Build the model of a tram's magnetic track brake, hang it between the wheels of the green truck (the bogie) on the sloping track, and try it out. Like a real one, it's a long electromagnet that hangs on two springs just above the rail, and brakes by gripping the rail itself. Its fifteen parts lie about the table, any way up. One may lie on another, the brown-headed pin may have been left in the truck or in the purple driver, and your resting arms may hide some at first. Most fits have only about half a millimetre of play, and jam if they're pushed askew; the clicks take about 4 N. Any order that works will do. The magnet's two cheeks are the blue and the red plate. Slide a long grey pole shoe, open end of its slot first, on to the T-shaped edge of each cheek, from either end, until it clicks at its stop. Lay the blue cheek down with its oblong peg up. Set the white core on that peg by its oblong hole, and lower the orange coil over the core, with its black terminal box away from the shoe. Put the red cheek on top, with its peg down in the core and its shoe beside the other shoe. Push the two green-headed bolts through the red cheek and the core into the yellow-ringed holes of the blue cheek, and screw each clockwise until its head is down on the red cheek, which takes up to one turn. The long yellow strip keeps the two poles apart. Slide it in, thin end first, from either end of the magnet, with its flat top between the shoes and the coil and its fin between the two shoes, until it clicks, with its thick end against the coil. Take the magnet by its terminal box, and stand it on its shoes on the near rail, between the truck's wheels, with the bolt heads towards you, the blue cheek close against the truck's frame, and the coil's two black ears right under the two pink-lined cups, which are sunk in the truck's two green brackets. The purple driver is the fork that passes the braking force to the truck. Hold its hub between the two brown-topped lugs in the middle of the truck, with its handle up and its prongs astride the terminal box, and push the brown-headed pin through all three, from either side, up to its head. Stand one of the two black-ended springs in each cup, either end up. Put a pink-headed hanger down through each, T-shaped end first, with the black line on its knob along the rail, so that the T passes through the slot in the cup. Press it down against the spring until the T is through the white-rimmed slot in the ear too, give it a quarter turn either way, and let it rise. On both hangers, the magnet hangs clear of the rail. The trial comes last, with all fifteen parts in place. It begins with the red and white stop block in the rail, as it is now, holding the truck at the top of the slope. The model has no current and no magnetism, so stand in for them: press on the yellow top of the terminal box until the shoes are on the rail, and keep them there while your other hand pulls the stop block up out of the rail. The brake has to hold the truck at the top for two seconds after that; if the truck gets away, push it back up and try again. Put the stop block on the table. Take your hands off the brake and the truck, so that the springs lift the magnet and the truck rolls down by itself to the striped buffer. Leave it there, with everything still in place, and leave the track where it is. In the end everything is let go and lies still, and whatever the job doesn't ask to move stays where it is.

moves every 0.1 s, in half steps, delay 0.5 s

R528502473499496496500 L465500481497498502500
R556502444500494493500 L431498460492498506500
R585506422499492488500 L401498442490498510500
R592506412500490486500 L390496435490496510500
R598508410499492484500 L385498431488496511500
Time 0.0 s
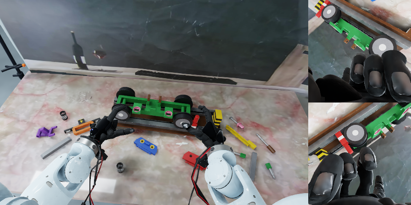C548 R538660362421527555440479423096e579637228 L478669366593524529471498596090e411639245

R597508409500492486500 L386496430488496511500
R597506409500490486500 L387496432488496511500
R600508409499490484500 L386498430488496511500
R600510412499492484500 L385498431486498512500
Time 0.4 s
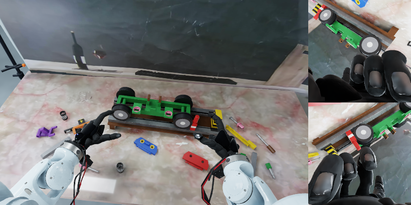C548 R551661348419532549444483419096e586627218 L461669356591530529468503595090e403630236

R596510414498494487500 L385498431486496512500
R583510426498494489500 L388498436489496512500
R571508437498496489500 L391498437488496511500
R555504453499496491500 L398504444490496510500
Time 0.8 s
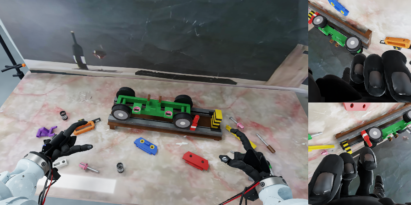C548 R570661331419540543449489415096e592610206 L438668343588538529465509593090e394615224

R544504462500498493500 L410506450490494510500
R525502480e483506490 L432506462492496506500
R510502493e480516492 L445504470493496505500
L467504484495498503500e514506488
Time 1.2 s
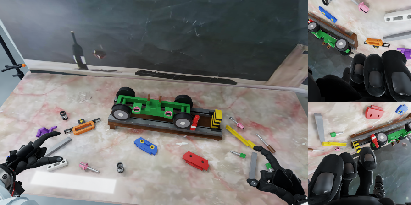C548 R585663316420546539453492412096e592600200 L417667330585546527463514592090e392602216

L485502493e513512491
L496500501
hold
hold
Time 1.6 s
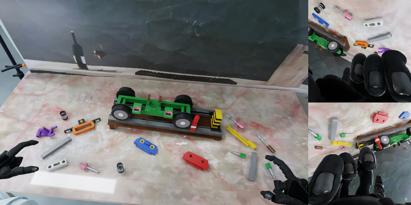C548 R590663311421549538454493412096e591598198 L404667323582551526461517590090e392596212

hold
R488510528497494492500 L523508516504510502500
R475522559496486483500 L549514532506520505500
R459526589497480478500 L573516549510530508500
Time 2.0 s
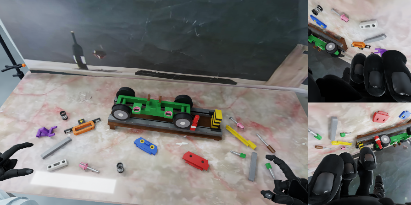C548 R591663311421548538454493412096e592600199 L402668322582552526461518590090e393598213

R453530601496480476500 L582520555510534508500
R453530598494480477500 L582520555508532509500
R456528591494480477500 L576518550508530509500
R463526577496484481500 L566516542506526505500
R468522566497486485500 L555514537505522504500
R475520549496490488500 L542510529505518504500
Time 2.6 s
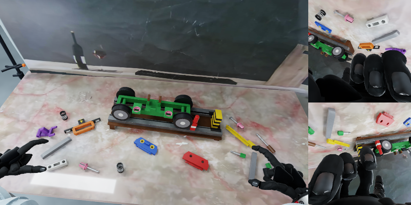C548 R585669326426562527463496407096e599605209 L414671330582555513477511597090e389602220

R481512542498492489500 L535508522505514504500
R488508521498496494500 L518506512504506502500
R496502508 L506502505
hold
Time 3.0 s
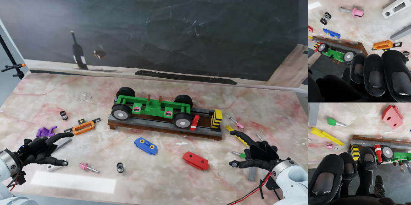C548 R578674342433573516474497404096e607611224 L428675338581559501495506600090e384608232

hold
hold
hold
hold
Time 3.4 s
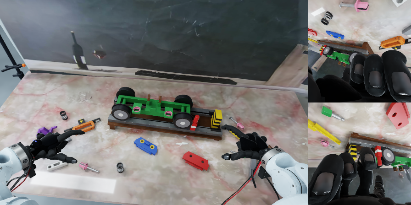C548 R575676347436576514477498403096e609613231 L432676341580560497501503600090e383611238

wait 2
R511510495506484491489 L531510510503508515500
R525518490511470480489 L565520521508514529500
R540528487514462471488 L605516529513522537493
R541530486516458467494 L619516532517524542493
R542532483516456467490 L628514534518524544493
R542532483516456470493 L632514533517524542500
R543532485516456470490 L633514535517526542495
R543532485514456468494 L630516534517526542500
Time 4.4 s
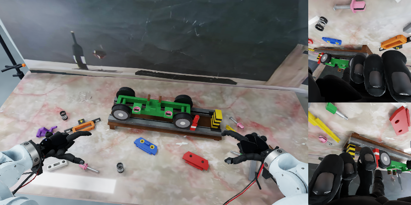C548 R579679345445583508496507400080e611611234 L440681345566575495507500600087e385615243

R543530485516456467490 L629518535515524543494
R541530486517456469493 L625526533513522544500
R541530486516456470490 L618524530514522541495
R541530486514456468494 L610526526513522540500
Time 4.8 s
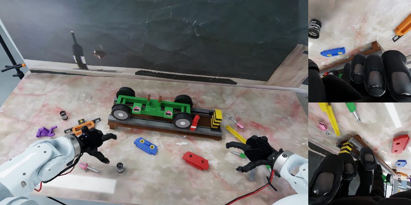C548 R587685342465593504531516406066e615607240 L462687352535594497524495597078e393627256

R540528487517458469491 L591524522509518535500
R537526487517460471494 L580522520508514529500
R531524488512464475493 L557518516507510524500
R528520491510470479500 L547514511505510518500e548498538
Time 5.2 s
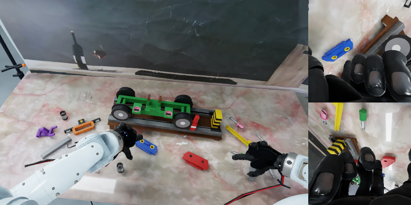C548 R595691339486599508564515425051e616606246 L485692359503600505541494591070e410638272

R520514494509478484500 L523508506502506511500e521496524
R514512493506482488500 L505502504
R507506495504490495500
hold
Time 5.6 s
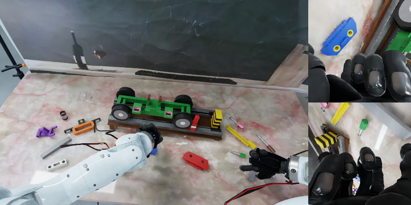C548 R603697336504598517585505448039e617606250 L501696363482598512551498586069e425642282

hold
hold
hold
R502516511 L487516506
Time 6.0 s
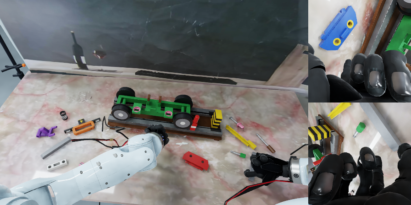C548 R606699335510597523592500460037e617606252 L504697364478597514553500585069e429642286

R506530523 L477530513
R510536529 L471538518
R513534530 L471536518
R511532524502502499494 L477530516500500500492
R508528519502502499494 L484526511498500501492
R503516505500500500488 L497516502500498500487
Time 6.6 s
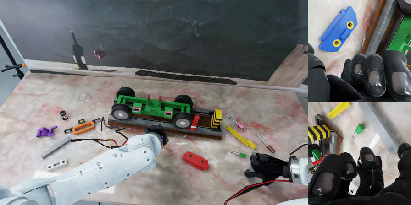C548 R607703336510597523592500460037e615610255 L502700365478597514553500585069e429642286

R499508496500500500491 L505508497500498500491
R501504494499500498478 L507506495499500498460
R501502497499500498482 L505504494499502498460
R502500499500500500488 L502504496500500500460
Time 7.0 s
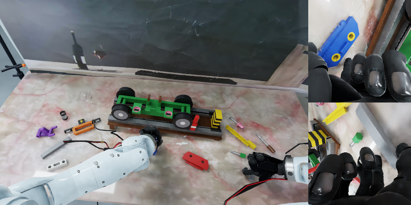C548 R609709341510597524592500460030e611616260 L498706368477596514553500585060e427641286

R502500499500500500488 L501504494498500501460
R502500499500500500488 L501504494497500499460
R500476500 L501478494
R499450498 L502452496
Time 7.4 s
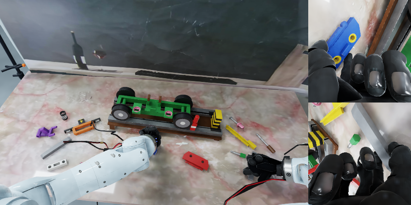C548 R608710341510597524592500460015e610617262 L498707368478596514553500585046e428641286

R500436500 L506432501
R497438499 L508426504
R497464499 L506450505
R498488501e509484499 L509474506
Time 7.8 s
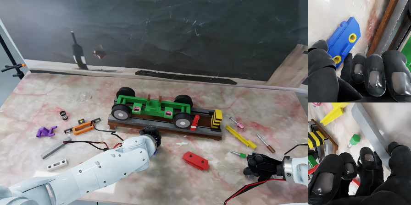C548 R608709340510597523592500460015e611615260 L498707367477597513552501585046e428641286

Re505490504 L504490502
L504490502
L506490501
L507490503
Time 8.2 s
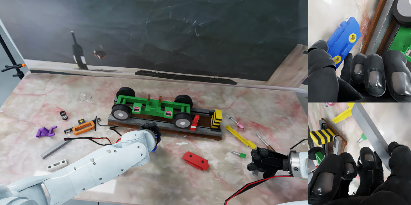C548 R609697341511596524592500460015e615609257 L498696367477597513552501585046e426641286

L504492502
L504494502
L503498501
hold
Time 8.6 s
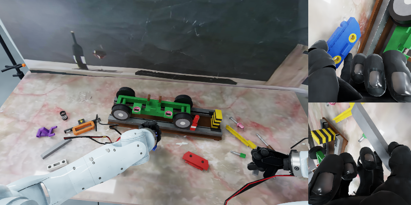C548 R608698341510597524592500460015e616608257 L498696367477597513552501585046e425641287

hold
hold
R472472502498496501490 L502494492488494489490
R446444506497492499490 L506486484474488479490
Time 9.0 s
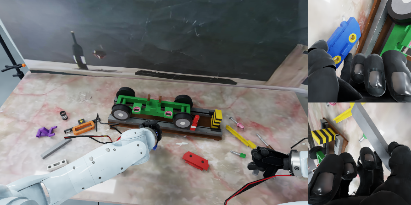C548 R608698341510597524592500460015e616607256 L498695368478597513553501585046e426641287

R421422508497488499490 L507478478466482472490
R410414506497486499490 L509476477461478468490
R402410506499484498490 L506478477460476467490
R400412506499484498490 L505480479460476467490
R389428501497480499490 L505486479461474468490
R382442498499478498490 L502492482461470471490
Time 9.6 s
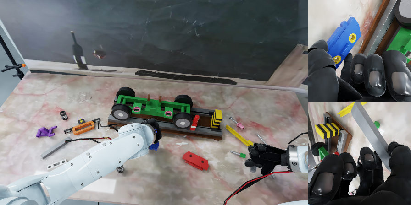C548 R600689342510597522593499463015e618602255 L500693364490599496547508588046e427641286

R375466491502478499490 L500502483459468472490
R371486482501478497490 L499506484457466473490
R370496470499476496490 L499508484457466473490
R370494466502474496490 L498510487459466475490
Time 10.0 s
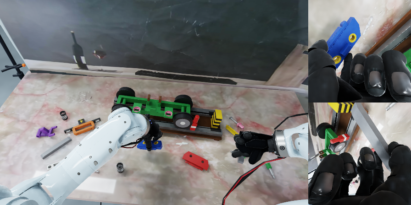C548 R581672342509597521596497473015e620596255 L502688359517593468536524590046e430642284

R374498455502472496490 L498512489457464476490
R378500446503472493490 L498512489455464477490
R386518437504472492490e479530529 L497512492456462479490
R392532431505470494490e479528529 L497512495458462481490
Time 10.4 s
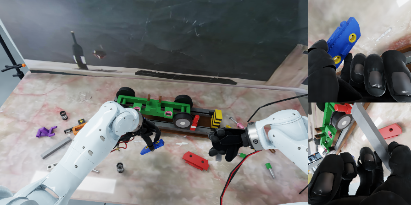C548 R556668340509597522599494488015e618603258 L504687356544575450523544587046e434644283

R411550428505472494490 L495512496458462481490
R420556426505474494490 L496510498456462479490
R435552452504480495490 L494510499456464479490
R443542474501482497490 L494512499458464481490
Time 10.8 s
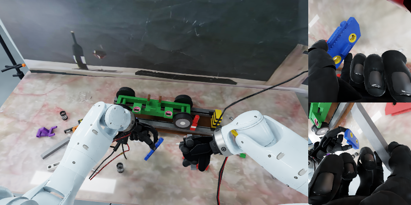C548 R532670330509596526599489506015e613612263 L504687355568550446512565575046e439644281

R466522514502492499490e477514540 L492512503456462482490
R481508535e483502543 L492510503455464480490e498500497
R496502532 L491510504458466481490e494500499
R498500511 L487514506458468485490
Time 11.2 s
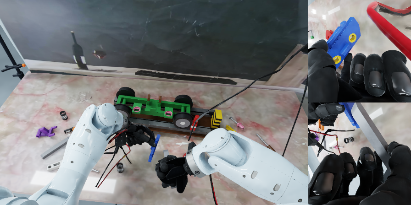C548 R516680318509594532596483523015e608618268 L504687355586524456506583556046e442645280

L489512505464472486490
L494508502469476487490
L496508501476480490490
Re504488512 L496510498480486492490
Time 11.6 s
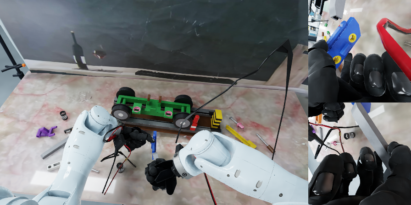C548 R512683322508594534595482525015e604621273 L503687357597501476507595531046e444645280

Re505488514 L498510497488492496490e489502498
R504502502 L499508496494498499490e486502497
L499512491
L500508493
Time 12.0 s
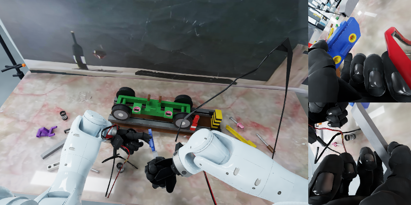C548 R512683322508594534595482526015e604620274 L501687359599489494512598513046e445645279

L498508494
L498508494
L499506496
L501504497
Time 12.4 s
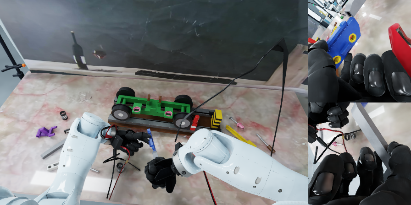C548 R512683322508594534595482526015e605619275 L501687359599487498514599509046e444645279

hold
hold
hold
hold
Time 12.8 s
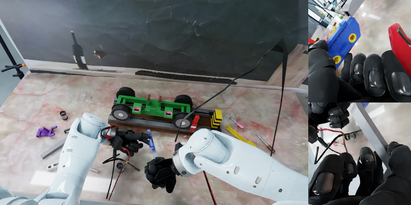C548 R512683322508594533595483526015e605619275 L501688358599487498513599509046e444645279

R498504504498498497490
R497508509498498494490
R497506509
R498502508
R498500511e498490521
R497500509e499488523
R498502511
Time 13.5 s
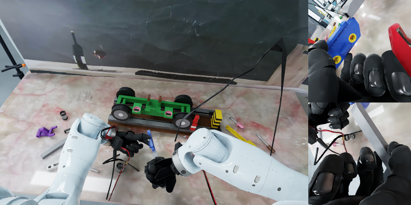C548 R511683323510594533595481527015e604619277 L501688358599487498513599508046e444645279

R496502512
R496500512
R496498512
R496500512e498490521
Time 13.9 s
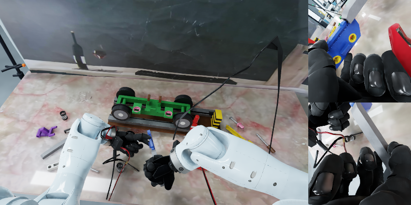C548 R511684325510594533594481527015e603619279 L501688358599487498513599508046e444645279

R498500511e498486521
R499500506
hold
hold
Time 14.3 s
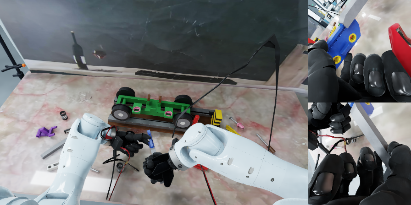C548 R510684327510594533594480527015e602618282 L501688358599487498513599508046e444645279

hold
R496500512
R493500522501500497490
R495498518
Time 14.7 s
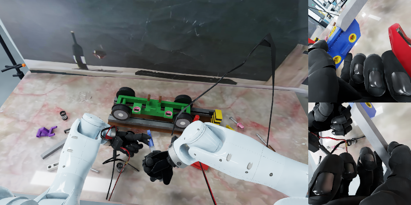C548 R510684328510594533594480527015e602617284 L501688358599487498513599508046e444645279

R495500513
R495500513499502498490
R495500513e495488521
R495500513e498484521 Le486500500
R498500508 Le486500500
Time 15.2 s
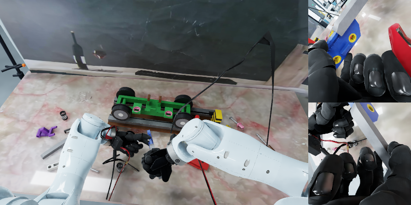C548 R509684331511594533594479526015e601617286 L501688358599487498513599508046e444645279

hold
hold
hold
Re504486509 L498500501500500500514
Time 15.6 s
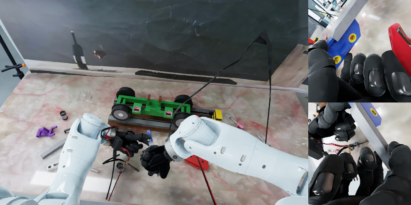C548 R508684334512594532594479526015e600616289 L501688359599486498514599508046e444645279

Re505484511
L498502494500500500520
L498502489500500500510
L496502488
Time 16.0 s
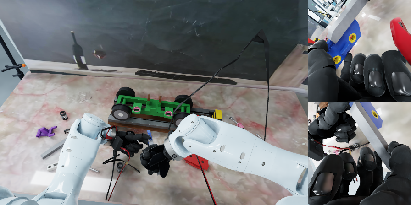C548 R508684334512594533594479526015e599615290 L501688358599487498513599508046e442645279

L498496497e485502493
L500496500e486500497
hold
L500496500
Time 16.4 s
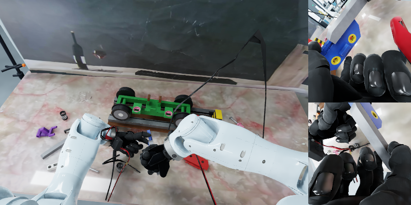C548 R508684334512594533594478526015e600614291 L501689357599487498513599507062e442645278

L498496501
L499494503
L499496503
hold
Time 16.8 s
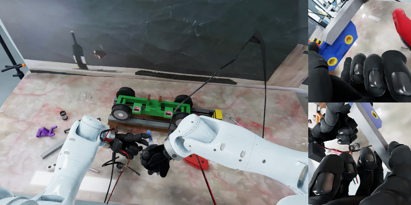C548 R508684334512594532594479526015e600614291 L501689356599487498513599507062e440646277

hold
hold
hold
L495496521499500503500
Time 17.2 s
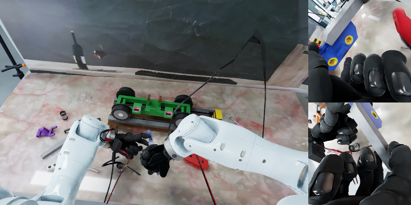C548 R508684334512594532594479526015e600614291 L501689356599487498513599508062e440645278

L491494540
L488494550499498506500
L487498548497498507500
L488490540
Re504486509 L489482534498500504500
Re504484509 L493476515
L496472501
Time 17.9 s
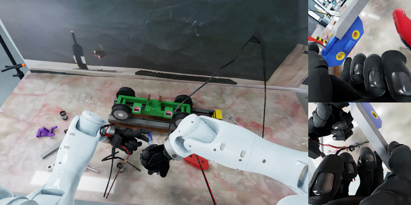C548 R508684334512594532594479526015e600613291 L499687363599489498511599509062e440644283

L497468492
L498468489
R495498518 L498482494
R492498535 L499496496e484500499
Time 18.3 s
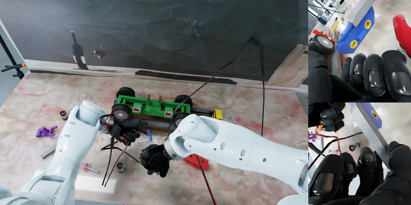C548 R508684334512594533594479526014e600612292 L497683369600491499509599508062e439642288

R490498546 L501502497e486498500
R490498548e481482535 L498506497
R490498548e481480535
R495498542
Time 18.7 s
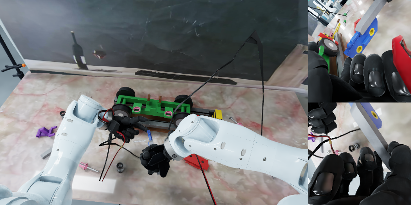C548 R508684335512594532594479526014e599612294 L497677368600491499509599508062e437642288

R497500527
R498500521
R496500519
R498498521
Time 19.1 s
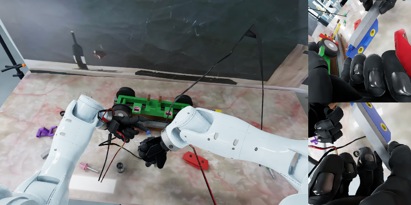C548 R505683344512594532594479526014e596610299 L497678368600492499508599508062e435642287

R496498519
R498500518
R498500518e493484515
R498498518e494484516
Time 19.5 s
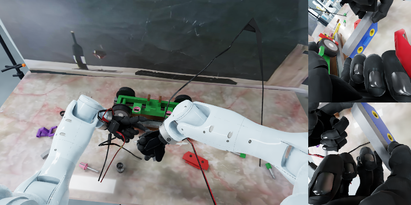C548 R504683348512594532594479526014e593609302 L497678368600492499508599508062e435642287

R501498519
R501498516
R502498513
R502496513
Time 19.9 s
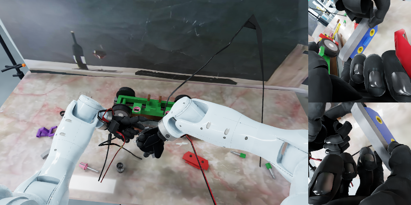C548 R503683350512594532594479526014e591609304 L497678368600492499508599508062e435642287

R502496513
R502496513
R502496513
R502496513
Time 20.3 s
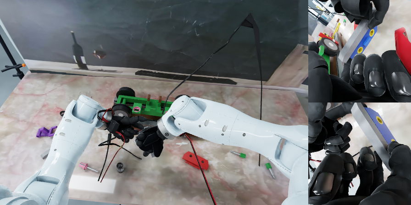C548 R503683351512594531594479527014e591607305 L496678368600492499508599508063e435642287

R502496513
R503498505
R506498498
R504498499 L503520505
L504542512
R499498503 L502550503
L503542491498498497500
L506526477497498495505
L504516471496500498505
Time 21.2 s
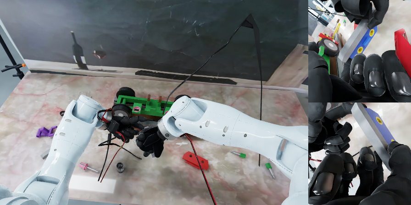C548 R504683351513594532594478526014e591607305 L497679368600491498509599508063e436642288

L502506474499500498500
L503498483
Re502488506 L500498490
Re502488506 L501498494499498498500
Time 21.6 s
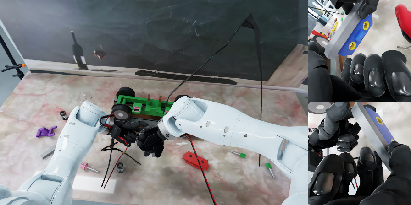C548 R504683351512594532594479526014e591607304 L498687366599490498510599506064e437642287

L500498493
L502498489
L503498493
L501498504502500499490
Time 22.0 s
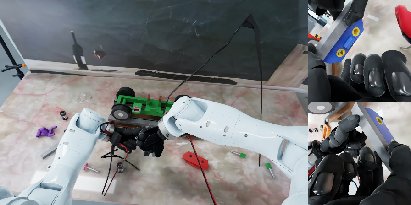C548 R503683351512594532594479526014e591607305 L499688362599489498511599505066e438644283

L499496513502500499490
L499496513500500500460
L498500508500500500460
L498500504500498500460
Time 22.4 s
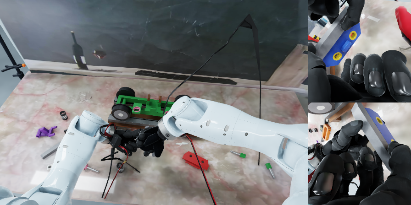C548 R504683351512594533594478526014e592606305 L499689359599488499512599504066e438644282

L498502504500498500460
L498502504500500500460
L498500504
hold
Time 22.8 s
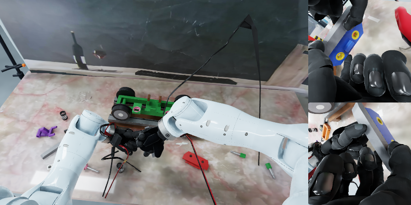C548 R504683351512594532594479526014e592606305 L500688360599487498513599504052e438644282

hold
hold
R500500500500500500514
hold
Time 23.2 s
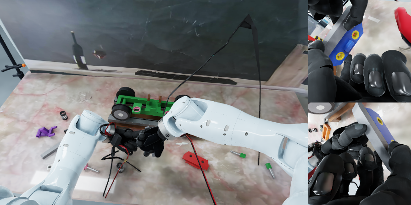C548 R504683351512594533594479526014e592606305 L500688361599487498513599504052e438644283

R498498504500500500517
R495496511500500500508
R496496508
R498498504
R501478480
R502458460
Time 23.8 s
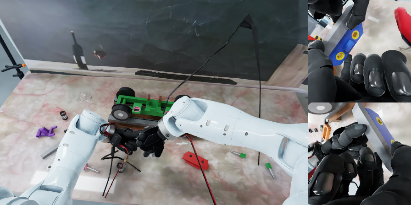C548 R504683351512594533594479526025e591606305 L499688361599487498513599504052e438644283

R499452457
R497458461e522478492
R499476477e512482499
R500492493
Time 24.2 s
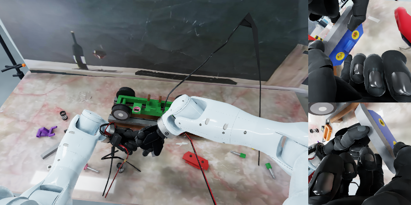C548 R503681351513594532594478525028e592605305 L499688361599487498513599504052e438644283

hold
hold
R519490499493516505500 L502496496515510507490
R535478498485532510500 L506494491528522512490
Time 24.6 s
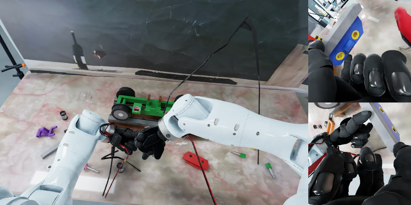C548 R503673344512594532594479526028e596603303 L499688361599487498513599504052e438644283

R550468499481544515500 L509486489537532516490
R551464496481548518500 L511486488541536518490
R555464499479550519500 L513482486544538518490
R554466497479550519500e550476439 L514482485546538517490
R555476499481552518500e545472438 L513482486546538517490
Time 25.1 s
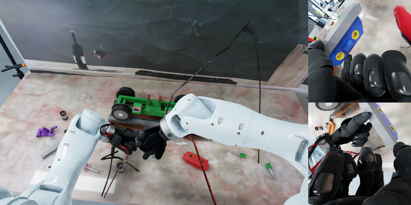C548 R507671344512596526597483516028e600602299 L500688360599492490509599512052e437644283

R557486497481550518500 L513482486544538518490
R556500493478550518500 L514482485544538518490
R557508495478550518500 L516482484546540517490
R556522493478550518500 L515484483544540518490
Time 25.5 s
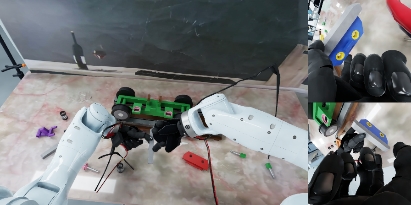C548 R517663343504600507598497481028e610601287 L501687357593511465504592539052e433643284

R557530495478550518500 L515486483544538518490
R555538491478548518500 L518488480544536521490
R553540493478548518500 L519490478543534524490
R546538493480540514506 L522494475543534527490
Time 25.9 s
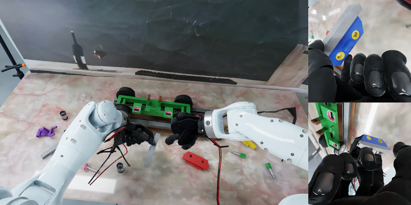C548 R528662343490599493584505447028e617596275 L503685354578536449506577564052e430642284

R540534492484534511506 L522498475542532529490
R530526494490526510505 L526504470542528532490
R524522493490520507500 L526510467541524535490
R512512496493510505500 L529520461537516540490
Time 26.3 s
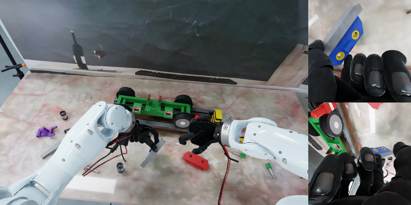C548 R539667342472595485559505420028e620592266 L505685351556564447513556582052e426641285

R506506498 L532528458534510542490
L537534455532504543490
L531544457531500544490
L528548459523498540490
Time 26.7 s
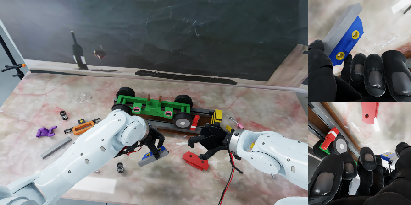C548 R545672342462591483542501409034e621591263 L507687347528588462518534592052e426641286

L524544464521498537490
L517542476517498527490
L514544478512500521490
L504542488506500513490e533508470
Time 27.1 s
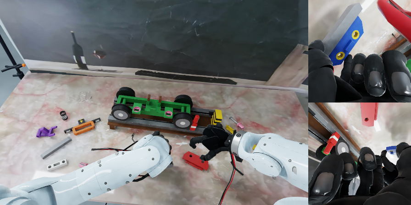C548 R546673342461591483541500409034e621591262 L511693341496599486511514598052e435642287

L502544489e519510468
L499530491
L499512496
L502502496
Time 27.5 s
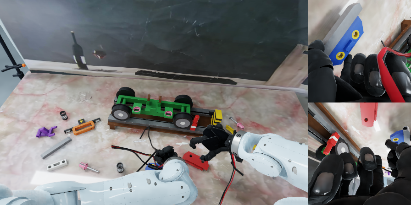C548 R546673342461591483541500409034e621591262 L515701337476597499507502600052e446643285

L501502494
L499502496
L499504496
L502502496
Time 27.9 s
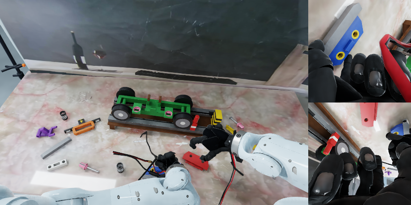C548 R546673341461590483541500409034e621591262 L515706336474596500508502600052e450644282

L502502496
L501502497
hold
L499502498
L500500500
L498500501500500500514e501504484
Le502506482
L494500499500500500519
L491494501500500500508
L492494503
L498494501
L522472500
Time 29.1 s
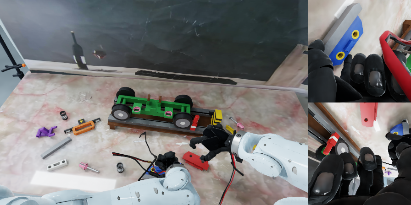C548 R546673341461590483541500409034e621591262 L515707336474596500508502600059e450644281

L542448498
L551438504e541498489
L545446505e536498482
L525474497
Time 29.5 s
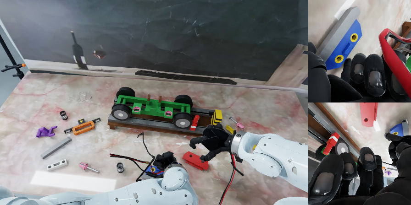C548 R546673341461590483541500409034e621591262 L513707336473596500508502600066e450645280

L512488499
L501494502
L501494502
L501494502
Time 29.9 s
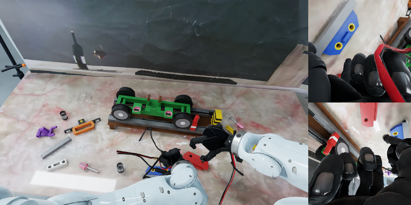C548 R546673341461590483541500409034e621591262 L520698336473596500508502600066e454644279

L501494502
L503496501
hold
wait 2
L462494502503496491500
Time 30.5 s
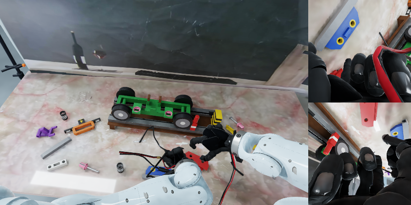C548 R546673341461590483541500409034e621591262 L521697336473596500508503600066e456644278

L425490503504492481500
L390490506505488475500
L380484505507486471500e369506437
L372484505507486468500e365492428
L369486500506484469500
L367484504507484471500
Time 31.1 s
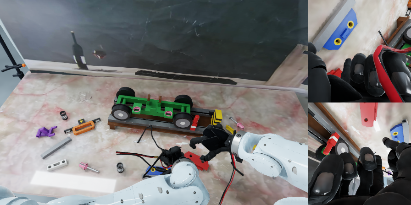C548 R546673341461590483541500409034e621591262 L515696336479598500505501600066e447645275

L370482505507484471500
L366486507506484474500
L365488508506486474500
L362496508508486473500
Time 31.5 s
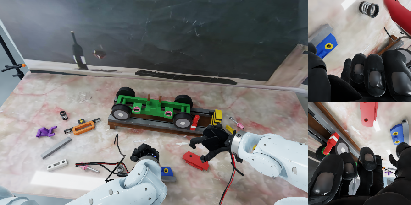C548 R546673341461590483541500409034e621591262 L491693337501600504495496600066e421643265

L362502508509484474500e420406441
L361512506507484475494e443414442
L360520504506484477494
L351526503504484478488
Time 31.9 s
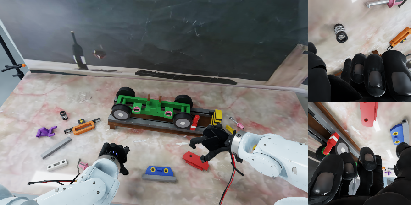C548 R546673341461590483541500409034e621591262 L466690338523597508484495599066e397631254

L353526502504484478491
L356528502505484479489
L363528502502484479493
L382524501502484482491
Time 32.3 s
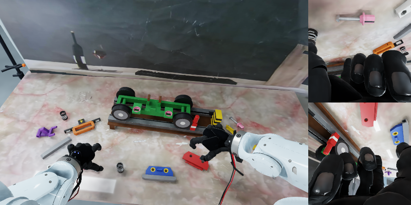C548 R546673341461590483541500409034e621591262 L442691340544588517473494596062e384614244

L395518502503486486495
L420516500502490489495
L432514500502492492500
L461510500501494494500
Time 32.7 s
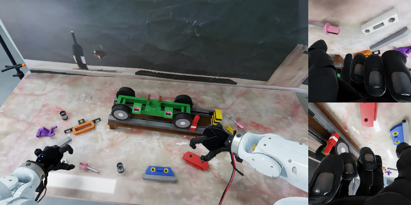C548 R546673341461590483541500409034e621591262 L418694341558577524464498593045e381607238

L478504503
L491502501
L491502501
L491502501
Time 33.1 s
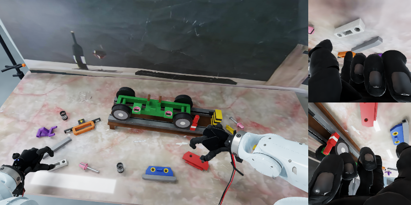C548 R546673341461590483541500409034e621591262 L403697341564571529459500591037e381606237

L491502501
L494502502
hold
hold
hold
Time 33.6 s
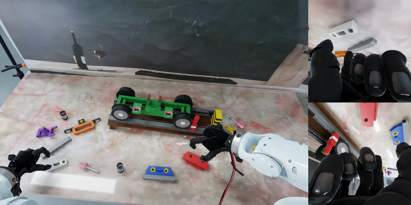C548 R546673341461590483541500409034e621591262 L402697341564570530457500590037e381607237

hold
L506516501
L511532505
L516540506
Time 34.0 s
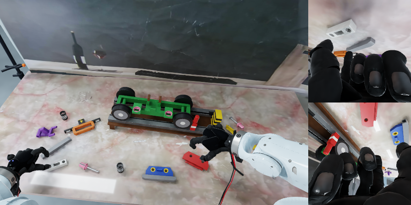C548 R546673341461590483541500409034e621591262 L401697341564570531457500590037e382608238

L516540509
L516540509
L516540509
L515526507498500501493
L512510506498500501493
L509500506500502500490
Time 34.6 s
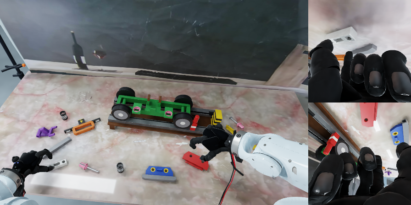C548 R546673341461590483541500409034e621591262 L403704342564571531457500590037e384613239

L513498505500502500493
L509500503500500500477
L507498503500500500480
L508498502500502500486
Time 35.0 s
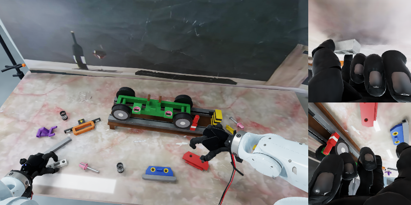C548 R546673341461590483541500409034e621591262 L405709344563571531456500590029e387618241

L508498502500502500486
L506498501500502500486
L506472501
L507448500
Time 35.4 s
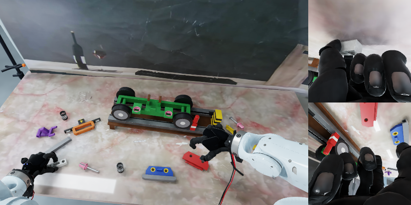C548 R546673341461590483541500409034e621591262 L406709344563571531456500590018e387617241

L506432501
L507434500
L506458501
L504484499
L503498498
L504498499
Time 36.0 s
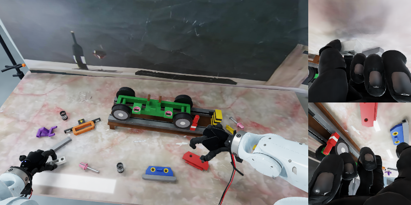C548 R546673341461590483541500409034e621591262 L406702344563571530457500590018e384614240

L504498499
L504498499
L504498499
hold
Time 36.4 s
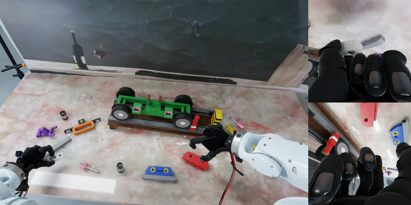C548 R546673341461590483541500409034e621591262 L406697345563571530457500590018e382609238

hold
hold
hold
R479516480505498511500 L536490499500504500490
R458532463510496525500 L573478496500510500490
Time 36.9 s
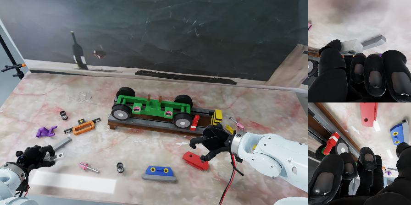C548 R546673341461590483541500409034e621591262 L407697344564571530457500590018e382609238

R442554440509494535500 L608468494501516497490
R439562435512494538500 L619466493501518497490
R442562433511494536500 L626464493501518497490
R446558440508494533500 L627462498502518499490
R456550450508496529500 L629462496502518499490
R462544458507496524500 L630464498502518496490
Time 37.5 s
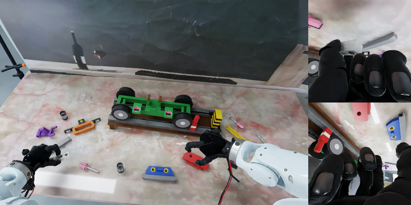C548 R538677336447584488543514411034e620596262 L418693344565571526462500593018e382609238

R473536468505498518500 L631476497502518496490
R477528474505498514500 L631488497502518496490
R490518485502498506500 L631506497499516496490
R497508495 L630518498501516497490
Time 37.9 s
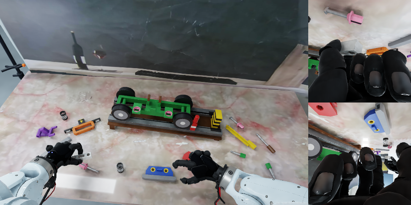C548 R526686325428569492541532414034e615608264 L443687342567572518474500597018e384612241

L627532498501516497490
L621540496499516498490
L619542496499516498490
L619540496499518498490
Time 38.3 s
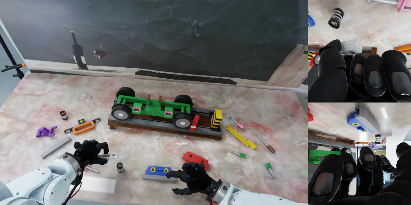C548 R521692320421561492538539416034e611616265 L468685341570571510486500599018e390622245

L604538496500516500490
L591536498500512500490
L559542498498508501490
L535546498
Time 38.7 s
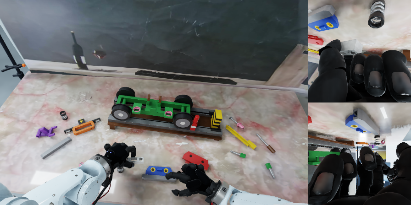C548 R521692320421561492538539416034e610616265 L493691340572570502497500600018e402634252

L510532500
L503516501
L499506503
L498506501
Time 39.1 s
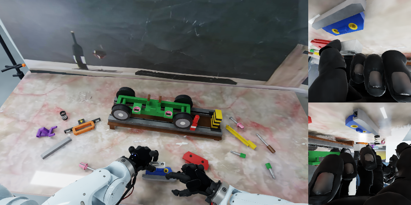C548 R521692320421561492539539416034e610616265 L511697339572569496506500600018e413641257

L498504501
L498506501
L500504500
hold
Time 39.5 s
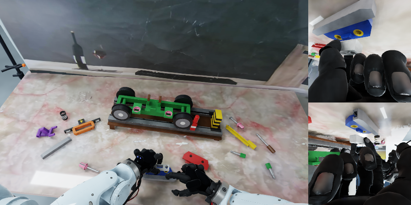C548 R521692320421561492539539416034e610616265 L512701339572570495506500600017e416643258

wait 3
L499506503
L499512503
L499512503
L500512500
L500514500
L502514499
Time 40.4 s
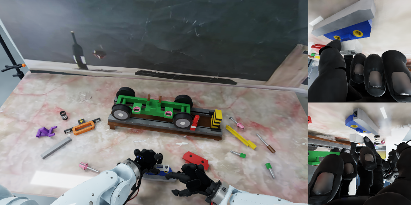C548 R521692320421561492539539416034e610616265 L512702340571570495506500600017e416643258

L500512500
L500514500
L500512500
L502508499
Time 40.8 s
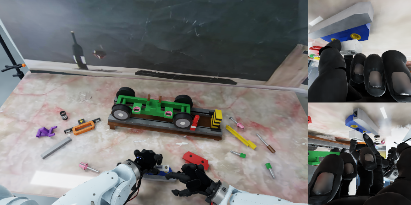C548 R521692320421561492539539416034e610616265 L512704340571570496506500600017e417643259

hold
hold
L498502497
L498502497
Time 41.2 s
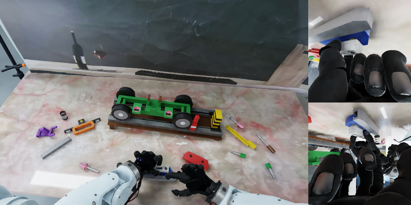C548 R521692320421561492539539416034e610616265 L512706340571570496506500600017e418643259

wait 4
L499502498500500500514
L499500498
L494502499500500500515
L488502501500500500507
L490502500
L496500501
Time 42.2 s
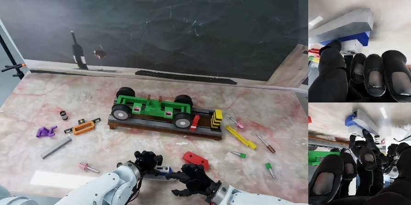C548 R521692320421561492539539416034e610616265 L512706340571570496506500600017e418643259

L488470501
L480440502
L480430506
L486434507
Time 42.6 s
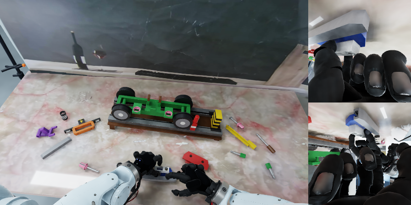C548 R521692320421561492539539416034e610616265 L511707340571570495507500600030e416643259

L493460505
L501478504
L504490502
L504490502
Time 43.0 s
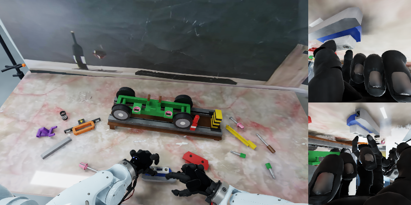C548 R521692320421561492539539416034e610616265 L507700340571571495507501600030e413641258

L504490502
L502492503
L501496502
hold
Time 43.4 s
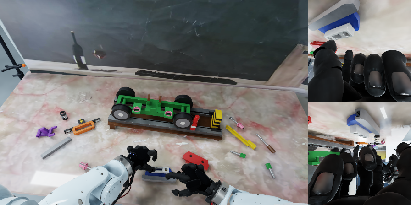C548 R521692320421561492539539416034e610616265 L506697340571570495507501600030e410640257

hold
hold
L467494515499496503500
L434490531499490506500
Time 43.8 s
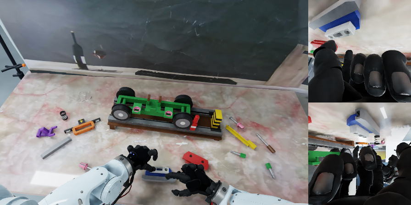C548 R521692320421561492539539416034e610616265 L506696340571570495507500600030e409640257

L404486547500484507500
L393484549498482508500
L385482552498482511500
L387480554500482510500
L388482553500482510500
L388486553500482510500
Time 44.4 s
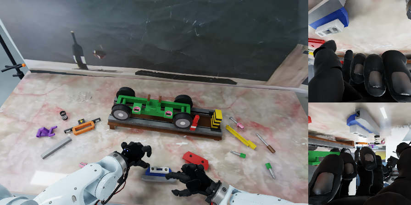C548 R521692320421561492539539416034e610616265 L495694345570572499500501600030e405637257

L387492554500482510500
L384500553497482509500
L378516552495482511500
L378518555498482511500
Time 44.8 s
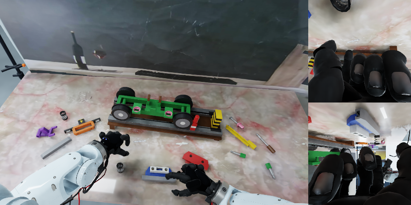C548 R521692320421561492539539416034e610616265 L473690356564576507487502599030e398632257

L379522557498480511510
L380524556498480511510
L385524552497482509512
L390522549497482509509
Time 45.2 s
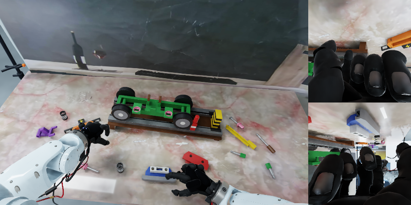C548 R521692320421561492539539416034e610616265 L452689366559580513476502597030e393628259

L406518543498484508509
L418516537498488508506
L437514529499490506506
L448510524498492504500
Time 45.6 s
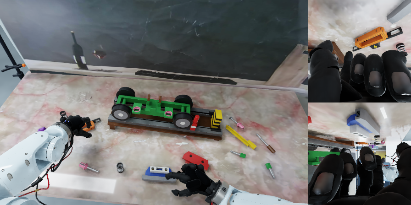C548 R521692320421561492539539416034e610616265 L430693376552583519464501593042e392627263

L471508510
L483504504
L493504500
L493506500
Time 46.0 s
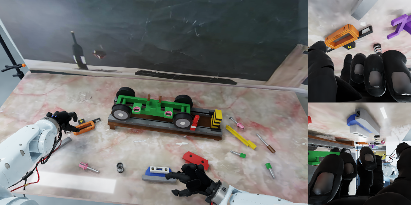C548 R521692320421561492539539416034e610616265 L415696383546586523456500590052e392627267

L493506500
L493504500
hold
hold
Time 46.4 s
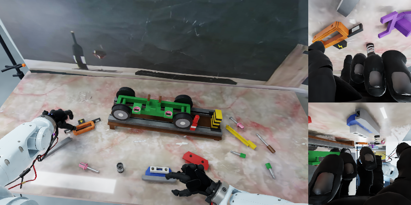C548 R521692320421561492539539416034e610616265 L412696385545586523455500589053e392627268

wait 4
L502520499
L504540499
L506552498500498500500
L506550501
L506540501
L507532503
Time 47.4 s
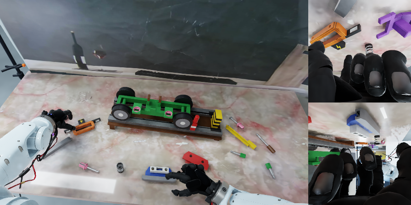C548 R521692320421561492539539416034e610616265 L411697385545587523454500589053e393628269

L508514504500498500487
L511502505500500500487
L506496505501500502460
L505496504500500500460
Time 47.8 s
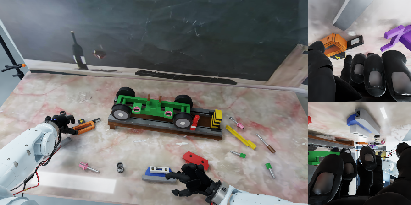C548 R521692320421561492539539416034e610616265 L412707385544587523454500589053e396630270

L504498502500500500464
L504498502500500500464
L506498501502500499464
L504472502
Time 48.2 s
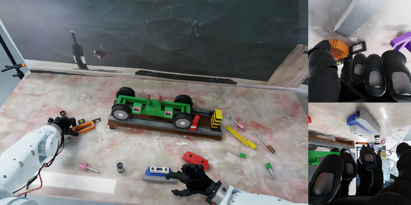C548 R521692320421561492539539416034e610616265 L413709386544587523453500588039e398632272

L503448501
L502430503
L504430502
L506458501
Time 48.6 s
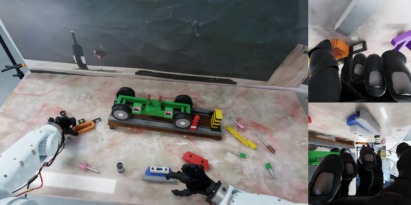C548 R521692320421561492539539416034e610616265 L413709386544587523453500588039e398631271

L504482502
L503498498
L504498499
L504498499
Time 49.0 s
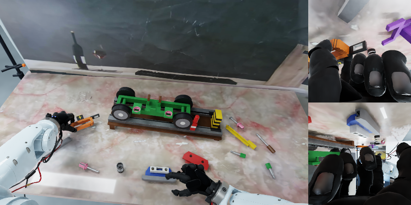C548 R521692320421561492539539416034e610616265 L413698386544587523452501588039e395629270

L504496499
L504498499
hold
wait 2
R491500497498516501500 L508468480493508497490
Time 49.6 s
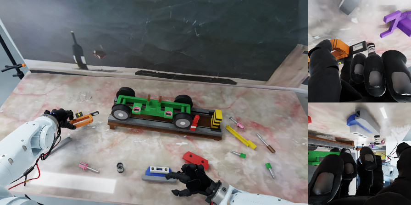C548 R521692320421561492539539416034e610616264 L413696386544586524453500588039e393628269

R479498495496532505500 L517434461487518495490
R467498484493538507500 L535414449485526493490
R465496485493540507500 L555418438483528490490
R468496486493536507500 L584450435484526491490
R472496488494532509500 L600476441487524492490
R480496492496524505500 L615494438487524492490
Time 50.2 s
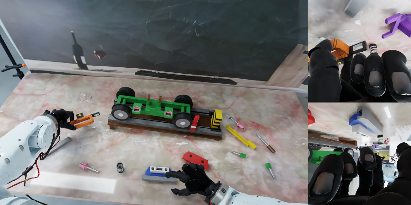C548 R520692320421561501528538412034e609617262 L415691382548586516458506590039e390624267

R484498494498518504500 L616498439488524494490
R492498498499510503500 L618500443490522492490
R496498498 L618500445490522492490
L620510449491520494490
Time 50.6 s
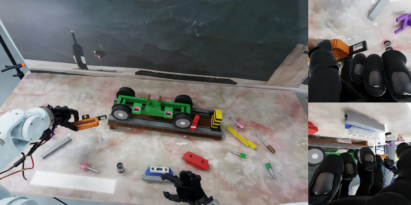C548 R514692318421558520502535406034e607622257 L430680370555584498475519595039e384618265

L622518455494518495490
L623528459495514493490
L622534462497512495490
L618540463495512496490
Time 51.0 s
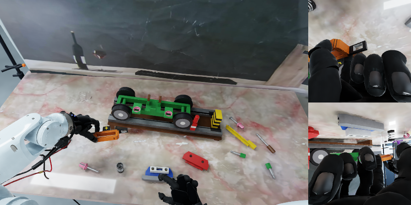C548 R512691317421556525495534406034e604625254 L453680357557580481491528595039e387622266

L613546463495512496490
L596546470496510498490
L587544474496508498490
L551548486
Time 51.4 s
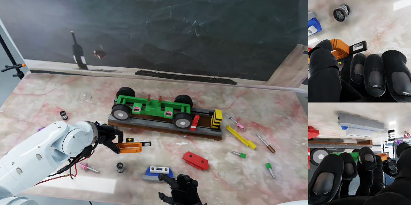C548 R512691317421556525495534406034e604625254 L477685349557578474502531595039e396630269

L524552493
L500536500
L499518498
L497508499
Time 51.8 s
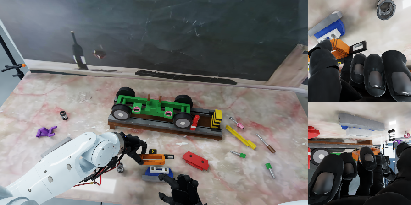C548 R512691317421556525494534406034e604625254 L497693342556576467509533594039e406637272

L496508501
L496508501
L496508501
L497504499
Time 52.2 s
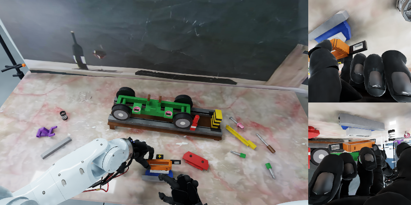C548 R512691317421556525494534406034e604625254 L500698342557575467510534594039e410639272

hold
hold
L500508500498502501490
L500514500
L500512500
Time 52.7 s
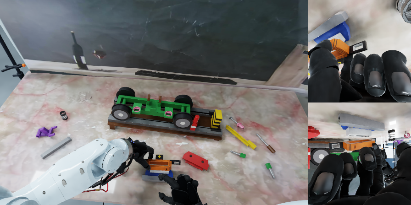C548 R512691317421556525494534406035e604625254 L500699342556576467510534594039e410639272

L504506502
L507504500
L510502500499500503490
L508498502501500504490
L507496503501500509490
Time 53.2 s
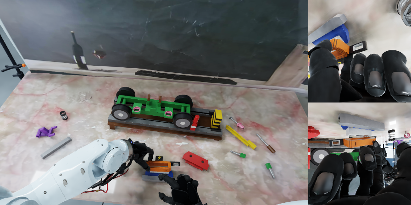C548 R512691317421556525494534406035e604625254 L500701341556576466510535593039e411639272

L507496503501500512490
L509494499501500512490
L507494495500500507490
L505496494504502502490
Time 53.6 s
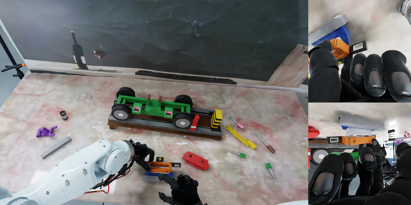C548 R512691317421556525494534406035e604625254 L501702341554577466510535593039e412640273

L504496492
L503496491509500499490
L504496492513500498490
L503496491513500498490
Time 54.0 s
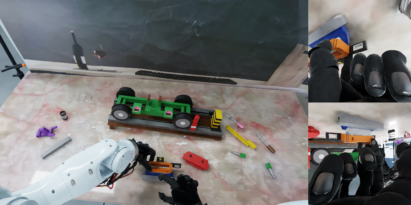C548 R512691317421556525494534406035e604625254 L501702341548581466506536593039e414640275

L503496491513500498490
L503498491513502498490
L503498491513502498490
L503498491513500498490
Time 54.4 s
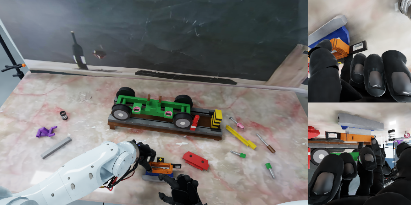C548 R512691317421556525494534406035e604625254 L501702341548583471507529595039e413640273

L503500491512500499490
L502500492512500499490
L500500490513500498490
L500502490513500498490
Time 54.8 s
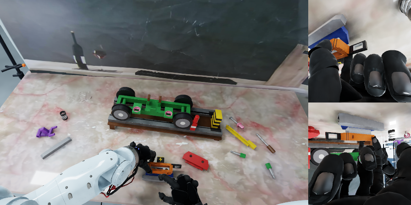C548 R512691317421556525494534406035e604625254 L501702340549585480507519598039e411640270

L502504492512502499490
L503508493509502499490
L498512497509500499490
L496516498
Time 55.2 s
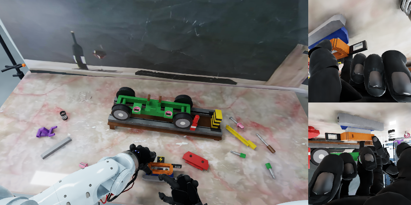C548 R512691317421556525494534406035e604625254 L502702340549586489507509599039e410640267

L498518497
L500514500
L502508499
L500504500
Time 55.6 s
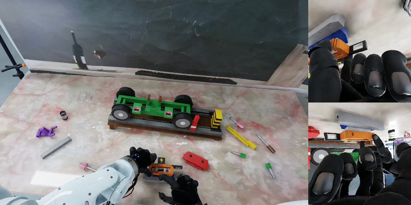C548 R512691317421556525494534406035e604625254 L502703339550586495508501600039e410640264

L499504498
L499504498
L499504498
L499504498
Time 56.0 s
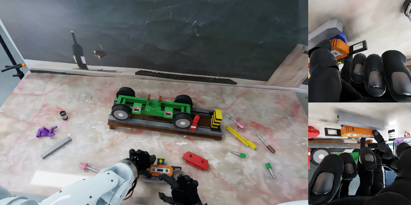C548 R512691317421556525494534406035e604625254 L502705339550586496508500600039e410640264

L499504498
L499504498
L499504498
hold
L499502498498500501514
hold
L493504500500500500516
L488504501500500500506
L488504501
L496502501
L494472499
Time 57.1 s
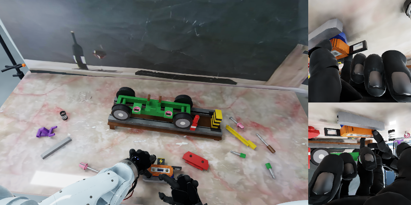C548 R512691317421556525494534406035e604625254 L502706339550586496508500600045e410640264

L491440501
L496426505
L501432504
L501458504
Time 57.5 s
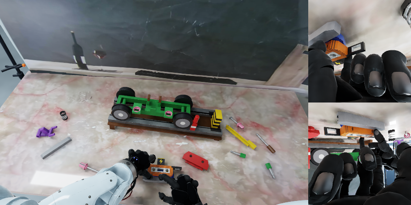C548 R512691317421556525494534406035e604625254 L501706339550586496508500600050e409640264

L502478506
L503490505
L503490505
L502490503
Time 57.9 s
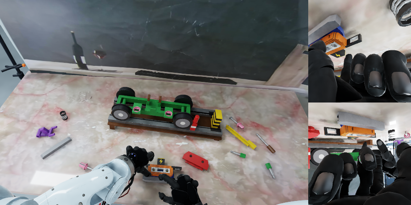C548 R512691317421556525494534406035e604625254 L499697338549587494508502600050e406638264

L502490503
L502492503
L501496502
hold
hold
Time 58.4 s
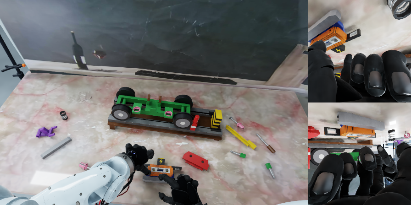C548 R512691317421556525494534406035e604625254 L499695339550587495508501600050e405637264

hold
hold
R522470504501504504500 L460494506501492497500
R546440510504508509500 L422488510501484494500
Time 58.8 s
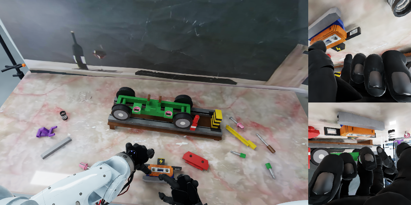C548 R512691317421556525494534406035e606623254 L499694339550587495508501600050e403636263

R565414513507512514500 L384488512504476495500
R570404513507512517500 L373488510503472493500
R572400513507512517500 L366488510501472494500
R571398514507512517500 L367486511503472493500
R574404519505514511500 L367486511504472495500
R579410526503514505500 L365490508502472496500
R586434543500514486500 L366498510503472493500
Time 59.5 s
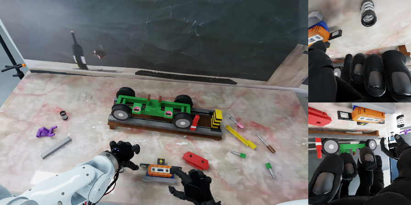C548 R525676320419548534484537408035e612614252 L480691342555584505492499600050e395630257

R590458560493516468500 L364504511503472493500
R584482569488518455508 L359522510499472496500
R573496571488516450508 L356532509501472497500
R570504573486514449516 L356536509502470496493
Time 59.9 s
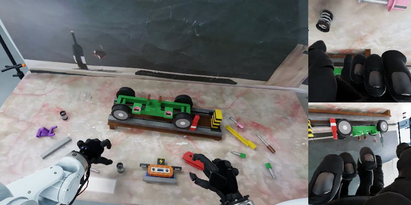C548 R541657324420541544472538412035e620597250 L454688345557580518473498596050e386618248

R571504575485514447513 L358538508501468494493
R571502575486516449515 L362536508499470496491
R571502575488516450510 L366534507501472494495
R557518572483516451506 L384530507502476496494
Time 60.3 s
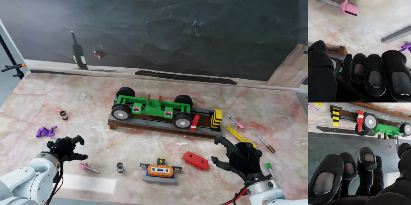C548 R559655336441566547472538412041e623582251 L429688348557576531455497589050e382612242

R547532568480520453500 L398528507501478497500
R498558543474524469500 L422520507501484497500
R455580523473526485500e456646542 L436516503501486497500
R418594498473522499500e441646541 L463510499500492500500
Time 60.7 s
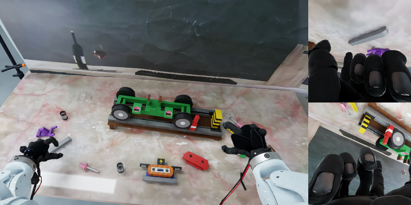C548 R573657350476588542478537410061e623582253 L404694351554572543439499579040e384612239

R414594484473522507500 L482506498
R417588482476520507500 L492504498
R417582485480518506500 L493506497
R432572486482514505500e426580517 L492506496
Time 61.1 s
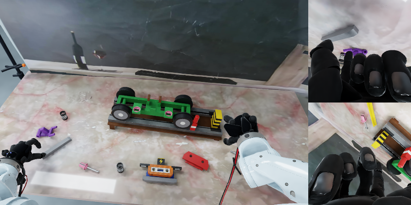C548 R574668359504596528474528408062e618598259 L389697352551571549430500572036e385614239

R440564488483512504500e429570506 L492506496
R460550488485512503500 L495504496
R467540491489508502500 L496504498
R485520496496504501500
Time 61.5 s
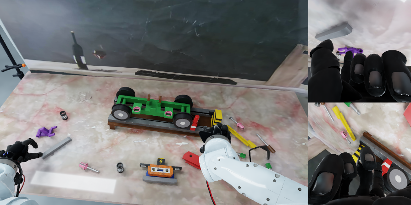C548 R557686356502599511459511410062e606621266 L387697353550570550430500571036e386615239

R494508499e485512493
Re492508491
hold
hold
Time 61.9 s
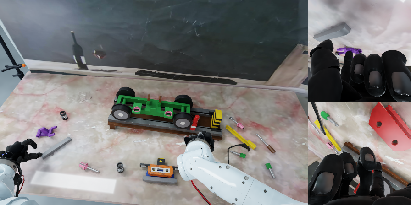C548 R548696354500600501452501412062e595631268 L386698352550571550429500571036e386615239

hold
hold
L505514504
L509530506
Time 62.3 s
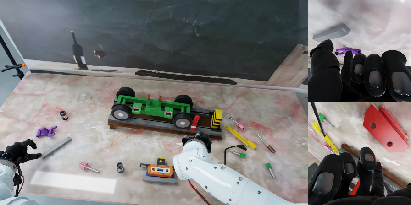C548 R547697354500600500452500412062e592633268 L386698352550571550429500571036e386616239

R507518495 L511540509
R515534490e488514472 L510540510
R520544486e485518464 L510538510
R520546486 L510538510
R516538489 L508524509499500498492
R512532489499500498500 L508508509499500498492
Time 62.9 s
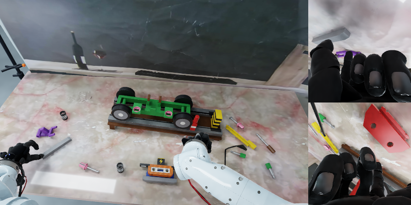C548 R547698354500600501452501412062e592634267 L388703353550571550429500571036e388619241

R501516497499500498486 L507500507500500500489
R494506502497500499486e480514489 L507500507500500500493
R492500503500500500460e482512488 L507500503500500500478
R500500500499502503460 L503500501500500500482
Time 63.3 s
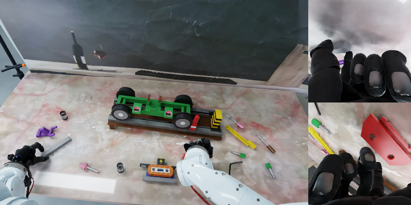C548 R550706352500600500452500412062e590636263 L389710355550571550429500571032e390623244

R502502496498502501460 L502502499500500500487
R502502496499502498460 L502502499500500500487
R501502497499500498460 L501502497498500501487
R499478498 L502476499
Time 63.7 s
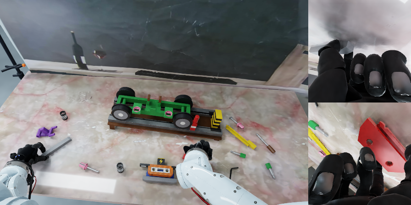C548 R549708352501600500453501412045e588637261 L391709356550570550429500571016e391624245

R499452498 L502452499
R498434504 L504432502
R497430507 L505430504
R500456507e504498495 L507454503
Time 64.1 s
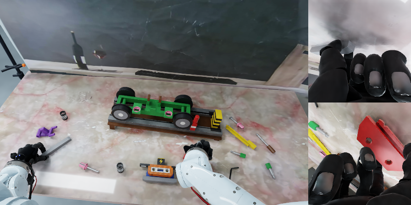C548 R550707352501600500452501412045e588637261 L391709357550570551429500571016e390623244

R498480508e495504493 L507480503
L506496501
L506496501
L506496501
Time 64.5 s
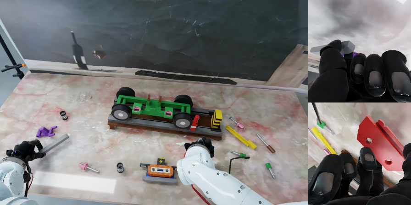C548 R550698351501600498452499412045e590636261 L390700356549571550429500570016e388619242

L506496501
L504496502
hold
hold
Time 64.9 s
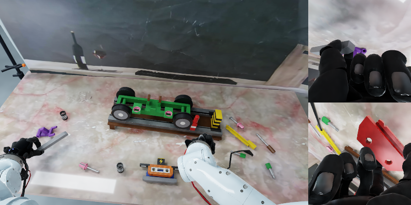C548 R550696352501600499452500412045e591636261 L390698356549571550429500570016e386617241

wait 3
R511490495500492517490 L536488502501508497490
R522482490500482532490 L574474505501518497490
R542470490501478540490 L605462508501526497490
R541466489500474546490 L619460508499530496490
R549462490502474545490 L625458509499532496490
R549466490500474546490 L624456511501532497490
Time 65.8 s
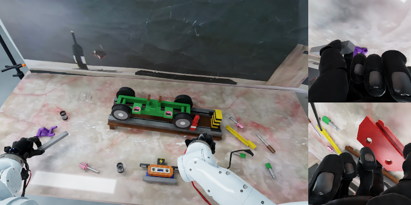C548 R549695351495600498455496411045e594633258 L393696356551571549430501572016e386617241

R551472489499476547490 L624452511501530497490
R553472493499478547490 L624452511501530494490
R549474498499482547490 L624452511501532494490
R548476503498486550490 L623454513502532496490
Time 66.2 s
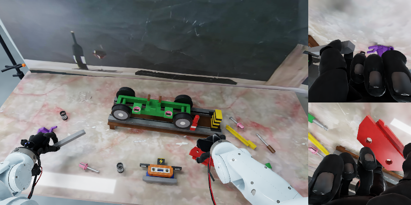C548 R555689348463593494477484404045e607621250 L415689357561570537445503584016e384615243

R539476514495494552490 L617454514502528496490
R533476526493502553490 L611456513502526496490
R518482536489514551500 L594466513502520496490
R509488545482524549500 L580476510502512496490
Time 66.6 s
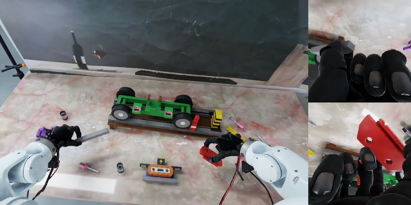C548 R561682345434573482502479402045e612613247 L439681359569568523464505593016e384616249

R500500500500500500500 L500500500500500500490
R500500500500500500500 L500500500500500500490
R500486510496506512500 L501504502
R502502506497504507500 L511500502
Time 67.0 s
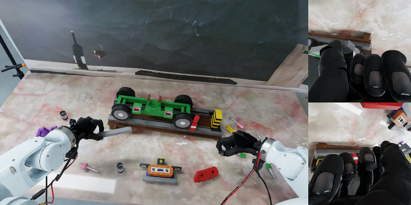C548 R566676349411541480511477403000e610617251 L460674361573567510481505598016e385620256

hold
hold
hold
hold
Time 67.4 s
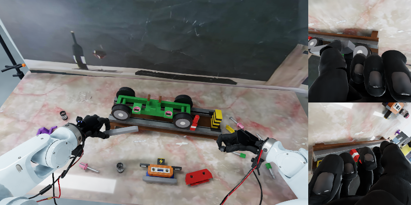C548 R566675352407532483509475404000e608620253 L463673361574567509483506598016e387622258

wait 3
R492510491507498485509
R482520481516496470509
R472522470522492461517
R467524467524492457511
R463526464524492454515
R462526463524492454511
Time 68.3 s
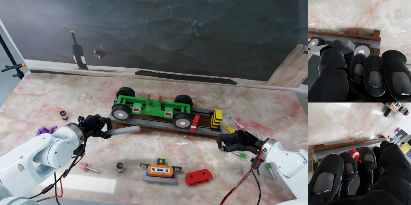C548 R566677351408537483508476403000e608620252 L464673361574567509483505598016e387622259

R462524463525490456516
R464526462525490456512
R463528460524492454516
R459530458523492455511
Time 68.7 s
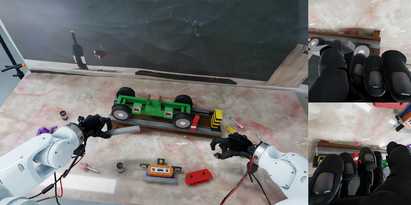C548 R561683346426566488507490401019e610616245 L463673361574567509483505598016e387622259

R460528460520492459514
R462528463520492462510
R467524467518494466511
R471522472515494473508
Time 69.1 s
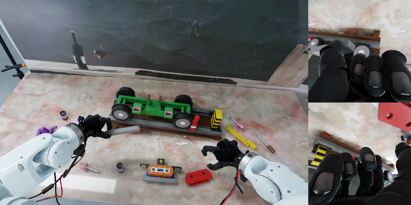C548 R556689340455589500512506401039e611614239 L463673361574567509483505598016e387622259

R477518477511496480508
R483514483506498484505
R490506490503500491500
R495500496
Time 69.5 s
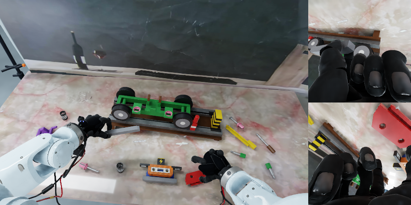C548 R550695333483598514521517404055e609615236 L463673361574567509483505598016e387622259

hold
hold
hold
R508516504
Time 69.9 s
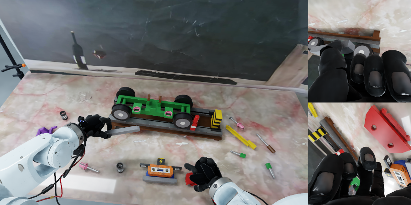C548 R547697330494598519526520405062e607617234 L463673361574567509483505598016e387622259

R515532511
R519542514497500499500
R519542514
R515534511
R512530506499500498500
R501518502499500498487
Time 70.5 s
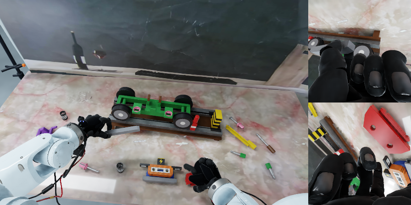C548 R548700331494598520525520405062e606619235 L463673361574567509483505598016e387622259

R493508497499500498487
R493502497500500500460
R496500501500498500460
R498500501500498500460
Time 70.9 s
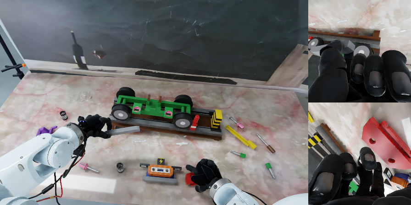C548 R551707333495598518525519405062e604622236 L463673361574567509483505598016e387622259

R500500500500500500460
R500500500500500500460
R500476500
R500450500
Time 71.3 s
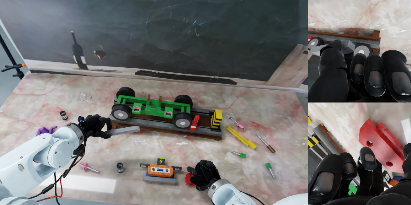C548 R550708333495598518526519405046e603623236 L463673361574567509483505598016e387622259

R498434501
R498434501
R497460499
R498484501
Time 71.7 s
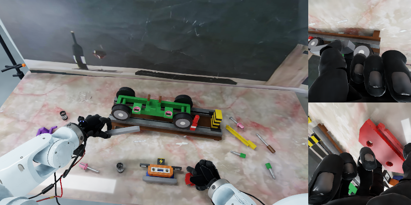C548 R550707333495598518526518405046e604621236 L463673361574567509483505598016e387622259

hold
hold
hold
R521480505495502518490 L498498504514504503490
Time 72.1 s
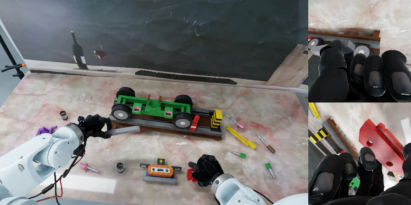C548 R550695333495598518526519405046e608616236 L463673361574567509483505598016e387622259

R540462512491506536490 L496496508529510504490
R564446522492506545490 L509504503527510503490
R570442520489506551490 L521508502519508504490
R575442521486508551490 L538504503510504500490
R572444521486508551490 L545500505
R562452520487510552490 L531498503
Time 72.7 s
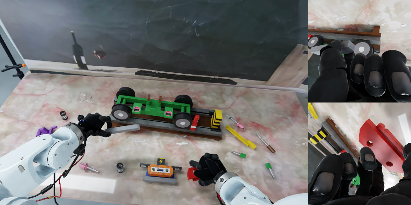C548 R552691333482597514521518404046e612611237 L463671363573566515486493599016e388623258

R554460521487512552490 L511498502
R538468523489514554490
R525472526491516554490
R509486523490516553490
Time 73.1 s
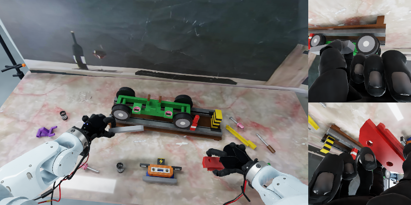C548 R564679337445583506510514402046e617601238 L469672364573566519489484598016e390625258

R498496521489516554490
R486500522490518556490
R481502522489518554490
R479504522487518552490
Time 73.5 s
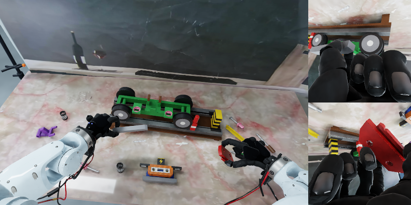C548 R571671341417555507497507400046e616604239 L471672364573566518489484598015e391627259

R477504523487520552490
R475504520485522552490
R472504519485522552490
R473502521484524550490
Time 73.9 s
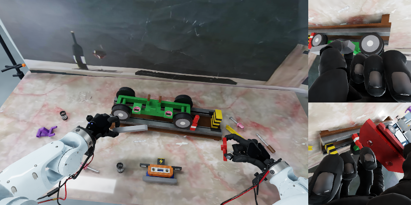C548 R569670345403519515483495402046e609616239 L471672364573566518489484598015e391627259

R470502520481524550490
R469500519480524548490
R465502517480524548490
R458502520477526548490
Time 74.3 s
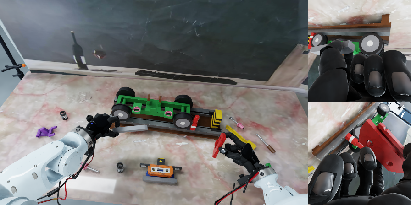C548 R565670350406485531473476407046e602624238 L471672364573566518489484598015e391627259

R450504522473526545490
R431504523472526544490
R419504524471526542490
R398506524465524541490
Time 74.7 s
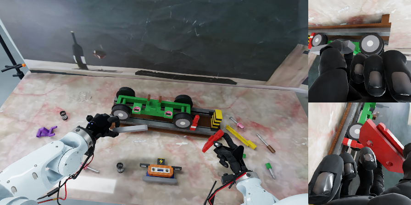C548 R560671355424460551469453418046e594631236 L471672364573566518489484598015e391627259

R387508527464524539490
R384506529466522538490
R387508529466522535490
R404506527469518529490
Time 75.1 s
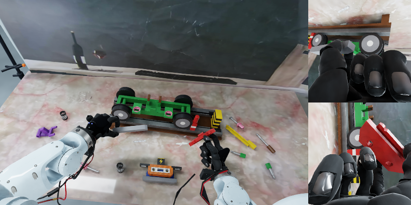C548 R548673360450454574473428437046e581637233 L471672364573566518489484598015e391627259

R415504522474514525490e413512536
R441506516481512518490
R449504514486510515490
R474504508491506508490
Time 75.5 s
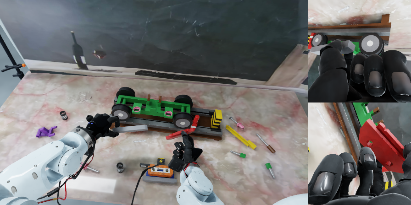C548 R527677365476467591486408463046e561644235 L471672364573566518489484598015e391627259

R488500504
hold
hold
hold
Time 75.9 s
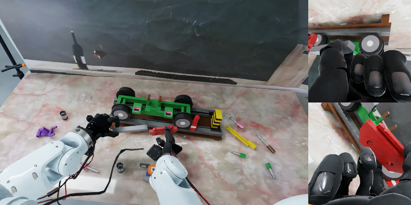C548 R514678368489479597497402479046e546646240 L471672364573566518489484598015e391627259

L503504501500502500490
L507508503498504501490
L507508503
L511504502
L516502501
L513500501
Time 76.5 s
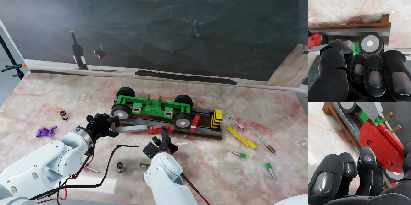C548 R512678368489480597498402480046e543646241 L471672364573566518490484598015e391627259

L513500501
L513502501
L512500499
L512500499
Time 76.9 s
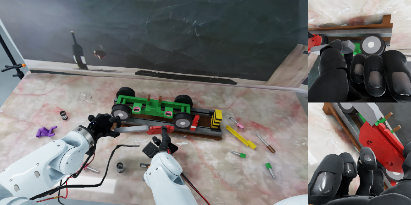C548 R512678368489480597498402480046e543646241 L473673365573566517491485598015e392628260

L516500499
L514500500
L509500499
hold
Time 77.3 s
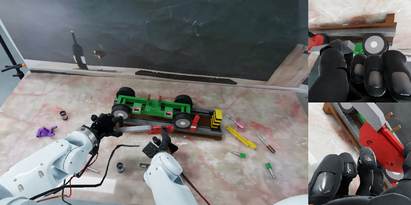C548 R512678368489480597498402480046e543646241 L475673365573566517491485598015e394629261

hold
hold
L516500501
L526500502499502498490
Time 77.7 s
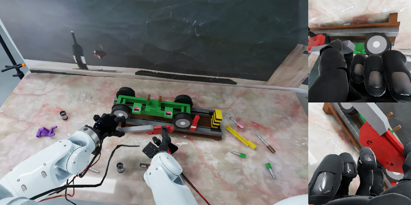C548 R512678368489480597498402480046e543646241 L477673365573566517491485598015e395630262

L521498502
L516500501
L516500501
L518500502497502499490
L516500501
L510500500
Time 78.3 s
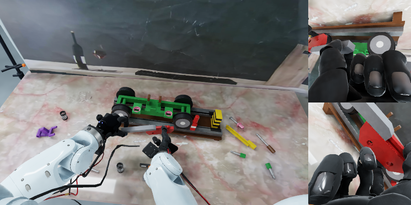C548 R512678368489480597498402480046e543646241 L480673365573566516491486599015e396631263

hold
hold
hold
R500502500500500500514
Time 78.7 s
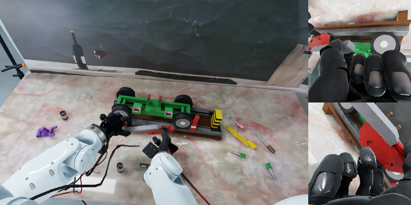C548 R512678368489480597498402480046e543646241 L483673366574566515492487599015e398632264

R500502500500500500506
R494502502500500500522
R488502501500500500517
R488500501500500500509
R494502499
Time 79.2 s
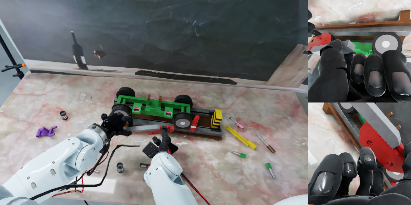C548 R512678368489480597498402480046e543646241 L483673366574566515492487599015e398633264

hold
hold
hold
R522500500
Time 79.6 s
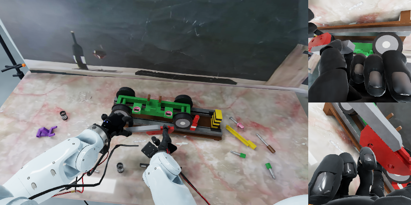C548 R511678369489480597499402480062e542646242 L483674366574566514493487599015e398633264

R540498499
R554496501
R554496501497500499500
R546486500
R539478497
R521472495
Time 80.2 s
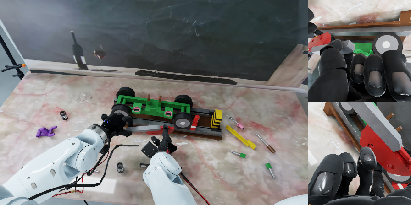C548 R514678369489480597498402480062e544646241 L483674366574566514493487599015e398633264

R508470494
R497466492
R494466492
R494480495 L517498503
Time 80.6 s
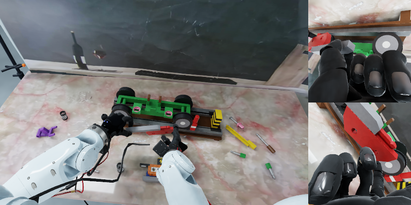C548 R522675369489481598498402481062e547646240 L483674366574566514493487599015e398633264

R498494497 L535498505
R499502498 L547496504
L548498503
L546498503
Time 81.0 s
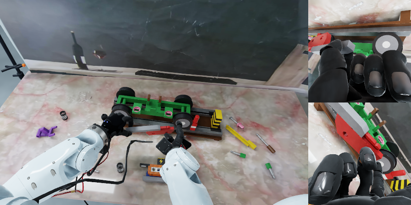C548 R523669368489482598498402481062e548646238 L483674366574566514493487599015e399633264

L540498502
L527498501
L521498502
L518500502
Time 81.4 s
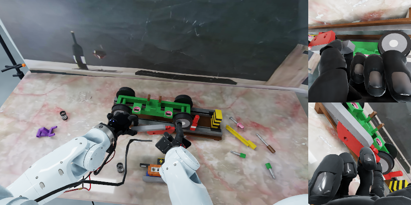C548 R523668368489481598498402481062e547646238 L491673367574566515492487599015e403636266

L520500501
L517500500
L514500500
L516498501
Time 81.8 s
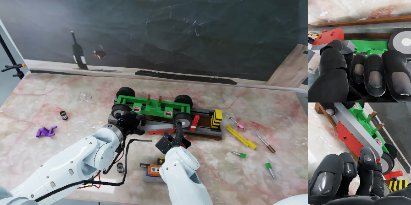C548 R523668367489481598498402481062e547646238 L497673367574566515492487599015e407638269

L517498500
L517498500
L509500499
L506500498
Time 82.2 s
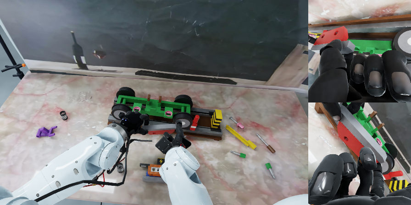C548 R523668367489482598498402481062e547646238 L500673367574566515492487599015e409639270

L503500498
L503500498
L503500498
L503500498
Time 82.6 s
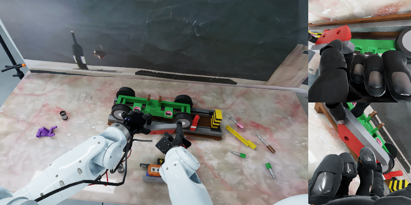C548 R523669367489482598498402481062e547646238 L502673368573566515492487599015e411640271

L503500498
L503500498
L506500498
L509500499
L507498500
L506498498
L505498497
L505498497
L505498497
L505498497
L505498497
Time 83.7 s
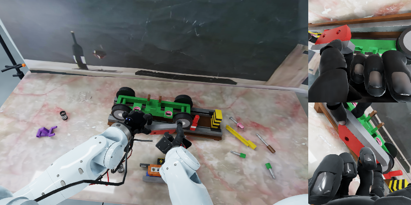C548 R523669367490482598498402481063e548646238 L502673368573566515492487599015e411640271

L505498497
L498498497
L491500497
R502518503 L492500496
R510540508 L498498497
R507550510498504501500 L501494497
R501544509498508501500 L502494499
R500524507500506500500 L502494499
R491510504498508501505 L502494499
R483502504499510503505 L502494499
R479502505499510503500
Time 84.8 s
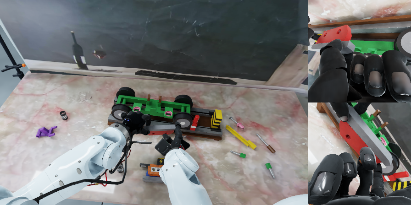C548 R522675368489481598499402481063e547646239 L501673368573567514492487599015e410639270

R488504504498510501500
R492502503500506500500
R494502502500506500500
R496504501500508500500
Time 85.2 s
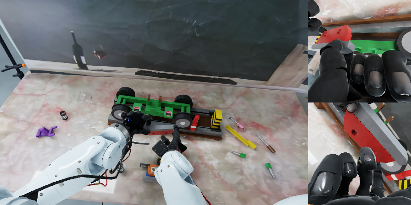C548 R519677369494482598501402482066e544646240 L501673367574566514493487599015e410639270

R494502502498508501500
R506502501497504499489
R516500499499502498489
R516500499501502497460
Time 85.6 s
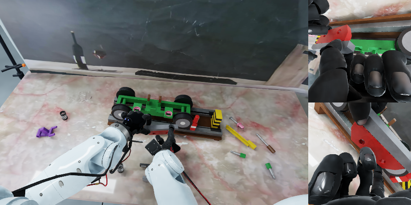C548 R516678369499482598502402482067e540646241 L501673367574566514493487599015e410639270

R514502500502502499460
R510502500500502500460
R510502500499502498460
R510502500499502498460
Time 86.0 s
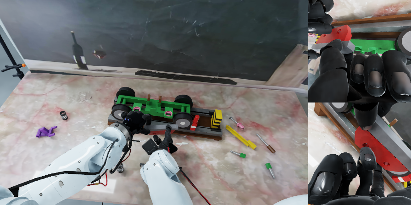C548 R514678369501482598502402482057e538645242 L501673367574566514493487599015e410639270

R510500500
R510500500
R508500502
R508500502
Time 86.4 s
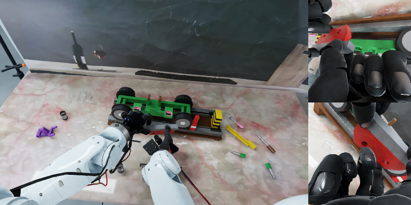C548 R515678369501482598502402482052e539645241 L501672367574566514493487599015e410639270

R507500500
R507500500
R506500501
R506500501
R506500501 L500500500500500500514
R506500501
R506500501 L493502500500500500516
R496498501 L487502499500500500507
R496498501 L492502498
R496498501
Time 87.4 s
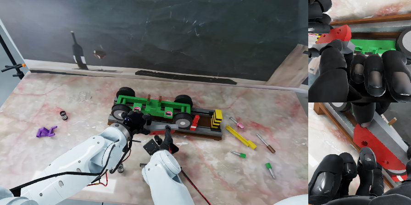C548 R515678369501482598502402482052e539645241 L501672367574566514493487599015e410639270

R496498501 L491470494
L480444489
L477436491
L480444492
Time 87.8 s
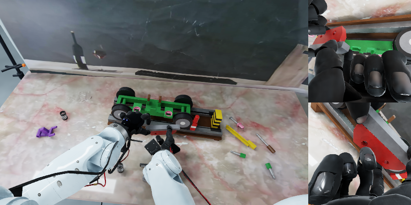C548 R517678369502483598501402483051e539645241 L499673367573566514492487599027e409639270

L488468494
L498488497
hold
hold
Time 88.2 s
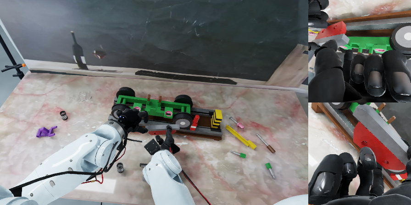C548 R516678369502483598501402483051e539645241 L496665366574566514492487599027e405637269

hold
R508500494504488488490 L495510486488506489500
R518500490508476473490 L489522474474512477500
R527504483510468462490 L473534472468516471500
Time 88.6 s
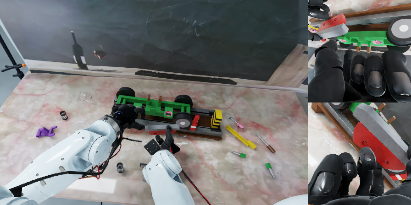C548 R516678369501482598501402482051e541646241 L495662366574566515492487599027e402635268

R525504480510464459490 L466544472464518469500
R528504481511462456490 L462548473461516468500
R526502482511462456490 L464550472461516468500
R526502482511462456490 L464550472461516468505
R527502483511462456490 L465552471458518468505
R530500484511462456490 L467548474462516470500
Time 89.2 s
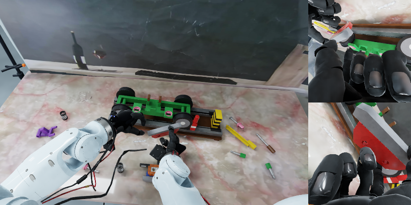C548 R520678367476478595483405474051e554646240 L494665358587549491506509599027e400634266

R530500484511462456490 L470544477465516471500
R527500483511462456490 L477540477469514476500
R527500483511462456490 L479538483474510479500
R527500483512462458490 L485528489479508483500
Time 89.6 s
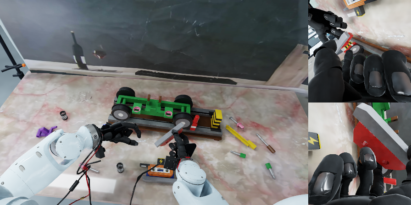C548 R526678363445484582464417459051e573642239 L489673350592519467525533591031e399633266

R529500485512462458490 L487524492482506488500
R527500486511462456490 L492512498491504494500
R526498485511462456490 L496508501
R523498484511462456490e546454517 L498504504
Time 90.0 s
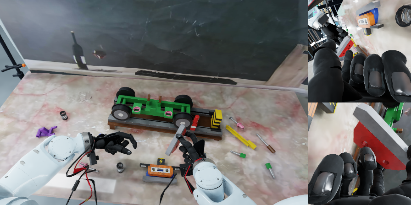C548 R531678360422499562454434441051e591634242 L484680344589492456543545578031e402635270

R523500484511462456490e537456516 L498504504
R519500485511464456490 L498502504
R519500485511464456490
R509504482508464455490
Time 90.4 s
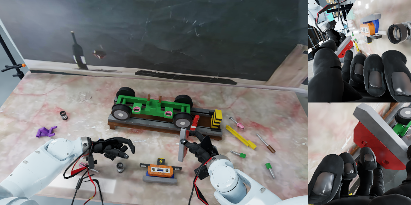C548 R537679356411522539455454423051e604624247 L483682343587484453548548573031e405636273

R506506481510464454490
R492508478510466454490
R484512477506470452490
R454518471505476451490
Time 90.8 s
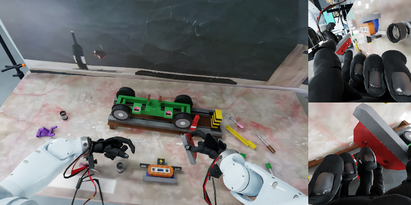C548 R540679353414548518466473410051e611616251 L483682343587484454548548573031e405636273

R428524467505480448490
R396532458502484450490
R383538457502488450490
R388536458501490456490
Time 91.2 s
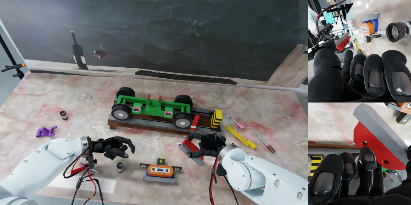C548 R540682348434575502483487402051e613612256 L483683343587484454548549573031e405636273

R402534460500490461490
R441540478499494474490e428554526
R463546484498496487490e448542495
R493534493497502492490
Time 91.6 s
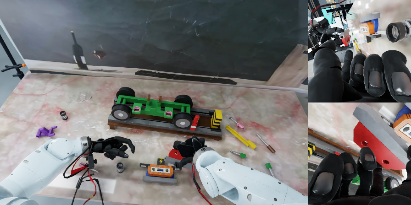C548 R524689341469595499490496401051e606621264 L483683343587484454548549573031e405636274

R499512498
hold
hold
hold
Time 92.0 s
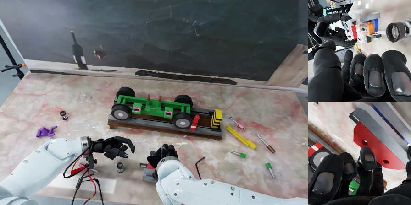C548 R510696336488599498494498400051e593632273 L483682343587484454548549573031e405636274

R501508502
R500512500503500501490
R500510500
R499512498
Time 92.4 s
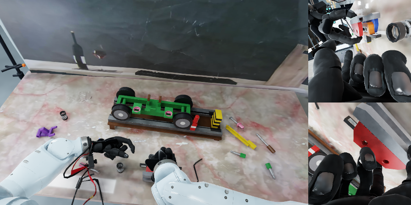C548 R510697335489599497494497400051e590634272 L483682343587484454548549573031e405636274

R499514498e492512478
R501512497e492512474
R502514499
R501514502
R500512500
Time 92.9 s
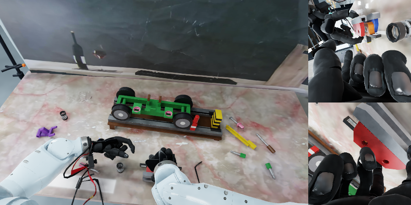C548 R510699336490599499494498400051e590634271 L483683343587484454548549573031e405636274

R500506500
R501502497
hold
hold
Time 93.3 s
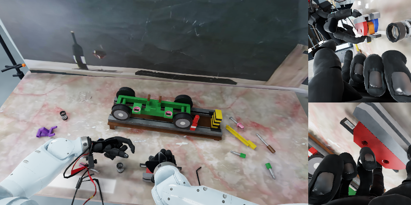C548 R510702336489599499494498400051e588636268 L483683343587484454548549573031e405636274

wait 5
R500502500500500500514
Re495506486
R506504501500500500519e499504484
R510502500500500500509
R508500504
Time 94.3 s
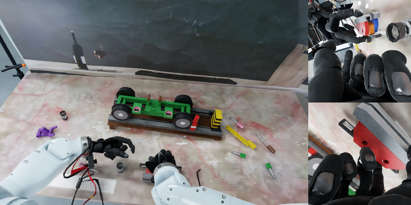C548 R510702336489599499494498400051e588636268 L483683343587484454548549573031e405636274

R503498505
R490466507
R478438508
R474430511
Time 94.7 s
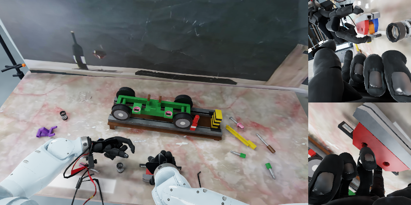C548 R511703335489599498494497400065e588636266 L483683343587484454548549573031e405636274

R475440510
R486466507
R493484507
R499494506
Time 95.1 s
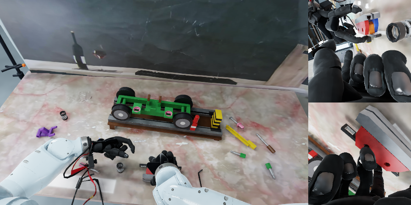C548 R510699335490599497493496400066e588636267 L483683343587484454548549573031e405636274

R499496506
R499496506
R499496506
R501496504
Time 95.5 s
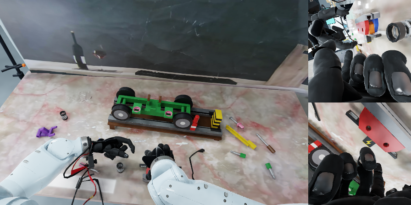C548 R507692336489599498494497400066e588636269 L483683343587484454548549573031e405636274

R499496503
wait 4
R537496516507512495500
R575492531510526490500
R605492539511538485500
R613490544513542484500
R619494542514542485500e498508465
R624498539513542484500e491516455
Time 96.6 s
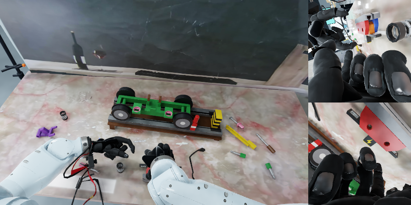C548 R509690338490600501491500400066e588636269 L483683343587484454548549573031e405636274

R625508526510544486500
R624510524508542487500
R610514519506534488486e482514466
R601514516506530488486e473520460
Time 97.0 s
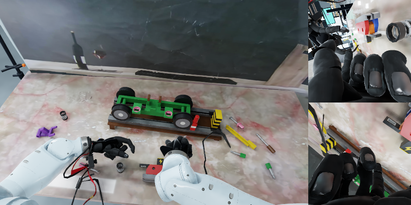C548 R531687347503599513465514407066e590635267 L483683343587484454548549573031e405636274

R595518505503530491476
R596516509505530489484
R608512513503534491494e470516489
R621510514499538491500e461520493
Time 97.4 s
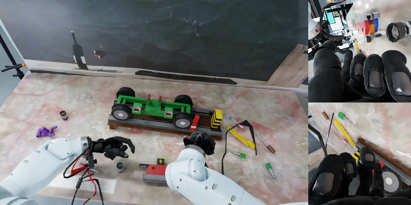C548 R555687353517597518443525421060e589637261 L483683343587484454548549573031e405636274

R635500506488542496500
R636490503478542503500
R632480504472544509500e492498552
R628484499467544513500e484496565
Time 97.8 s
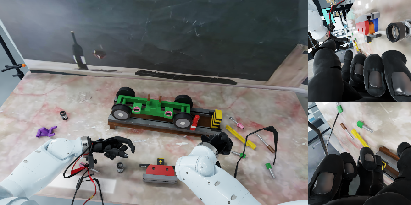C548 R574690356528595517430532436035e585639259 L483683343587484454548549573031e405636274

R613510488467544515500
R605526483467544513500
R582536482469538512500
R569534484474532511500e480476580
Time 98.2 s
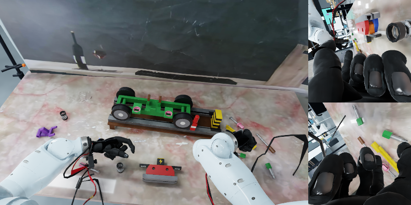C548 R600688357529596495414523454035e582640264 L483683343587484454548549573031e405636274

R550530485481524508500e479478565
R537526487486520507500
R522514492491512504500
R506504498
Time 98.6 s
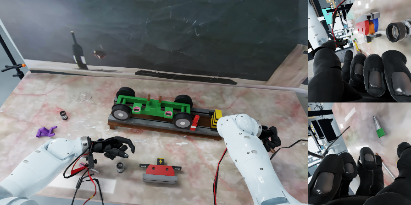C548 R620693354514593466403506477035e580637278 L483683343587484454548549573031e405636274

hold
hold
hold
hold
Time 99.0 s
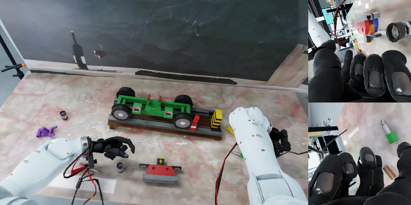C548 R628697352504589455400500490035e577633289 L483683343587484454548549573031e405636274

R500520490
R501536480
R502546472
R502546472
R501542477
R501538480
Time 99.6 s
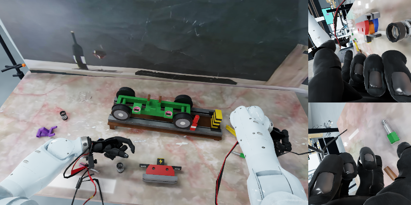C548 R628698352504589455400500490035e577633290 L483683343587484454548549573031e405636274

R500524493500502500486
R498514501500502500486
R499504506500500500474
R499502503500500500480
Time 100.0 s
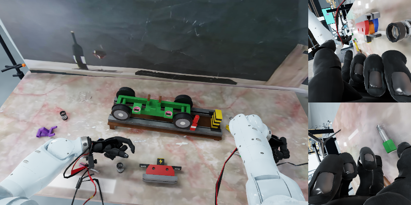C548 R629706347504589455400500490035e576634288 L483683343587484454548549573031e405636274

R500500500500500500487
R500500500500500500487
R500500500500500500487
R500476500
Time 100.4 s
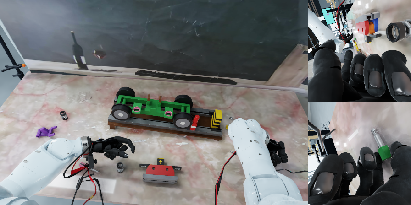C548 R629710347504589455400500491017e575634289 L483683343587484454548549573031e405636274

R500452500
R503436505
R502436503
R502462503e496508488
R501488502e489506495
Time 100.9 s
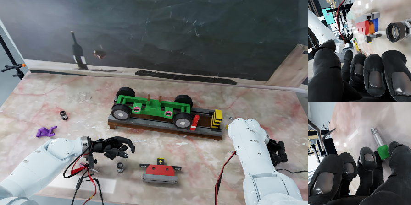C548 R628709346503589455400499492017e576634288 L483683343587484454548549573031e405636274

R496504498
hold
hold
hold
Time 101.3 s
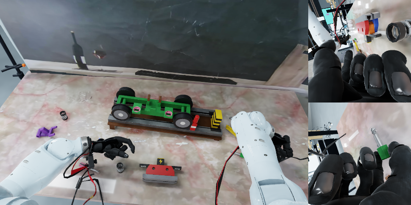C548 R629697347505589455400501491017e578635285 L483683343587484454548549573031e405636274

R475488495511488512490 L529474500
R447476493522478521490 L558448499
R428464487531472527490 L579460494
R418460486536468531490 L580492493
R419458485539468532490e479524385 L569516494
R420458482537468533490e474516392 L550520499
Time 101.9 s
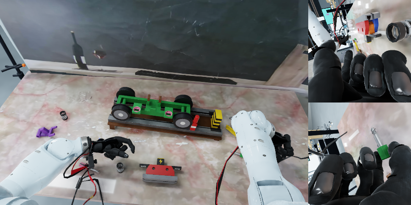C548 R626697347502590457401496488017e577637280 L484682344588484455547550573031e406637273

R415460483537468536490 L523518501
R417460482537468533490 L506506501
R407466481536470531490 L498502504
R402472480534470532490
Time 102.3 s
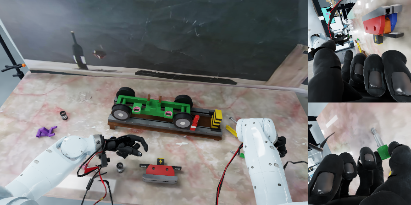C548 R610690345488597479409480464017e577642260 L499678343587484453548548573031e409638273

R388484482534468532490
R382492484533470531490
R373500485529472531490
R372504486528472530490e478480447
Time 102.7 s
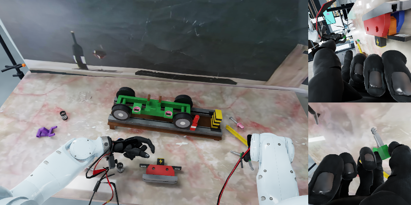C548 R591683343466594499427472437017e571643240 L502680343587484453548549573031e412640274

R369506486528472530490e487480456
R368508484528470530490
R367508487528470530490
R370510488526472531490
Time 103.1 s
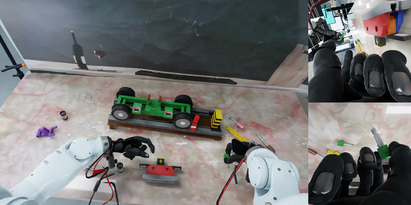C548 R567680341444582511450476417017e564641226 L502681343587484454548549573031e412640274

R383510488524476527490
R396512489519478524490
R431524494513484515490e505510518
R460538498506492508490e509510520
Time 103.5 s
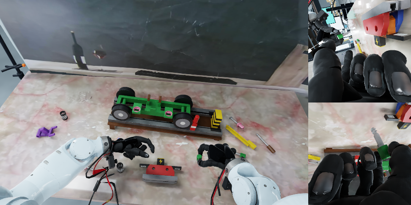C548 R541679339426566514472489405017e560638219 L502681343587484454548549573031e412640274

R484530499
R492512498
hold
hold
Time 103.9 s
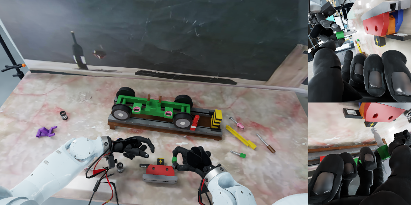C548 R521681338414550511488500401017e559639220 L502681343587484454548549573031e412640274

hold
R498506501
R497512499498500497490
R497512499
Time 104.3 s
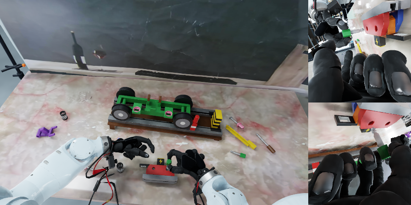C548 R519685338414550510489500401017e559640222 L502681343587484454548549573032e412640274

R497508499
R498506501
R498506501
R498506501
R500506500
R500506500
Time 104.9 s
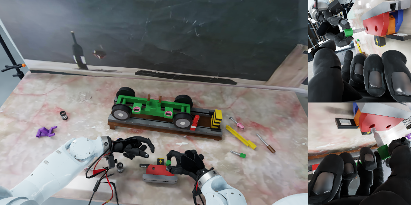C548 R519687337414551509489500401017e559640222 L502681343587484454548549573032e412640274

R498508501
R498510501
R498514501
R498516501
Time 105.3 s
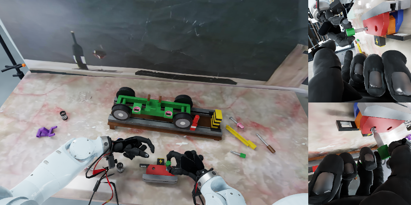C548 R519688337415551509489499401017e559640223 L502681343587484454548549573032e412640274

R499512498
R499512498
R497514499
R498514501
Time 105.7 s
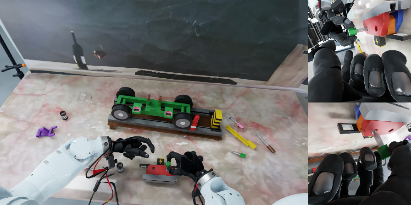C548 R519690338415551509489500401017e559640223 L502681343587484454548549573032e412640274

R498512501
R498512501
R499510498497500499490
R499508498
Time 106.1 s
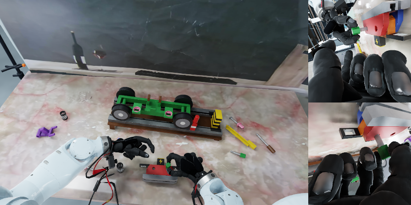C548 R519693337415551509489499401017e559641224 L502681343587484454548549573032e412640274

R499508498
R500508500
R499508498
R499508498
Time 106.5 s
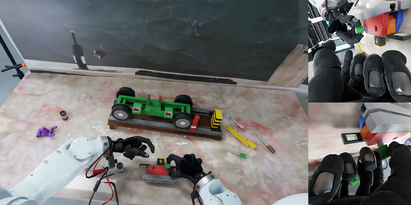C548 R519695337415551509489499401017e559641225 L502681343587484454548549573032e412640274

R499508498
R499506498
R499506498
R499506498
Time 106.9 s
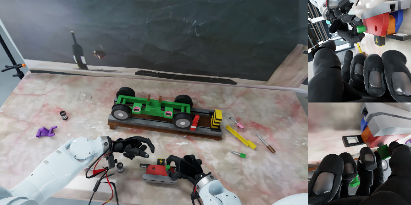C548 R519696337415551509489499401017e559641225 L502681343587484454548549573032e412640274

R499506498
R501506497
R501506497
R501506497
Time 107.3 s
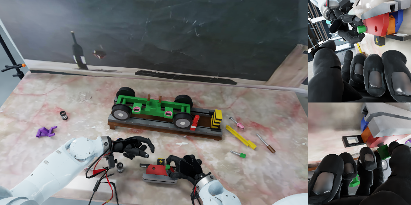C548 R519696338414551509489499401016e559641225 L502681343587484454548549573032e412640274

R499504498499500498514
R499502498500500500500
R502504499500500500517
R506504501501500502508
R506502501
R504498502
R509466503
R518436502
R521430502
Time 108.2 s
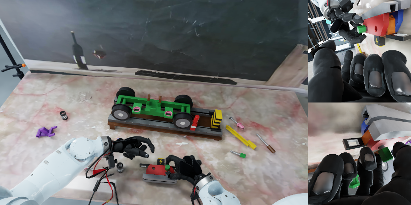C548 R519698337415551509489499401029e559641225 L502681343587484454548549573032e412640274

R518442502
R509466503
R504486502
R503496501
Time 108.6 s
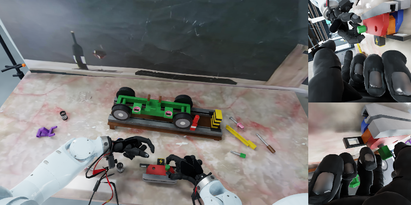C548 R520693337414551508489498401030e560641224 L502681343587484454548549573032e412640274

R503496501
R503496501
R503496501
hold
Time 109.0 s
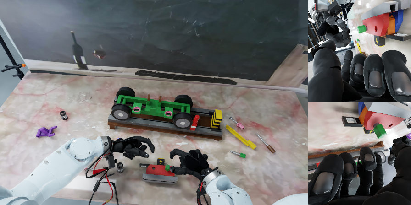C548 R522686337414551509489499401030e561639222 L502681343587484454548549573032e412640274

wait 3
R538504510499504496500
R579510519500506493500
R613516527499510488500
R624520531498510487500
R629520532497512485500
R629520532497512485500
R628518531496512488500e554494533
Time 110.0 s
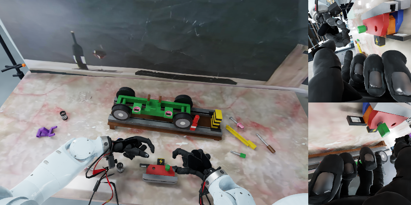C548 R530686339416553511487499401030e564639223 L502681343587484454548549573032e412640274

R629518532496512488500e557492536
R631520531498512487500
R629520532498512487500
R626518532496510488500
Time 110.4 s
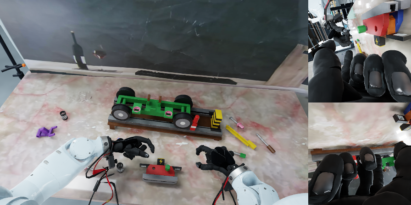C548 R555690345422561516479499402030e572639228 L502681343587484454548549573032e412640274

R623516530496510488500
R606514527498510489500
R588514522499508491500
R566510518498506494500
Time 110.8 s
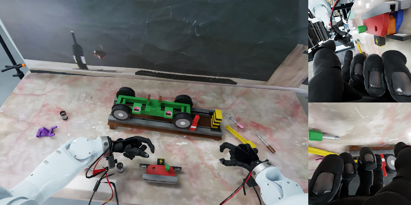C548 R580694351429567521471500404030e582638235 L502681343587484454548549573032e412640274

R552508513498504497500
R525506507
R507504503
R496504501
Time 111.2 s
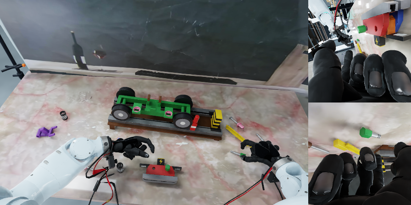C548 R602696356436573524465501406030e589636243 L502681343587484454548549573032e412640274

R497502499
hold
hold
hold
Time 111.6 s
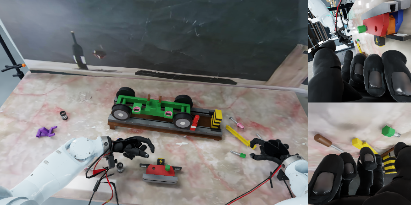C548 R609697358438574525463501407030e591636248 L502681343587484454548549573032e412640274

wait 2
R494520502
R488538504
R482548505
R485548506
R486540505
R488534504
R489514505500500500490
R489500505500500500490
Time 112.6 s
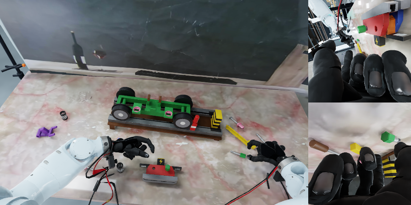C548 R607703358438574525464501407030e590636250 L502681343587484454548549573032e412640274

R495496503500500500475
R497498499500500500480
R502500499500502500487
R502502499500502500487
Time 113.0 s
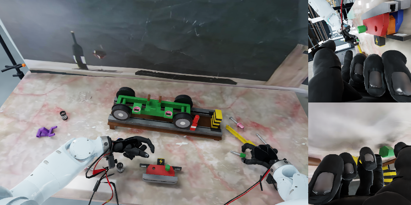C548 R604709359437574524464500407027e589637254 L502681343587484454548549573032e412640274

R502502499500500500487
R502476499
R502450499
R504432502
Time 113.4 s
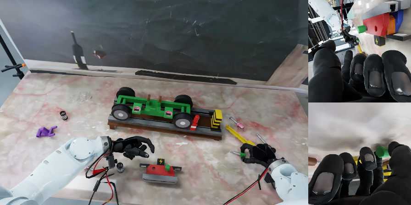C548 R603709359437574524464501407017e588638253 L502681343587484454548549573032e412640274

R503432501
R503460501
R503484501
hold
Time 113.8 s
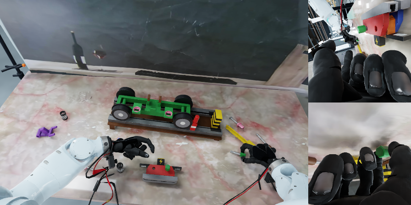C548 R603705359437574524464500407017e588637251 L502681343587484454548549573032e412640274

hold
hold
hold
hold
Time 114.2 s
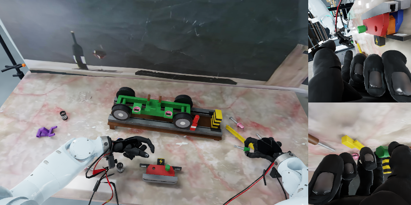C548 R603697359437574524465501406017e589637246 L502681343587484454548549573032e412640274

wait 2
R474472494506490488490 L478478500
R449444489511480478490 L457458501
R424418485517472469490 L447476500
R415410483519468465490 L450508498503500501500
R407404481519466465490 L459528497
R409404480519466465490 L466536499
R410404479521466464490 L483522500
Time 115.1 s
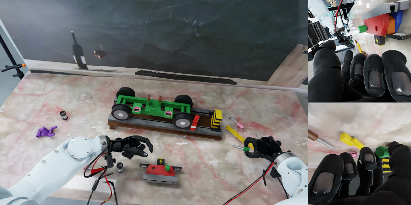C548 R598691358442578523471506405017e589636242 L497677343587484454547549573032e410639274

R410406479521466464490e531464471 L494506502
R406406480521464464490e535462483
R403408479518464463490
R401434476520464462490
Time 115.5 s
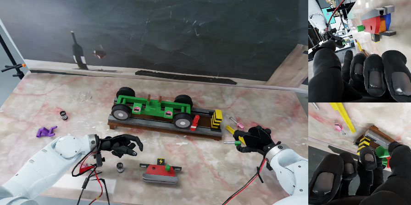C548 R582673355458588523497523403017e592631232 L489680343587485454548548574032e407637273

R399456477522462461490
R395502475518460463490
R395528475520460462490
R394556473518462463490
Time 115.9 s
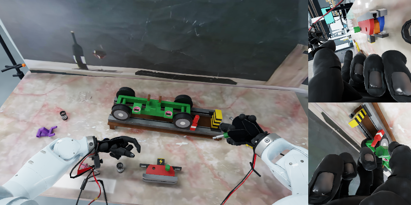C548 R565655351477593528527533410017e597625228 L488681343588485454547548574032e407637273

R393566472518462463490
R393574472518460463490
R394576473517460461490
R397576474516462463490
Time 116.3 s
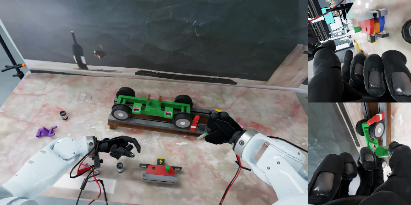C548 R546653347498592539559533426017e602622231 L488681343587485454547548574032e407637273

R397574474517464464490
R410570475514468468490
R420564475512470472490
R451558485506480481490
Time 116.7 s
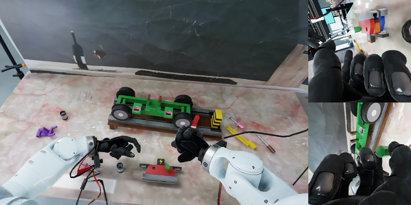C548 R527666343512584554584521450017e602625239 L488681343587485454547548574032e407637273

R472554490502490492490e493508532
R492532498e502500520
R498514497
hold
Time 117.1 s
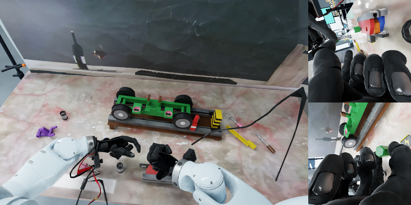C548 R509679339517572567596504471017e597631248 L488681343587485454547548574032e407637273

hold
R498508501497500495490
R498514501493500493490
R497512502494500495490
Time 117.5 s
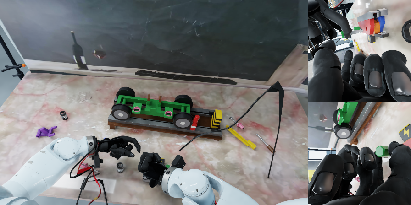C548 R506686338517572568597501475017e595633252 L488681343587485454547548574032e407637273

R498510501
R497510499498500497490e505496518
R497508499e506494520
R500506500
R502508499
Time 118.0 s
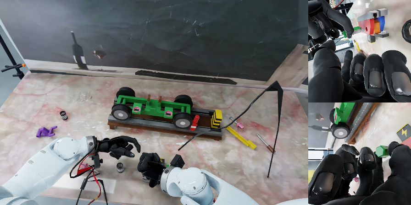C548 R506688338519573566597497475017e594634253 L488681343587485454547548574032e407637273

R500508500
R500510500
R500512500
R500512500
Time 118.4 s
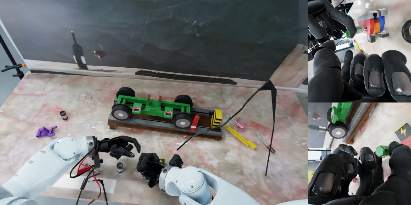C548 R505689338520573565597495475017e594634255 L488681343587485454547548574032e407637273

R499514498
R499514498e504496512
R499516498e505496514
R500516500
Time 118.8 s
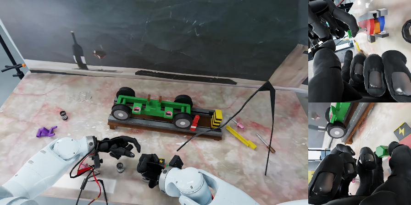C548 R506691338521573565597495475017e594634256 L488681343587485454547548574032e407637273

R500514500
R500512500
R500514500
R499514498
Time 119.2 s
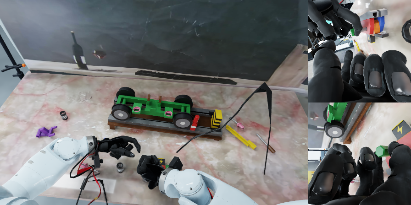C548 R506693338520573565597495475017e594634256 L488681343587485454547548574032e407637273

R499512498
R499510498
R501508497
R501510497e505496511
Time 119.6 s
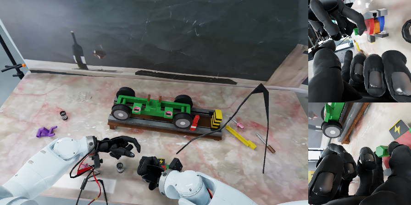C548 R506696338521573565597495475017e594634257 L488681343587485454547548574032e407637273

R499510496e504496512
R501508497
R502508496
R502508496
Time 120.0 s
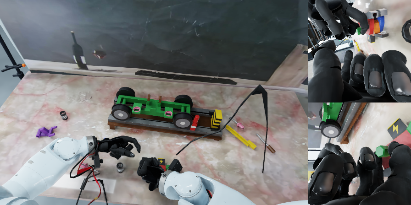C548 R506697338521573565597495475017e594634258 L488681343587485454547548574032e407637273

R502508496
R502506496
R502506496
R502508496
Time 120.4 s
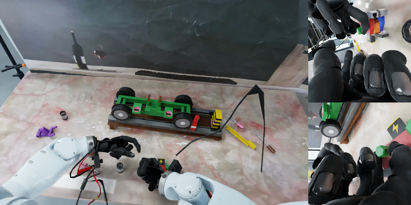C548 R506697338520573565597496475017e594633259 L488681343587485454547548574032e407637273

R502506496
R500500500
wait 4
R502500499501500502514
hold
R501496502500500500517
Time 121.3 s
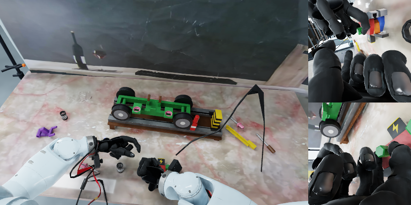C548 R506698338520573565597496475017e594633259 L488681343587485454547548574032e407637273

R499492506500500500508
R498494504
R498496501
R489484474
R481472445
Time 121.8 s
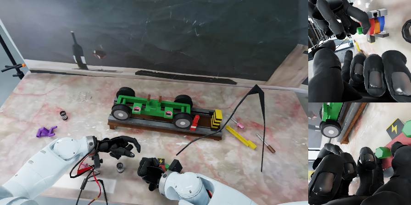C548 R506697338520573565597496475026e595633259 L488681343587485454547548574032e407637273

R477472438
R480474450
R489482476
R493490493e505496504
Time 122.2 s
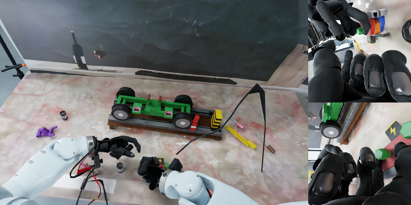C548 R506696337521573565597495474029e595633258 L488681343587485454547548574032e407637273

R499494503e504496509
R498492504
R498492504
R496492505
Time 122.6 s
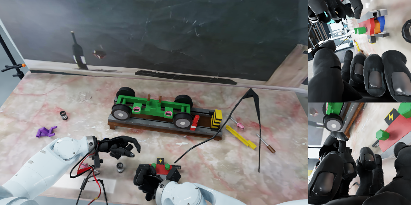C548 R503693327520574565597495475030e596632255 L488681343587485454547548574032e407637273

R498496504
hold
hold
hold
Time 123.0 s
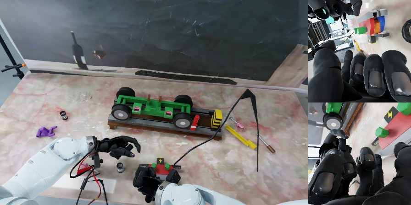C548 R503693327520573565597495475030e597632255 L488681343587485454547548574032e407637273

hold
hold
R513484508488488501500 L502510499509498513500
R527468518477476501500 L504518499520494525500
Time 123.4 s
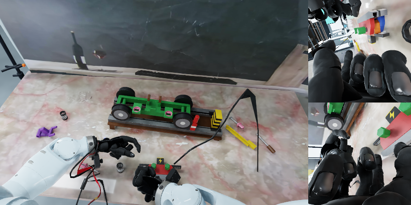C548 R503692328520573565597496475030e598630257 L488681343587485454547548574032e406637272

R543454538472468502500 L507518495528494534500
R546456541468462503500 L507520493532494539500
R548478545470464502500 L510518493532496539500
R549500546471468500500 L513518491532496539500
R544520535473472499500 L513520491532494539500
R536524531477476499500 L514520488532494539500
R526524521483482500500 L515520487530496540500
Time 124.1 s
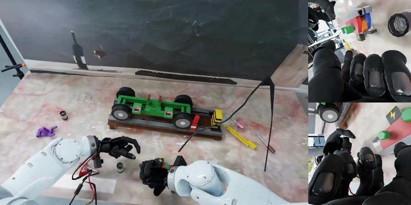C548 R508686329504587549600496500030e603624264 L488687344590515459531544584032e403635268

R521518517486486500500 L518518488530496540500
R513512508490492500500 L518518488529496536500
R505506504 L520518486527496532500
L516518489522496529500
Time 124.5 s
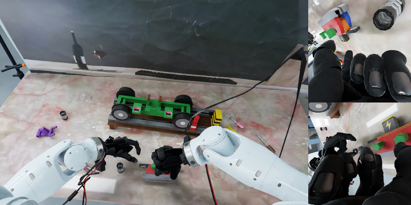C548 R516688336494595532597499522030e604619276 L489692345581551471515530594032e400634264

L516514489519498524500
L513510491515500519500
L513506494512500514500
L509502496505500507500
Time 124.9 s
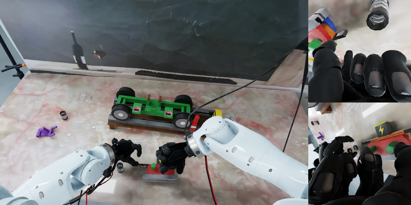C548 R519690338492596525596500528030e602619282 L490697344563577488505511599032e402635262

L506500498
hold
hold
hold
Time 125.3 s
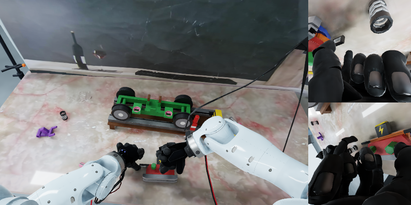C548 R519690338492597525596500528030e602619282 L491700343551586499502500600032e404637261

hold
R500510500486516497500 L504518499
R501520502472530495500 L506538501
R502524506467536494500 L504538499501500502492
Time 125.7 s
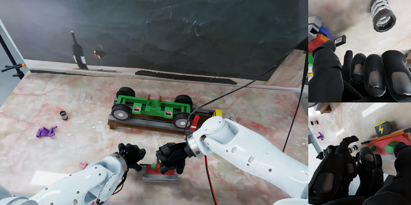C548 R519690338492597525596500528030e601620282 L492700343550586499502500600032e405638262

R503524508465536495500 L504526499499500503492
R503514505481522496500 L507512500501500502489
R505504504496508498500 L507506503501500502493
R502500496500500500488 L507504500500500500491
R502500492500500500488e510490500 L507504500498500501494
R501500494500500500476e509490503 L502506499
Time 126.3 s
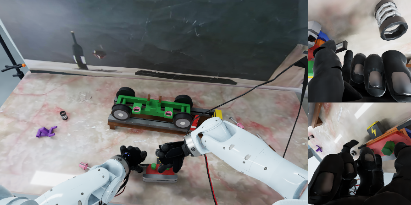C548 R518694338499600503600501506030e598623282 L494705343550586499503500600026e407639262

R502500499502500499482 L498504501
R501498502500500500489 L496504501
R501498502500500500489 L496504501
R501498502500500500489 L497504499
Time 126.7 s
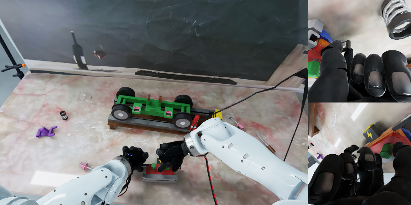C548 R519695337499600500600501502020e597624281 L496705343550586499503500600012e409640262

R500500500500518500490 L497504499
R502504499499534498490
R503504493499548498490
R501504494500558500490
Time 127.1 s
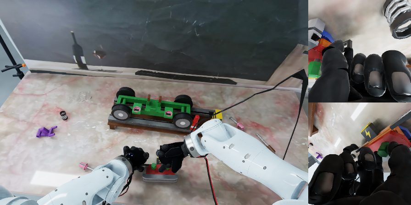C548 R519696337500600501600500503015e598623281 L496705343550586499503500600012e409640262

R501504494500562500490
R501504494500562500490e496518427
R501504494499562498490e489518435
R501504494499562498490
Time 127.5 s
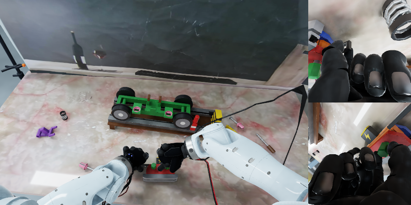C548 R519696338501600500598500481015e599626274 L496706343550587499503500600012e409640262

R498504494499562498490
R498504494498562501490
R498504494498562501490
R498504494498562501490
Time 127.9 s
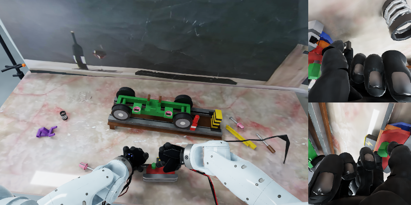C548 R518696338501600501580500440015e597631259 L496706343550587499503500600012e409640262

R497504495498562501490
R497504495498562501490
R497504495498562501490
R495504496498562501490
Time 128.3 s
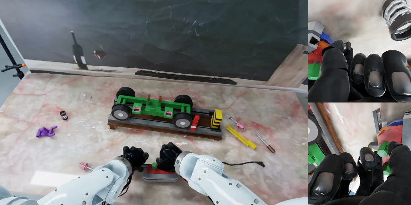C548 R518696338501600501545500411015e589637248 L496706343550587499503500600012e409640262

R495504496498562501490
R495506496498562501490
R494506499497560502490
R494506499497560502490
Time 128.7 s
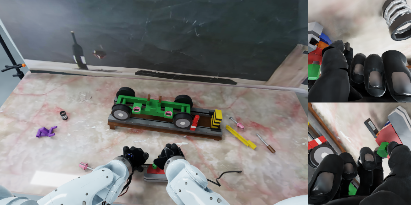C548 R519696339502600501501501400015e574643242 L496706343550587499503500600012e409640262

R497506499498536501490
R499506498498510501490
R504504499
R504502499
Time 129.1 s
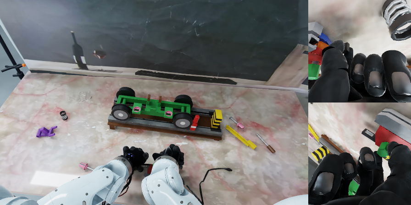C548 R519696339501600500457500410015e557646240 L496706343550587499503500600012e409640262

R504502499
R504502499
hold
hold
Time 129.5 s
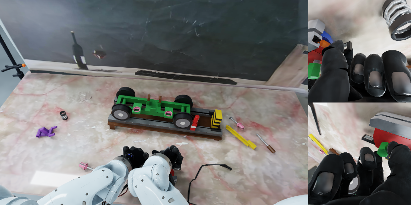C548 R518696339500600499444500417015e548647242 L496706343550587499503500600012e409640262

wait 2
R500500500500500500514
hold
R503498498500500500516
R505496497500500500507
R503496498
R500496500
R497496499
hold
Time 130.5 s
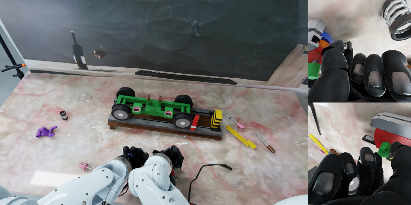C548 R519697339501600499443499418025e548647242 L496706343550587499503500600012e409640262

hold
hold
hold
hold
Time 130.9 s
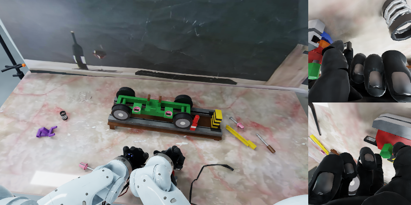C548 R519696338500600499443499418027e551646241 L496706343550587499503500600012e409640262

R500500500500466500500
R500500500500432500500
R507496500502420499500
R501492502503418501500
R505492504503420501500
R508492509503420501500
R508492509504420499500
R510494510504420499500
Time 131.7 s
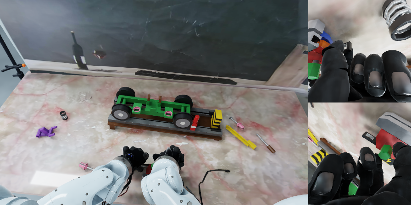C548 R519697337500600498479498402027e564644241 L496706343550587499503500600012e409640262

R508498509502420499500
R508500509502420499500
R507500507502420499500
R508502509501422497500
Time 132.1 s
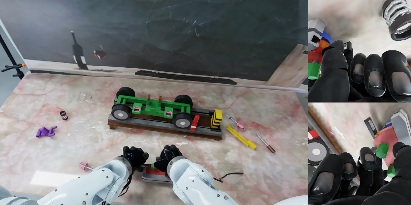C548 R518696337500600499538499408027e586638246 L496706343550587499503500600012e409640262

R506500508499420498500
R506500508500420500500
R510502510502454499500
R506502508501488497500
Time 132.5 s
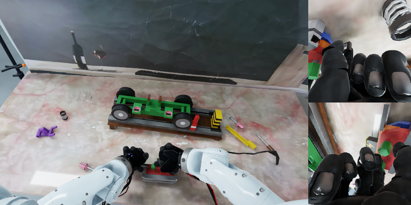C548 R518696337499600500584501445027e597630261 L496706343550587499503500600012e409640262

R501504494499500498490
R500502490500500500490
R499502491500500500477e507492503
R499500498500500500483e506492505
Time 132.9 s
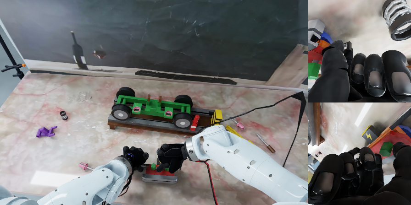C548 R519696338499600500600501492027e599625276 L496706343550587499503500600012e409640262

R500500500500500500489
R501500502500500500489
R501500502500500500489
R500502500500516500490
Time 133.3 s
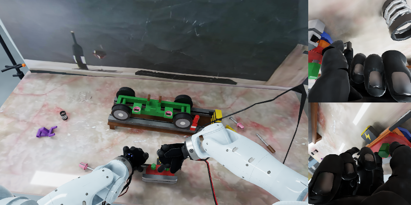C548 R519696336500600500600500491015e599624278 L496706343550587499503500600012e409640262

R501504497499534498490
R501504494499550498490
R501504494500558500490
R501504494500562500490
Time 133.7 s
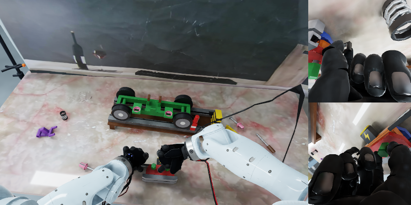C548 R519696336500600500600500492015e600624277 L496706343550587499503500600012e409640262

R499504496500562500490
R499504496499562498490
R501504497499562498490
R501504497498562501490
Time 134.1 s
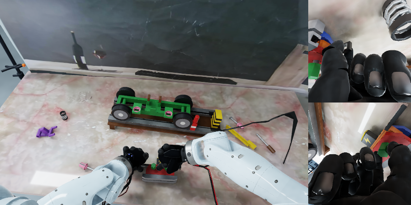C548 R518696337500600500592500460015e600627268 L496706343550587499503500600012e409640262

R499504496498562501490
R499504496498564501490
R499504496498564501490e444530468
R499504496498562501490e437530475
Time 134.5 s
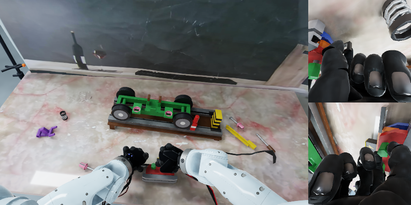C548 R518697337501600500565499424015e596632255 L496706343550587499503500600012e409640262

R495504496498560501490
R492506496498562501490
R493506497498562501490
R493506497498560501490
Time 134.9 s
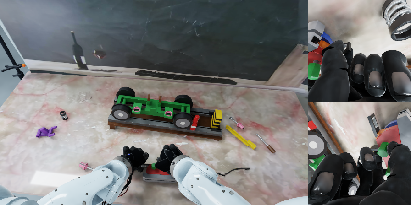C548 R519697338500600500523500403015e585639247 L496706343550587499503500600012e409640262

R496504498498560501490
R496506498498562501490
R497506499498562501490
R497506499498536501490
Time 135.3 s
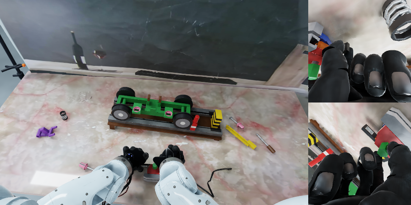C548 R519697338501600500478500402015e569644243 L496706343550587499503500600012e409640262

R497506499498510501490
R503504501
R503504498
R503504498
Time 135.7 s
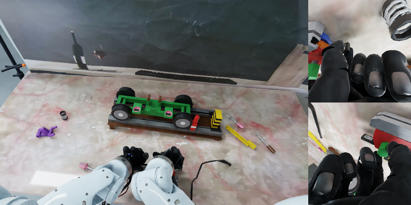C548 R519697338501600500438501421015e553647244 L496706343550587499503500600012e409640262

R503504498
R503504498
R502504499
R500502500500500500514
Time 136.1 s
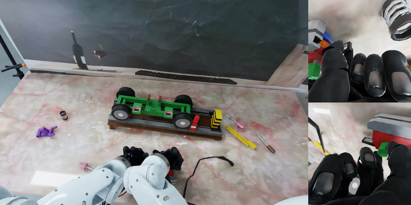C548 R518697338500600500435500424015e547647245 L496706343550587499503500600012e409640262

R498500501
R503498498500500500516
R507494495500500500507
R507496495e495498489
R503496501e492498491
R500496500
R499496503
hold
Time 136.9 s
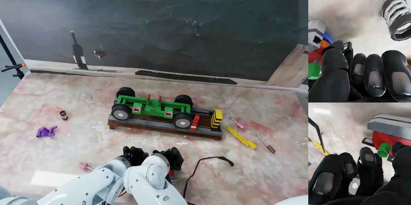C548 R519697338500600500435500424027e547647244 L496706343550587499503500600012e409640262

hold
hold
hold
R500498500500470500500
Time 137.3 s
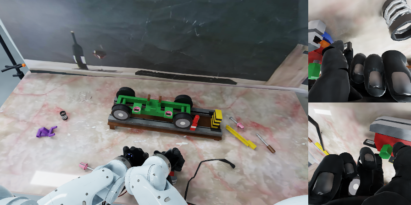C548 R519697337500600500435500424027e551647243 L496706343550587499503500600012e409640262

R500500500499440503500
R504498499499428503500
R503494501501426502500
R504494502501428502500
R504496502501428502500
R506494505501430502500
R509496506501430502500
R508496509501430502500
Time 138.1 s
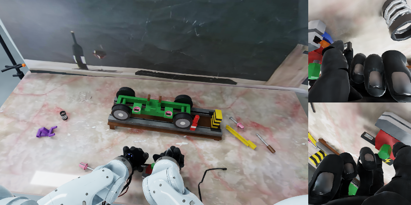C548 R519697337498600498478497403027e568644243 L496706343550587499503500600012e409640262

R510498508501430502500
R510500508500430500500
R509502506500428500500
R507502507500428500500
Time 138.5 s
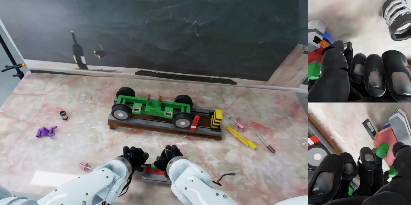C548 R518697337496600496530497405027e587638248 L496706343550587499503500600012e409640262

R510504508500430500500
R507504507498430501500
R509506506498430501500
R507504507499460498500
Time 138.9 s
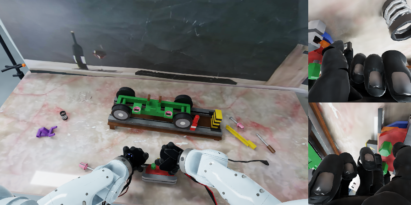C548 R518696337497600495574499433027e597631259 L496706343550587499503500600012e409640262

R506504505498490497500
R501504494499500498490
R500504490500500500490
R500504490500500500477e509490503
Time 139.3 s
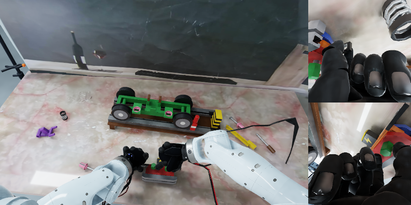C548 R518696337497600494598501480027e599626273 L496706343550587499503500600012e409640262

R501504494500500500483e508490504
R502502499501500497489
R502502499499500498489
R502502499500500500489
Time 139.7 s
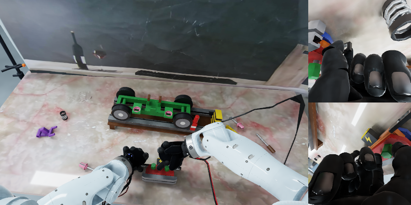C548 R519697337499600493599500484019e598624279 L496706343550587499503500600012e409640262

R503506498500516500490
R504508495499534498490
R503506493499550498490
R501506494499558498490
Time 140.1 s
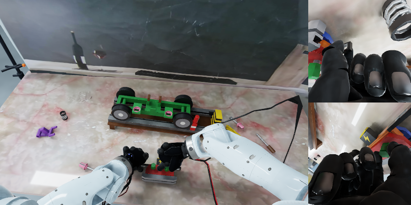C548 R519697337499600493599500484015e599623278 L496706343550587499503500600012e409640262

R500506493499562498490
R501506494499564498490
R500500500500500500490
R500500500500500500490
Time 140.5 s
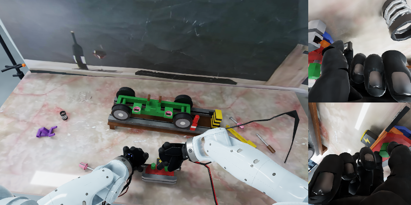C548 R518697337497600493593500463015e600625272 L496706343550587499503500600012e409640262

R508500509501514497490
R498500494498510501490
hold
hold
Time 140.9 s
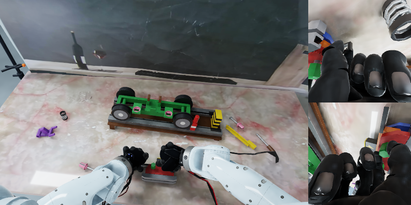C548 R517697336495600494579501439014e600629261 L496706343550587499503500600012e409640262

hold
R500500500500500500514
R500500500500500500505
R503500505500500500517
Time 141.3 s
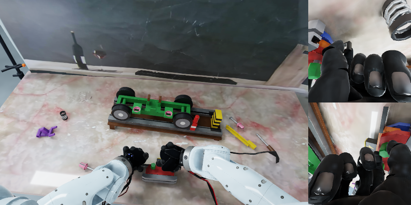C548 R518697337496600495576500435014e600629261 L496706343550587499503500600012e409640262

R506500508500500500513
R506498508500500500508
R502498506
hold
hold
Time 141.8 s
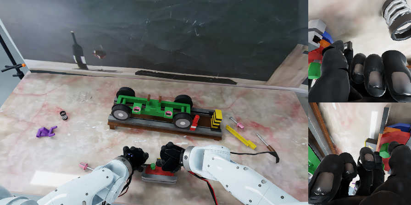C548 R518697337495600495575500434021e600629261 L496706343550587499503500600012e409640262

hold
hold
hold
hold
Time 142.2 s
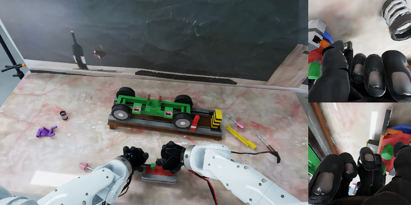C548 R519697339495600495575500434027e600628260 L496706343550587499503500600012e409640262

R504472499499508506500 L496498501500500500509
R510444500496516512500 L493496500500500500509
R519456504491530523500 L493490500500500500505
R525482505487542531500 L499484498
R532504500486546532500 L502450499501498504500
R533510502487548533500 L503422498500498510500
R534520501485548535500 L522404497501494526500
R533528499485546535500 L533408495500488542500
R532534500486544532500 L553422488498490543500
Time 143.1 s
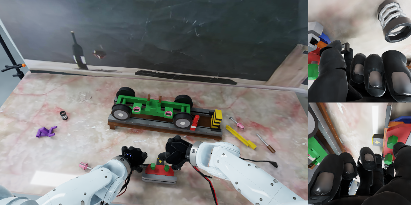C548 R521689339478597491560506421028e602627255 L494705343549587499503500600018e408639263

R529538500484544530500 L551442489497490546500
R526536499487538526500 L546476490497490546500
R523534499490532524500 L539506490496490544500
R519526499491526518500 L530522491496490539508e614514489
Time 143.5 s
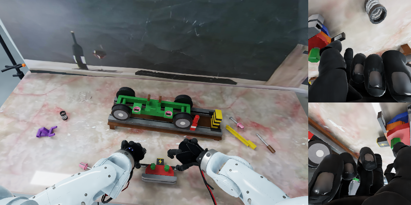C548 R527691340451587494529510405028e601627246 L493692342528596499495503600018e413640269

R516522499492520513500 L527524493497492534508e604512472
R507510500497510507500 L519528485494492526508
R504506499 L512522489495494521505
L505510497498498511500e537500479
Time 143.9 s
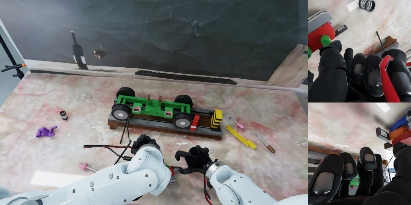C548 R532697341434575503501504400028e597630239 L501686339496600498486501599018e432644279

L502506496e517502483
L498506497
L500502500
hold
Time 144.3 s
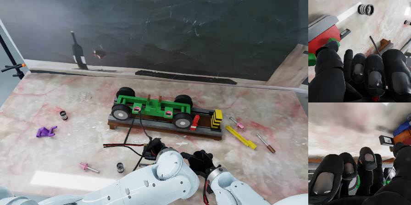C548 R533700341430571506492501400028e594631237 L504689339476597496481499598027e448645277

hold
hold
hold
L499510498503498486500
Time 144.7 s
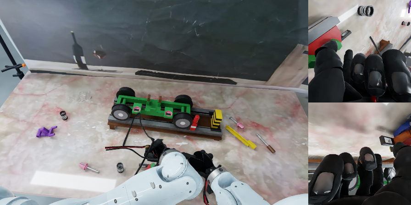C548 R533700341430571506492501400028e594631237 L505690338475597495480500598028e450646274

L499520498507498471500
R493516500 L493522497507496464500e459512436
R488532501 L493520497507496464500e462510431
R484530499 L494514492501496477500
R486520500 L493502497501498494500
R487506502498500501489 L507494503502500496495
R488500501498500501489 L509496503501500497495e513500484
R490496500498498501488 L510500500501500497493e517500483
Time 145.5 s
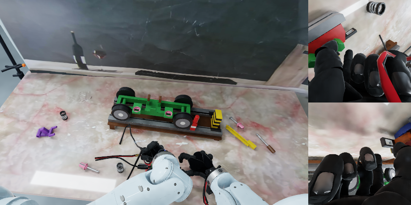C548 R533703341430571507491501400028e593632237 L505695338497600500479500598028e445647268

R487494499500498500494 L509504499500500500495
R491494501 L502504499500500500479
R494496499 L502500499500500500481
R496498498 L500498500500500500487
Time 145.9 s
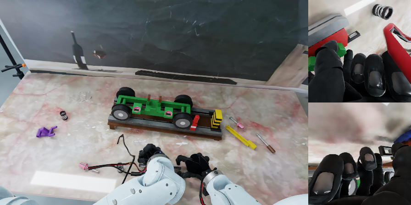C548 R531705341430571507491500400019e591634238 L505695338499600500479500598026e444648264

L500498500500498500487
L500500500500498500487
L502502499500518500490
L501506497498538501490
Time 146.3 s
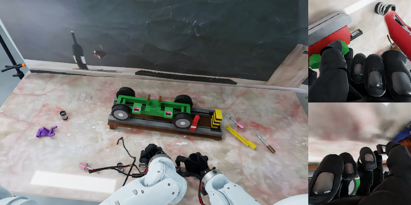C548 R530705341430571506491500400012e590634238 L506696338500600500479500598016e446648262

L497504495498554501490
L497502495500562500490
L495502493500564500490
L494502495498564501490
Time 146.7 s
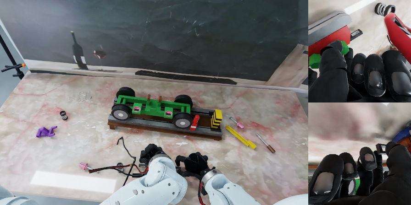C548 R529704341430571506492500400012e590634238 L506696338499600500483500599016e442647263

L494502495498564501490
L494502495498564501490
L492502496499564503490
L493502497501564502490
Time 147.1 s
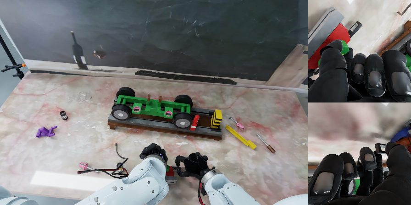C548 R529704341430571506492500400012e590634238 L506696338500600501525499597015e429646266

L492504498501564502490
L491504504501562502490
L490504507501562502490
L490502510501562502490
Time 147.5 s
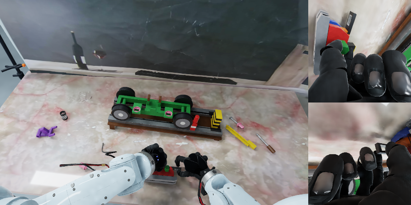C548 R529704341430571506492500400012e590634238 L506697338500600500566500575015e414640274

L490502510502562503490
L491504511502562503490
L491504511502562503490
L491504511501562504490
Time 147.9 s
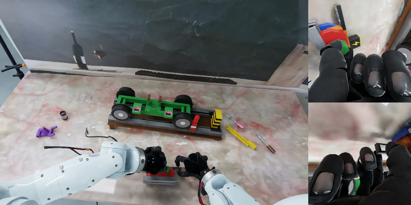C548 R529704341430571506492500400012e590634238 L506697336501600500593499537015e407633284

L492504513501562504490
L494504512502562503490
L494504512502562503490
L495504513502562503490
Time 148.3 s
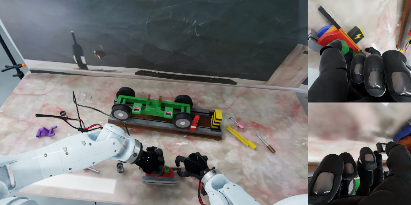C548 R529704341430571506492500400012e590634238 L506697336501600500600499492015e407626298

L495502513501562502490
L496502512501562502490
L496502512502536503490
L498502511504510502490
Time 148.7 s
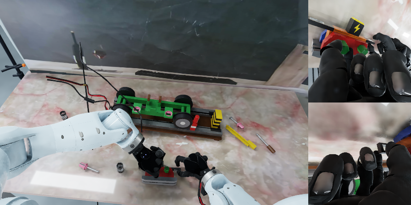C548 R529704341430571506492500400012e590634238 L505697336501600499585499448015e416617312

L496502505
L498502504
hold
hold
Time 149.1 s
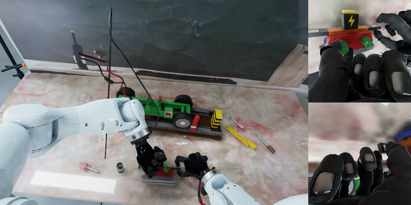C548 R529704341430571506492500400012e590634238 L505697337500600499560499420015e428611321

hold
hold
hold
hold
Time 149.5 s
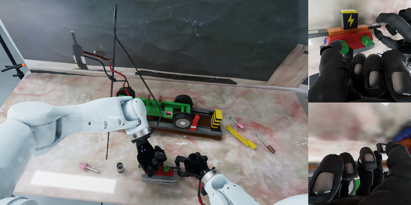C548 R529704341430571506492500400012e590634238 L505697337500600500559499420015e430611322

L498500501500500500514
L500500500
L504498502500500500515
L511492505499500498506
L511492505
L507494503e506488508
L504496499e505488507
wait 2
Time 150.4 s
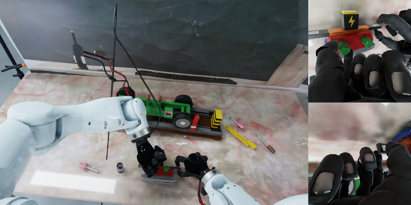C548 R529704341430571506492500400012e590634238 L505697338500600500559500419027e430610322

L503498498
L502498499
hold
L501498497500466500500
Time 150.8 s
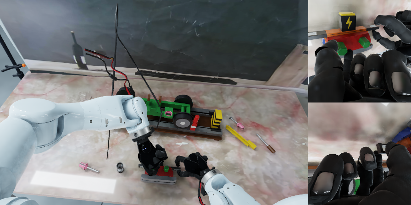C548 R529704341430571506492500400012e590634238 L505697338500600500559500419027e430609323

L500500500500432500500
L494500487497422499500
L499496484497422499500
L500494483498424497500
L503494483499424496500
L502496482498422497500
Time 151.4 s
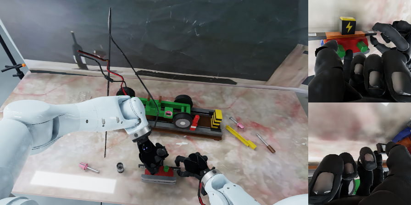C548 R529704341430571506492500400012e590634238 L505697340500600501578501437027e424612319

L505494482498422497500
L503494483499422498500
L506492484501422497500
L509492482499422496500
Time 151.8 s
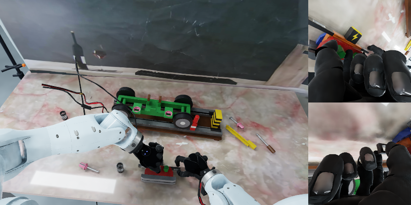C548 R529704341430571506492500400012e590634238 L504697340499600501599501490027e409622303

L511494480497422495500
L510494483498422497500
L513494486499422496500
L514494485498456494500
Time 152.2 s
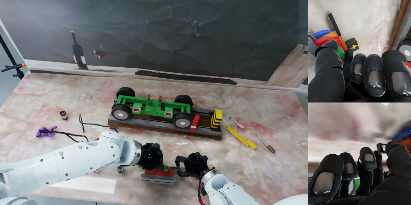C548 R529704341430571506492500400012e590634238 L503697340498600501588501547027e406632287

L511498488496490498500
L501502497498500501496
L505502497
L505504497500500500493
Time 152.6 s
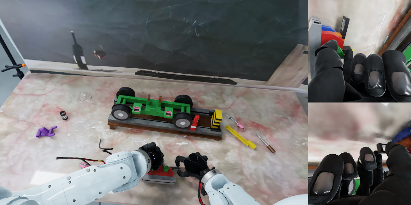C548 R529704341430571506492500400012e590634238 L503696340499600502547499588027e413640276

L507506495500500500494
L505504497500500500479
L503502498500500500482
L502502499500500500488
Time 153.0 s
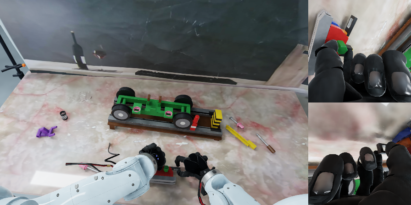C548 R529704341430571506492500400012e590634238 L505696338500600500543500590026e418642273

L501502497500500500488
L499500498500500500488
L499504496500518500490
L498506494498534501490
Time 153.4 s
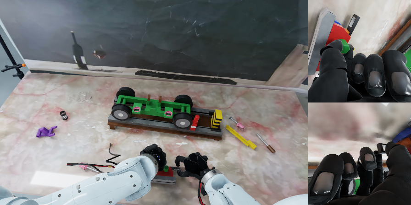C548 R529704341430571506492500400012e590634238 L506697338500600500543500590016e418642273

L494506495498550501490
L494504495498560501490
L492504496499564503490
L492504498499564503490
L491504504499562503490
L489504505501562502490
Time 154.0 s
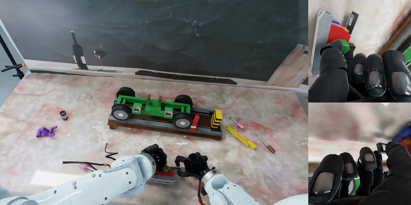C548 R529704341430571506492500400012e590634238 L506697338501600500561499579015e413639277

L490504507502562503490
L490504507501560504490
L491504508499560503490
L490504510501562502490
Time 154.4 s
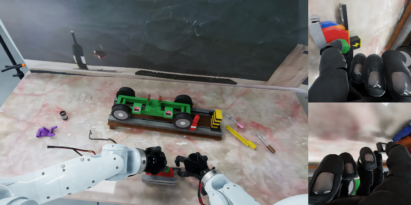C548 R529704341430571506492500400012e590634238 L506697336501600499590500543015e406632286

L492504510501562502490
L492504510502562503490
L500500500500500500490
L500500500500500500490
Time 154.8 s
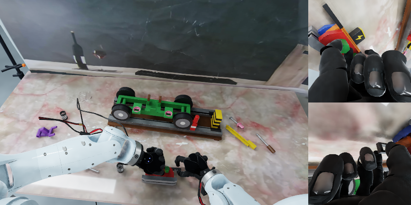C548 R529704341430571506492500400012e590634238 L506698336501600499600499498015e406625298

L499500484499516498490
L500500500500510500490
hold
hold
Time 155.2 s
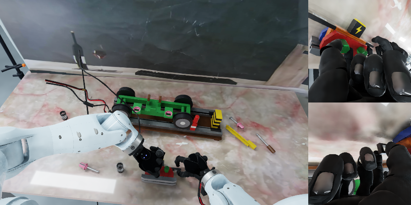C548 R529704341430571506492500400011e590634238 L506698338500600501596500471015e411619309

hold
L498500501501500502514
hold
L502496506500500500515
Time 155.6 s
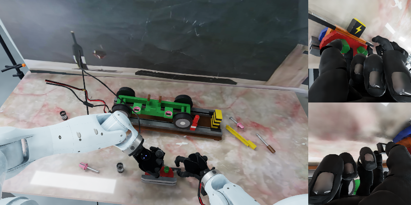C548 R529704341430571506492500400011e590634238 L505698336501600500593499464015e411619309

L504492509500500500507
L504494509
L501496504
hold
hold
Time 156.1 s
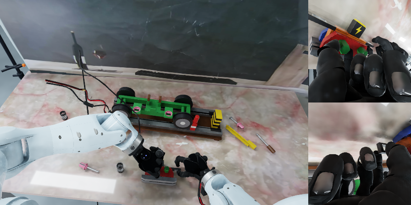C548 R529704341430571506492500400011e590634238 L505698336501600500593499464025e411618309

hold
hold
hold
hold
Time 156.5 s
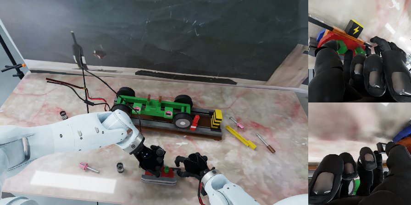C548 R529704341430571506492500400011e591634238 L506697337501600500593499465027e410618309

hold
R504500499500500500510 L498460501497494499500
R509498499500500500510 L495422503493488500500
R512492499500500500505 L488394511486472497500
R508486497 L478388518479458498500
R531464503499504498500 L471392518476452497500e449478475
R556444507498510497500 L474394518476450497500e449466482
R591458522498520494500 L477414526474454501500
R606486531495528493500 L487430531471458500500
R619504535493532490500 L518508529480488502500
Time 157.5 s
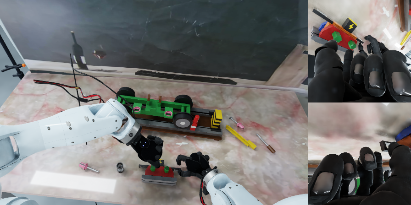C548 R531703341430571506492501400018e593632237 L502679340501599488599497485027e404615307

R620504536495532489500 L543580527491516504500e574514551
R620504536496532491506 L553616514489526502510e597516560
R620504536494532492506 L547614516491528504510
R623504537493532490505 L540598512493524505510
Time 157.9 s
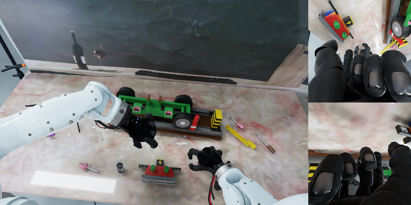C548 R547695346433573514479499402018e597628235 L498661344510594468598497520027e400612306

R622502540495532489500 L537584511493520505506
R620502541496532491500 L524564510495514503506e584482537
R620502541496532491500 L520550511497510502500e572478531
R615502537494530492500 L502532511501506504500
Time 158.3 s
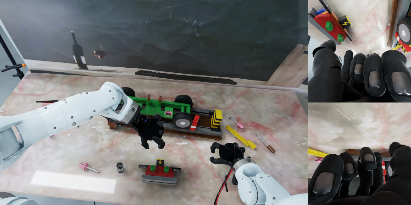C548 R571696353443578525457497410022e599627236 L507679348503593462600499504035e414614314

R610502536495530493500 L498516504
R593502533498526494505 L497504502
R580502528498522494505 Le501484509
R560504520497516495500 Le502480511
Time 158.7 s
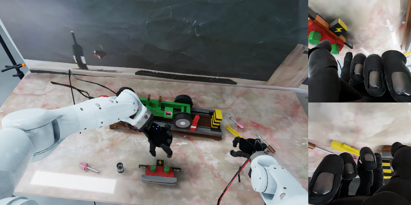C548 R595696361455583534438498422024e599628241 L514691349498591459600499492043e429614320

R547504516498512497500 L494504502
R523504506497506499500
R507504500
R499504498
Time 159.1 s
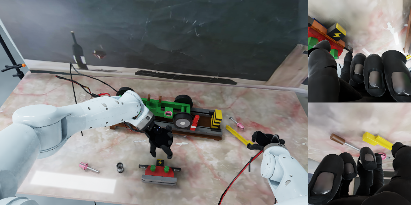C548 R615696368466585539424500435027e599630247 L514693349498591458600499492043e433612322

hold
R498504497
R498504497
R499504498
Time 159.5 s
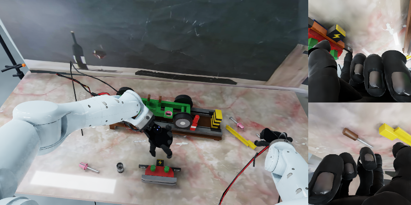C548 R621696370469586540421500439028e598630251 L513693350496591459600501492043e433610323

hold
hold
hold
hold
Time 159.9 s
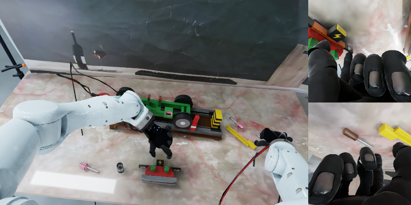C548 R621696370469586540421500439028e598630251 L513693350496591459600501492043e433610323

R498520501 L500520500
R497538502 L500540500
R495550503 L496556501
R498548504 L494558499
R499540506 L493548497498498501496
R497534507 L494538495
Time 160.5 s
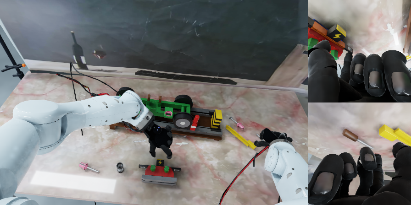C548 R621698370469586540421500439028e598631252 L514694350497591460600500491043e435611323

R494516509502500499488 L493522493501500502489
R492502510502500499488 L495510489501500502490
R496496508500500500478 L496502491498500501465
R499498506500500500484 L502500492497500499470e498494504
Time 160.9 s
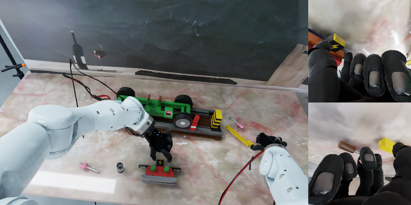C548 R620707370469586540421500439028e595633255 L514703350497591459600499491043e441614321

R501498502500500500489 L501500494499500498475e501492504
R500498500500500500489 L497500499500502500475
R500498500500500500489 L499500498500502500475
L499488496514500500490
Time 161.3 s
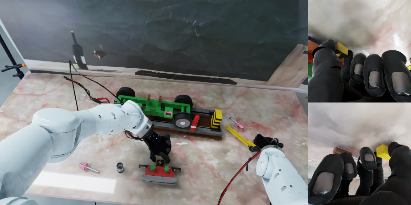C548 R619709372469586540421500439015e593634257 L513706349496592460600501492028e442615321

L497476492529498497490
L498464482535502495490
L503462476534502493490
L506464474534504493490
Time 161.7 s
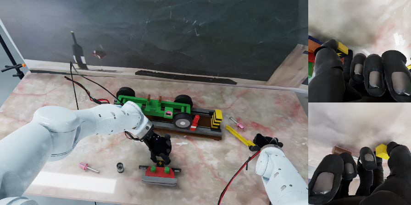C548 R619709372469586540421500439014e593634257 L514706348496591460600500491028e438613321

L505464472533504495490
L504464468533502495490
L504464468533502495490
R500476500 L503462462533504495490
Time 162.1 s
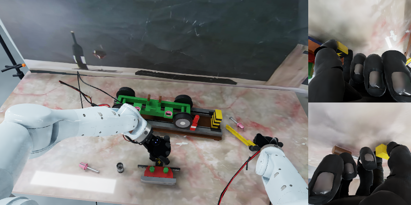C548 R619709372469586540421500439014e593634257 L512702348497598483600502493028e424611320

R500450500 L503460459533504495490
R501434504 L502450457531502496490
R498434504 L502442457531502496490
R497460502 L503462466517502496490
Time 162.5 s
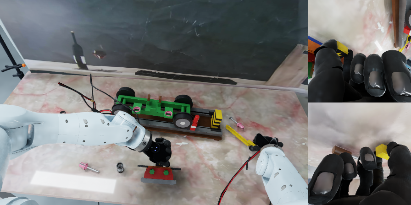C548 R619709372469586540421500439014e594634256 L512695345499600510600501493028e413609317

R497486502 L503488476
L502500489
L503502491
L502502489
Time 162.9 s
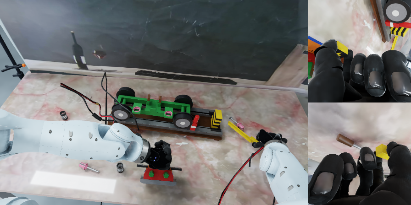C548 R619698372469587539421500439014e596632254 L512685341501594535600502493028e406607314

L502500492
L502500496
hold
hold
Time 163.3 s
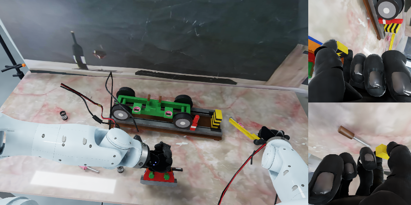C548 R619696372469587540421500439014e598631253 L512684339502593536600501493028e404606313

hold
hold
R524472493507492493490 L472480512
R549444486513482486490 L442458525503502501490
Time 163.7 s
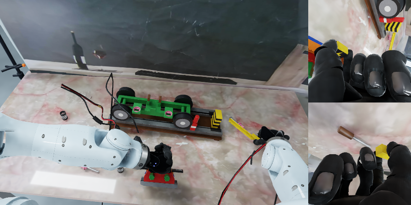C548 R619696372469586540421500439014e599630251 L512684338503593536600500492028e402605312

R564418480521472481490 L416440541
R558412475524466479490 L409430544506502501490
R493442473527464479490 L404432551
R431472477528462481490 L403436557504500502490
R383498478527460486490 L407456576505498504490
R375502481526462489490 L412476590505498507490
R369506483524464493490 L418494603501494509490
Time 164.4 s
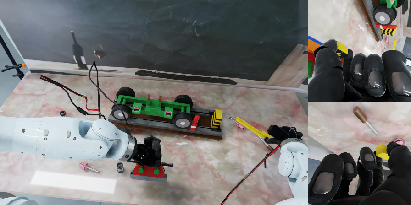C548 R628683368471584545435517426014e603625245 L498674343503593536600501490028e393597308

R372504486523466494490 L427498606500490507490
R374502490519472496490 L474498593499490506490e526510531
R373500495516476499490 L511498580497490507490e541518545
R371496499514480500490 L534498557495494503490
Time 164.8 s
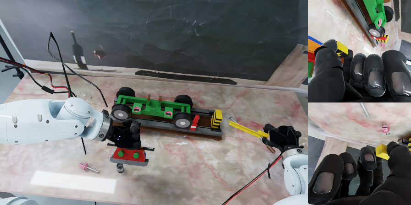C548 R611679365468577555460541418014e604623239 L481665355502593537599502488028e385589302

R372496501513484501490 L528502544498494504490
R370496502511484502490 L511502526
R370496502511484502490 L500500514
R377494502513486501490 L493500507
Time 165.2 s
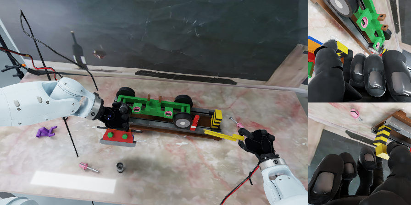C548 R585680363459571557478553418014e599627238 L476665372496593536600506493028e388588306

R385494502510486500490 L493500507
R403494501507490500490e479518519 L495500506
R419494502506492501490 L495500506
R433496502503494501490 L495500506
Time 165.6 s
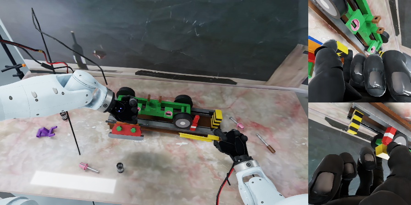C548 R560680363453566558487560421014e593632239 L480665376495594535600507495028e393590311

R445496504 L496500505
R471496503
R487494502
R499496503
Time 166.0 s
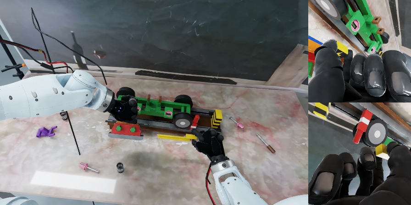C548 R540679363449563558492564424014e588637242 L480665377494594535600508495028e393590311

R501496502
hold
hold
hold
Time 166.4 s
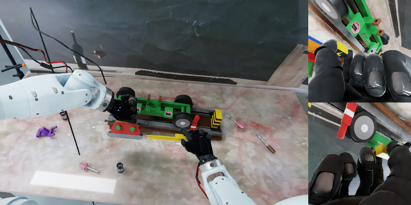C548 R533679363448563558493564424014e585638243 L479665377494594535600508496028e393590311

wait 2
R494500502503502501490
R489500502506502501490
R487502502
R487504499
R484502499
R483502500
R483502500
R483502500
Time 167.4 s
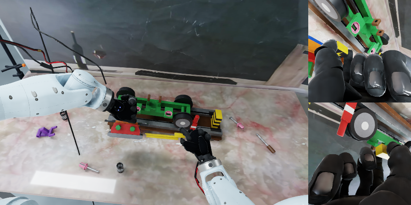C548 R532679363448561560492566425014e584639243 L479665377494594535600508496028e393590311

R482502498
R487502499
R487502499
R484502499
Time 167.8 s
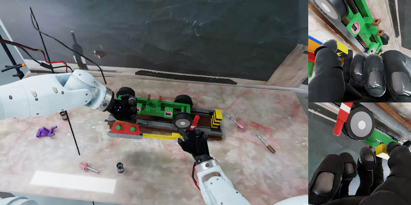C548 R529679363448561560492566426014e583640244 L479665377494594535600508496028e393590311

R485502496
R486502497
R484502499
R483502497
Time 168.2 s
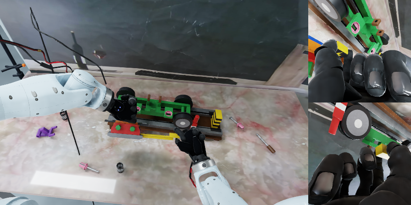C548 R527679364448561560492566426014e582640244 L479665377494594535600508496028e393590311

R484502499
R483502500
R484502499
R484502499
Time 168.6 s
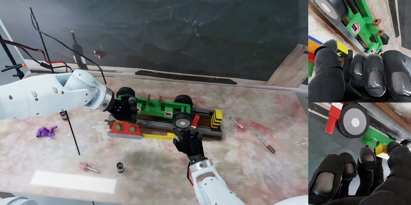C548 R524679363448561560492566426014e580641244 L479665377494594535600508496028e393590311

R483500500
R484500499
R484500499
R483500500
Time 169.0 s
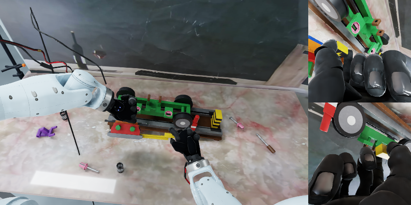C548 R522679363448561560492566426014e579642244 L479665377494594535600508496028e393590311

R483500500
R484502499
R483502500
R484502499
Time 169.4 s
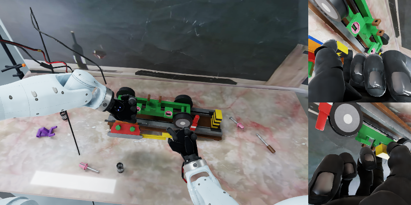C548 R520679363448561560492566426014e578642245 L479665377494594535600508496028e393590311

R486500500
R484502499
R484500499
R484502499
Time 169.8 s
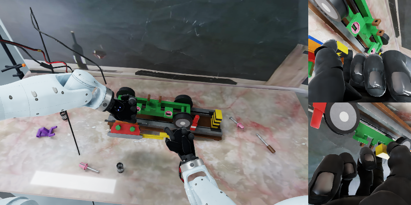C548 R517678363448561560492566426014e577643245 L479665377494594535600508496028e393590311

R483502500
R484502499
R486502500
R483500500
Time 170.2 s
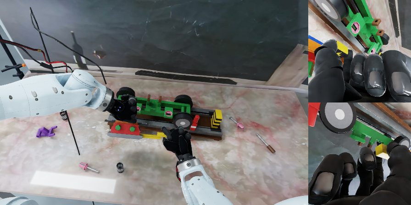C548 R514678364448561560492566426014e575643245 L479665377494594535600508496028e393590311

R484500499
R484502499
R483502500
R483500500
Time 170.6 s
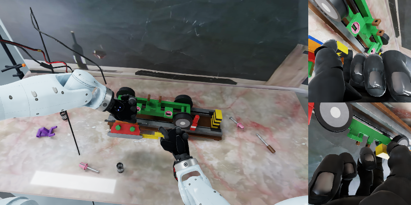C548 R512678364448561560492566426014e574644246 L479665377494594535600508496028e393590311

R484500499
R484500499
R484502499
R483502500
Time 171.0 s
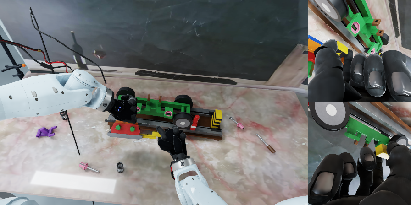C548 R509678364448561560492566426014e573644246 L479665377494594535600508496028e393590311

R483502500
R484500499
R492502498
R494502499
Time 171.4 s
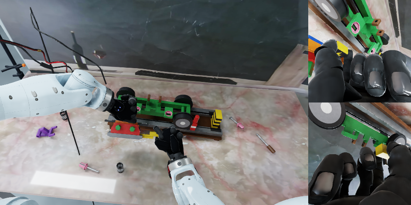C548 R507678364448561560492566426014e571645247 L479665377494594535600508496028e393590311

R494502499
R496502498
hold
hold
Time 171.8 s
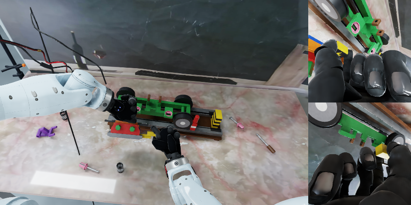C548 R505678364448561560492566426014e570645247 L479665377494594535600508496028e393590311

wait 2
R499500498500500500514
hold
R506500501500500500515
R512502504500500500506
R509500503
R508500504
R523500501
R543502499
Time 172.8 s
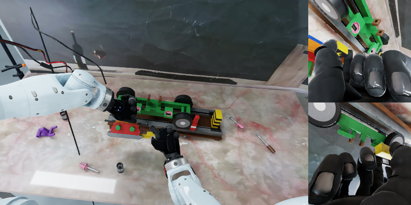C548 R504678364448561560492566425023e570645247 L479665377494594535600508496028e393590311

R542500500503494508500
R526496499504488517500
R513496501503482522492
R506496501503478525492
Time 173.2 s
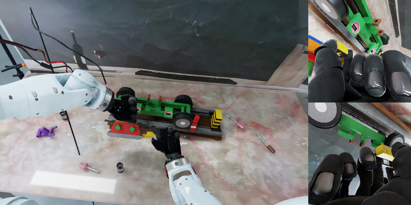C548 R506678364448561559492566425025e571645247 L479665377494594535600508496028e393590311

R501496502504476527486
R499498503504476527491
R498498504504478527490
R494496502504478527495
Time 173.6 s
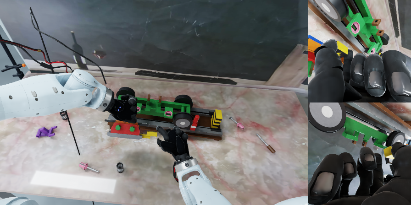C548 R510678363436554555492566426024e574644249 L479665377494594535600508496028e393590311

R488498504503486515500
R485500506
R480498502
R480498502
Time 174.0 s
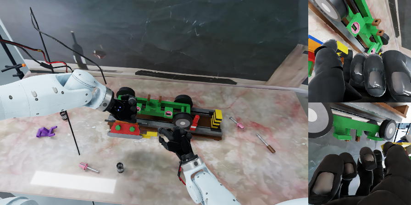C548 R509677362418537543491567426000e574644255 L479665377494594535600508496028e393590311

R478498503
R478498503
R481498504
R485500503
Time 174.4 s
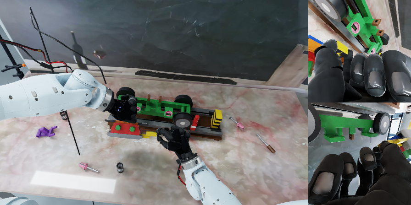C548 R506676362413531538491567426000e571645260 L479665377494594535600508496028e393590311

R487500502
R487498502
R484500501
R484498501
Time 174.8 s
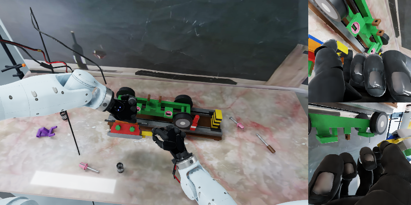C548 R502676363413531539491567426000e569645260 L479665377494594535600508496027e393590311

R490500500
hold
hold
hold
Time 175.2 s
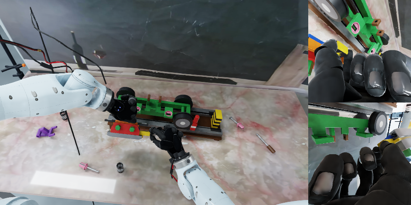C548 R500676363413531539491567426000e568645260 L479665377494594535600508496027e393590311

R496498501
R494498502
R494498502
R496498501
R497498499
R497498499
R497498499
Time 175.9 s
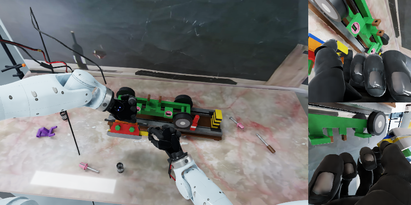C548 R498676363413531539491567426000e567646261 L479665378494594535600508496027e393590311

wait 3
R516500499
R530500498
R539502500
R530502501
R527502501
R527502501
R528502502
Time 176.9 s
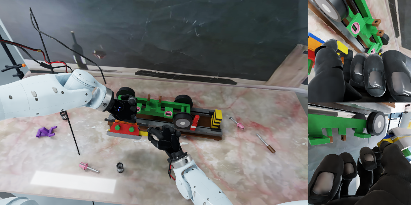C548 R500676363413531538492567426000e568645261 L479665377494594535600508496027e393590311

R524502500
R524502500
R524502500
R526502502
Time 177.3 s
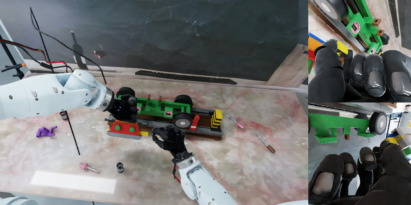C548 R504676363413531538492567426000e570645260 L479665377494594535600508496027e393590311

R518502502
R513502501
R510502500
R509502503
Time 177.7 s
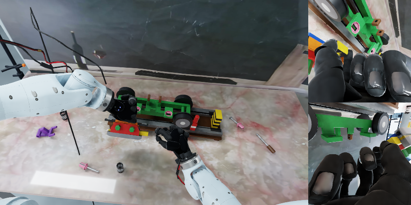C548 R507676362413531538492567426000e572644260 L479665377494594535600508496027e393590311

R509502503
R509502503
R508502502
R506500501
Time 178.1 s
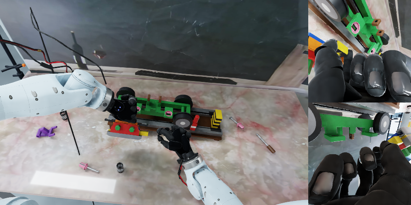C548 R508676362413531538492567426000e573644260 L479665377494594535600508496027e393590311

hold
hold
hold
hold
R528500498500500500514 L518504498515502497490
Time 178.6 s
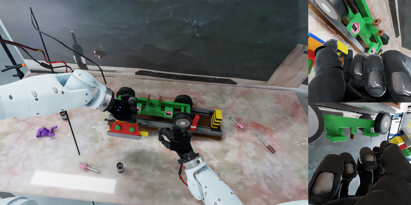C548 R509676363413531538492567426000e573644260 L479665377494594535600508496027e393590311

R558500496500500500511 L535510495531504496490
R580500496500502500520 L554520480539506493490
R581500495500500500512 L562526477543508492490
R571502494500500500515 L565528475546508493490
R562502498499502498510 L565528475546506493490
R548502499500500500511 L561528475540506492490
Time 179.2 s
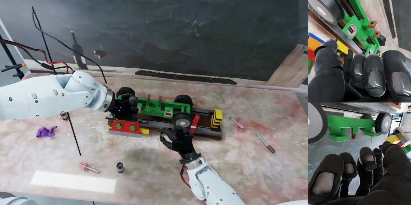C548 R515676362413531538492567426009e575643259 L482665379495588546600507497027e393592310

R540502499500500500507 L556528479536506492490
R522502500 L538530503528504495490
R508498502 L526532521520502498490
L512526538510500500490
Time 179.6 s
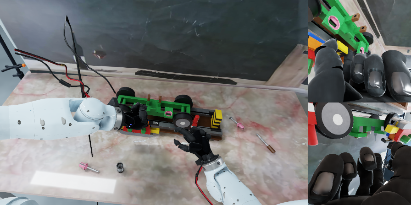C548 R529676361413531538491567426027e582641258 L493668378501566575600504495027e395599310

L504522541
L496512529
L497502514e503510498
L499500506e499508496
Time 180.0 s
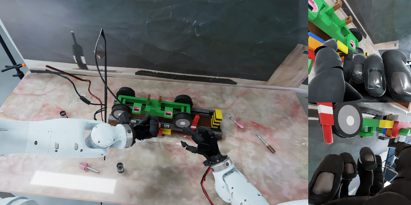C548 R534677361413531538491567426033e584640258 L503672378507548588600501491027e401606311

L497504502
L495506503
L495504503
L497504502
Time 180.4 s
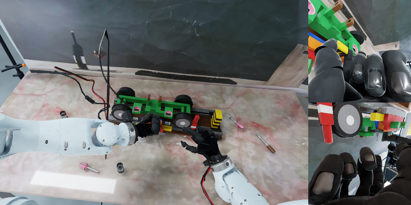C548 R534676361413531538491567426033e584640258 L504674382508547588600501491027e405608313

hold
hold
hold
hold
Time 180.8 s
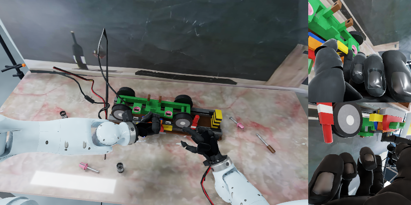C548 R534676361413531539491567426033e584640258 L504674383507547588600501491027e404609312

hold
L502500511
L505500521
L505498528
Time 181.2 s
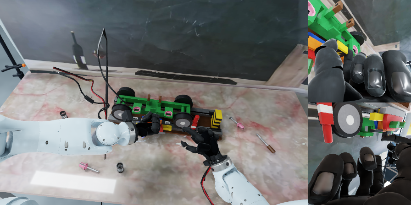C548 R534676361413531539491567426033e584640258 L503675383507547588600501491027e405609312

L503496529
L503496525
L502496520
L504496519
L504496519
L501496516
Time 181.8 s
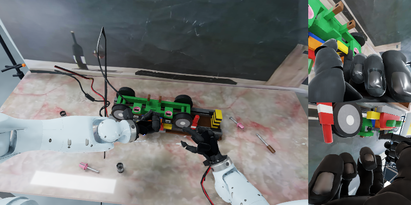C548 R534676361413531539491567426033e584640258 L504675387507548588600502491027e407609313

L501498512
L502500511
L503500508
hold
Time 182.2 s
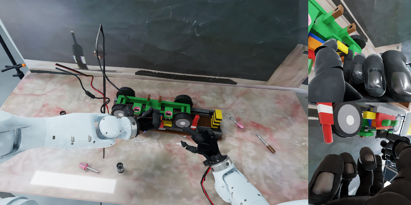C548 R534676361413531539491567426033e584640258 L504676390507548588600502491027e408609314

hold
hold
hold
hold
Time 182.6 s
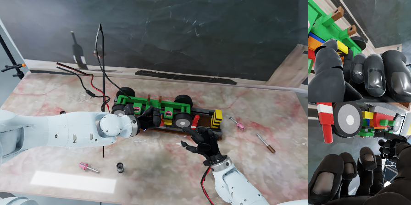C548 R534676361413531539491567426033e584640258 L505676392507547588600502491027e409610315

L500498500500500500514
hold
L500494500500500500517
L500488500500500500507
L501490497
L505494494
L503498462
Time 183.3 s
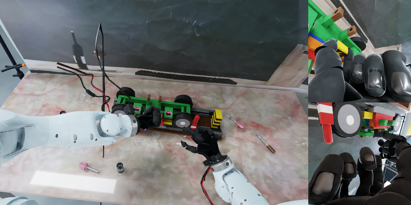C548 R534676361413531539491567426033e584640258 L505676392507547588600501491033e410609315

L500496432
L501502424
L501504431
L502502460
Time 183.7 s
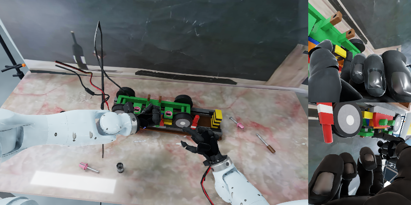C548 R534676361413531539491567426033e584640258 L504674393506547588600501492039e408609314

L504504478
L503502491
L503502491
L503502491
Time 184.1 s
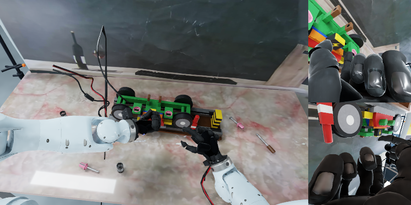C548 R534676361413531539491567426033e584640258 L503673383506546588600501492039e405608312

L503502491
L503502493
L501502494
hold
hold
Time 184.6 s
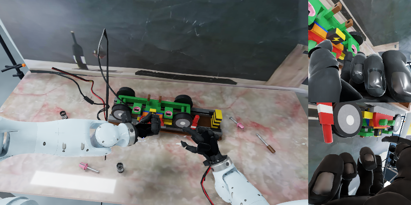C548 R534676361413531539491567426033e584640258 L503673381507547588600501492039e403608311

hold
hold
R537508501490512500500 L462490502493486493500
R574514502479522498500 L422480503485470486500
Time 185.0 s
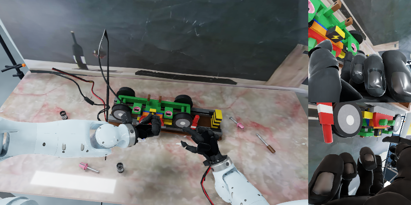C548 R534676361413531539491567426033e584640257 L504673380507547588600501492039e402608311

R605520501471532496500 L390472506479460480500
R615518501467536498500 L381466504478456479500
R619520500467536498500 L377462505480452478500
R619520500466536497500 L379462504479452476500
R620520502466538497500 L377464502479454476500
R620518502466538497500 L375462506481454476500e452468438
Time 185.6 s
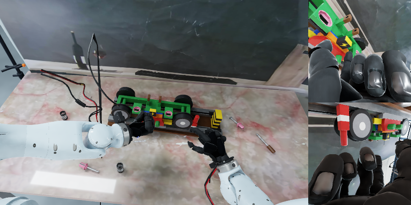C548 R547679362419538546481556420033e588637251 L490671380496555583599493510039e395606306

R620518502467536498500 L374476507480452478500e460472442
R622516504467536498500 L372490508479450476500
R622518504466536497500 L375512509480452478500
R620516505468536496500 L376532507481454479500
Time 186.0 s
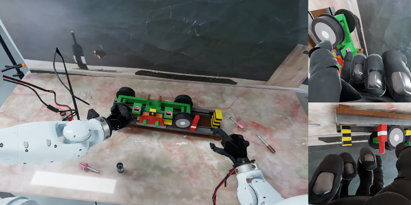C548 R572684363434552554459535416033e594633241 L465665381480570568588482545039e384600295

R621516506468538496500 L375552509481456479500
R623514510466538497500 L373560510482456481500
R619514510469536497500 L373562510480456482495
R614512511472534498500 L374562511480456482495
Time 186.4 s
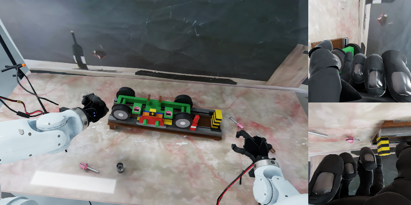C548 R597689363449567555438515423033e598629239 L440663381474584547564478574039e377595286

R598514508474530498496 L375560513481456484500
R582512507479526498500 L381558511481458484500
R562510506482518498500 L398550510485464486500
R551508504486514497500 L409542509488468489500
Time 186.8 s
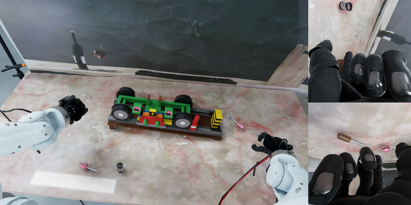C548 R621693364465580548420500441033e601627244 L418675382477594525535484592039e376593283

R528504502493508497500 L430532507490476492495
R510504500 L442524508493482493495e508522504
L466512507498490497500e504516499
L482504502500494500500
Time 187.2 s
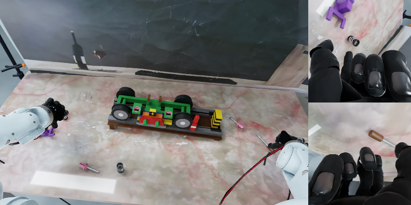C548 R638696365473588539410492457032e603626252 L396687383485599506506494600037e377595284

L494500502
L494498502
L495498503
L495500503
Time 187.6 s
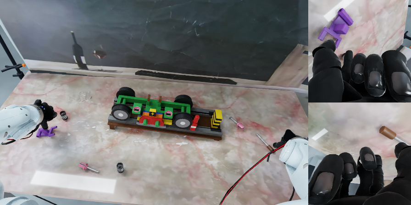C548 R641696365475589538409492460032e604625256 L386692384489599499494500600032e378598285

L495500503
L494500502
L496498501
hold
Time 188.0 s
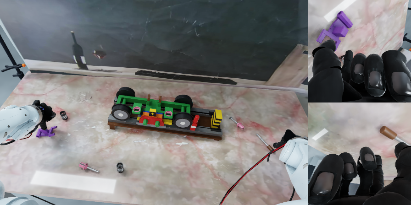C548 R642696365476589538409492460032e604625256 L386692384489599499493500600032e378598285

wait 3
L490514500
L483528500501498502500
R497518499499502503500 L479538495
R494538499 L480540492499500503500
R493548497 L477540491
R494548499 L478540493499498503500
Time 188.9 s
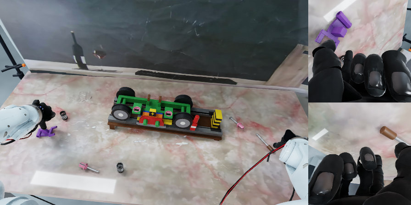C548 R642696365476589538409492460032e603626256 L385692384489599500493499600032e379599285

R496540501498502501500 L489530495499498503493
R495532503 L502518496499500503493
R496512508500500500487 L508512497500500500490
R495502511500500500487 L511512498499500498493
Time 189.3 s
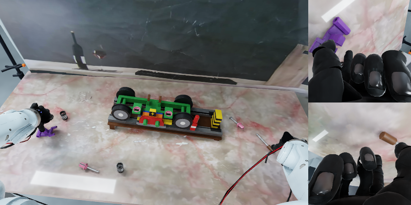C548 R641702365475589538408491461032e601627258 L380699384488599501492498600032e380602286

R498498508503500501478 L508508497499500498481
R499498503501500502484 L503504498500500500485
R502500499500500500491 L501504497498500501491
R502500499500500500491 L502504496498500501491
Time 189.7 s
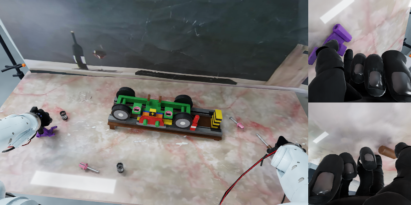C548 R640709365475589537408490462024e599630261 L379703384486599501491498600021e381604287

R500500500500500500491 L503504498500502500491
R502474499 L503478498
R500450500 L503452498
R501434504 L506436501
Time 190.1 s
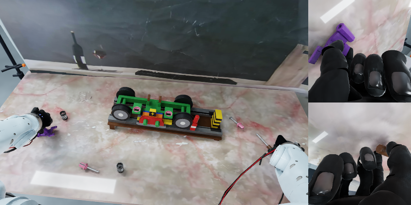C548 R639709367474589538408490462013e598630262 L380703384486599501491498600013e382604287

R498434504 L512432506
R498460501 L511458505
R499484503 L511480505
L511496502
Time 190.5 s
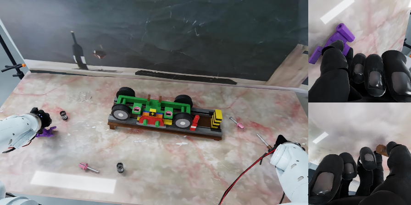C548 R640704366475589537408489462013e600629260 L379700382485599500491499600013e380602286

L508498502
L508498502
L508498502
L508498502
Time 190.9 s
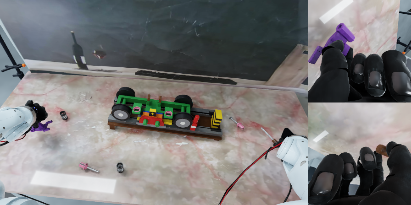C548 R640696367475589538408490462013e603626257 L379692383486599501491498600013e378598283

L504498502
hold
hold
hold
hold
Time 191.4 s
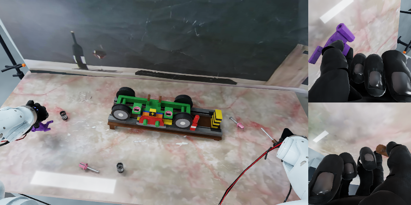C548 R640696367475589537408490462013e603626257 L380692383486599501492498600013e377598283

R466482514503490501491 L532478504502512503491
R433464529503480501491 L564456509505524507491
R407448542503470501491 L595436515507536507491
R396440547506466501491 L607428514507540507491
R393436552507466500491 L610424514510540508491
R391438550506466501491 L610424514510542508491
R391436550506464501491 L610426514510542508491
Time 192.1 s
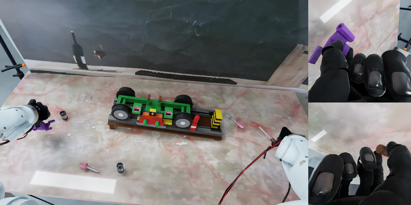C548 R633693369472589537411490456013e604625257 L386687384484599503500497600013e377596283

R393436552506464501491 L608424516510540508491
R391448553506466501491 L609422517510540508491
R385458555507464500491 L612422518510542508491
R379478554506462501491 L616432520511544509491
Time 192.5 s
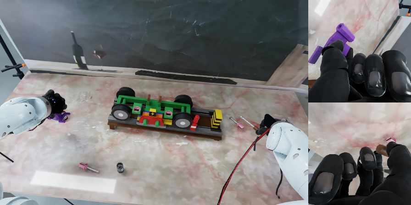C548 R612682378463587531423490437013e605623259 L407673387480597514529492595013e376593283

R380494556506462501491 L620442519511546509491
R383510556506464501491 L627468519510548508491e531534544
R385514555506464501491 L630488520511548509491e541542552
R389516554506466501491 L625516519508546509491
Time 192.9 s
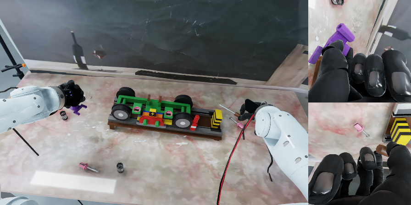C548 R590671388455586524442492419013e603623267 L428659390480595526555489583012e377592286

R394516554506466501491 L620530519508546509491
R410514545503472501491 L620534522510546510491
R424512538503476501491 L620536522510544510491
R444510531503482501491 L615534523510544510491
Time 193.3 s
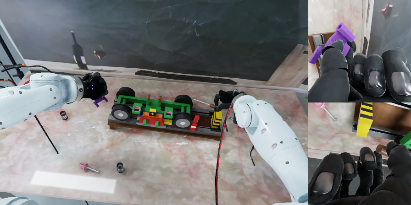C548 R565672399449585514466495406013e596626279 L454651393484590540581489558012e383596295

R455508523503486501491 L610532522508542512491
R480504514502492499491 L592528521507534510491
R496502505 L579524519506530508491
L556520517505522507491
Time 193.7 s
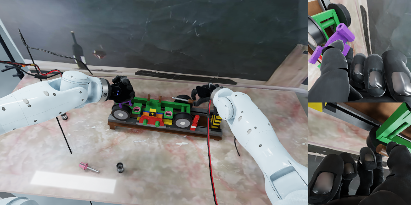C548 R546675408446584506486498401013e587626291 L480656396494586551596492526012e394602307

L542516515505516507491
L518510512502508503491
L503506508
L493504507
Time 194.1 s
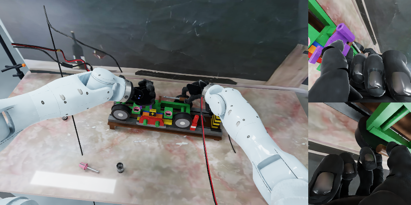C548 R540676411445584503493499400013e582625296 L501661399503583555600497498012e408603317

L493504505
L493504505
L495502503
hold
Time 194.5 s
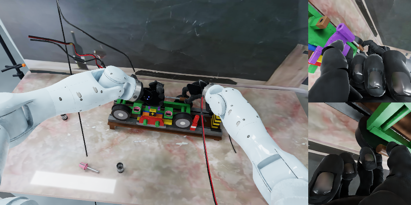C548 R540676411445584503493499400013e582625296 L507663400506582556600499490012e415603321

hold
hold
R499500503499502503491 L499506503
R499498506 L499512503503500501491
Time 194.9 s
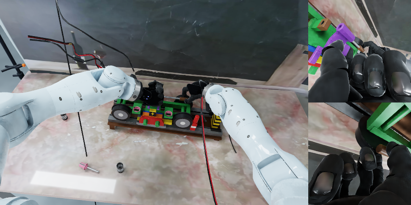C548 R540676411445584503493499400013e582625296 L506663400506582556600499491012e415603321

R500498507502500503491 L501516502
R501498509503500505491 L502520499
R501498504 L502514499
L502508496
R498496501 L502502496
R498496501 L502502496
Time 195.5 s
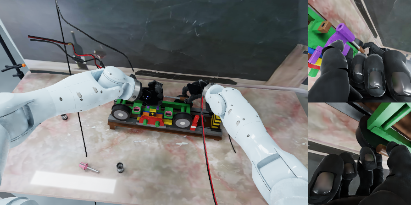C548 R540676412445583504493500400013e582625297 L506664401506581558600500491012e415603321

R498496501 L502502496
L502502496
hold
hold
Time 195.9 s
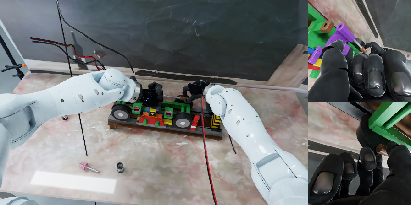C548 R540676413443582505492500400013e581625297 L506666401505582558600500491012e416604321

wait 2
L502504499
L502506499
L502508499
L500510500
L496510501
L492510503
L492512503
L492514503496500501491
L495516503491500501491
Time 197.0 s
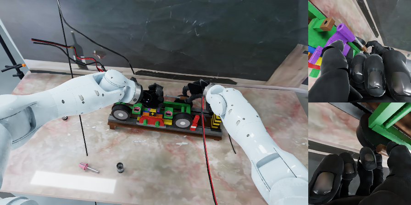C548 R540675413443582505492500400013e581625297 L507667400506582558600499490012e416604321

L495518503489498502491
L500500500500500500491
L500500500500500500492
hold
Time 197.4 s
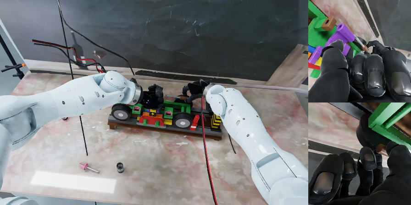C548 R540675413443582505492500400013e581625297 L506668401507582557599499490012e416605321

hold
hold
hold
L498494501
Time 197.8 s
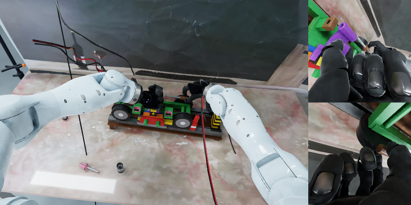C548 R540675413443582505492500400013e581625297 L506669401507583555599499490012e417605321

L498488501
L497484502492498503492
L497480502485498506492
L499482506491498504492
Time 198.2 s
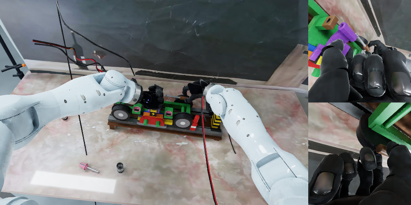C548 R540675413443582505492500400013e581625297 L507669401507584554599499490012e417605321

L495490511
L496498505
L495498503
L495498503
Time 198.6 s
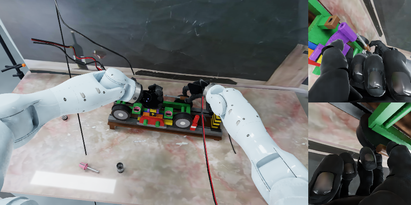C548 R540675413443582505492500400013e581625297 L506668399504587549600500490012e418604322

L498498504
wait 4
L498504501
L498508501
L500510500501500502492
L499514498
L499516496497500502492
L498516497
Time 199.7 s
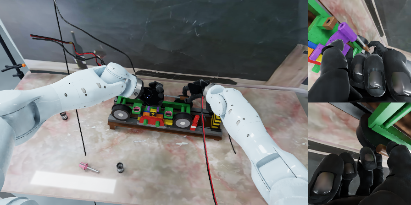C548 R540675413443582505492500400013e581625297 L506666401503588548600501491012e419602323

L498518497494500502492
L499520498489500502492
L497522499487500502492
L497520499487500502492
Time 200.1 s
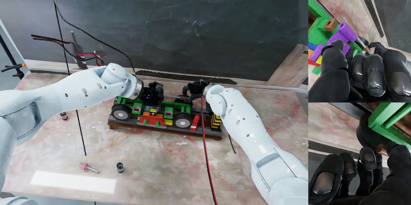C548 R540675413443582505492500400013e581625297 L506667401503587548600502492012e419602323

L498514501491500501492
L497512499
L500500500
L500500500
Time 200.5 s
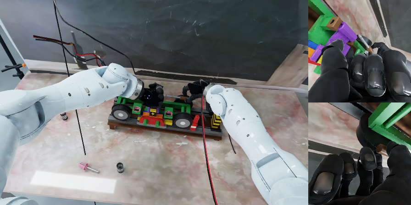C548 R540675413443582505492500400013e581625297 L506671401502590543600502492012e422603324

hold
hold
hold
hold
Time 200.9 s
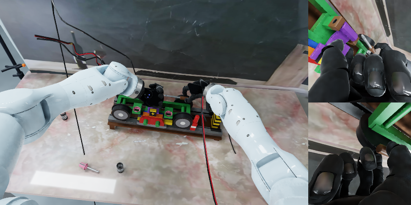C548 R540675413443582505492500400013e581625297 L506671401502592539600502492012e424602325

R498500494 L499504498497502499492
R499498488501502497491 L499504498
R502500489 L498506497496502501492
R499500488 L498506497494502502492
R501500487 L498508497493502500492
R502500489 L499508496494502502492
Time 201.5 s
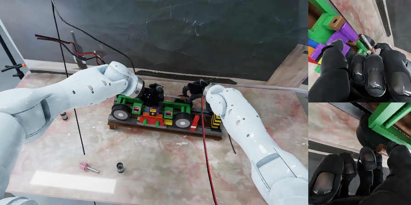C548 R540675412443582504493500400013e582625296 L506671401502592539600502491012e425602325

R502498489501502497491 L498506497
R500500500500500500491 L500500500500500500492
R500500500
hold
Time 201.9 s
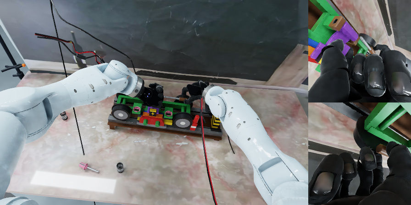C548 R539675410444583505492500400013e583626294 L506672401503593536599501490011e426602325

hold
hold
hold
hold
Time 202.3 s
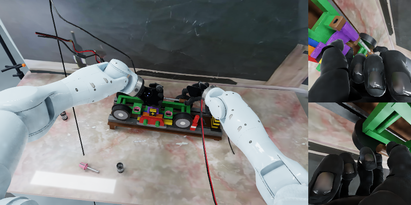C548 R539676409444583505492500400013e584627293 L506672401502594535599502489011e427602326

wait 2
L501500497498498501492
L499498496
L498500494496498501492
L500502493493500500492
L500500500500500500492
L500500500500500500492
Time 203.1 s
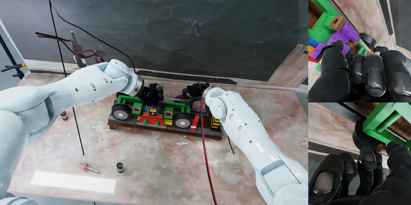C548 R539675409444583505492500400013e584627293 L506672401502594535600501490011e427602326

hold
hold
hold
hold
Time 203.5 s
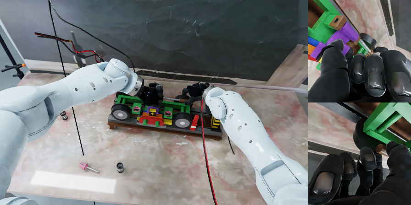C548 R539675409444583505492500400013e584627293 L506672401502594533600501491011e427601326

L501500497501500504492
L501502497496500505492
L501504497493502505492
L500502500494500502492
L498504501494498502492
L498504501
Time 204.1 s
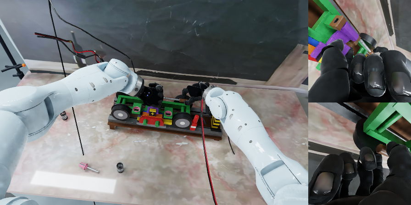C548 R539675409444583505492500400013e584627293 L506672401501594534600502491011e427601326

hold
hold
hold
hold
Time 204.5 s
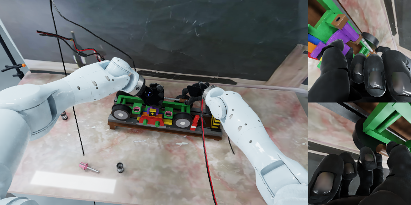C548 R539675409444583505492500400013e584627293 L506672400500595530599503490011e429601326

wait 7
R497500495501502497491
R496498491499502496491
R491500487497500495491
R492500488
R492502491
R492504496
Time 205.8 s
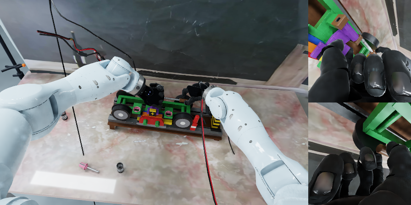C548 R539675409445583506491501400013e584627293 L506672400499596529600503491011e429601327

R493504497
R492502498
R490502500
R490502500
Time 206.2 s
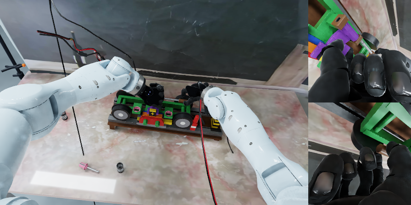C548 R538674407446584505491500400013e584627292 L506672400499596529600503491011e429601327

R490502500
R488500501
R486500500
R486500500
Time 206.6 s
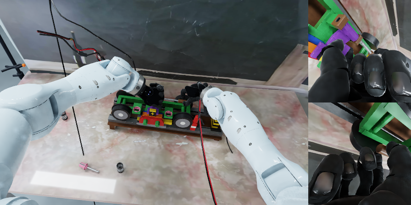C548 R537674407446584505490500400013e584628292 L506672400499596529600503491011e429601327

R486498500
R487498499
R486498500
R484498501
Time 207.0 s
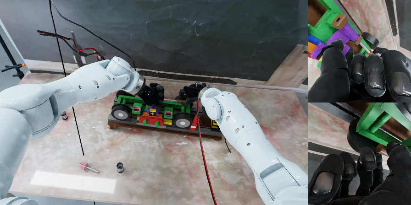C548 R536675407446584505490500400013e583628292 L506672400499596529600503491011e429601327

R488498501
R494500499
R496500501
R496500501
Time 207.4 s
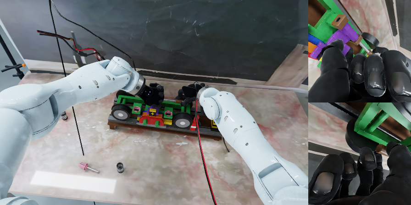C548 R534675407446584505490500400013e583628292 L506672401499596529600504491011e429601327

R496500501
R496500501
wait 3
R496500498
R492502498 L500500500
R490502500
R490502500
R496500501
R496500501
R496500501
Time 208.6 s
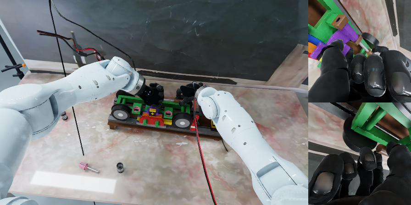C548 R532674407447584505491500400012e582628293 L506672401499596529600504491011e429601327

R494500502
hold
hold
R504502499
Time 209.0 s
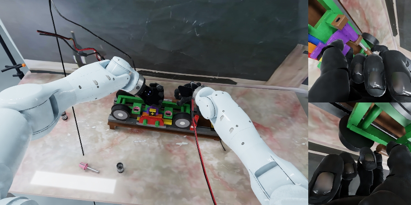C548 R530674407446584505491500400012e581628293 L506672401499596529600504491011e430601327

R504502499
R504502499
hold
hold
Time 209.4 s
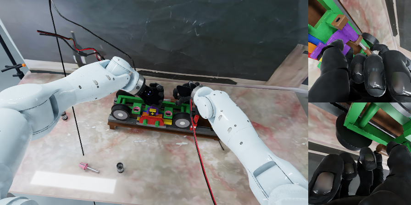C548 R529674407446584505491500400012e580628293 L506672401499596529600504491011e430601327

L499500498500500500514
L499500498500500500506
L499496503500500500516
L504488509500500500512
L504488509500500500507
L501490509
L498470482
L497444461
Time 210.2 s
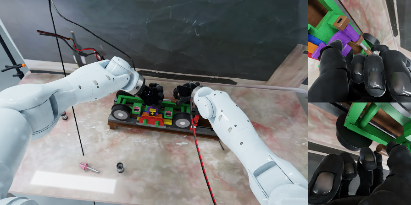C548 R529674407446584505491500400012e580628293 L505673400499596528600504491019e430600327

L495446465
L489464481
L483480492
L488482496
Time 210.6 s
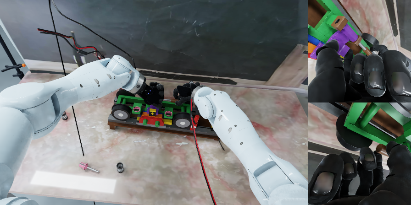C548 R529674407446584505491500400012e580628293 L504671400497596528600506492024e428600327

L493482497
L493482497
L493482497
L493484497
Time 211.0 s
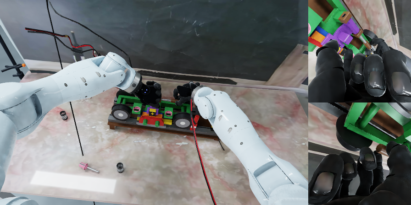C548 R529675407446584505491500400012e580628293 L501665395497596528599505491025e419598325

L497484495
L502488496
L506488498
L507490500
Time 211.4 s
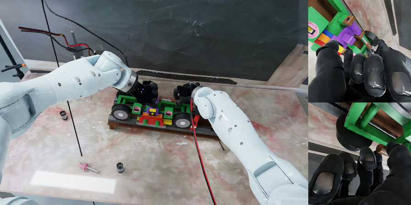C548 R529675407446584505491500400012e580628293 L498663395497596528600505492025e416598324

L506490501
L506490501
L507490503
L506492501
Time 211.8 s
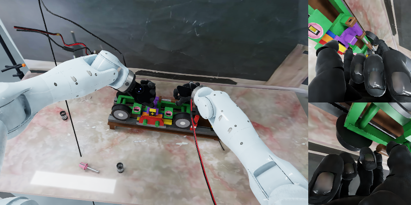C548 R529675407446584505491500400012e580628293 L497663394498596528599505491025e415597323

L504496499
hold
hold
hold
hold
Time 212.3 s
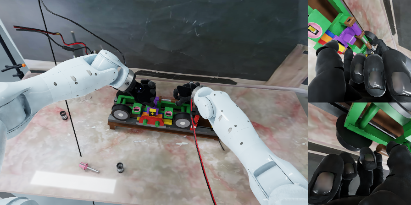C548 R529675407446584505491500400012e580628293 L497662394498596528600505491025e415597323

R494498502
R488498504
R489498502
R488500501
R484500501500498500491
R486500500
R486498500
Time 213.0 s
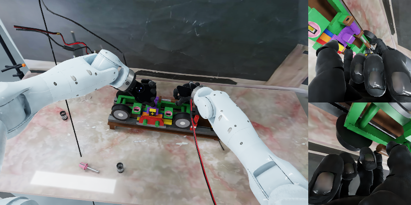C548 R529675407446584505491500400012e580629293 L498662394498596528600504491025e415597323

R484498499
R487498499
R486498500
R481496501
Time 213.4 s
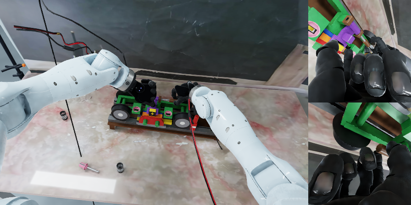C548 R527675408446584504491500400012e579629294 L498662394498596528600504491025e415597323

R484496501
R487498502
R483498504
R485498503
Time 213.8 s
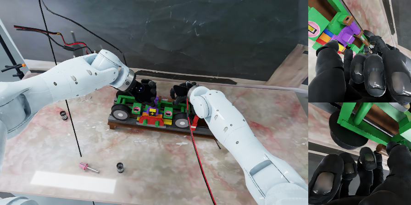C548 R525674408447584504491499400012e578629294 L498662394498596528600504491025e415597323

R487498502
R486500500
R488500501
R486500500
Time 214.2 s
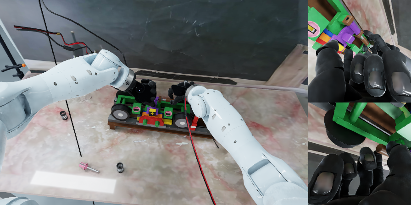C548 R523674408447584504491499400012e577629295 L498662394498596528600504491025e415597323

R484498499
R487498499
R486498500
R481498501
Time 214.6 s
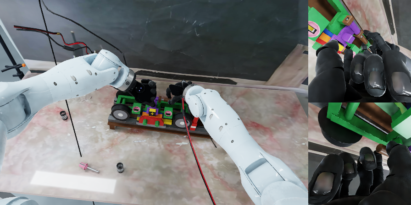C548 R521674408446584504491499400012e576629296 L498661394498596528600504491025e415597323

R486498500
R493498500
R493498500
R493498500
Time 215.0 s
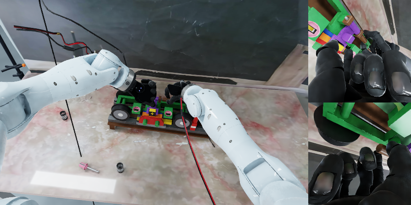C548 R519674408447584504491499400012e575629296 L498661394498596528600504491025e415597323

R494498499
R494498499
R494498499
R496498501
R496498501
R498500501500500500514
R503500501500502500507
R507502500500502500520
R517504500502502499515
R519506499499500498508
R513504501
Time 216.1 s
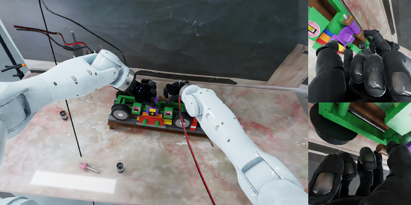C548 R518674408447585504491499400012e574629296 L498661394498596528600504491025e415597323

R508502502
R508500502
R508500502
R506500501
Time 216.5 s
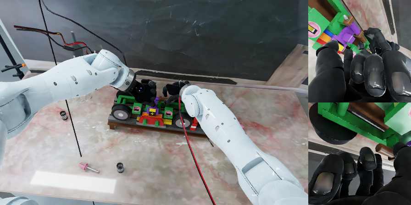C548 R519674408447585504491500400028e574629296 L498661394498596528600504491025e415597323

R506500501
R504500502
R503500501
hold
hold
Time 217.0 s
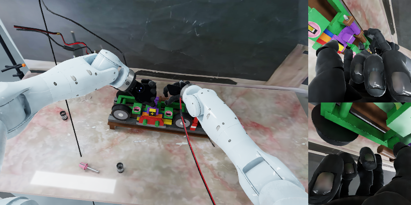C548 R519674408447585504491499400028e575629296 L498661394498596528599504491025e415597323

hold
hold
R503476501
R506452501
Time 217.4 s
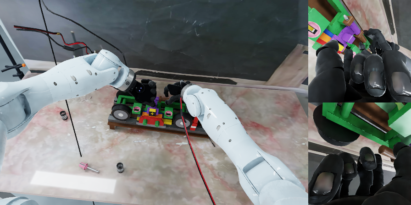C548 R520674408447585504491499400028e575629296 L498661394498596528600504491025e415597323

R507434503
R507430503
R504458502
R501482504
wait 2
R491502465501494504500 L465500505500486500500
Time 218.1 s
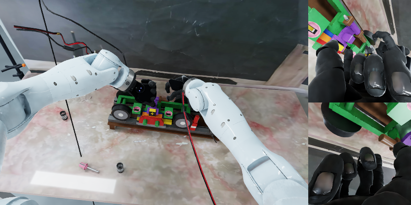C548 R521664408447585503491498400028e577627296 L498661394498596528599504491025e415597323

R481502430500488507500 L428500508499472498500
R474506399498482508500 L393502511499460498500
R468500386500480510500 L385502509499456498500
R461506384500480510500 L379502508499456498500
R455512385500480510500 L379502508502454499500
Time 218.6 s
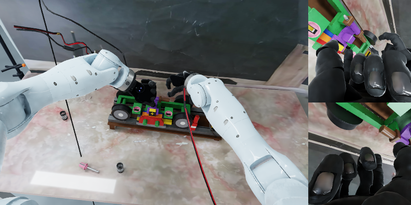C548 R521661407446584504492499400028e580628294 L496661395498596529600504494025e411597321

R442526394500480510500 L380508510502454499500
R433538403500482510500 L381514507499456498500
R423552412498484508500 L382526508499456498500
R417558419498484508500 L385536509500456500500
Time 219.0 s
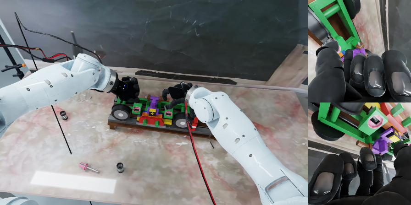C548 R515662386441581496505498400028e587631283 L473661397491596526597503525025e399599313

R413560424498484508506 L391552507499458498500
R417564426497486507506 L394562508499460498500
R421562431496488505506 L386570508498458501507
R424558431497488507500 L385570509498458501507
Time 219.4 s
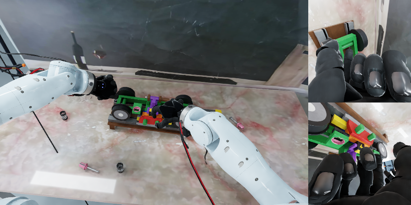C548 R503669367437577489517499401028e588635272 L449663400484596523584501555025e390600303

R436550442499488506500 L392566509497460499508
R445546448498490504500 L396564508497462499505e512530492
R458532463499494503500 L412554507498468501506e514530495
R466526468498494501500 L423548505500472500500
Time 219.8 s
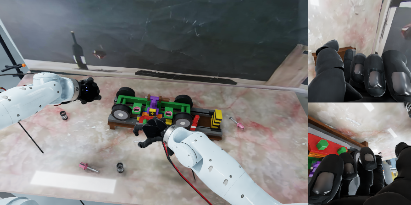C548 R486680353434573482526500403034e583639268 L429674402479596518565500576027e387602298

R483516483 L440536505500478500500
R493506493 L451530502497482499500
R498502497 L471518500497490499500
L483508500
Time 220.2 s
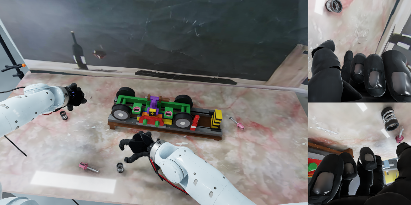C548 R475688344433571478532501405035e577642266 L411685404476596512544500590035e388606296

L492504498
L493504500
L493502500
L492502498
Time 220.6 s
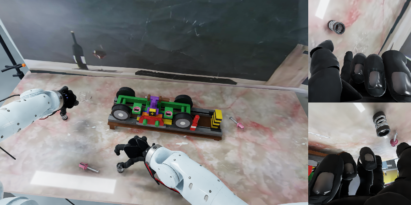C548 R473690342434571477533500406035e576642265 L403690405476597509533500594037e390609297

L494502499
L496502498
L497500499
hold
hold
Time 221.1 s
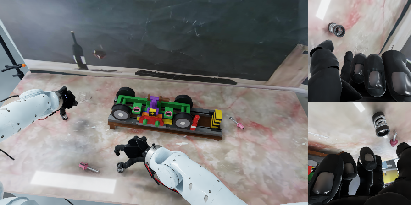C548 R473690342434571477534500406035e576642265 L402691405476597508533500594037e390609297

R500518500 L486514505
R500538500 L474530508501498502500
R502550499 L467538508501496502500
R502550499 L470538509
R500540500 L476530507500496500500
R500532500 L485524506
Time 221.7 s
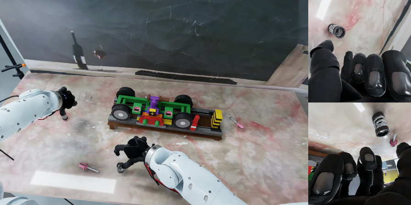C548 R473691342433571477534501406035e575643265 L401691405476597508533500594037e391610297

R496512501498500501490 L499514506501498502488
R494500499498500501490 L506510501501500502488
R496494501501500502469 L507504500500500500468
R498496501500500500474 L504502499500500500475
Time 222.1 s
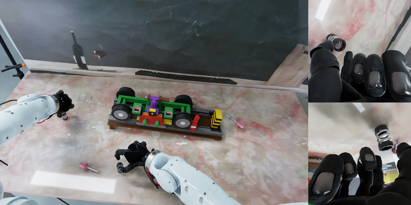C548 R473700341433571476534500406035e573643266 L395699406475597508530500595037e394612299

R498498501500500500480 L503502501500500500479
R498498501500500500480 L502502499500500500479
R499498503500500500480 L502502499500500500479
R499474503 L502476499
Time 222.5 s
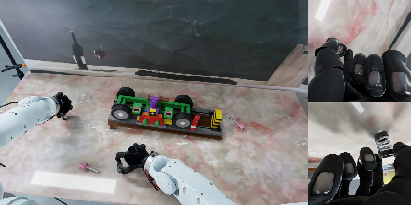C548 R472702341433570476534500406023e572644266 L395701407475597508530499595024e396614300

R499448503 L503452501
R499432503 L507434503
R501434502 L512430506
R501460502 L510454508
R499484503 L509478506
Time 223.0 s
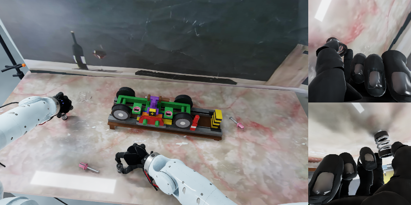C548 R472701340434571475534499406023e572644266 L394700406475596507529500596024e395613300

L508494502
L508496502
L508498502
L508498502
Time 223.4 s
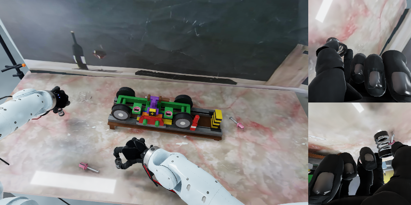C548 R471689341433570476534500406023e575643265 L394689406475596508529500596024e390609297

L506498501
L503498501
hold
hold
hold
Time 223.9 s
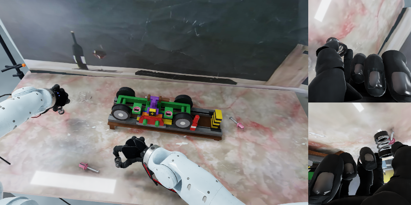C548 R471689341433570476534500406023e575643265 L394689407475596508529500596024e390609297

R532486512500504500490 L529476497494502492490
R565472523500506500490 L559452491488502482490
R592460539503508501490 L583424494486502476490
R599454541501508502490 L590416494483504473490
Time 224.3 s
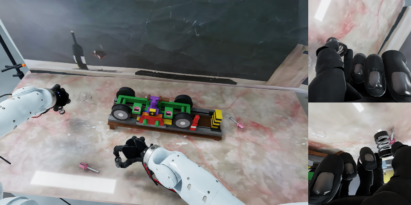C548 R471689341433570476534500406023e577642265 L395689407475597508529500596024e389608297

R607454543501508502490 L596412495485504471490
R607452543503508501490 L595412493485502471490
R607454543502508499490 L595412490483504473490
R604452542500508500490 L596412492483504473490
R606452544502510499490 L598414494485504471490
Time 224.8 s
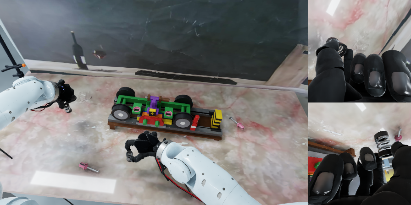C548 R488682347431570479529500404023e585639263 L410678403491600496531507595024e388605298

R605452547503510501490 L598418491482502471490
R589456565501512502490 L604432489481502469490
R573462585500516500490 L610442490480504468490
R530474603501518502490 L613466488478502464490
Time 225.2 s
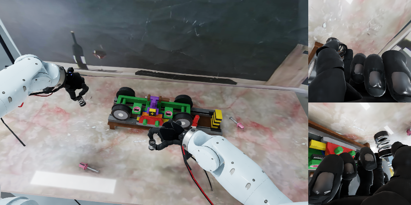C548 R509673355430569482524499403023e595632262 L429662400512598482534513593024e389603301

R494486611501520502490 L612482491476500465490e553528531
R472496600501518502490 L615498487473500465490e559534530
R471500588501514502490 L621504485473500460490
R479516558498508501490 L611510484473500465490
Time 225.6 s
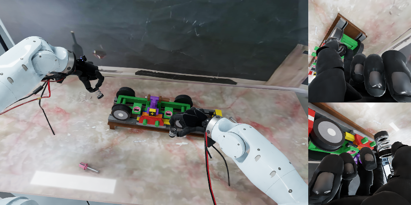C548 R527665367428568488515499401023e599628265 L451648396532589468541518589024e395603307

R487530533500506500490 L606510485475500467490
R496524515 L591508488478500471490
R497510502 L578510490481500476490
L557508495485500481490
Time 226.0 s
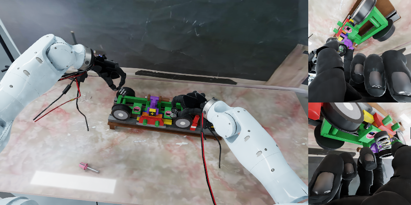C548 R524663387426567498502500400023e592631275 L476644393553571453548521585024e405608313

L545508495487500485490
L522508500493498493490
L506508501
L495506503
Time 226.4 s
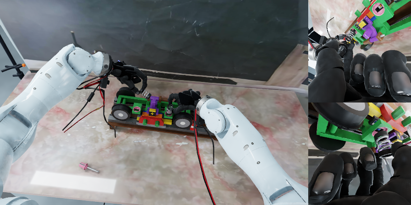C548 R522667391426567500500500400023e587633280 L496644390565551443554522581024e415612316

L495506503
L495506503
L497506502
L498504501
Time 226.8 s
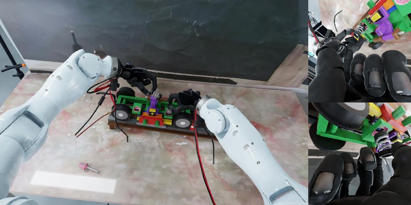C548 R522667391426567500500500400023e587633280 L502645389567543440556523580024e420614317

hold
hold
hold
R498506501497498499490
R496512501496496501490
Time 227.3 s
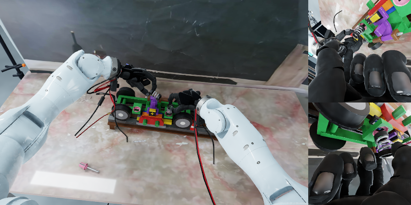C548 R522667391426567500500500400023e587632280 L501645389568543441555523580024e420614317

R497510499497496502490
R497512499
R497514499
R496512498
R498508497
R499506498
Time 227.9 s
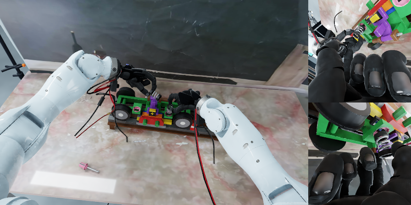C548 R522668391426567498502499400023e587632281 L501645389568543441555523580024e420614317

R499504498
R499504498
hold
hold
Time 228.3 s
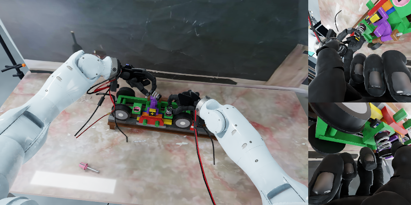C548 R522669391426567498502499400023e586632281 L501645389568543441555523580024e420614317

hold
R499502498498500501505
hold
R501500502500500500514
R504500502500500500509
R509504503500500500518
R512506504500500500515
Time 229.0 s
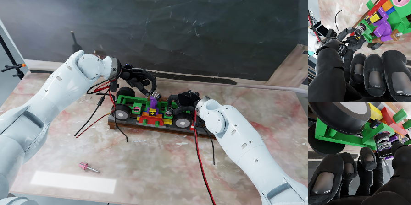C548 R522670391425567498502499400023e586633281 L501645389568543441555523580024e420614317

R511502505502500499508
R505496504
R503464505
R505434504
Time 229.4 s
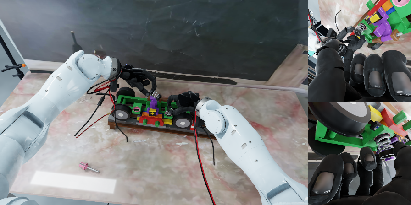C548 R522671391426567497502498400034e586633281 L501645389568543441555523580024e420614317

R505424507
R505434507
R501462504
R502482506
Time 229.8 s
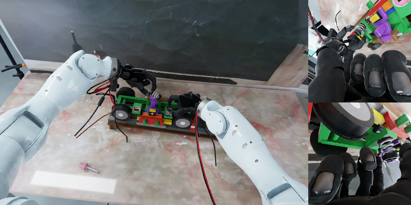C548 R523671391426567496503497400041e587632281 L501645389568543441555523580024e420614317

R502494503
R502494503
R502494503
R502494503
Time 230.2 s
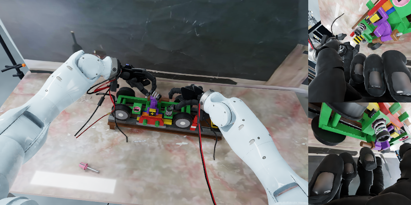C548 R524660391426567497503498400041e589631281 L501645389568543441555523580024e420614317

R501496502
hold
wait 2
R497498495515494497500 L492506503514504513490
R494500487530488494500 L486514505527510525490
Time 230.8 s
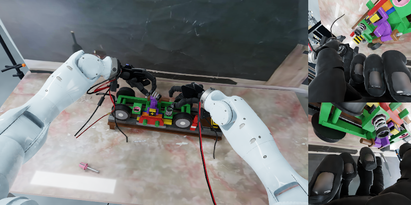C548 R524659391426567497502498400041e590630281 L501645389568543441555523580024e420614317

R490506478538480491500 L488508504539516532490
R486510473541476489500 L491506504544518535490
R489508476538476488500 L489510502543518538490
R491512477530476491500 L491510501543518538490
R492510481525476495494 L490512500542518537490
R495508486521478495494 L490512500542518537490
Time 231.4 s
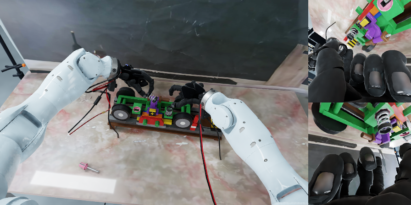C548 R523657390429570505510517402041e591630279 L498649391557562446555519581024e418612317

R494506485523472494500 L490514500542518539490
R492504481526464492500 L492512498542518539490
R492506478524456493500 L492514498542520537490
R492506478520452494500 L492516498541520538490
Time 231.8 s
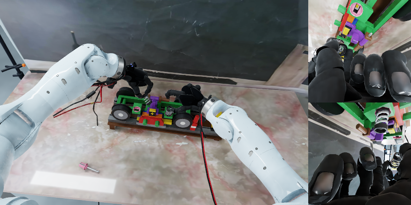C548 R521658386432572511528540413040e593629278 L493653393531589465559511580024e414610317

R492506481513452494500 L495518496535516534490
R490506482507454495500 L498518494532514529490
R493506486501462494500 L498526494521510520490
R494510487497468495500 L502536489511508512490
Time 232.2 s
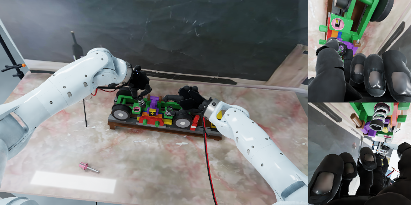C548 R520658382432573507550553432037e592626284 L489657395500600493565505576024e411609316

R495508489497474495500 L504522492506506505490
R497508492495480496500 L505508494
R501504497498490497500 L505498497
R500504500e496486512 L505498497
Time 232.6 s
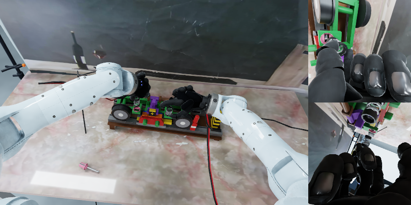C548 R517659378435576490571555455037e588620296 L486662396480597516570503571024e410610315

R501504497e502490506 L507498495
R502508496 L507498495
R501504497 L505498497
L503498498
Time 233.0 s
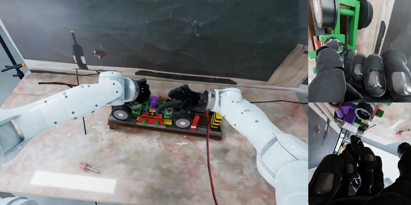C548 R516659376439576480577553465037e583616304 L486665396477596518571503570024e409610314

hold
hold
hold
hold
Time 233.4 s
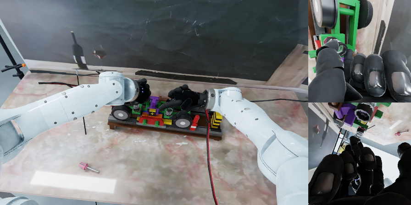C548 R517660376439577480578552465037e583614305 L486665395478596519572503570024e409610314

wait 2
L500506500
L499512498502498499490
L499512498
L501514497
L500514500
L498514501
L496510501
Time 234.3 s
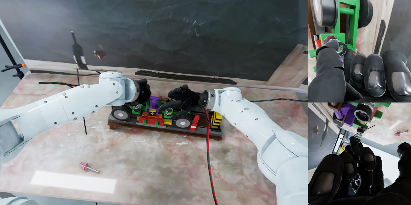C548 R517660376439577480578552465037e583614305 L487665395478596519572502570024e409611314

L496506501
L497506502
L497506502
L496506501
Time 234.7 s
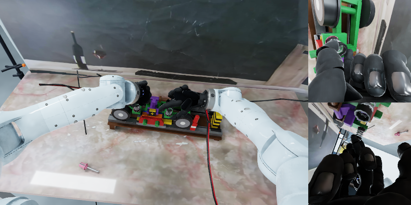C548 R517660376439577480578552465037e583614305 L487667395478596520572502570024e409611314

L496504501
L498504501
hold
hold
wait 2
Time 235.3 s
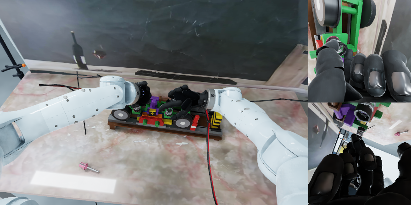C548 R517660376439577480578552465037e583614305 L487667395478596520572502570024e409612314

L500500500500500500504
hold
L498498501500500500514
L498498504500500500509
L495492506500500500517
L492486510500500500514
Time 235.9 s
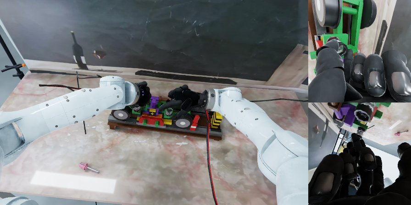C548 R517660376439577480578552465037e583614305 L487668395478596519571502570024e410612314

L494486509500500500508
L497490507
L512472489
L529448475
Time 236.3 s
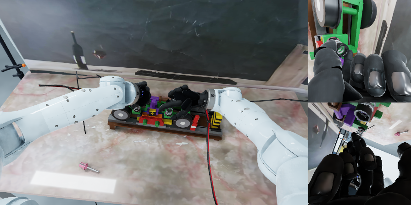C548 R517660376439577480578552465037e583614305 L486668395478596519571503570034e409611314

L540438470
L538446474
L521468485
L515480494
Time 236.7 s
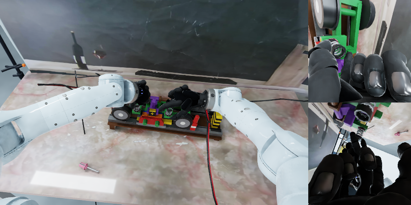C548 R517660376439577480578552465037e583614305 L485667395477596517570504571041e409611314

L508488497
L506490498
L506490498
L506490498
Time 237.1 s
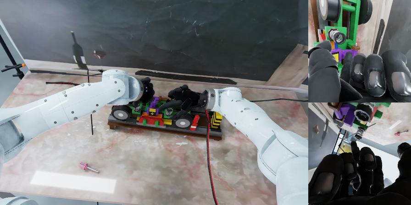C548 R517660376439577480578552465037e583614305 L491658391478596518571503571041e410610315

L504492499
L502496499
hold
hold
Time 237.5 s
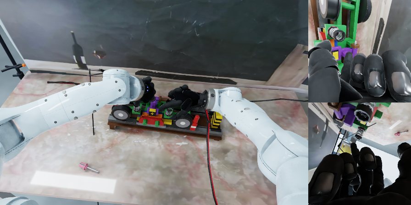C548 R517660376439577480578552465037e583614305 L491658391478596518571503570041e410610315

hold
hold
R527500503493516505500 L468492478493494486500
R554500509488532508500 L437486458483488473500
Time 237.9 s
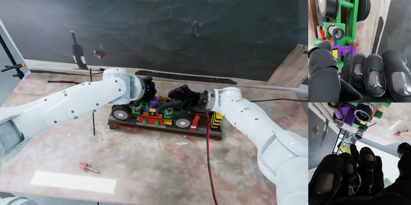C548 R517660376439577480578552465037e585615304 L491657390478596519571503570041e408610314

R583506508483546507500 L405482444478482464500
R586502509482550510500 L397478432477482460500
R589502506482552510500 L387486432476480458500
R589502506481552511500e559500416 L386496430474478459500
R589502506481552511500e554490419 L389526433474480462500
R588506505480552506500 L395552436476482465500
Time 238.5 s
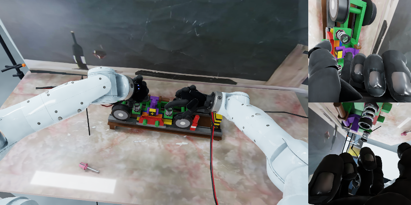C548 R526659378433573487566552446037e591617296 L482654383494600507567499574041e397607305

R585510504481552508500 L405586439477482470500
R587510506481552508500 L406606448477482474500
R587522506480550509500 L413616448476484475496
R587528506480550509500 L414616450479484476500
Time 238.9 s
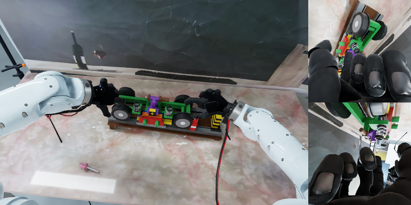C548 R546659382425566506535547419037e603619279 L462652369526596491555493583041e380599286

R588544508480552509500 L417612453480486478500
R588554508481552508500 L421610452480486478500
R588564508481552508500 L432594462482486481500
R587566510481554511500 L439584464484488484500
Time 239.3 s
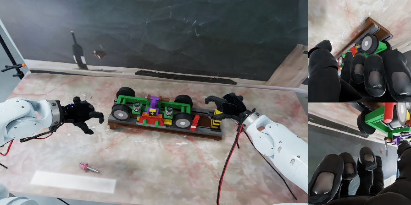C548 R564661384427563526498536407037e609617267 L447668358548586482545493589041e374593275

R590568511481554511500 L453562474489492488495
R590568511480554509500 L460554477490492492495e514540493
R590566511480552509500 L475532488495494496500e509526492
R584560513482548510500 L485516496
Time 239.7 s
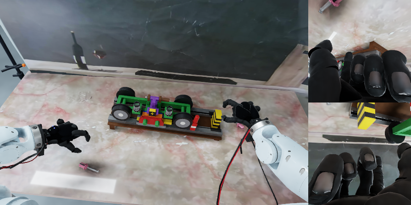C548 R582671386436564544461522411037e609618262 L433687350564573476537497593040e375597273

R575548514486542507500e462532526 L490506500
R564542512487536506500e464528529 L492506498
R550532509492530506500 L492506498
R541524506493524505500 L494504499
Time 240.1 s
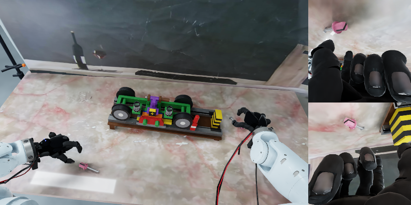C548 R600685388451567556429506430037e604624263 L428696346570566475533500594035e377603273

R522512504497512502500
R511504502
hold
hold
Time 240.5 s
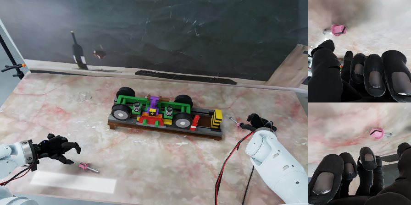C548 R613694391463570561413497451037e598629268 L427696346570567476533500595035e377604272

hold
hold
L508516497500504500500
L514530495501506502500
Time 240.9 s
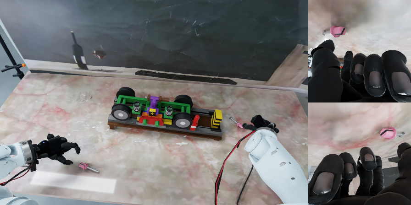C548 R616696391466571562411496455037e596630270 L426696346570567476533500595035e377605273

R496518505497498499500 L518536498503506501500
R492536513497496499500 L514536500503504501500
R490546514496496498500 L514536500503504501500
R493546515496496498500 L514536500504506502500
R495538513496496498494 L514522500503504501493
R495532513496496498494 L512506499500500500493
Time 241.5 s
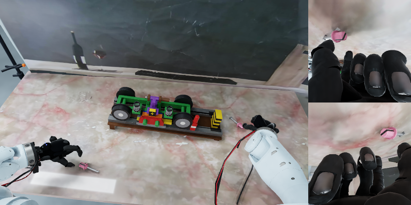C548 R616696392466571562411496455037e595630272 L428701345569568474536500593035e379608273

R495514511499498498487 L508498502500500500490
R497500509500500500490 L512494496502500499493
R499498506500500500478 L513494498502500499478
R498500501499500498483 L509496499500502500482
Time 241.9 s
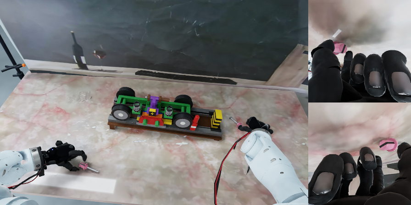C548 R614705395464572559412495452034e590631277 L431708344568568472539498592031e382613275

R499502498499500498489 L506496501500502500488
R499502498500500500489 L506496501500502500488
R499504498498500501489 L506496501502500499488
R499478498 L506470501
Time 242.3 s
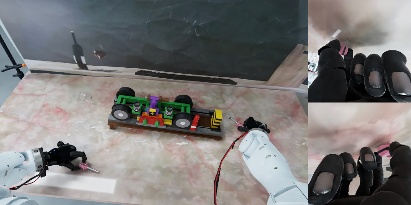C548 R613706397464573559413496452015e588631281 L432708343567569473538498592016e383614275

R499452498 L506446501
R498434501 L503434501
R497434502 L505436497
R497460502 L505462497
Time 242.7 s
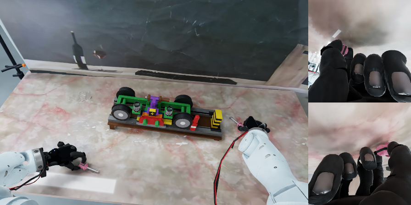C548 R613706397464573558413496452015e589631280 L432708343567569473539499592015e382612274

R497486502 L503486498
L503498498
hold
hold
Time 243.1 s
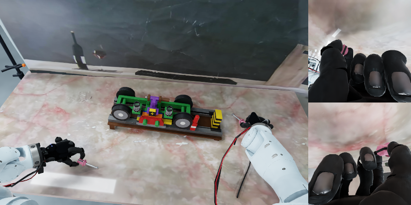C548 R613696396464573558413495452015e593630277 L432697344568569473538498592015e378606273

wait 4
R494466495500486486490 L500500500502496513490
R487432492498474472490 L500500500505490525490
R483404492496464462490 L505496497508488529490
R473394492493458458490 L508496494509488530490
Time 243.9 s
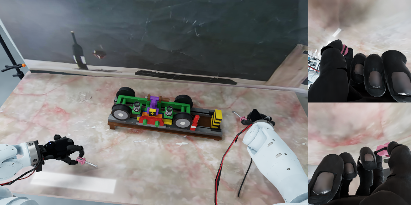C548 R613694397464573558413495452015e597627274 L433695343568569473539498592015e376602272

R472390490495456457490 L508494494507488527490
R471386493498456458490 L508494494506490523490
R470390492495456457490 L507498495505494518490
R473390492495456457490 L507498495505496514490
R461396493495456457490 L505500497503498508490
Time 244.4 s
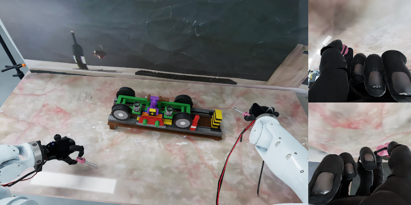C548 R611678394471583547427513433015e606619270 L432696344553583483530500595015e374597270

R451406492497458456490 L503500498
R421430494496458459490
R400448496496458459490
R374474497496460462490
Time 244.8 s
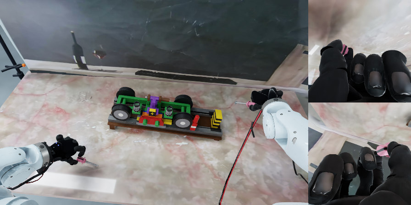C548 R606656392485592537457528414015e616605267 L432695344542590490524500597015e373593269

R365488498495464465490
R360496497495464467490
R364494499496464466490
R364496499496464466490
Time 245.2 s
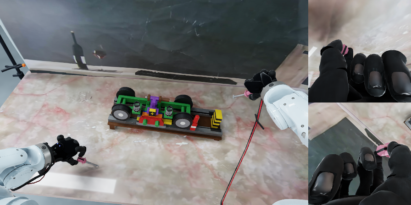C548 R592642391505595531494532405015e618598268 L433695344541591490524500597015e373593269

R362496498496464466490e448538570
R366496500496466466490e442532571
R368496499496466466490
R384496500497468471490
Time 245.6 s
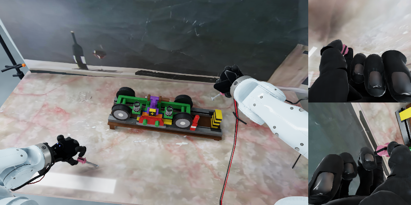C548 R566641391522593531525525407015e613603278 L433695344541591490524500597015e373593269

R399498502498472472490
R435512504498484480490
R457526501499490488490
R487522502498496494490
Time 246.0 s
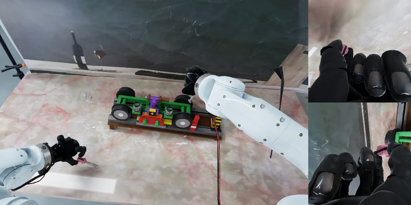C548 R538641390536587535552512416015e603608291 L433695344541591490524500597015e373593269

R496508501
hold
hold
hold
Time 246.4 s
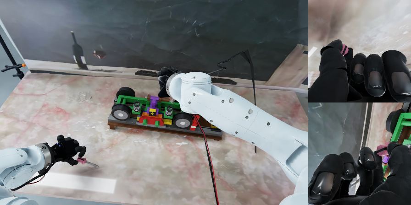C548 R523643390542582539565503424015e594610301 L433695344541591490524500597015e373593269

L523488506506510513490
L546476514514520524490
L575458524522528531490
L583454528525532536490
L591452527524532535490
L590452525524532535490
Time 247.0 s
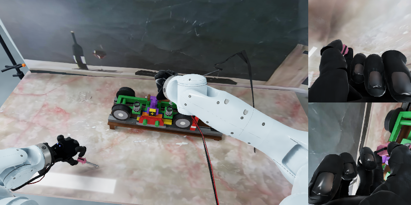C548 R522644390543581539565502424015e593610301 L433695343536593490526501596015e373594269

L590456525525534536490
L590462525525534536490
L589472524522534536490
L588480522522534536490
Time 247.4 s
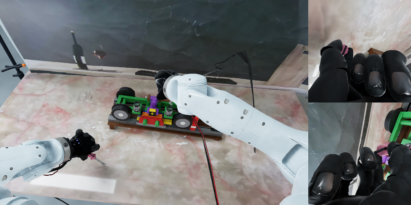C548 R522644390543581539565502424015e593610301 L447688348508600500547496588015e376599273

L586490523523532537490
L582502524524532539490
L579514526523532540490
L577520524523532540490
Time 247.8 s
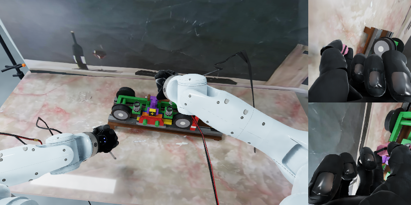C548 R522644390543581539565502424015e593610301 L463682353481596518568499573015e383611281

L573520525522530539490
L569522523519530538490
L558518521518524534490
L550516519515520529490e555514527
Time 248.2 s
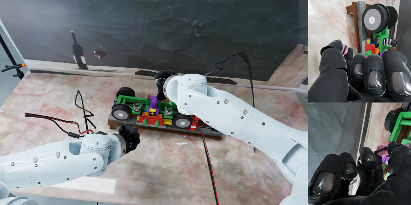C548 R522644390543581539565502424015e593610301 L480681358463583542583509556015e396621291

L535514515510516522490
L526514513509512516490
L510510510505506511490
L502506506
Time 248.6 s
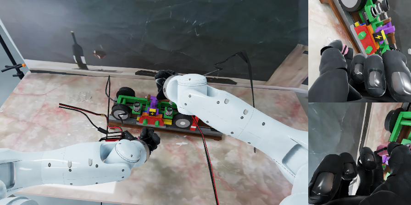C548 R522644390543581539565502424015e593610301 L494683362455564562588524540015e410626300

L496502505
L495504503
L495504503
L495504503
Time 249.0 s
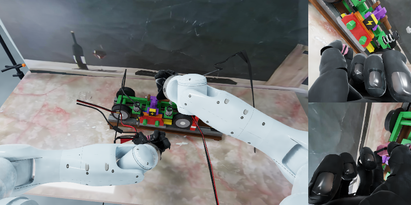C548 R522644390543581539565502424015e593610301 L501685364454555570589532534015e417628303

L495502503
hold
hold
hold
hold
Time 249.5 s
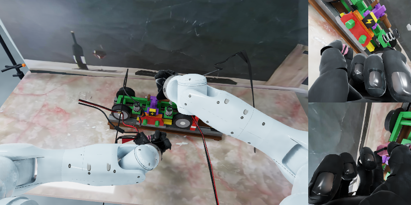C548 R522644390543581539565502424015e593610301 L500685364453554570588533534015e417628304

R500502500502482499490
R502504499502462499490
R511508498502450496490
R509508499503442498490
R513510501503444498490
R514508503503448498490
R509508503502456499490
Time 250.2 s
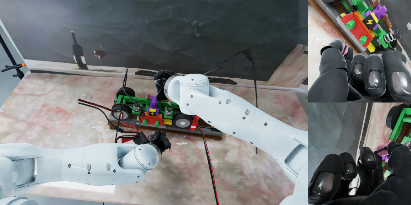C548 R521644390537581545575503434015e596607300 L500686364453554570588533534015e417627304

R511506505502466499490
R511506505502474499490
R509504503502478499490
R507504503502490499490
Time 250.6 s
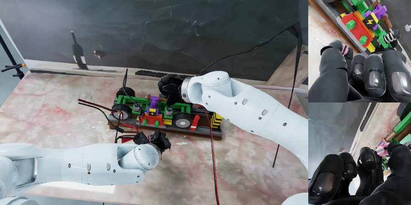C548 R521645389515580559596503471015e603601297 L500686364453554570588533534015e417627304

R502502503
hold
hold
hold
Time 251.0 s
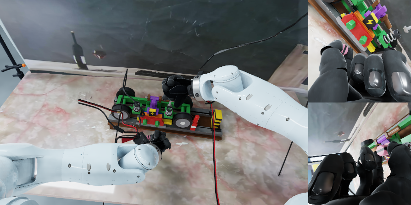C548 R523646389502579561600503493015e604597297 L500686364453554570588533534015e417627304

hold
R500506500499500498490
R500512500498502497490
R500516500
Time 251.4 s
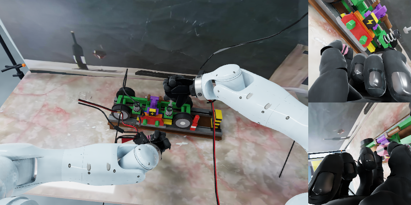C548 R523646390502579561600503493015e604597298 L500686364453554570588533534015e417627304

R500516500
R502518499
R500518500
R500512500
R500512500
R500514500
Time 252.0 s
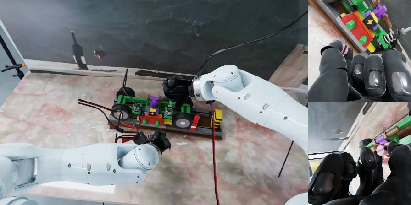C548 R523649390503579561600502493015e604597298 L500686364453554570588533534015e417627304

R500516500
R500516500
R500516500
R501514497
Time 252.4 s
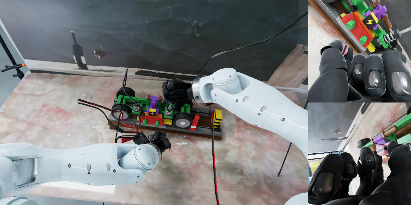C548 R522651390503579561600502493015e603598298 L500686364453554570588533534015e417627304

R502514499
R500516500
R500516500
R499516498
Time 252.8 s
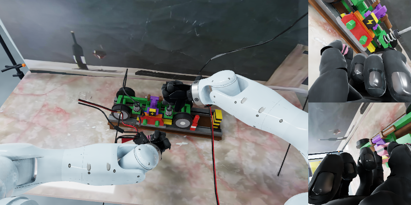C548 R522654390503579561600502493015e603599299 L500686364453554570588533534015e417627304

R500516500
R500516500
R500508500
hold
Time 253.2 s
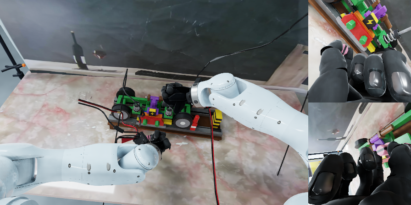C548 R522656390503579561600502493015e602600299 L500686364453554570588533534015e417627304

hold
hold
R502508499
R502514499
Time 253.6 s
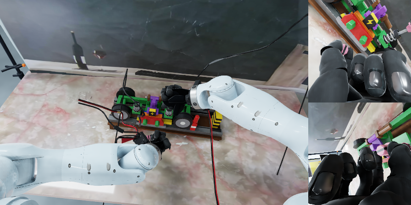C548 R522658390503579561600502493015e602601299 L500686364453554570588533534015e417627304

R502512499
R499512498
R500512500
R500510500
R500510500
R500514500
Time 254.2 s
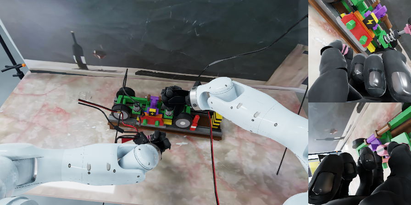C548 R522660390503579561600502493015e601601299 L500686364453554570588533534015e417627304

R502512499
R503512498
R500508500
R500508500
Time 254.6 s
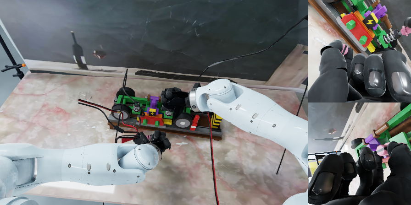C548 R522662390503579561600502493015e601602299 L500686364453554570588533534015e417627304

R499508498
R499508498
R502508499
R502510499
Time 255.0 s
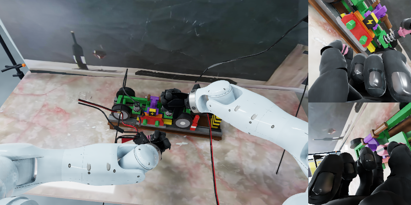C548 R522663390503579561600502492015e601603299 L500686364453554570588533534015e417627304

R502512499
R501516497
R501518497
R501514497
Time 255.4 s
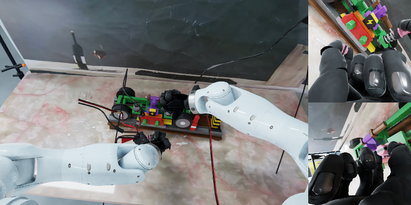C548 R522665390503579561600502492015e600603299 L500686364453554570588533534015e417627304

R501514497
R501516497
R502514496
R502508496
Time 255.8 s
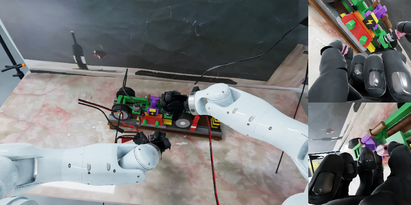C548 R522667390503579561600502492015e600604299 L500686364453554570588533534015e417627304

R501506497
R501506497
R502506496
R501504497
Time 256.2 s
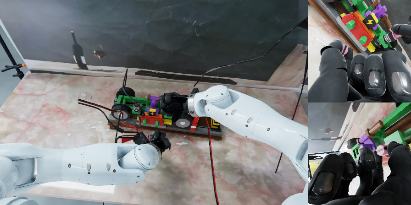C548 R521668390503579561600502492015e599605299 L500686364453554570588533534015e417627304

R501504497
hold
R502502499496522501490
R499502498494544499490
R496500498496552501490
R496498498497552499490
R496498498497554499490
R496498498496554501490
R494498499496554501490
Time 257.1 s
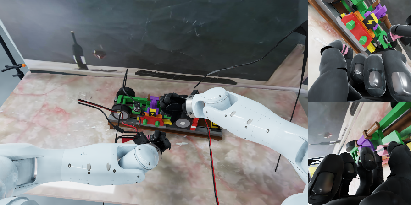C548 R522669390513581558597501477015e599607298 L500686364453554570588533534015e417627304

R496498501497554499490
R496500501498554501490
R498500501497556502490
R498502501497556502490
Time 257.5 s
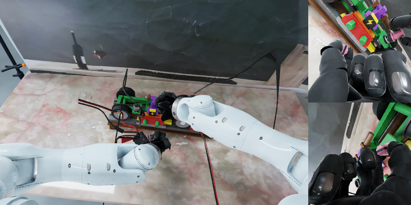C548 R521669390534582547581500441015e594614297 L500686364453554570588533534015e417627304

R499502503496556501490
R499502503496556501490
R499500503497556502490
R499500503497556502490
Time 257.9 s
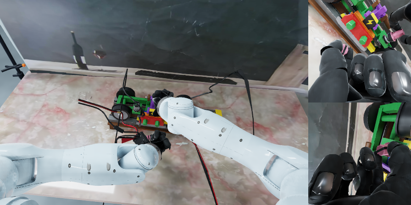C548 R521669390549582529552499414015e582621300 L500686364453554570588533534015e417627304

R501500504496556501490
R502500503496532501490
R504500502498510501490e478502500
R504494502e494506495
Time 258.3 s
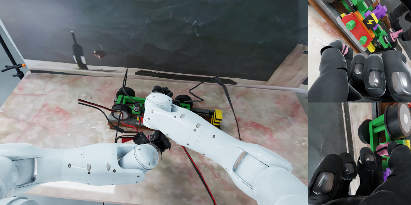C548 R521669390556583506515498401014e566625304 L500686364453554570588533534015e417627304

R500490500
R501486502
R501484502
R501488502
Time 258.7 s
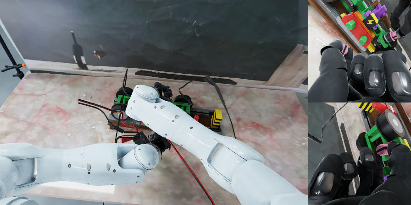C548 R521669391556582492491496400014e554624307 L500686364453554570588533534015e417627304

R501490502
R501494502
R501494502
R501494502
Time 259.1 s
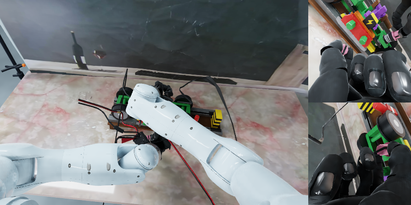C548 R520668391556583491491496400014e554625306 L500686364453554570588533534015e417627304

R501494502
R501496502
hold
hold
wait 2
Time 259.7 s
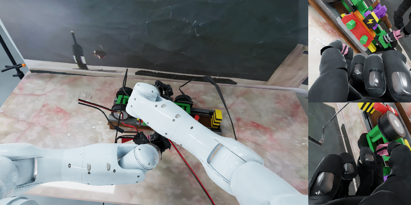C548 R521667390555583491491496401014e554625306 L500686364453554570588533534015e417627304

hold
R500500500500500500514
R500502500
R504498499500500500517
R507494500500500500508
R504496499
hold
R473484504
R449468506
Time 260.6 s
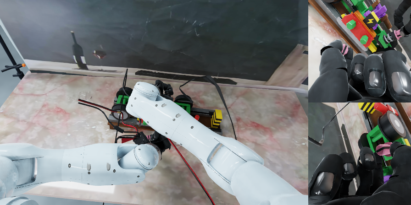C548 R521666391555583491491496401025e554625306 L500686364453554570588533534015e417627304

R441464509
R456474506
R478488503e473496499
R493496500e487504495
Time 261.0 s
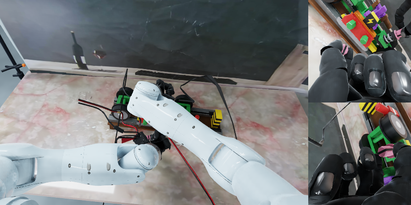C548 R521665391555583491490495401028e553624307 L500686364453554570588533534015e417627304

R502506499
R500504500
hold
hold
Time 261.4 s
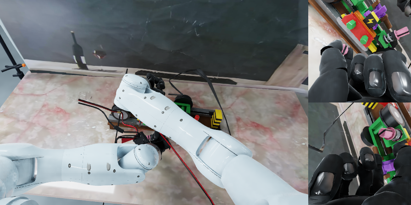C548 R511659392555583492491496400028e546621309 L500686364453554570588533534015e417627304

hold
R526502489501482502500
R554502480503466505500
R579502470503454505500 L494476516500484493490
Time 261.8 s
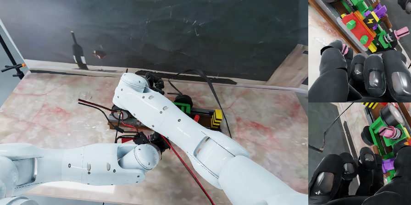C548 R511659392555583491491496401028e550623307 L500686364453554570588533534015e417627304

R578496466505446507500 L488452532501468487490
R585496465507446507500 L487428545503456483490
R582498463507444507500 L489420547502450479490
R563508464506444505500 L487416552502448479490
R548516467505446504500 L483420553502448479490
R511534470505446504500 L481420554502448479490
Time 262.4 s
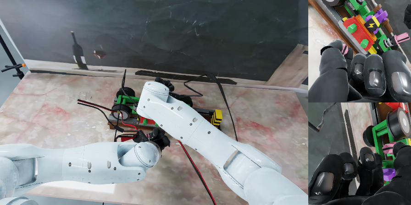C548 R525660388552585510522498402028e572625299 L498681368447556564585530544015e420629303

R485550471505446504500 L481422554501446480490
R448572470502446506500 L483418556502448482490
R431582474502448503500 L484418555502448482490
R421582477502450503500 L485430549502454482490
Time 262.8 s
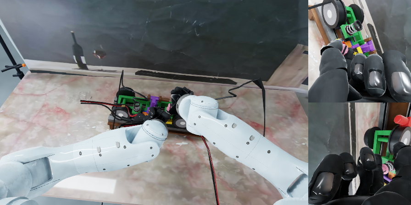C548 R538661382539586533559505419028e598620285 L494665378436563544567518572015e430631304

R423578480502452503500 L488442542501460484490e570474517
R437566485502458503500 L488476528500470490490e554486504
R446558489502466503500 L495508513500478493490
R462544494501474502500 L496516505499488498490
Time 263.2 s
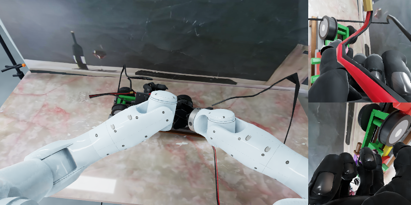C548 R529673377520585549585510449028e604616281 L490649388432571520538510592015e444630307

R469536494501480502500 L499504503
R486518500503490501500 Le512506492
R496508501 Le510506490
L502508496
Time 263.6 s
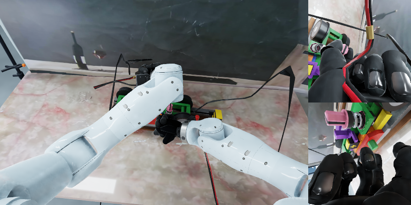C548 R514686373501584554596514478028e598620286 L488643394436576506517506598015e455626310

L501506497
hold
hold
hold
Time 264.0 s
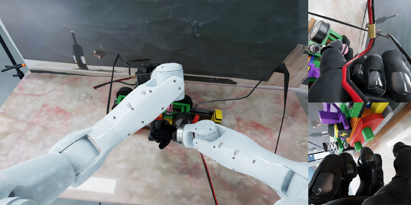C548 R510690372495584554598514486028e595621289 L488643394435576505516506599015e456626310

hold
hold
L501504502502496499490
L501510502503490498490
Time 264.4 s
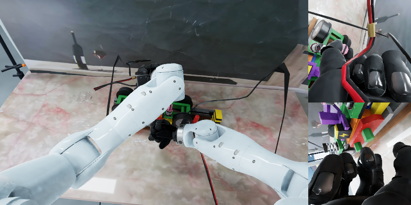C548 R510690373495584555598514486028e595621289 L488644394435576505515507599015e457626309

L501514502503490498490
L502512503502492499490
L502510503e519504489
L501510502e517508486
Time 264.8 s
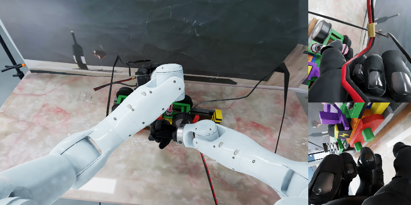C548 R510690373495584555598514486028e595621289 L488644394435576504514506599015e457626309

L502518496
L499518498
L500510500
L498510501
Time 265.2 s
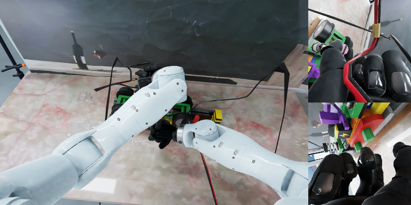C548 R510690373495584555598514486028e595621289 L488646395435576502509504600015e459626309

L498512501
L497512499e506508488
L497514499e508508487
L501518497
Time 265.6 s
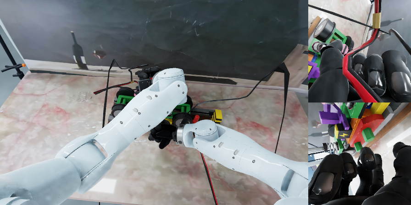C548 R510690373495584555598514486028e595621289 L488649394436577502509505599015e461627307

L500514500
L500512500
L498512501
L498512501
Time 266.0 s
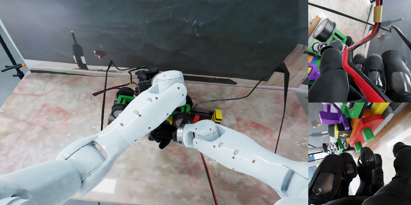C548 R510690373495584555598514486028e595621289 L488651395436577502509505599015e461628306

L497512499
L497514499
L498512501
L498508501
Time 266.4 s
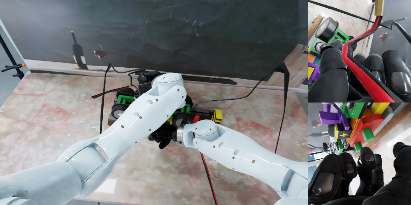C548 R510690373495584555598514486028e595621289 L488654395436577502509505599015e461629305

Le507504493
Le507504493
L503502498
hold
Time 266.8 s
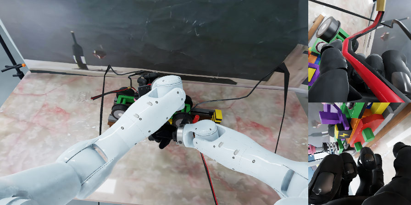C548 R510690373495584555598514486028e595621289 L487657395436577501509505599015e461629304

hold
hold
hold
L494500499502488489490
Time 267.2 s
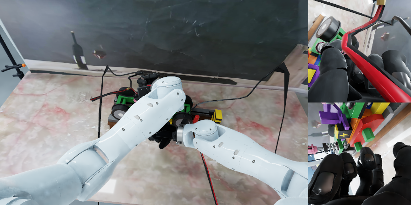C548 R510690373495584555598514486028e595621289 L487657395436577502509505600015e462630304

L490502500502474479490
L487504499502468474490
L488504501503470473490
L491504501503474476490
L491506501502478479490
L496508501502488489490
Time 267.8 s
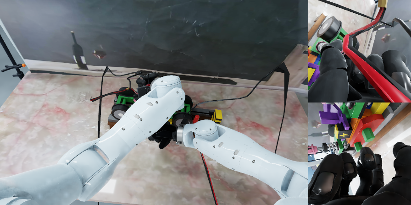C548 R510690373495584555598514486028e595621289 L486657394442581497500504600015e462629304

L498512501
L502510499
L502512499
L502518499
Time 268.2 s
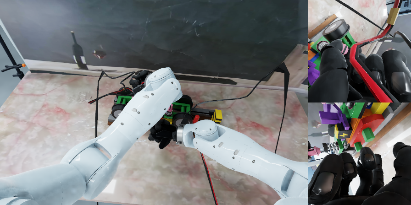C548 R510690373495584555598514486028e595621289 L484659394457590489482503598015e464628304

L501516497
L500500500500500500490
hold
hold
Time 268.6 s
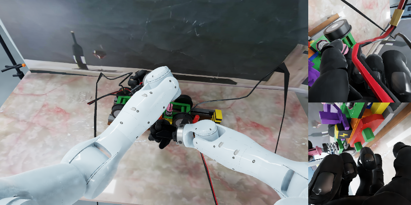C548 R510690373495584555598514486028e595621289 L484659395458590489480502598014e464628304

hold
L501496497
L504492495496500498490
L502492496
L503492501
L503494501
L503494501
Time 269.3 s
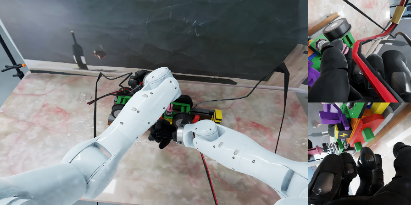C548 R510690373495584555598514486028e595621289 L484660395458590490480502598014e464628304

L503494501
L503494501
L503494501
L503496501
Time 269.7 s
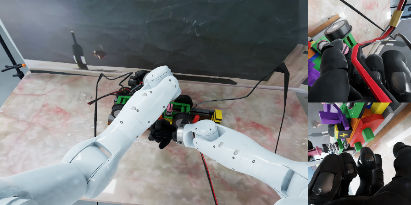C548 R510690373495584555598514486028e595621289 L484659394459590488480504598014e464628304

hold
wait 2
L506500501500512510490
L511502502501524519490
L514504500500528522490
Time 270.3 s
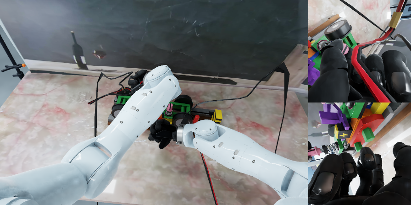C548 R510690373495584555598514486028e595621289 L484659394459590488480504598014e464628304

L513504498500528522490
L510506500501522519490
L507510500500516514490
L502514499500508507490
L497518499
L496518498
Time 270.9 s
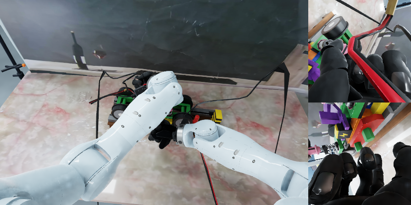C548 R510690373495584555598514486028e595621289 L487659395446584497498502600014e463629303

L496516498
L493518497
L494518499
L494516499
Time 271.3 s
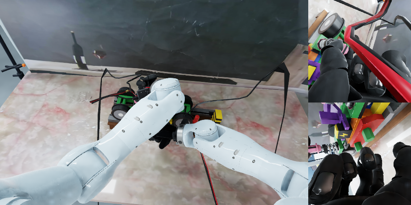C548 R510690373495584555598514486028e595621289 L488660395441581502505501600014e462630303

L494516499
L493516497
L493518497
L493520497
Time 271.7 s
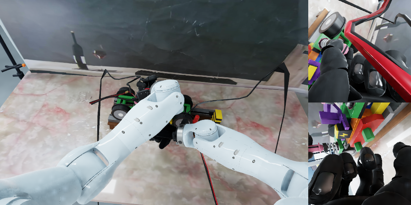C548 R510690373495584555598514486028e595621289 L488661395442581502505501600014e462631302

L493524497
L492526496
L492526496
L493522497
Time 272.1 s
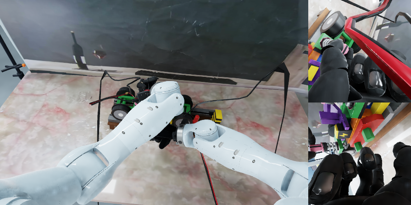C548 R510690373495584555598514486028e595621289 L488662395442581502505501600014e461631302

L495516496
L495512496
L493510497
L493510497
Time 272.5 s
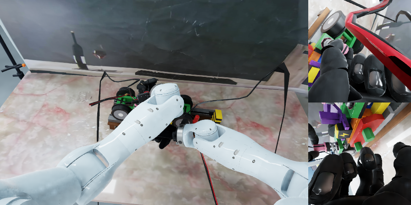C548 R510690373495584555598514486028e595621289 L488665395442581503505500600014e461631302

L495510496
L495510496
L496508498
L496506498
L497504499
hold
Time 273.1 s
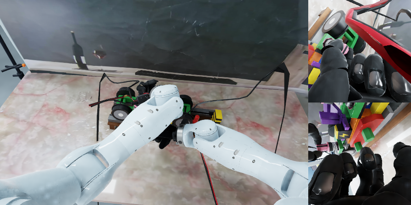C548 R510690373495584555598514486028e595621289 L488666395441581502505501600014e461631302

hold
hold
hold
L500500500497522499490
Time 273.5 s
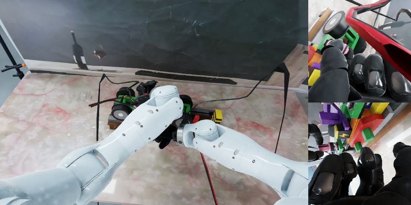C548 R510690373495584555598514486028e595621289 L488667394441581502505501600014e460632301

L500500500496544501490
L499496498499554498490
L501496497499554498490
L499496496499556498490
L501496497499556498490
L499496496498556501490
L499496496498556501490
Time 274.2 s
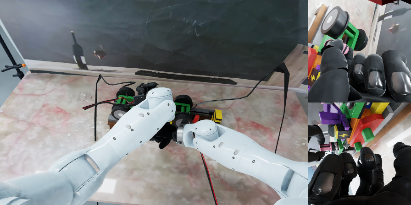C548 R510690373495584555598514486028e595621289 L487667395443581514529504596014e451635299

L498496497498556501490
L498496497498556501490
L499496498497556502490e414436530
L497496499498556504490e425430532
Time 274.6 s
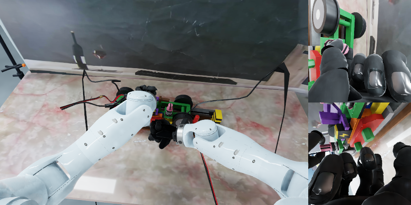C548 R510690373495584555598514486028e595621289 L488667395453582534564505577014e432636298

L497496499499556503490
L496496501499554503490
L497498502498554501490
L497498502497554502490
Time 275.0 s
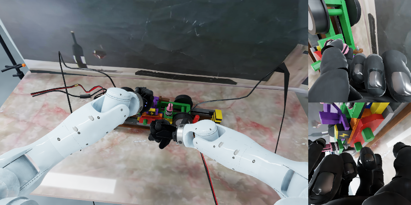C548 R510690373495584555598514486028e595621289 L488667394470583547589506546014e415628301

L495498503498532504490
L496498505499510503490
L501494502
L502486503
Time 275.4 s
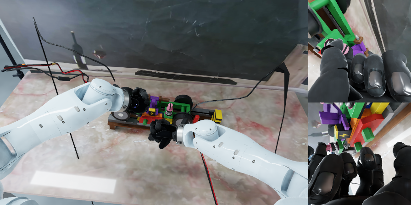C548 R510690373495584555598514486028e595621289 L488667394491583554600506508014e405616306

L504482502
L504478502
L506482501
L506486501
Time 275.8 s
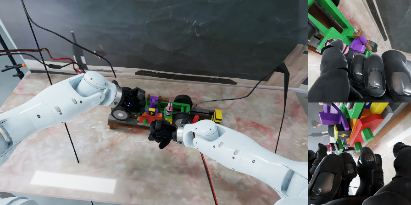C548 R510690373495584555598514486028e595621289 L487667394498584554600507494014e403611309

L506488501
L506488501
L506488501
L506490501
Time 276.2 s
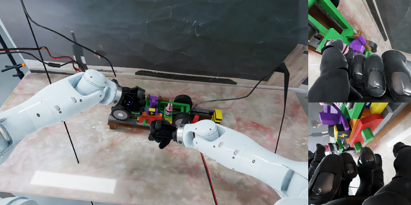C548 R510690373495584555598514486028e595621289 L487666394497585553600507494014e403611310

L503492501
L503494501
hold
hold
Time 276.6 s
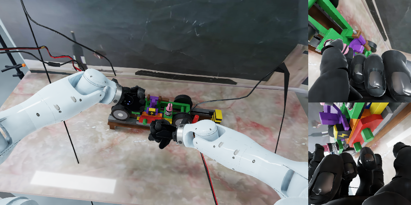C548 R510690373495584555598514486028e595621289 L487665394497584554600507494014e403611310

hold
L501500502502500499514
L500500500502500499506
L501494502500500500517
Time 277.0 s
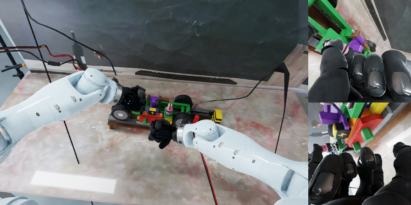C548 R510690373495584555598514486028e595621289 L488665394497584554600507494014e403611310

L501492502498500501513
L502492503500500500507
L503496501
L502486472
L501470446
L502468440
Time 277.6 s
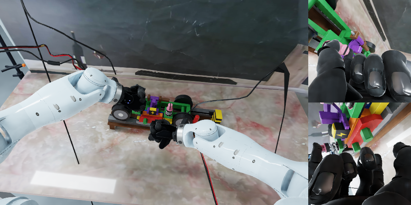C548 R510690373495584555598514486028e595621289 L487663395497584555600508494027e403610310

L501474448
L501488470
L501500487
L501506494
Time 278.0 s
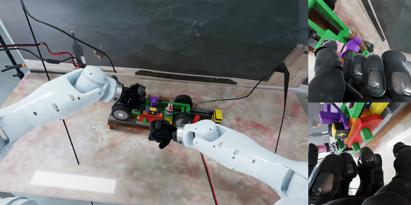C548 R510690373495584555598514486028e595621289 L487659391497583555600508495027e401610309

L499504496
L499504496
L501504497
hold
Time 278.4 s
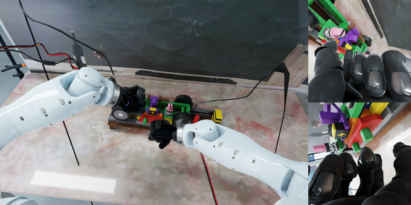C548 R510690373495584555598514486028e595621289 L488656385497583555600507494027e397609305

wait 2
R530478487501498502500 L472484505492502498500
R561458475502496503500 L442466511486502497500
R588442466503496505500 L429458532486498500500
R591434459505494507500 L442462533483498500500
R597432457505492507500 L470476523487500499483
R598432459505492507500 L485490517496498501483
R600432462503498505500 L506502513494498502481
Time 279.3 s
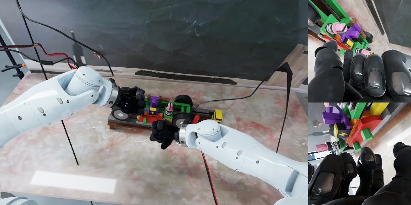C548 R516687370494583555598515488028e600617285 L484653383500587550599505491027e396607305

R600434465503500505500 L517502515488500501490
R600440482502520506500 L557514516482500502500e555492552
R602448500498540504500 L587530520479498505500e583496564
R583464511495550503500 L601546516486500505500
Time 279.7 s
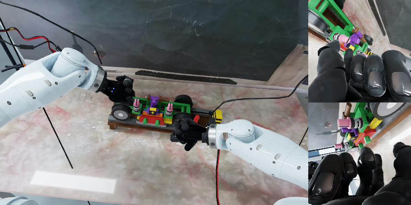C548 R536673362487581557598520493028e613605274 L477648387501591542599504490012e395602308

R565474521495554503500 L596554512492498503500
R551484525492554503500 L572558506494498502500
R548484528492554503500 L554560504494498502500
R545486530494554502500 L519558506e531502510
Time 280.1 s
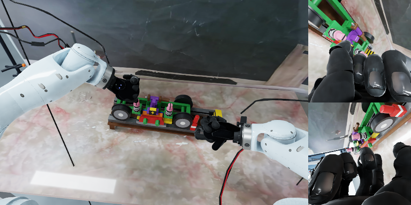C548 R557661359492581559595524479028e621592263 L488652388499595531599504489000e404603314

R545486530494556502500 L502556503e516500506
R540484530494556502505 L487534509
R538482534494554502505 L491514508
R531486537494554502500 L496502505
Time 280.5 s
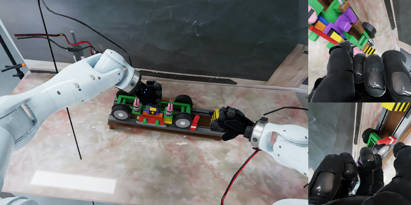C548 R570657364514584553578524442028e623585258 L505662389499596527599505489000e417606321

R524490539492554503500 L495502506
R493502543491554504500 L495502506
R474512547488554501500e443606586 L495502506
R427530543488536501500e423610592 L496500505
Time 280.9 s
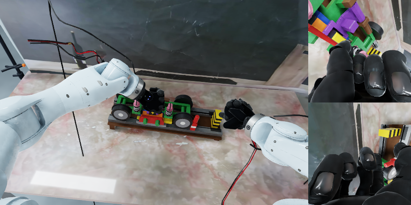C548 R581656370533586538547520414031e622588261 L505668389498597526599505489000e420606322

R401544536488524501500
R391550529488516501500
R397548527488514501500
R417542523490512500500 Le499488506
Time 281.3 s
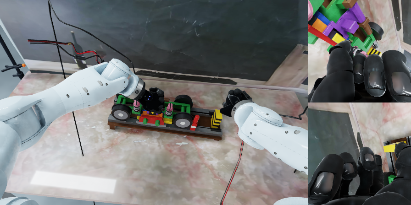C548 R581656378544588516510513401032e615601272 L505669390498597526599505490000e420606322

R427536521492510498500 Le499486506
R447528515494508499500 L497502502
R457522512494506499500
R483512507
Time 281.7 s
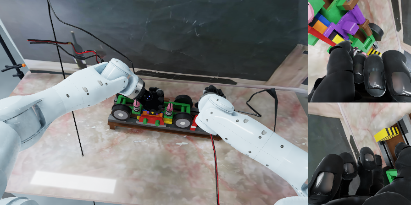C548 R561665385545589503496505400032e598617289 L505669390498596526599505490000e420606322

R495502503
R504500499
hold
hold
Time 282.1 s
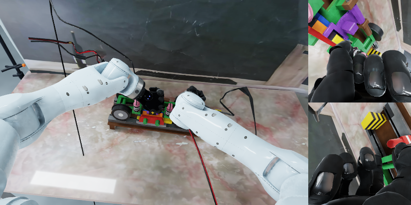C548 R548672388545589496490501400032e585622297 L505668390498596527599505490000e420605322

hold
hold
hold
hold
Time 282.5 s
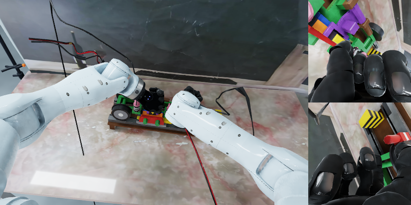C548 R547672388545589496490500401032e583622299 L505669390498596526599505490000e420605322

hold
L497512499
L496526501
R507514500 L496532498
R516528499499500503500 L498530494
R515526497 L501516494
R512524496 L499512496
R509522499 L501512494
R513526498499500503500 L501512494
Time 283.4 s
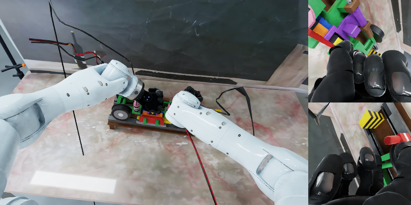C548 R548672389545589496490501401032e583623298 L504672391498596527599505490000e421605322

R509518499 L501510494
R505516497498500501496 L501512494
R502514499 L501516494
R502516499 L499514496
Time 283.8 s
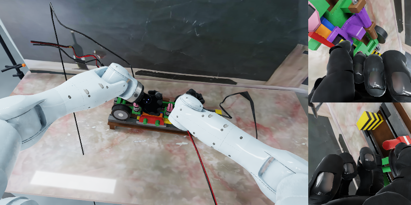C548 R550677388544590496490500401032e584623297 L504674391498596527599505490000e421606322

R496512498499500503491 L498514494497500502500
R492512498499500503492 L497516492
R492508498498500501477 L497518492
R494504499500500500481 L494520492
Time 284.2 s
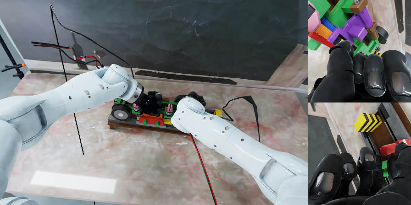C548 R552680388543590496490500401031e585624296 L504675391498596527599505490000e421606322

R499502498500500500489 L494518492
R500502500500500500489 L494518492
R499502498500500500489 L494518492
L494518492
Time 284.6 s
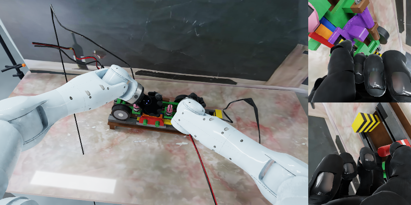C548 R551681388543590495490500401015e584624296 L504676391498596527599505490000e422607322

L494518492
L494518492
L493518490
L493518490
R500486500 L494516492
R500472500 L494516492
R501460502 L494516492
R502454506 L494516492
R502454506 L494516492
R502454506 L494516492
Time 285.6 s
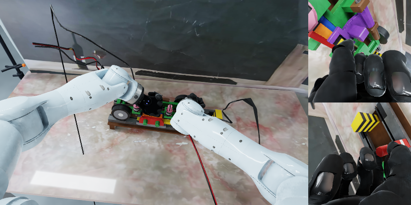C548 R551681388543590495489500401014e584624296 L504676391498596527599504490000e422607322

R501470504 L494516492
R501484504 L494516492
R502494503 L494516492
R502494503 L494516492
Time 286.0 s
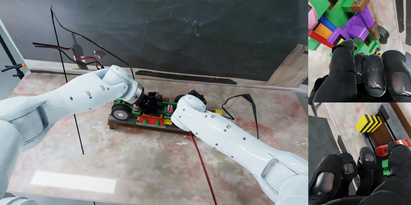C548 R551674387543590495489499401014e586623296 L504676391498596527599504490000e422607322

R501494504 L494516492
R499496503 L494516492
R501496502 L494516492
R501496502 L494516492
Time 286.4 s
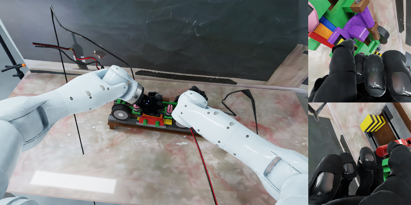C548 R552671388543590495490499401014e588622295 L504676391498596527599504490000e422607322

L494516492
L494516492
L494516492
L494516492
R522500482506504515490 L494516492
R544500465510510532490 L494516492
R566504447513516544490 L494516492
R566506437517516549490 L494516492
R568510433517518549490 L494516492
R561516434515518550490 L494516492
R548530435515516550490 L494516492
R541542436516518547490 L493516493
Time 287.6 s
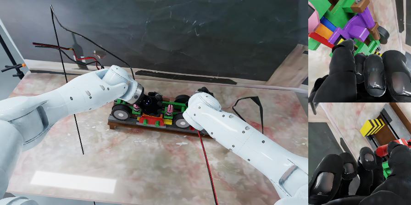C548 R559670383524597500483504402014e597620285 L504676391498596527599504490000e422607322

R521562432514518549490 L494516492
R510574433514518549490 L494516492
R502586433513518547490 L493516493
R495588436512518545490 L493516493
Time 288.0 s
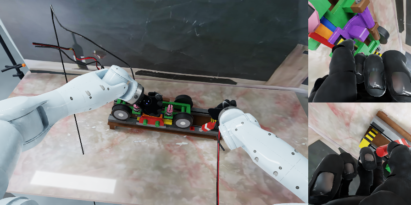C548 R570671372487598513469509405014e610615264 L504676391498596527599504490000e422607322

R493582444508516540490 L494516492
R495574450508514536490 L494516492
R499564464505510525490 L493516493
R501560473501506516490 L493516493
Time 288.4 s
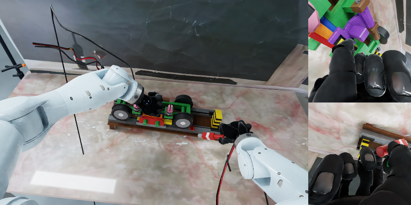C548 R572682361456585529455508411014e611615247 L504676391498596526599504490000e422607322

R500548486500504507490 L493516493
R499544491 L493516493
R498526494 L493516493
R499512496 L493516493
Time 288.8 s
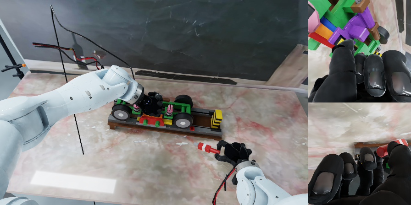C548 R570695352439569540447502415014e604623239 L504676391498596526599504490000e422607322

R498506497 L493516493
R498506494 L493516493
R497506492 L493516493
R495506493 L493516493
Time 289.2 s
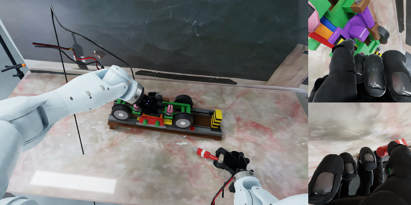C548 R570702351438567541445501416014e600626238 L504676391498596526599504490000e422607322

R497506495 L493516493
R498504497 L493516493
R501502497 L493516493
L493516493
L493516493
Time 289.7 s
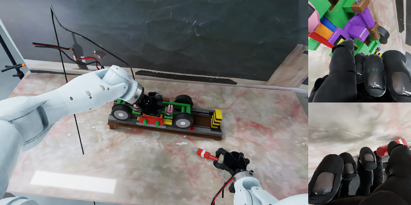C548 R570703351438567541445501416014e600627238 L504676391498596526599504490000e422607322

L493516493
L493516493
R500500500500500500514 L493516493
R501500502500500500506 L493516493
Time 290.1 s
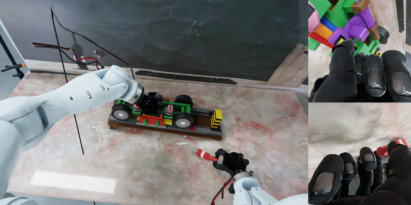C548 R570703351438567541445500416014e600627238 L504676391498596526599504490000e422607322

R504504499500500500519 L493516493
R508506497500500500514 L493516493
R506504498500500500508 L493516493
L493516493
R511474495 L493516493
R521446488 L493516493
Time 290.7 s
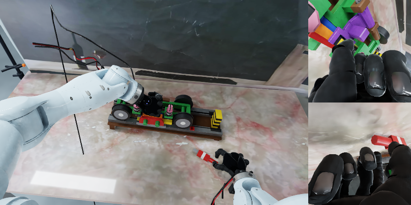C548 R570703350438567541445500416022e600627238 L504676391498596526599504490000e422607322

R523428487 L493516493
R515426490 L493516493
R505414494 L493516493
R502404499 L493516493
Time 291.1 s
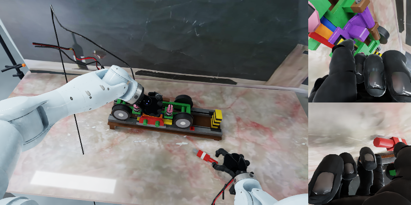C548 R571702350437566541445500416029e601624237 L504676391498596526599504490000e422607322

R497438499 L493516493
R497478499 L493516493
L493516493
L493516493
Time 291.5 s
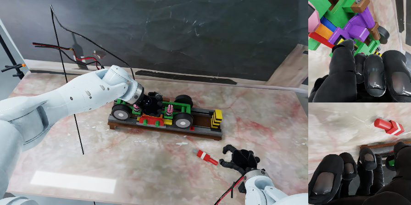C548 R575688347438567541445500417029e608616233 L504676391498596526599504490000e422607322

L493516493
L493516493
L493516493
L493516493
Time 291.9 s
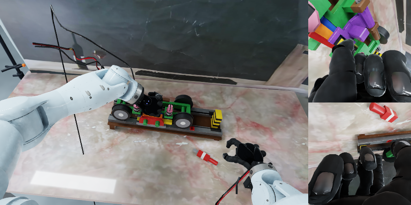C548 R575680347437566541445500416029e611610232 L504676391498596526599504490000e422607322

L498442494
L504368492
L518310502
L528300502507506495500
L517380500505504497540
L512454499503502498540e495472506
L503502493500502500531e497486502
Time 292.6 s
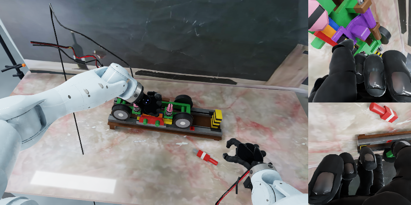C548 R575680347437566541445500416029e611610232 L502666390495597523599507492000e420603323

L502500496501502502509
L503498493
L505498494
L507498495
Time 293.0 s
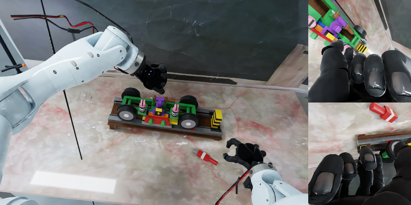C548 R575680347437566541445500416029e611610232 L506641391498597525599505491035e417595325

L502500496
hold
hold
hold
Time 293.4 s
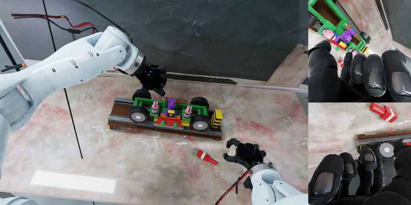C548 R575680347437566541445500416029e611610232 L505641391497597526599505491042e417594325

hold
hold
hold
hold
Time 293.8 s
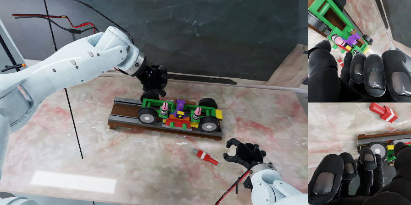C548 R575680347437566541445500416029e611610232 L506641390497597526599505490042e417594325

hold
hold
hold
hold
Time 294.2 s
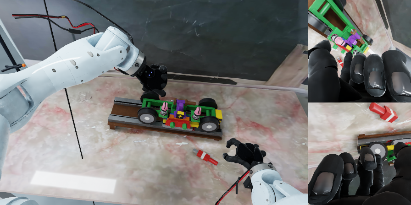C548 R575680347437567541445500416029e611610232 L506641390497597526599505490042e417594325

hold
hold
hold
hold
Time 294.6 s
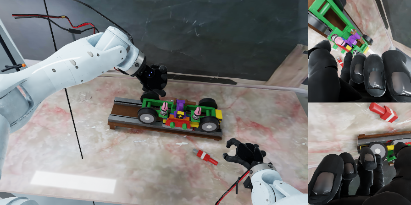C548 R575680347437567541445500416029e611610232 L506641390497597526599505490042e417594325

hold
hold
hold
hold
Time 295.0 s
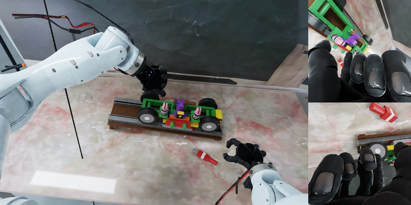C548 R575680347437567541445500416029e611610232 L506641390497597526599505490042e417594325

done
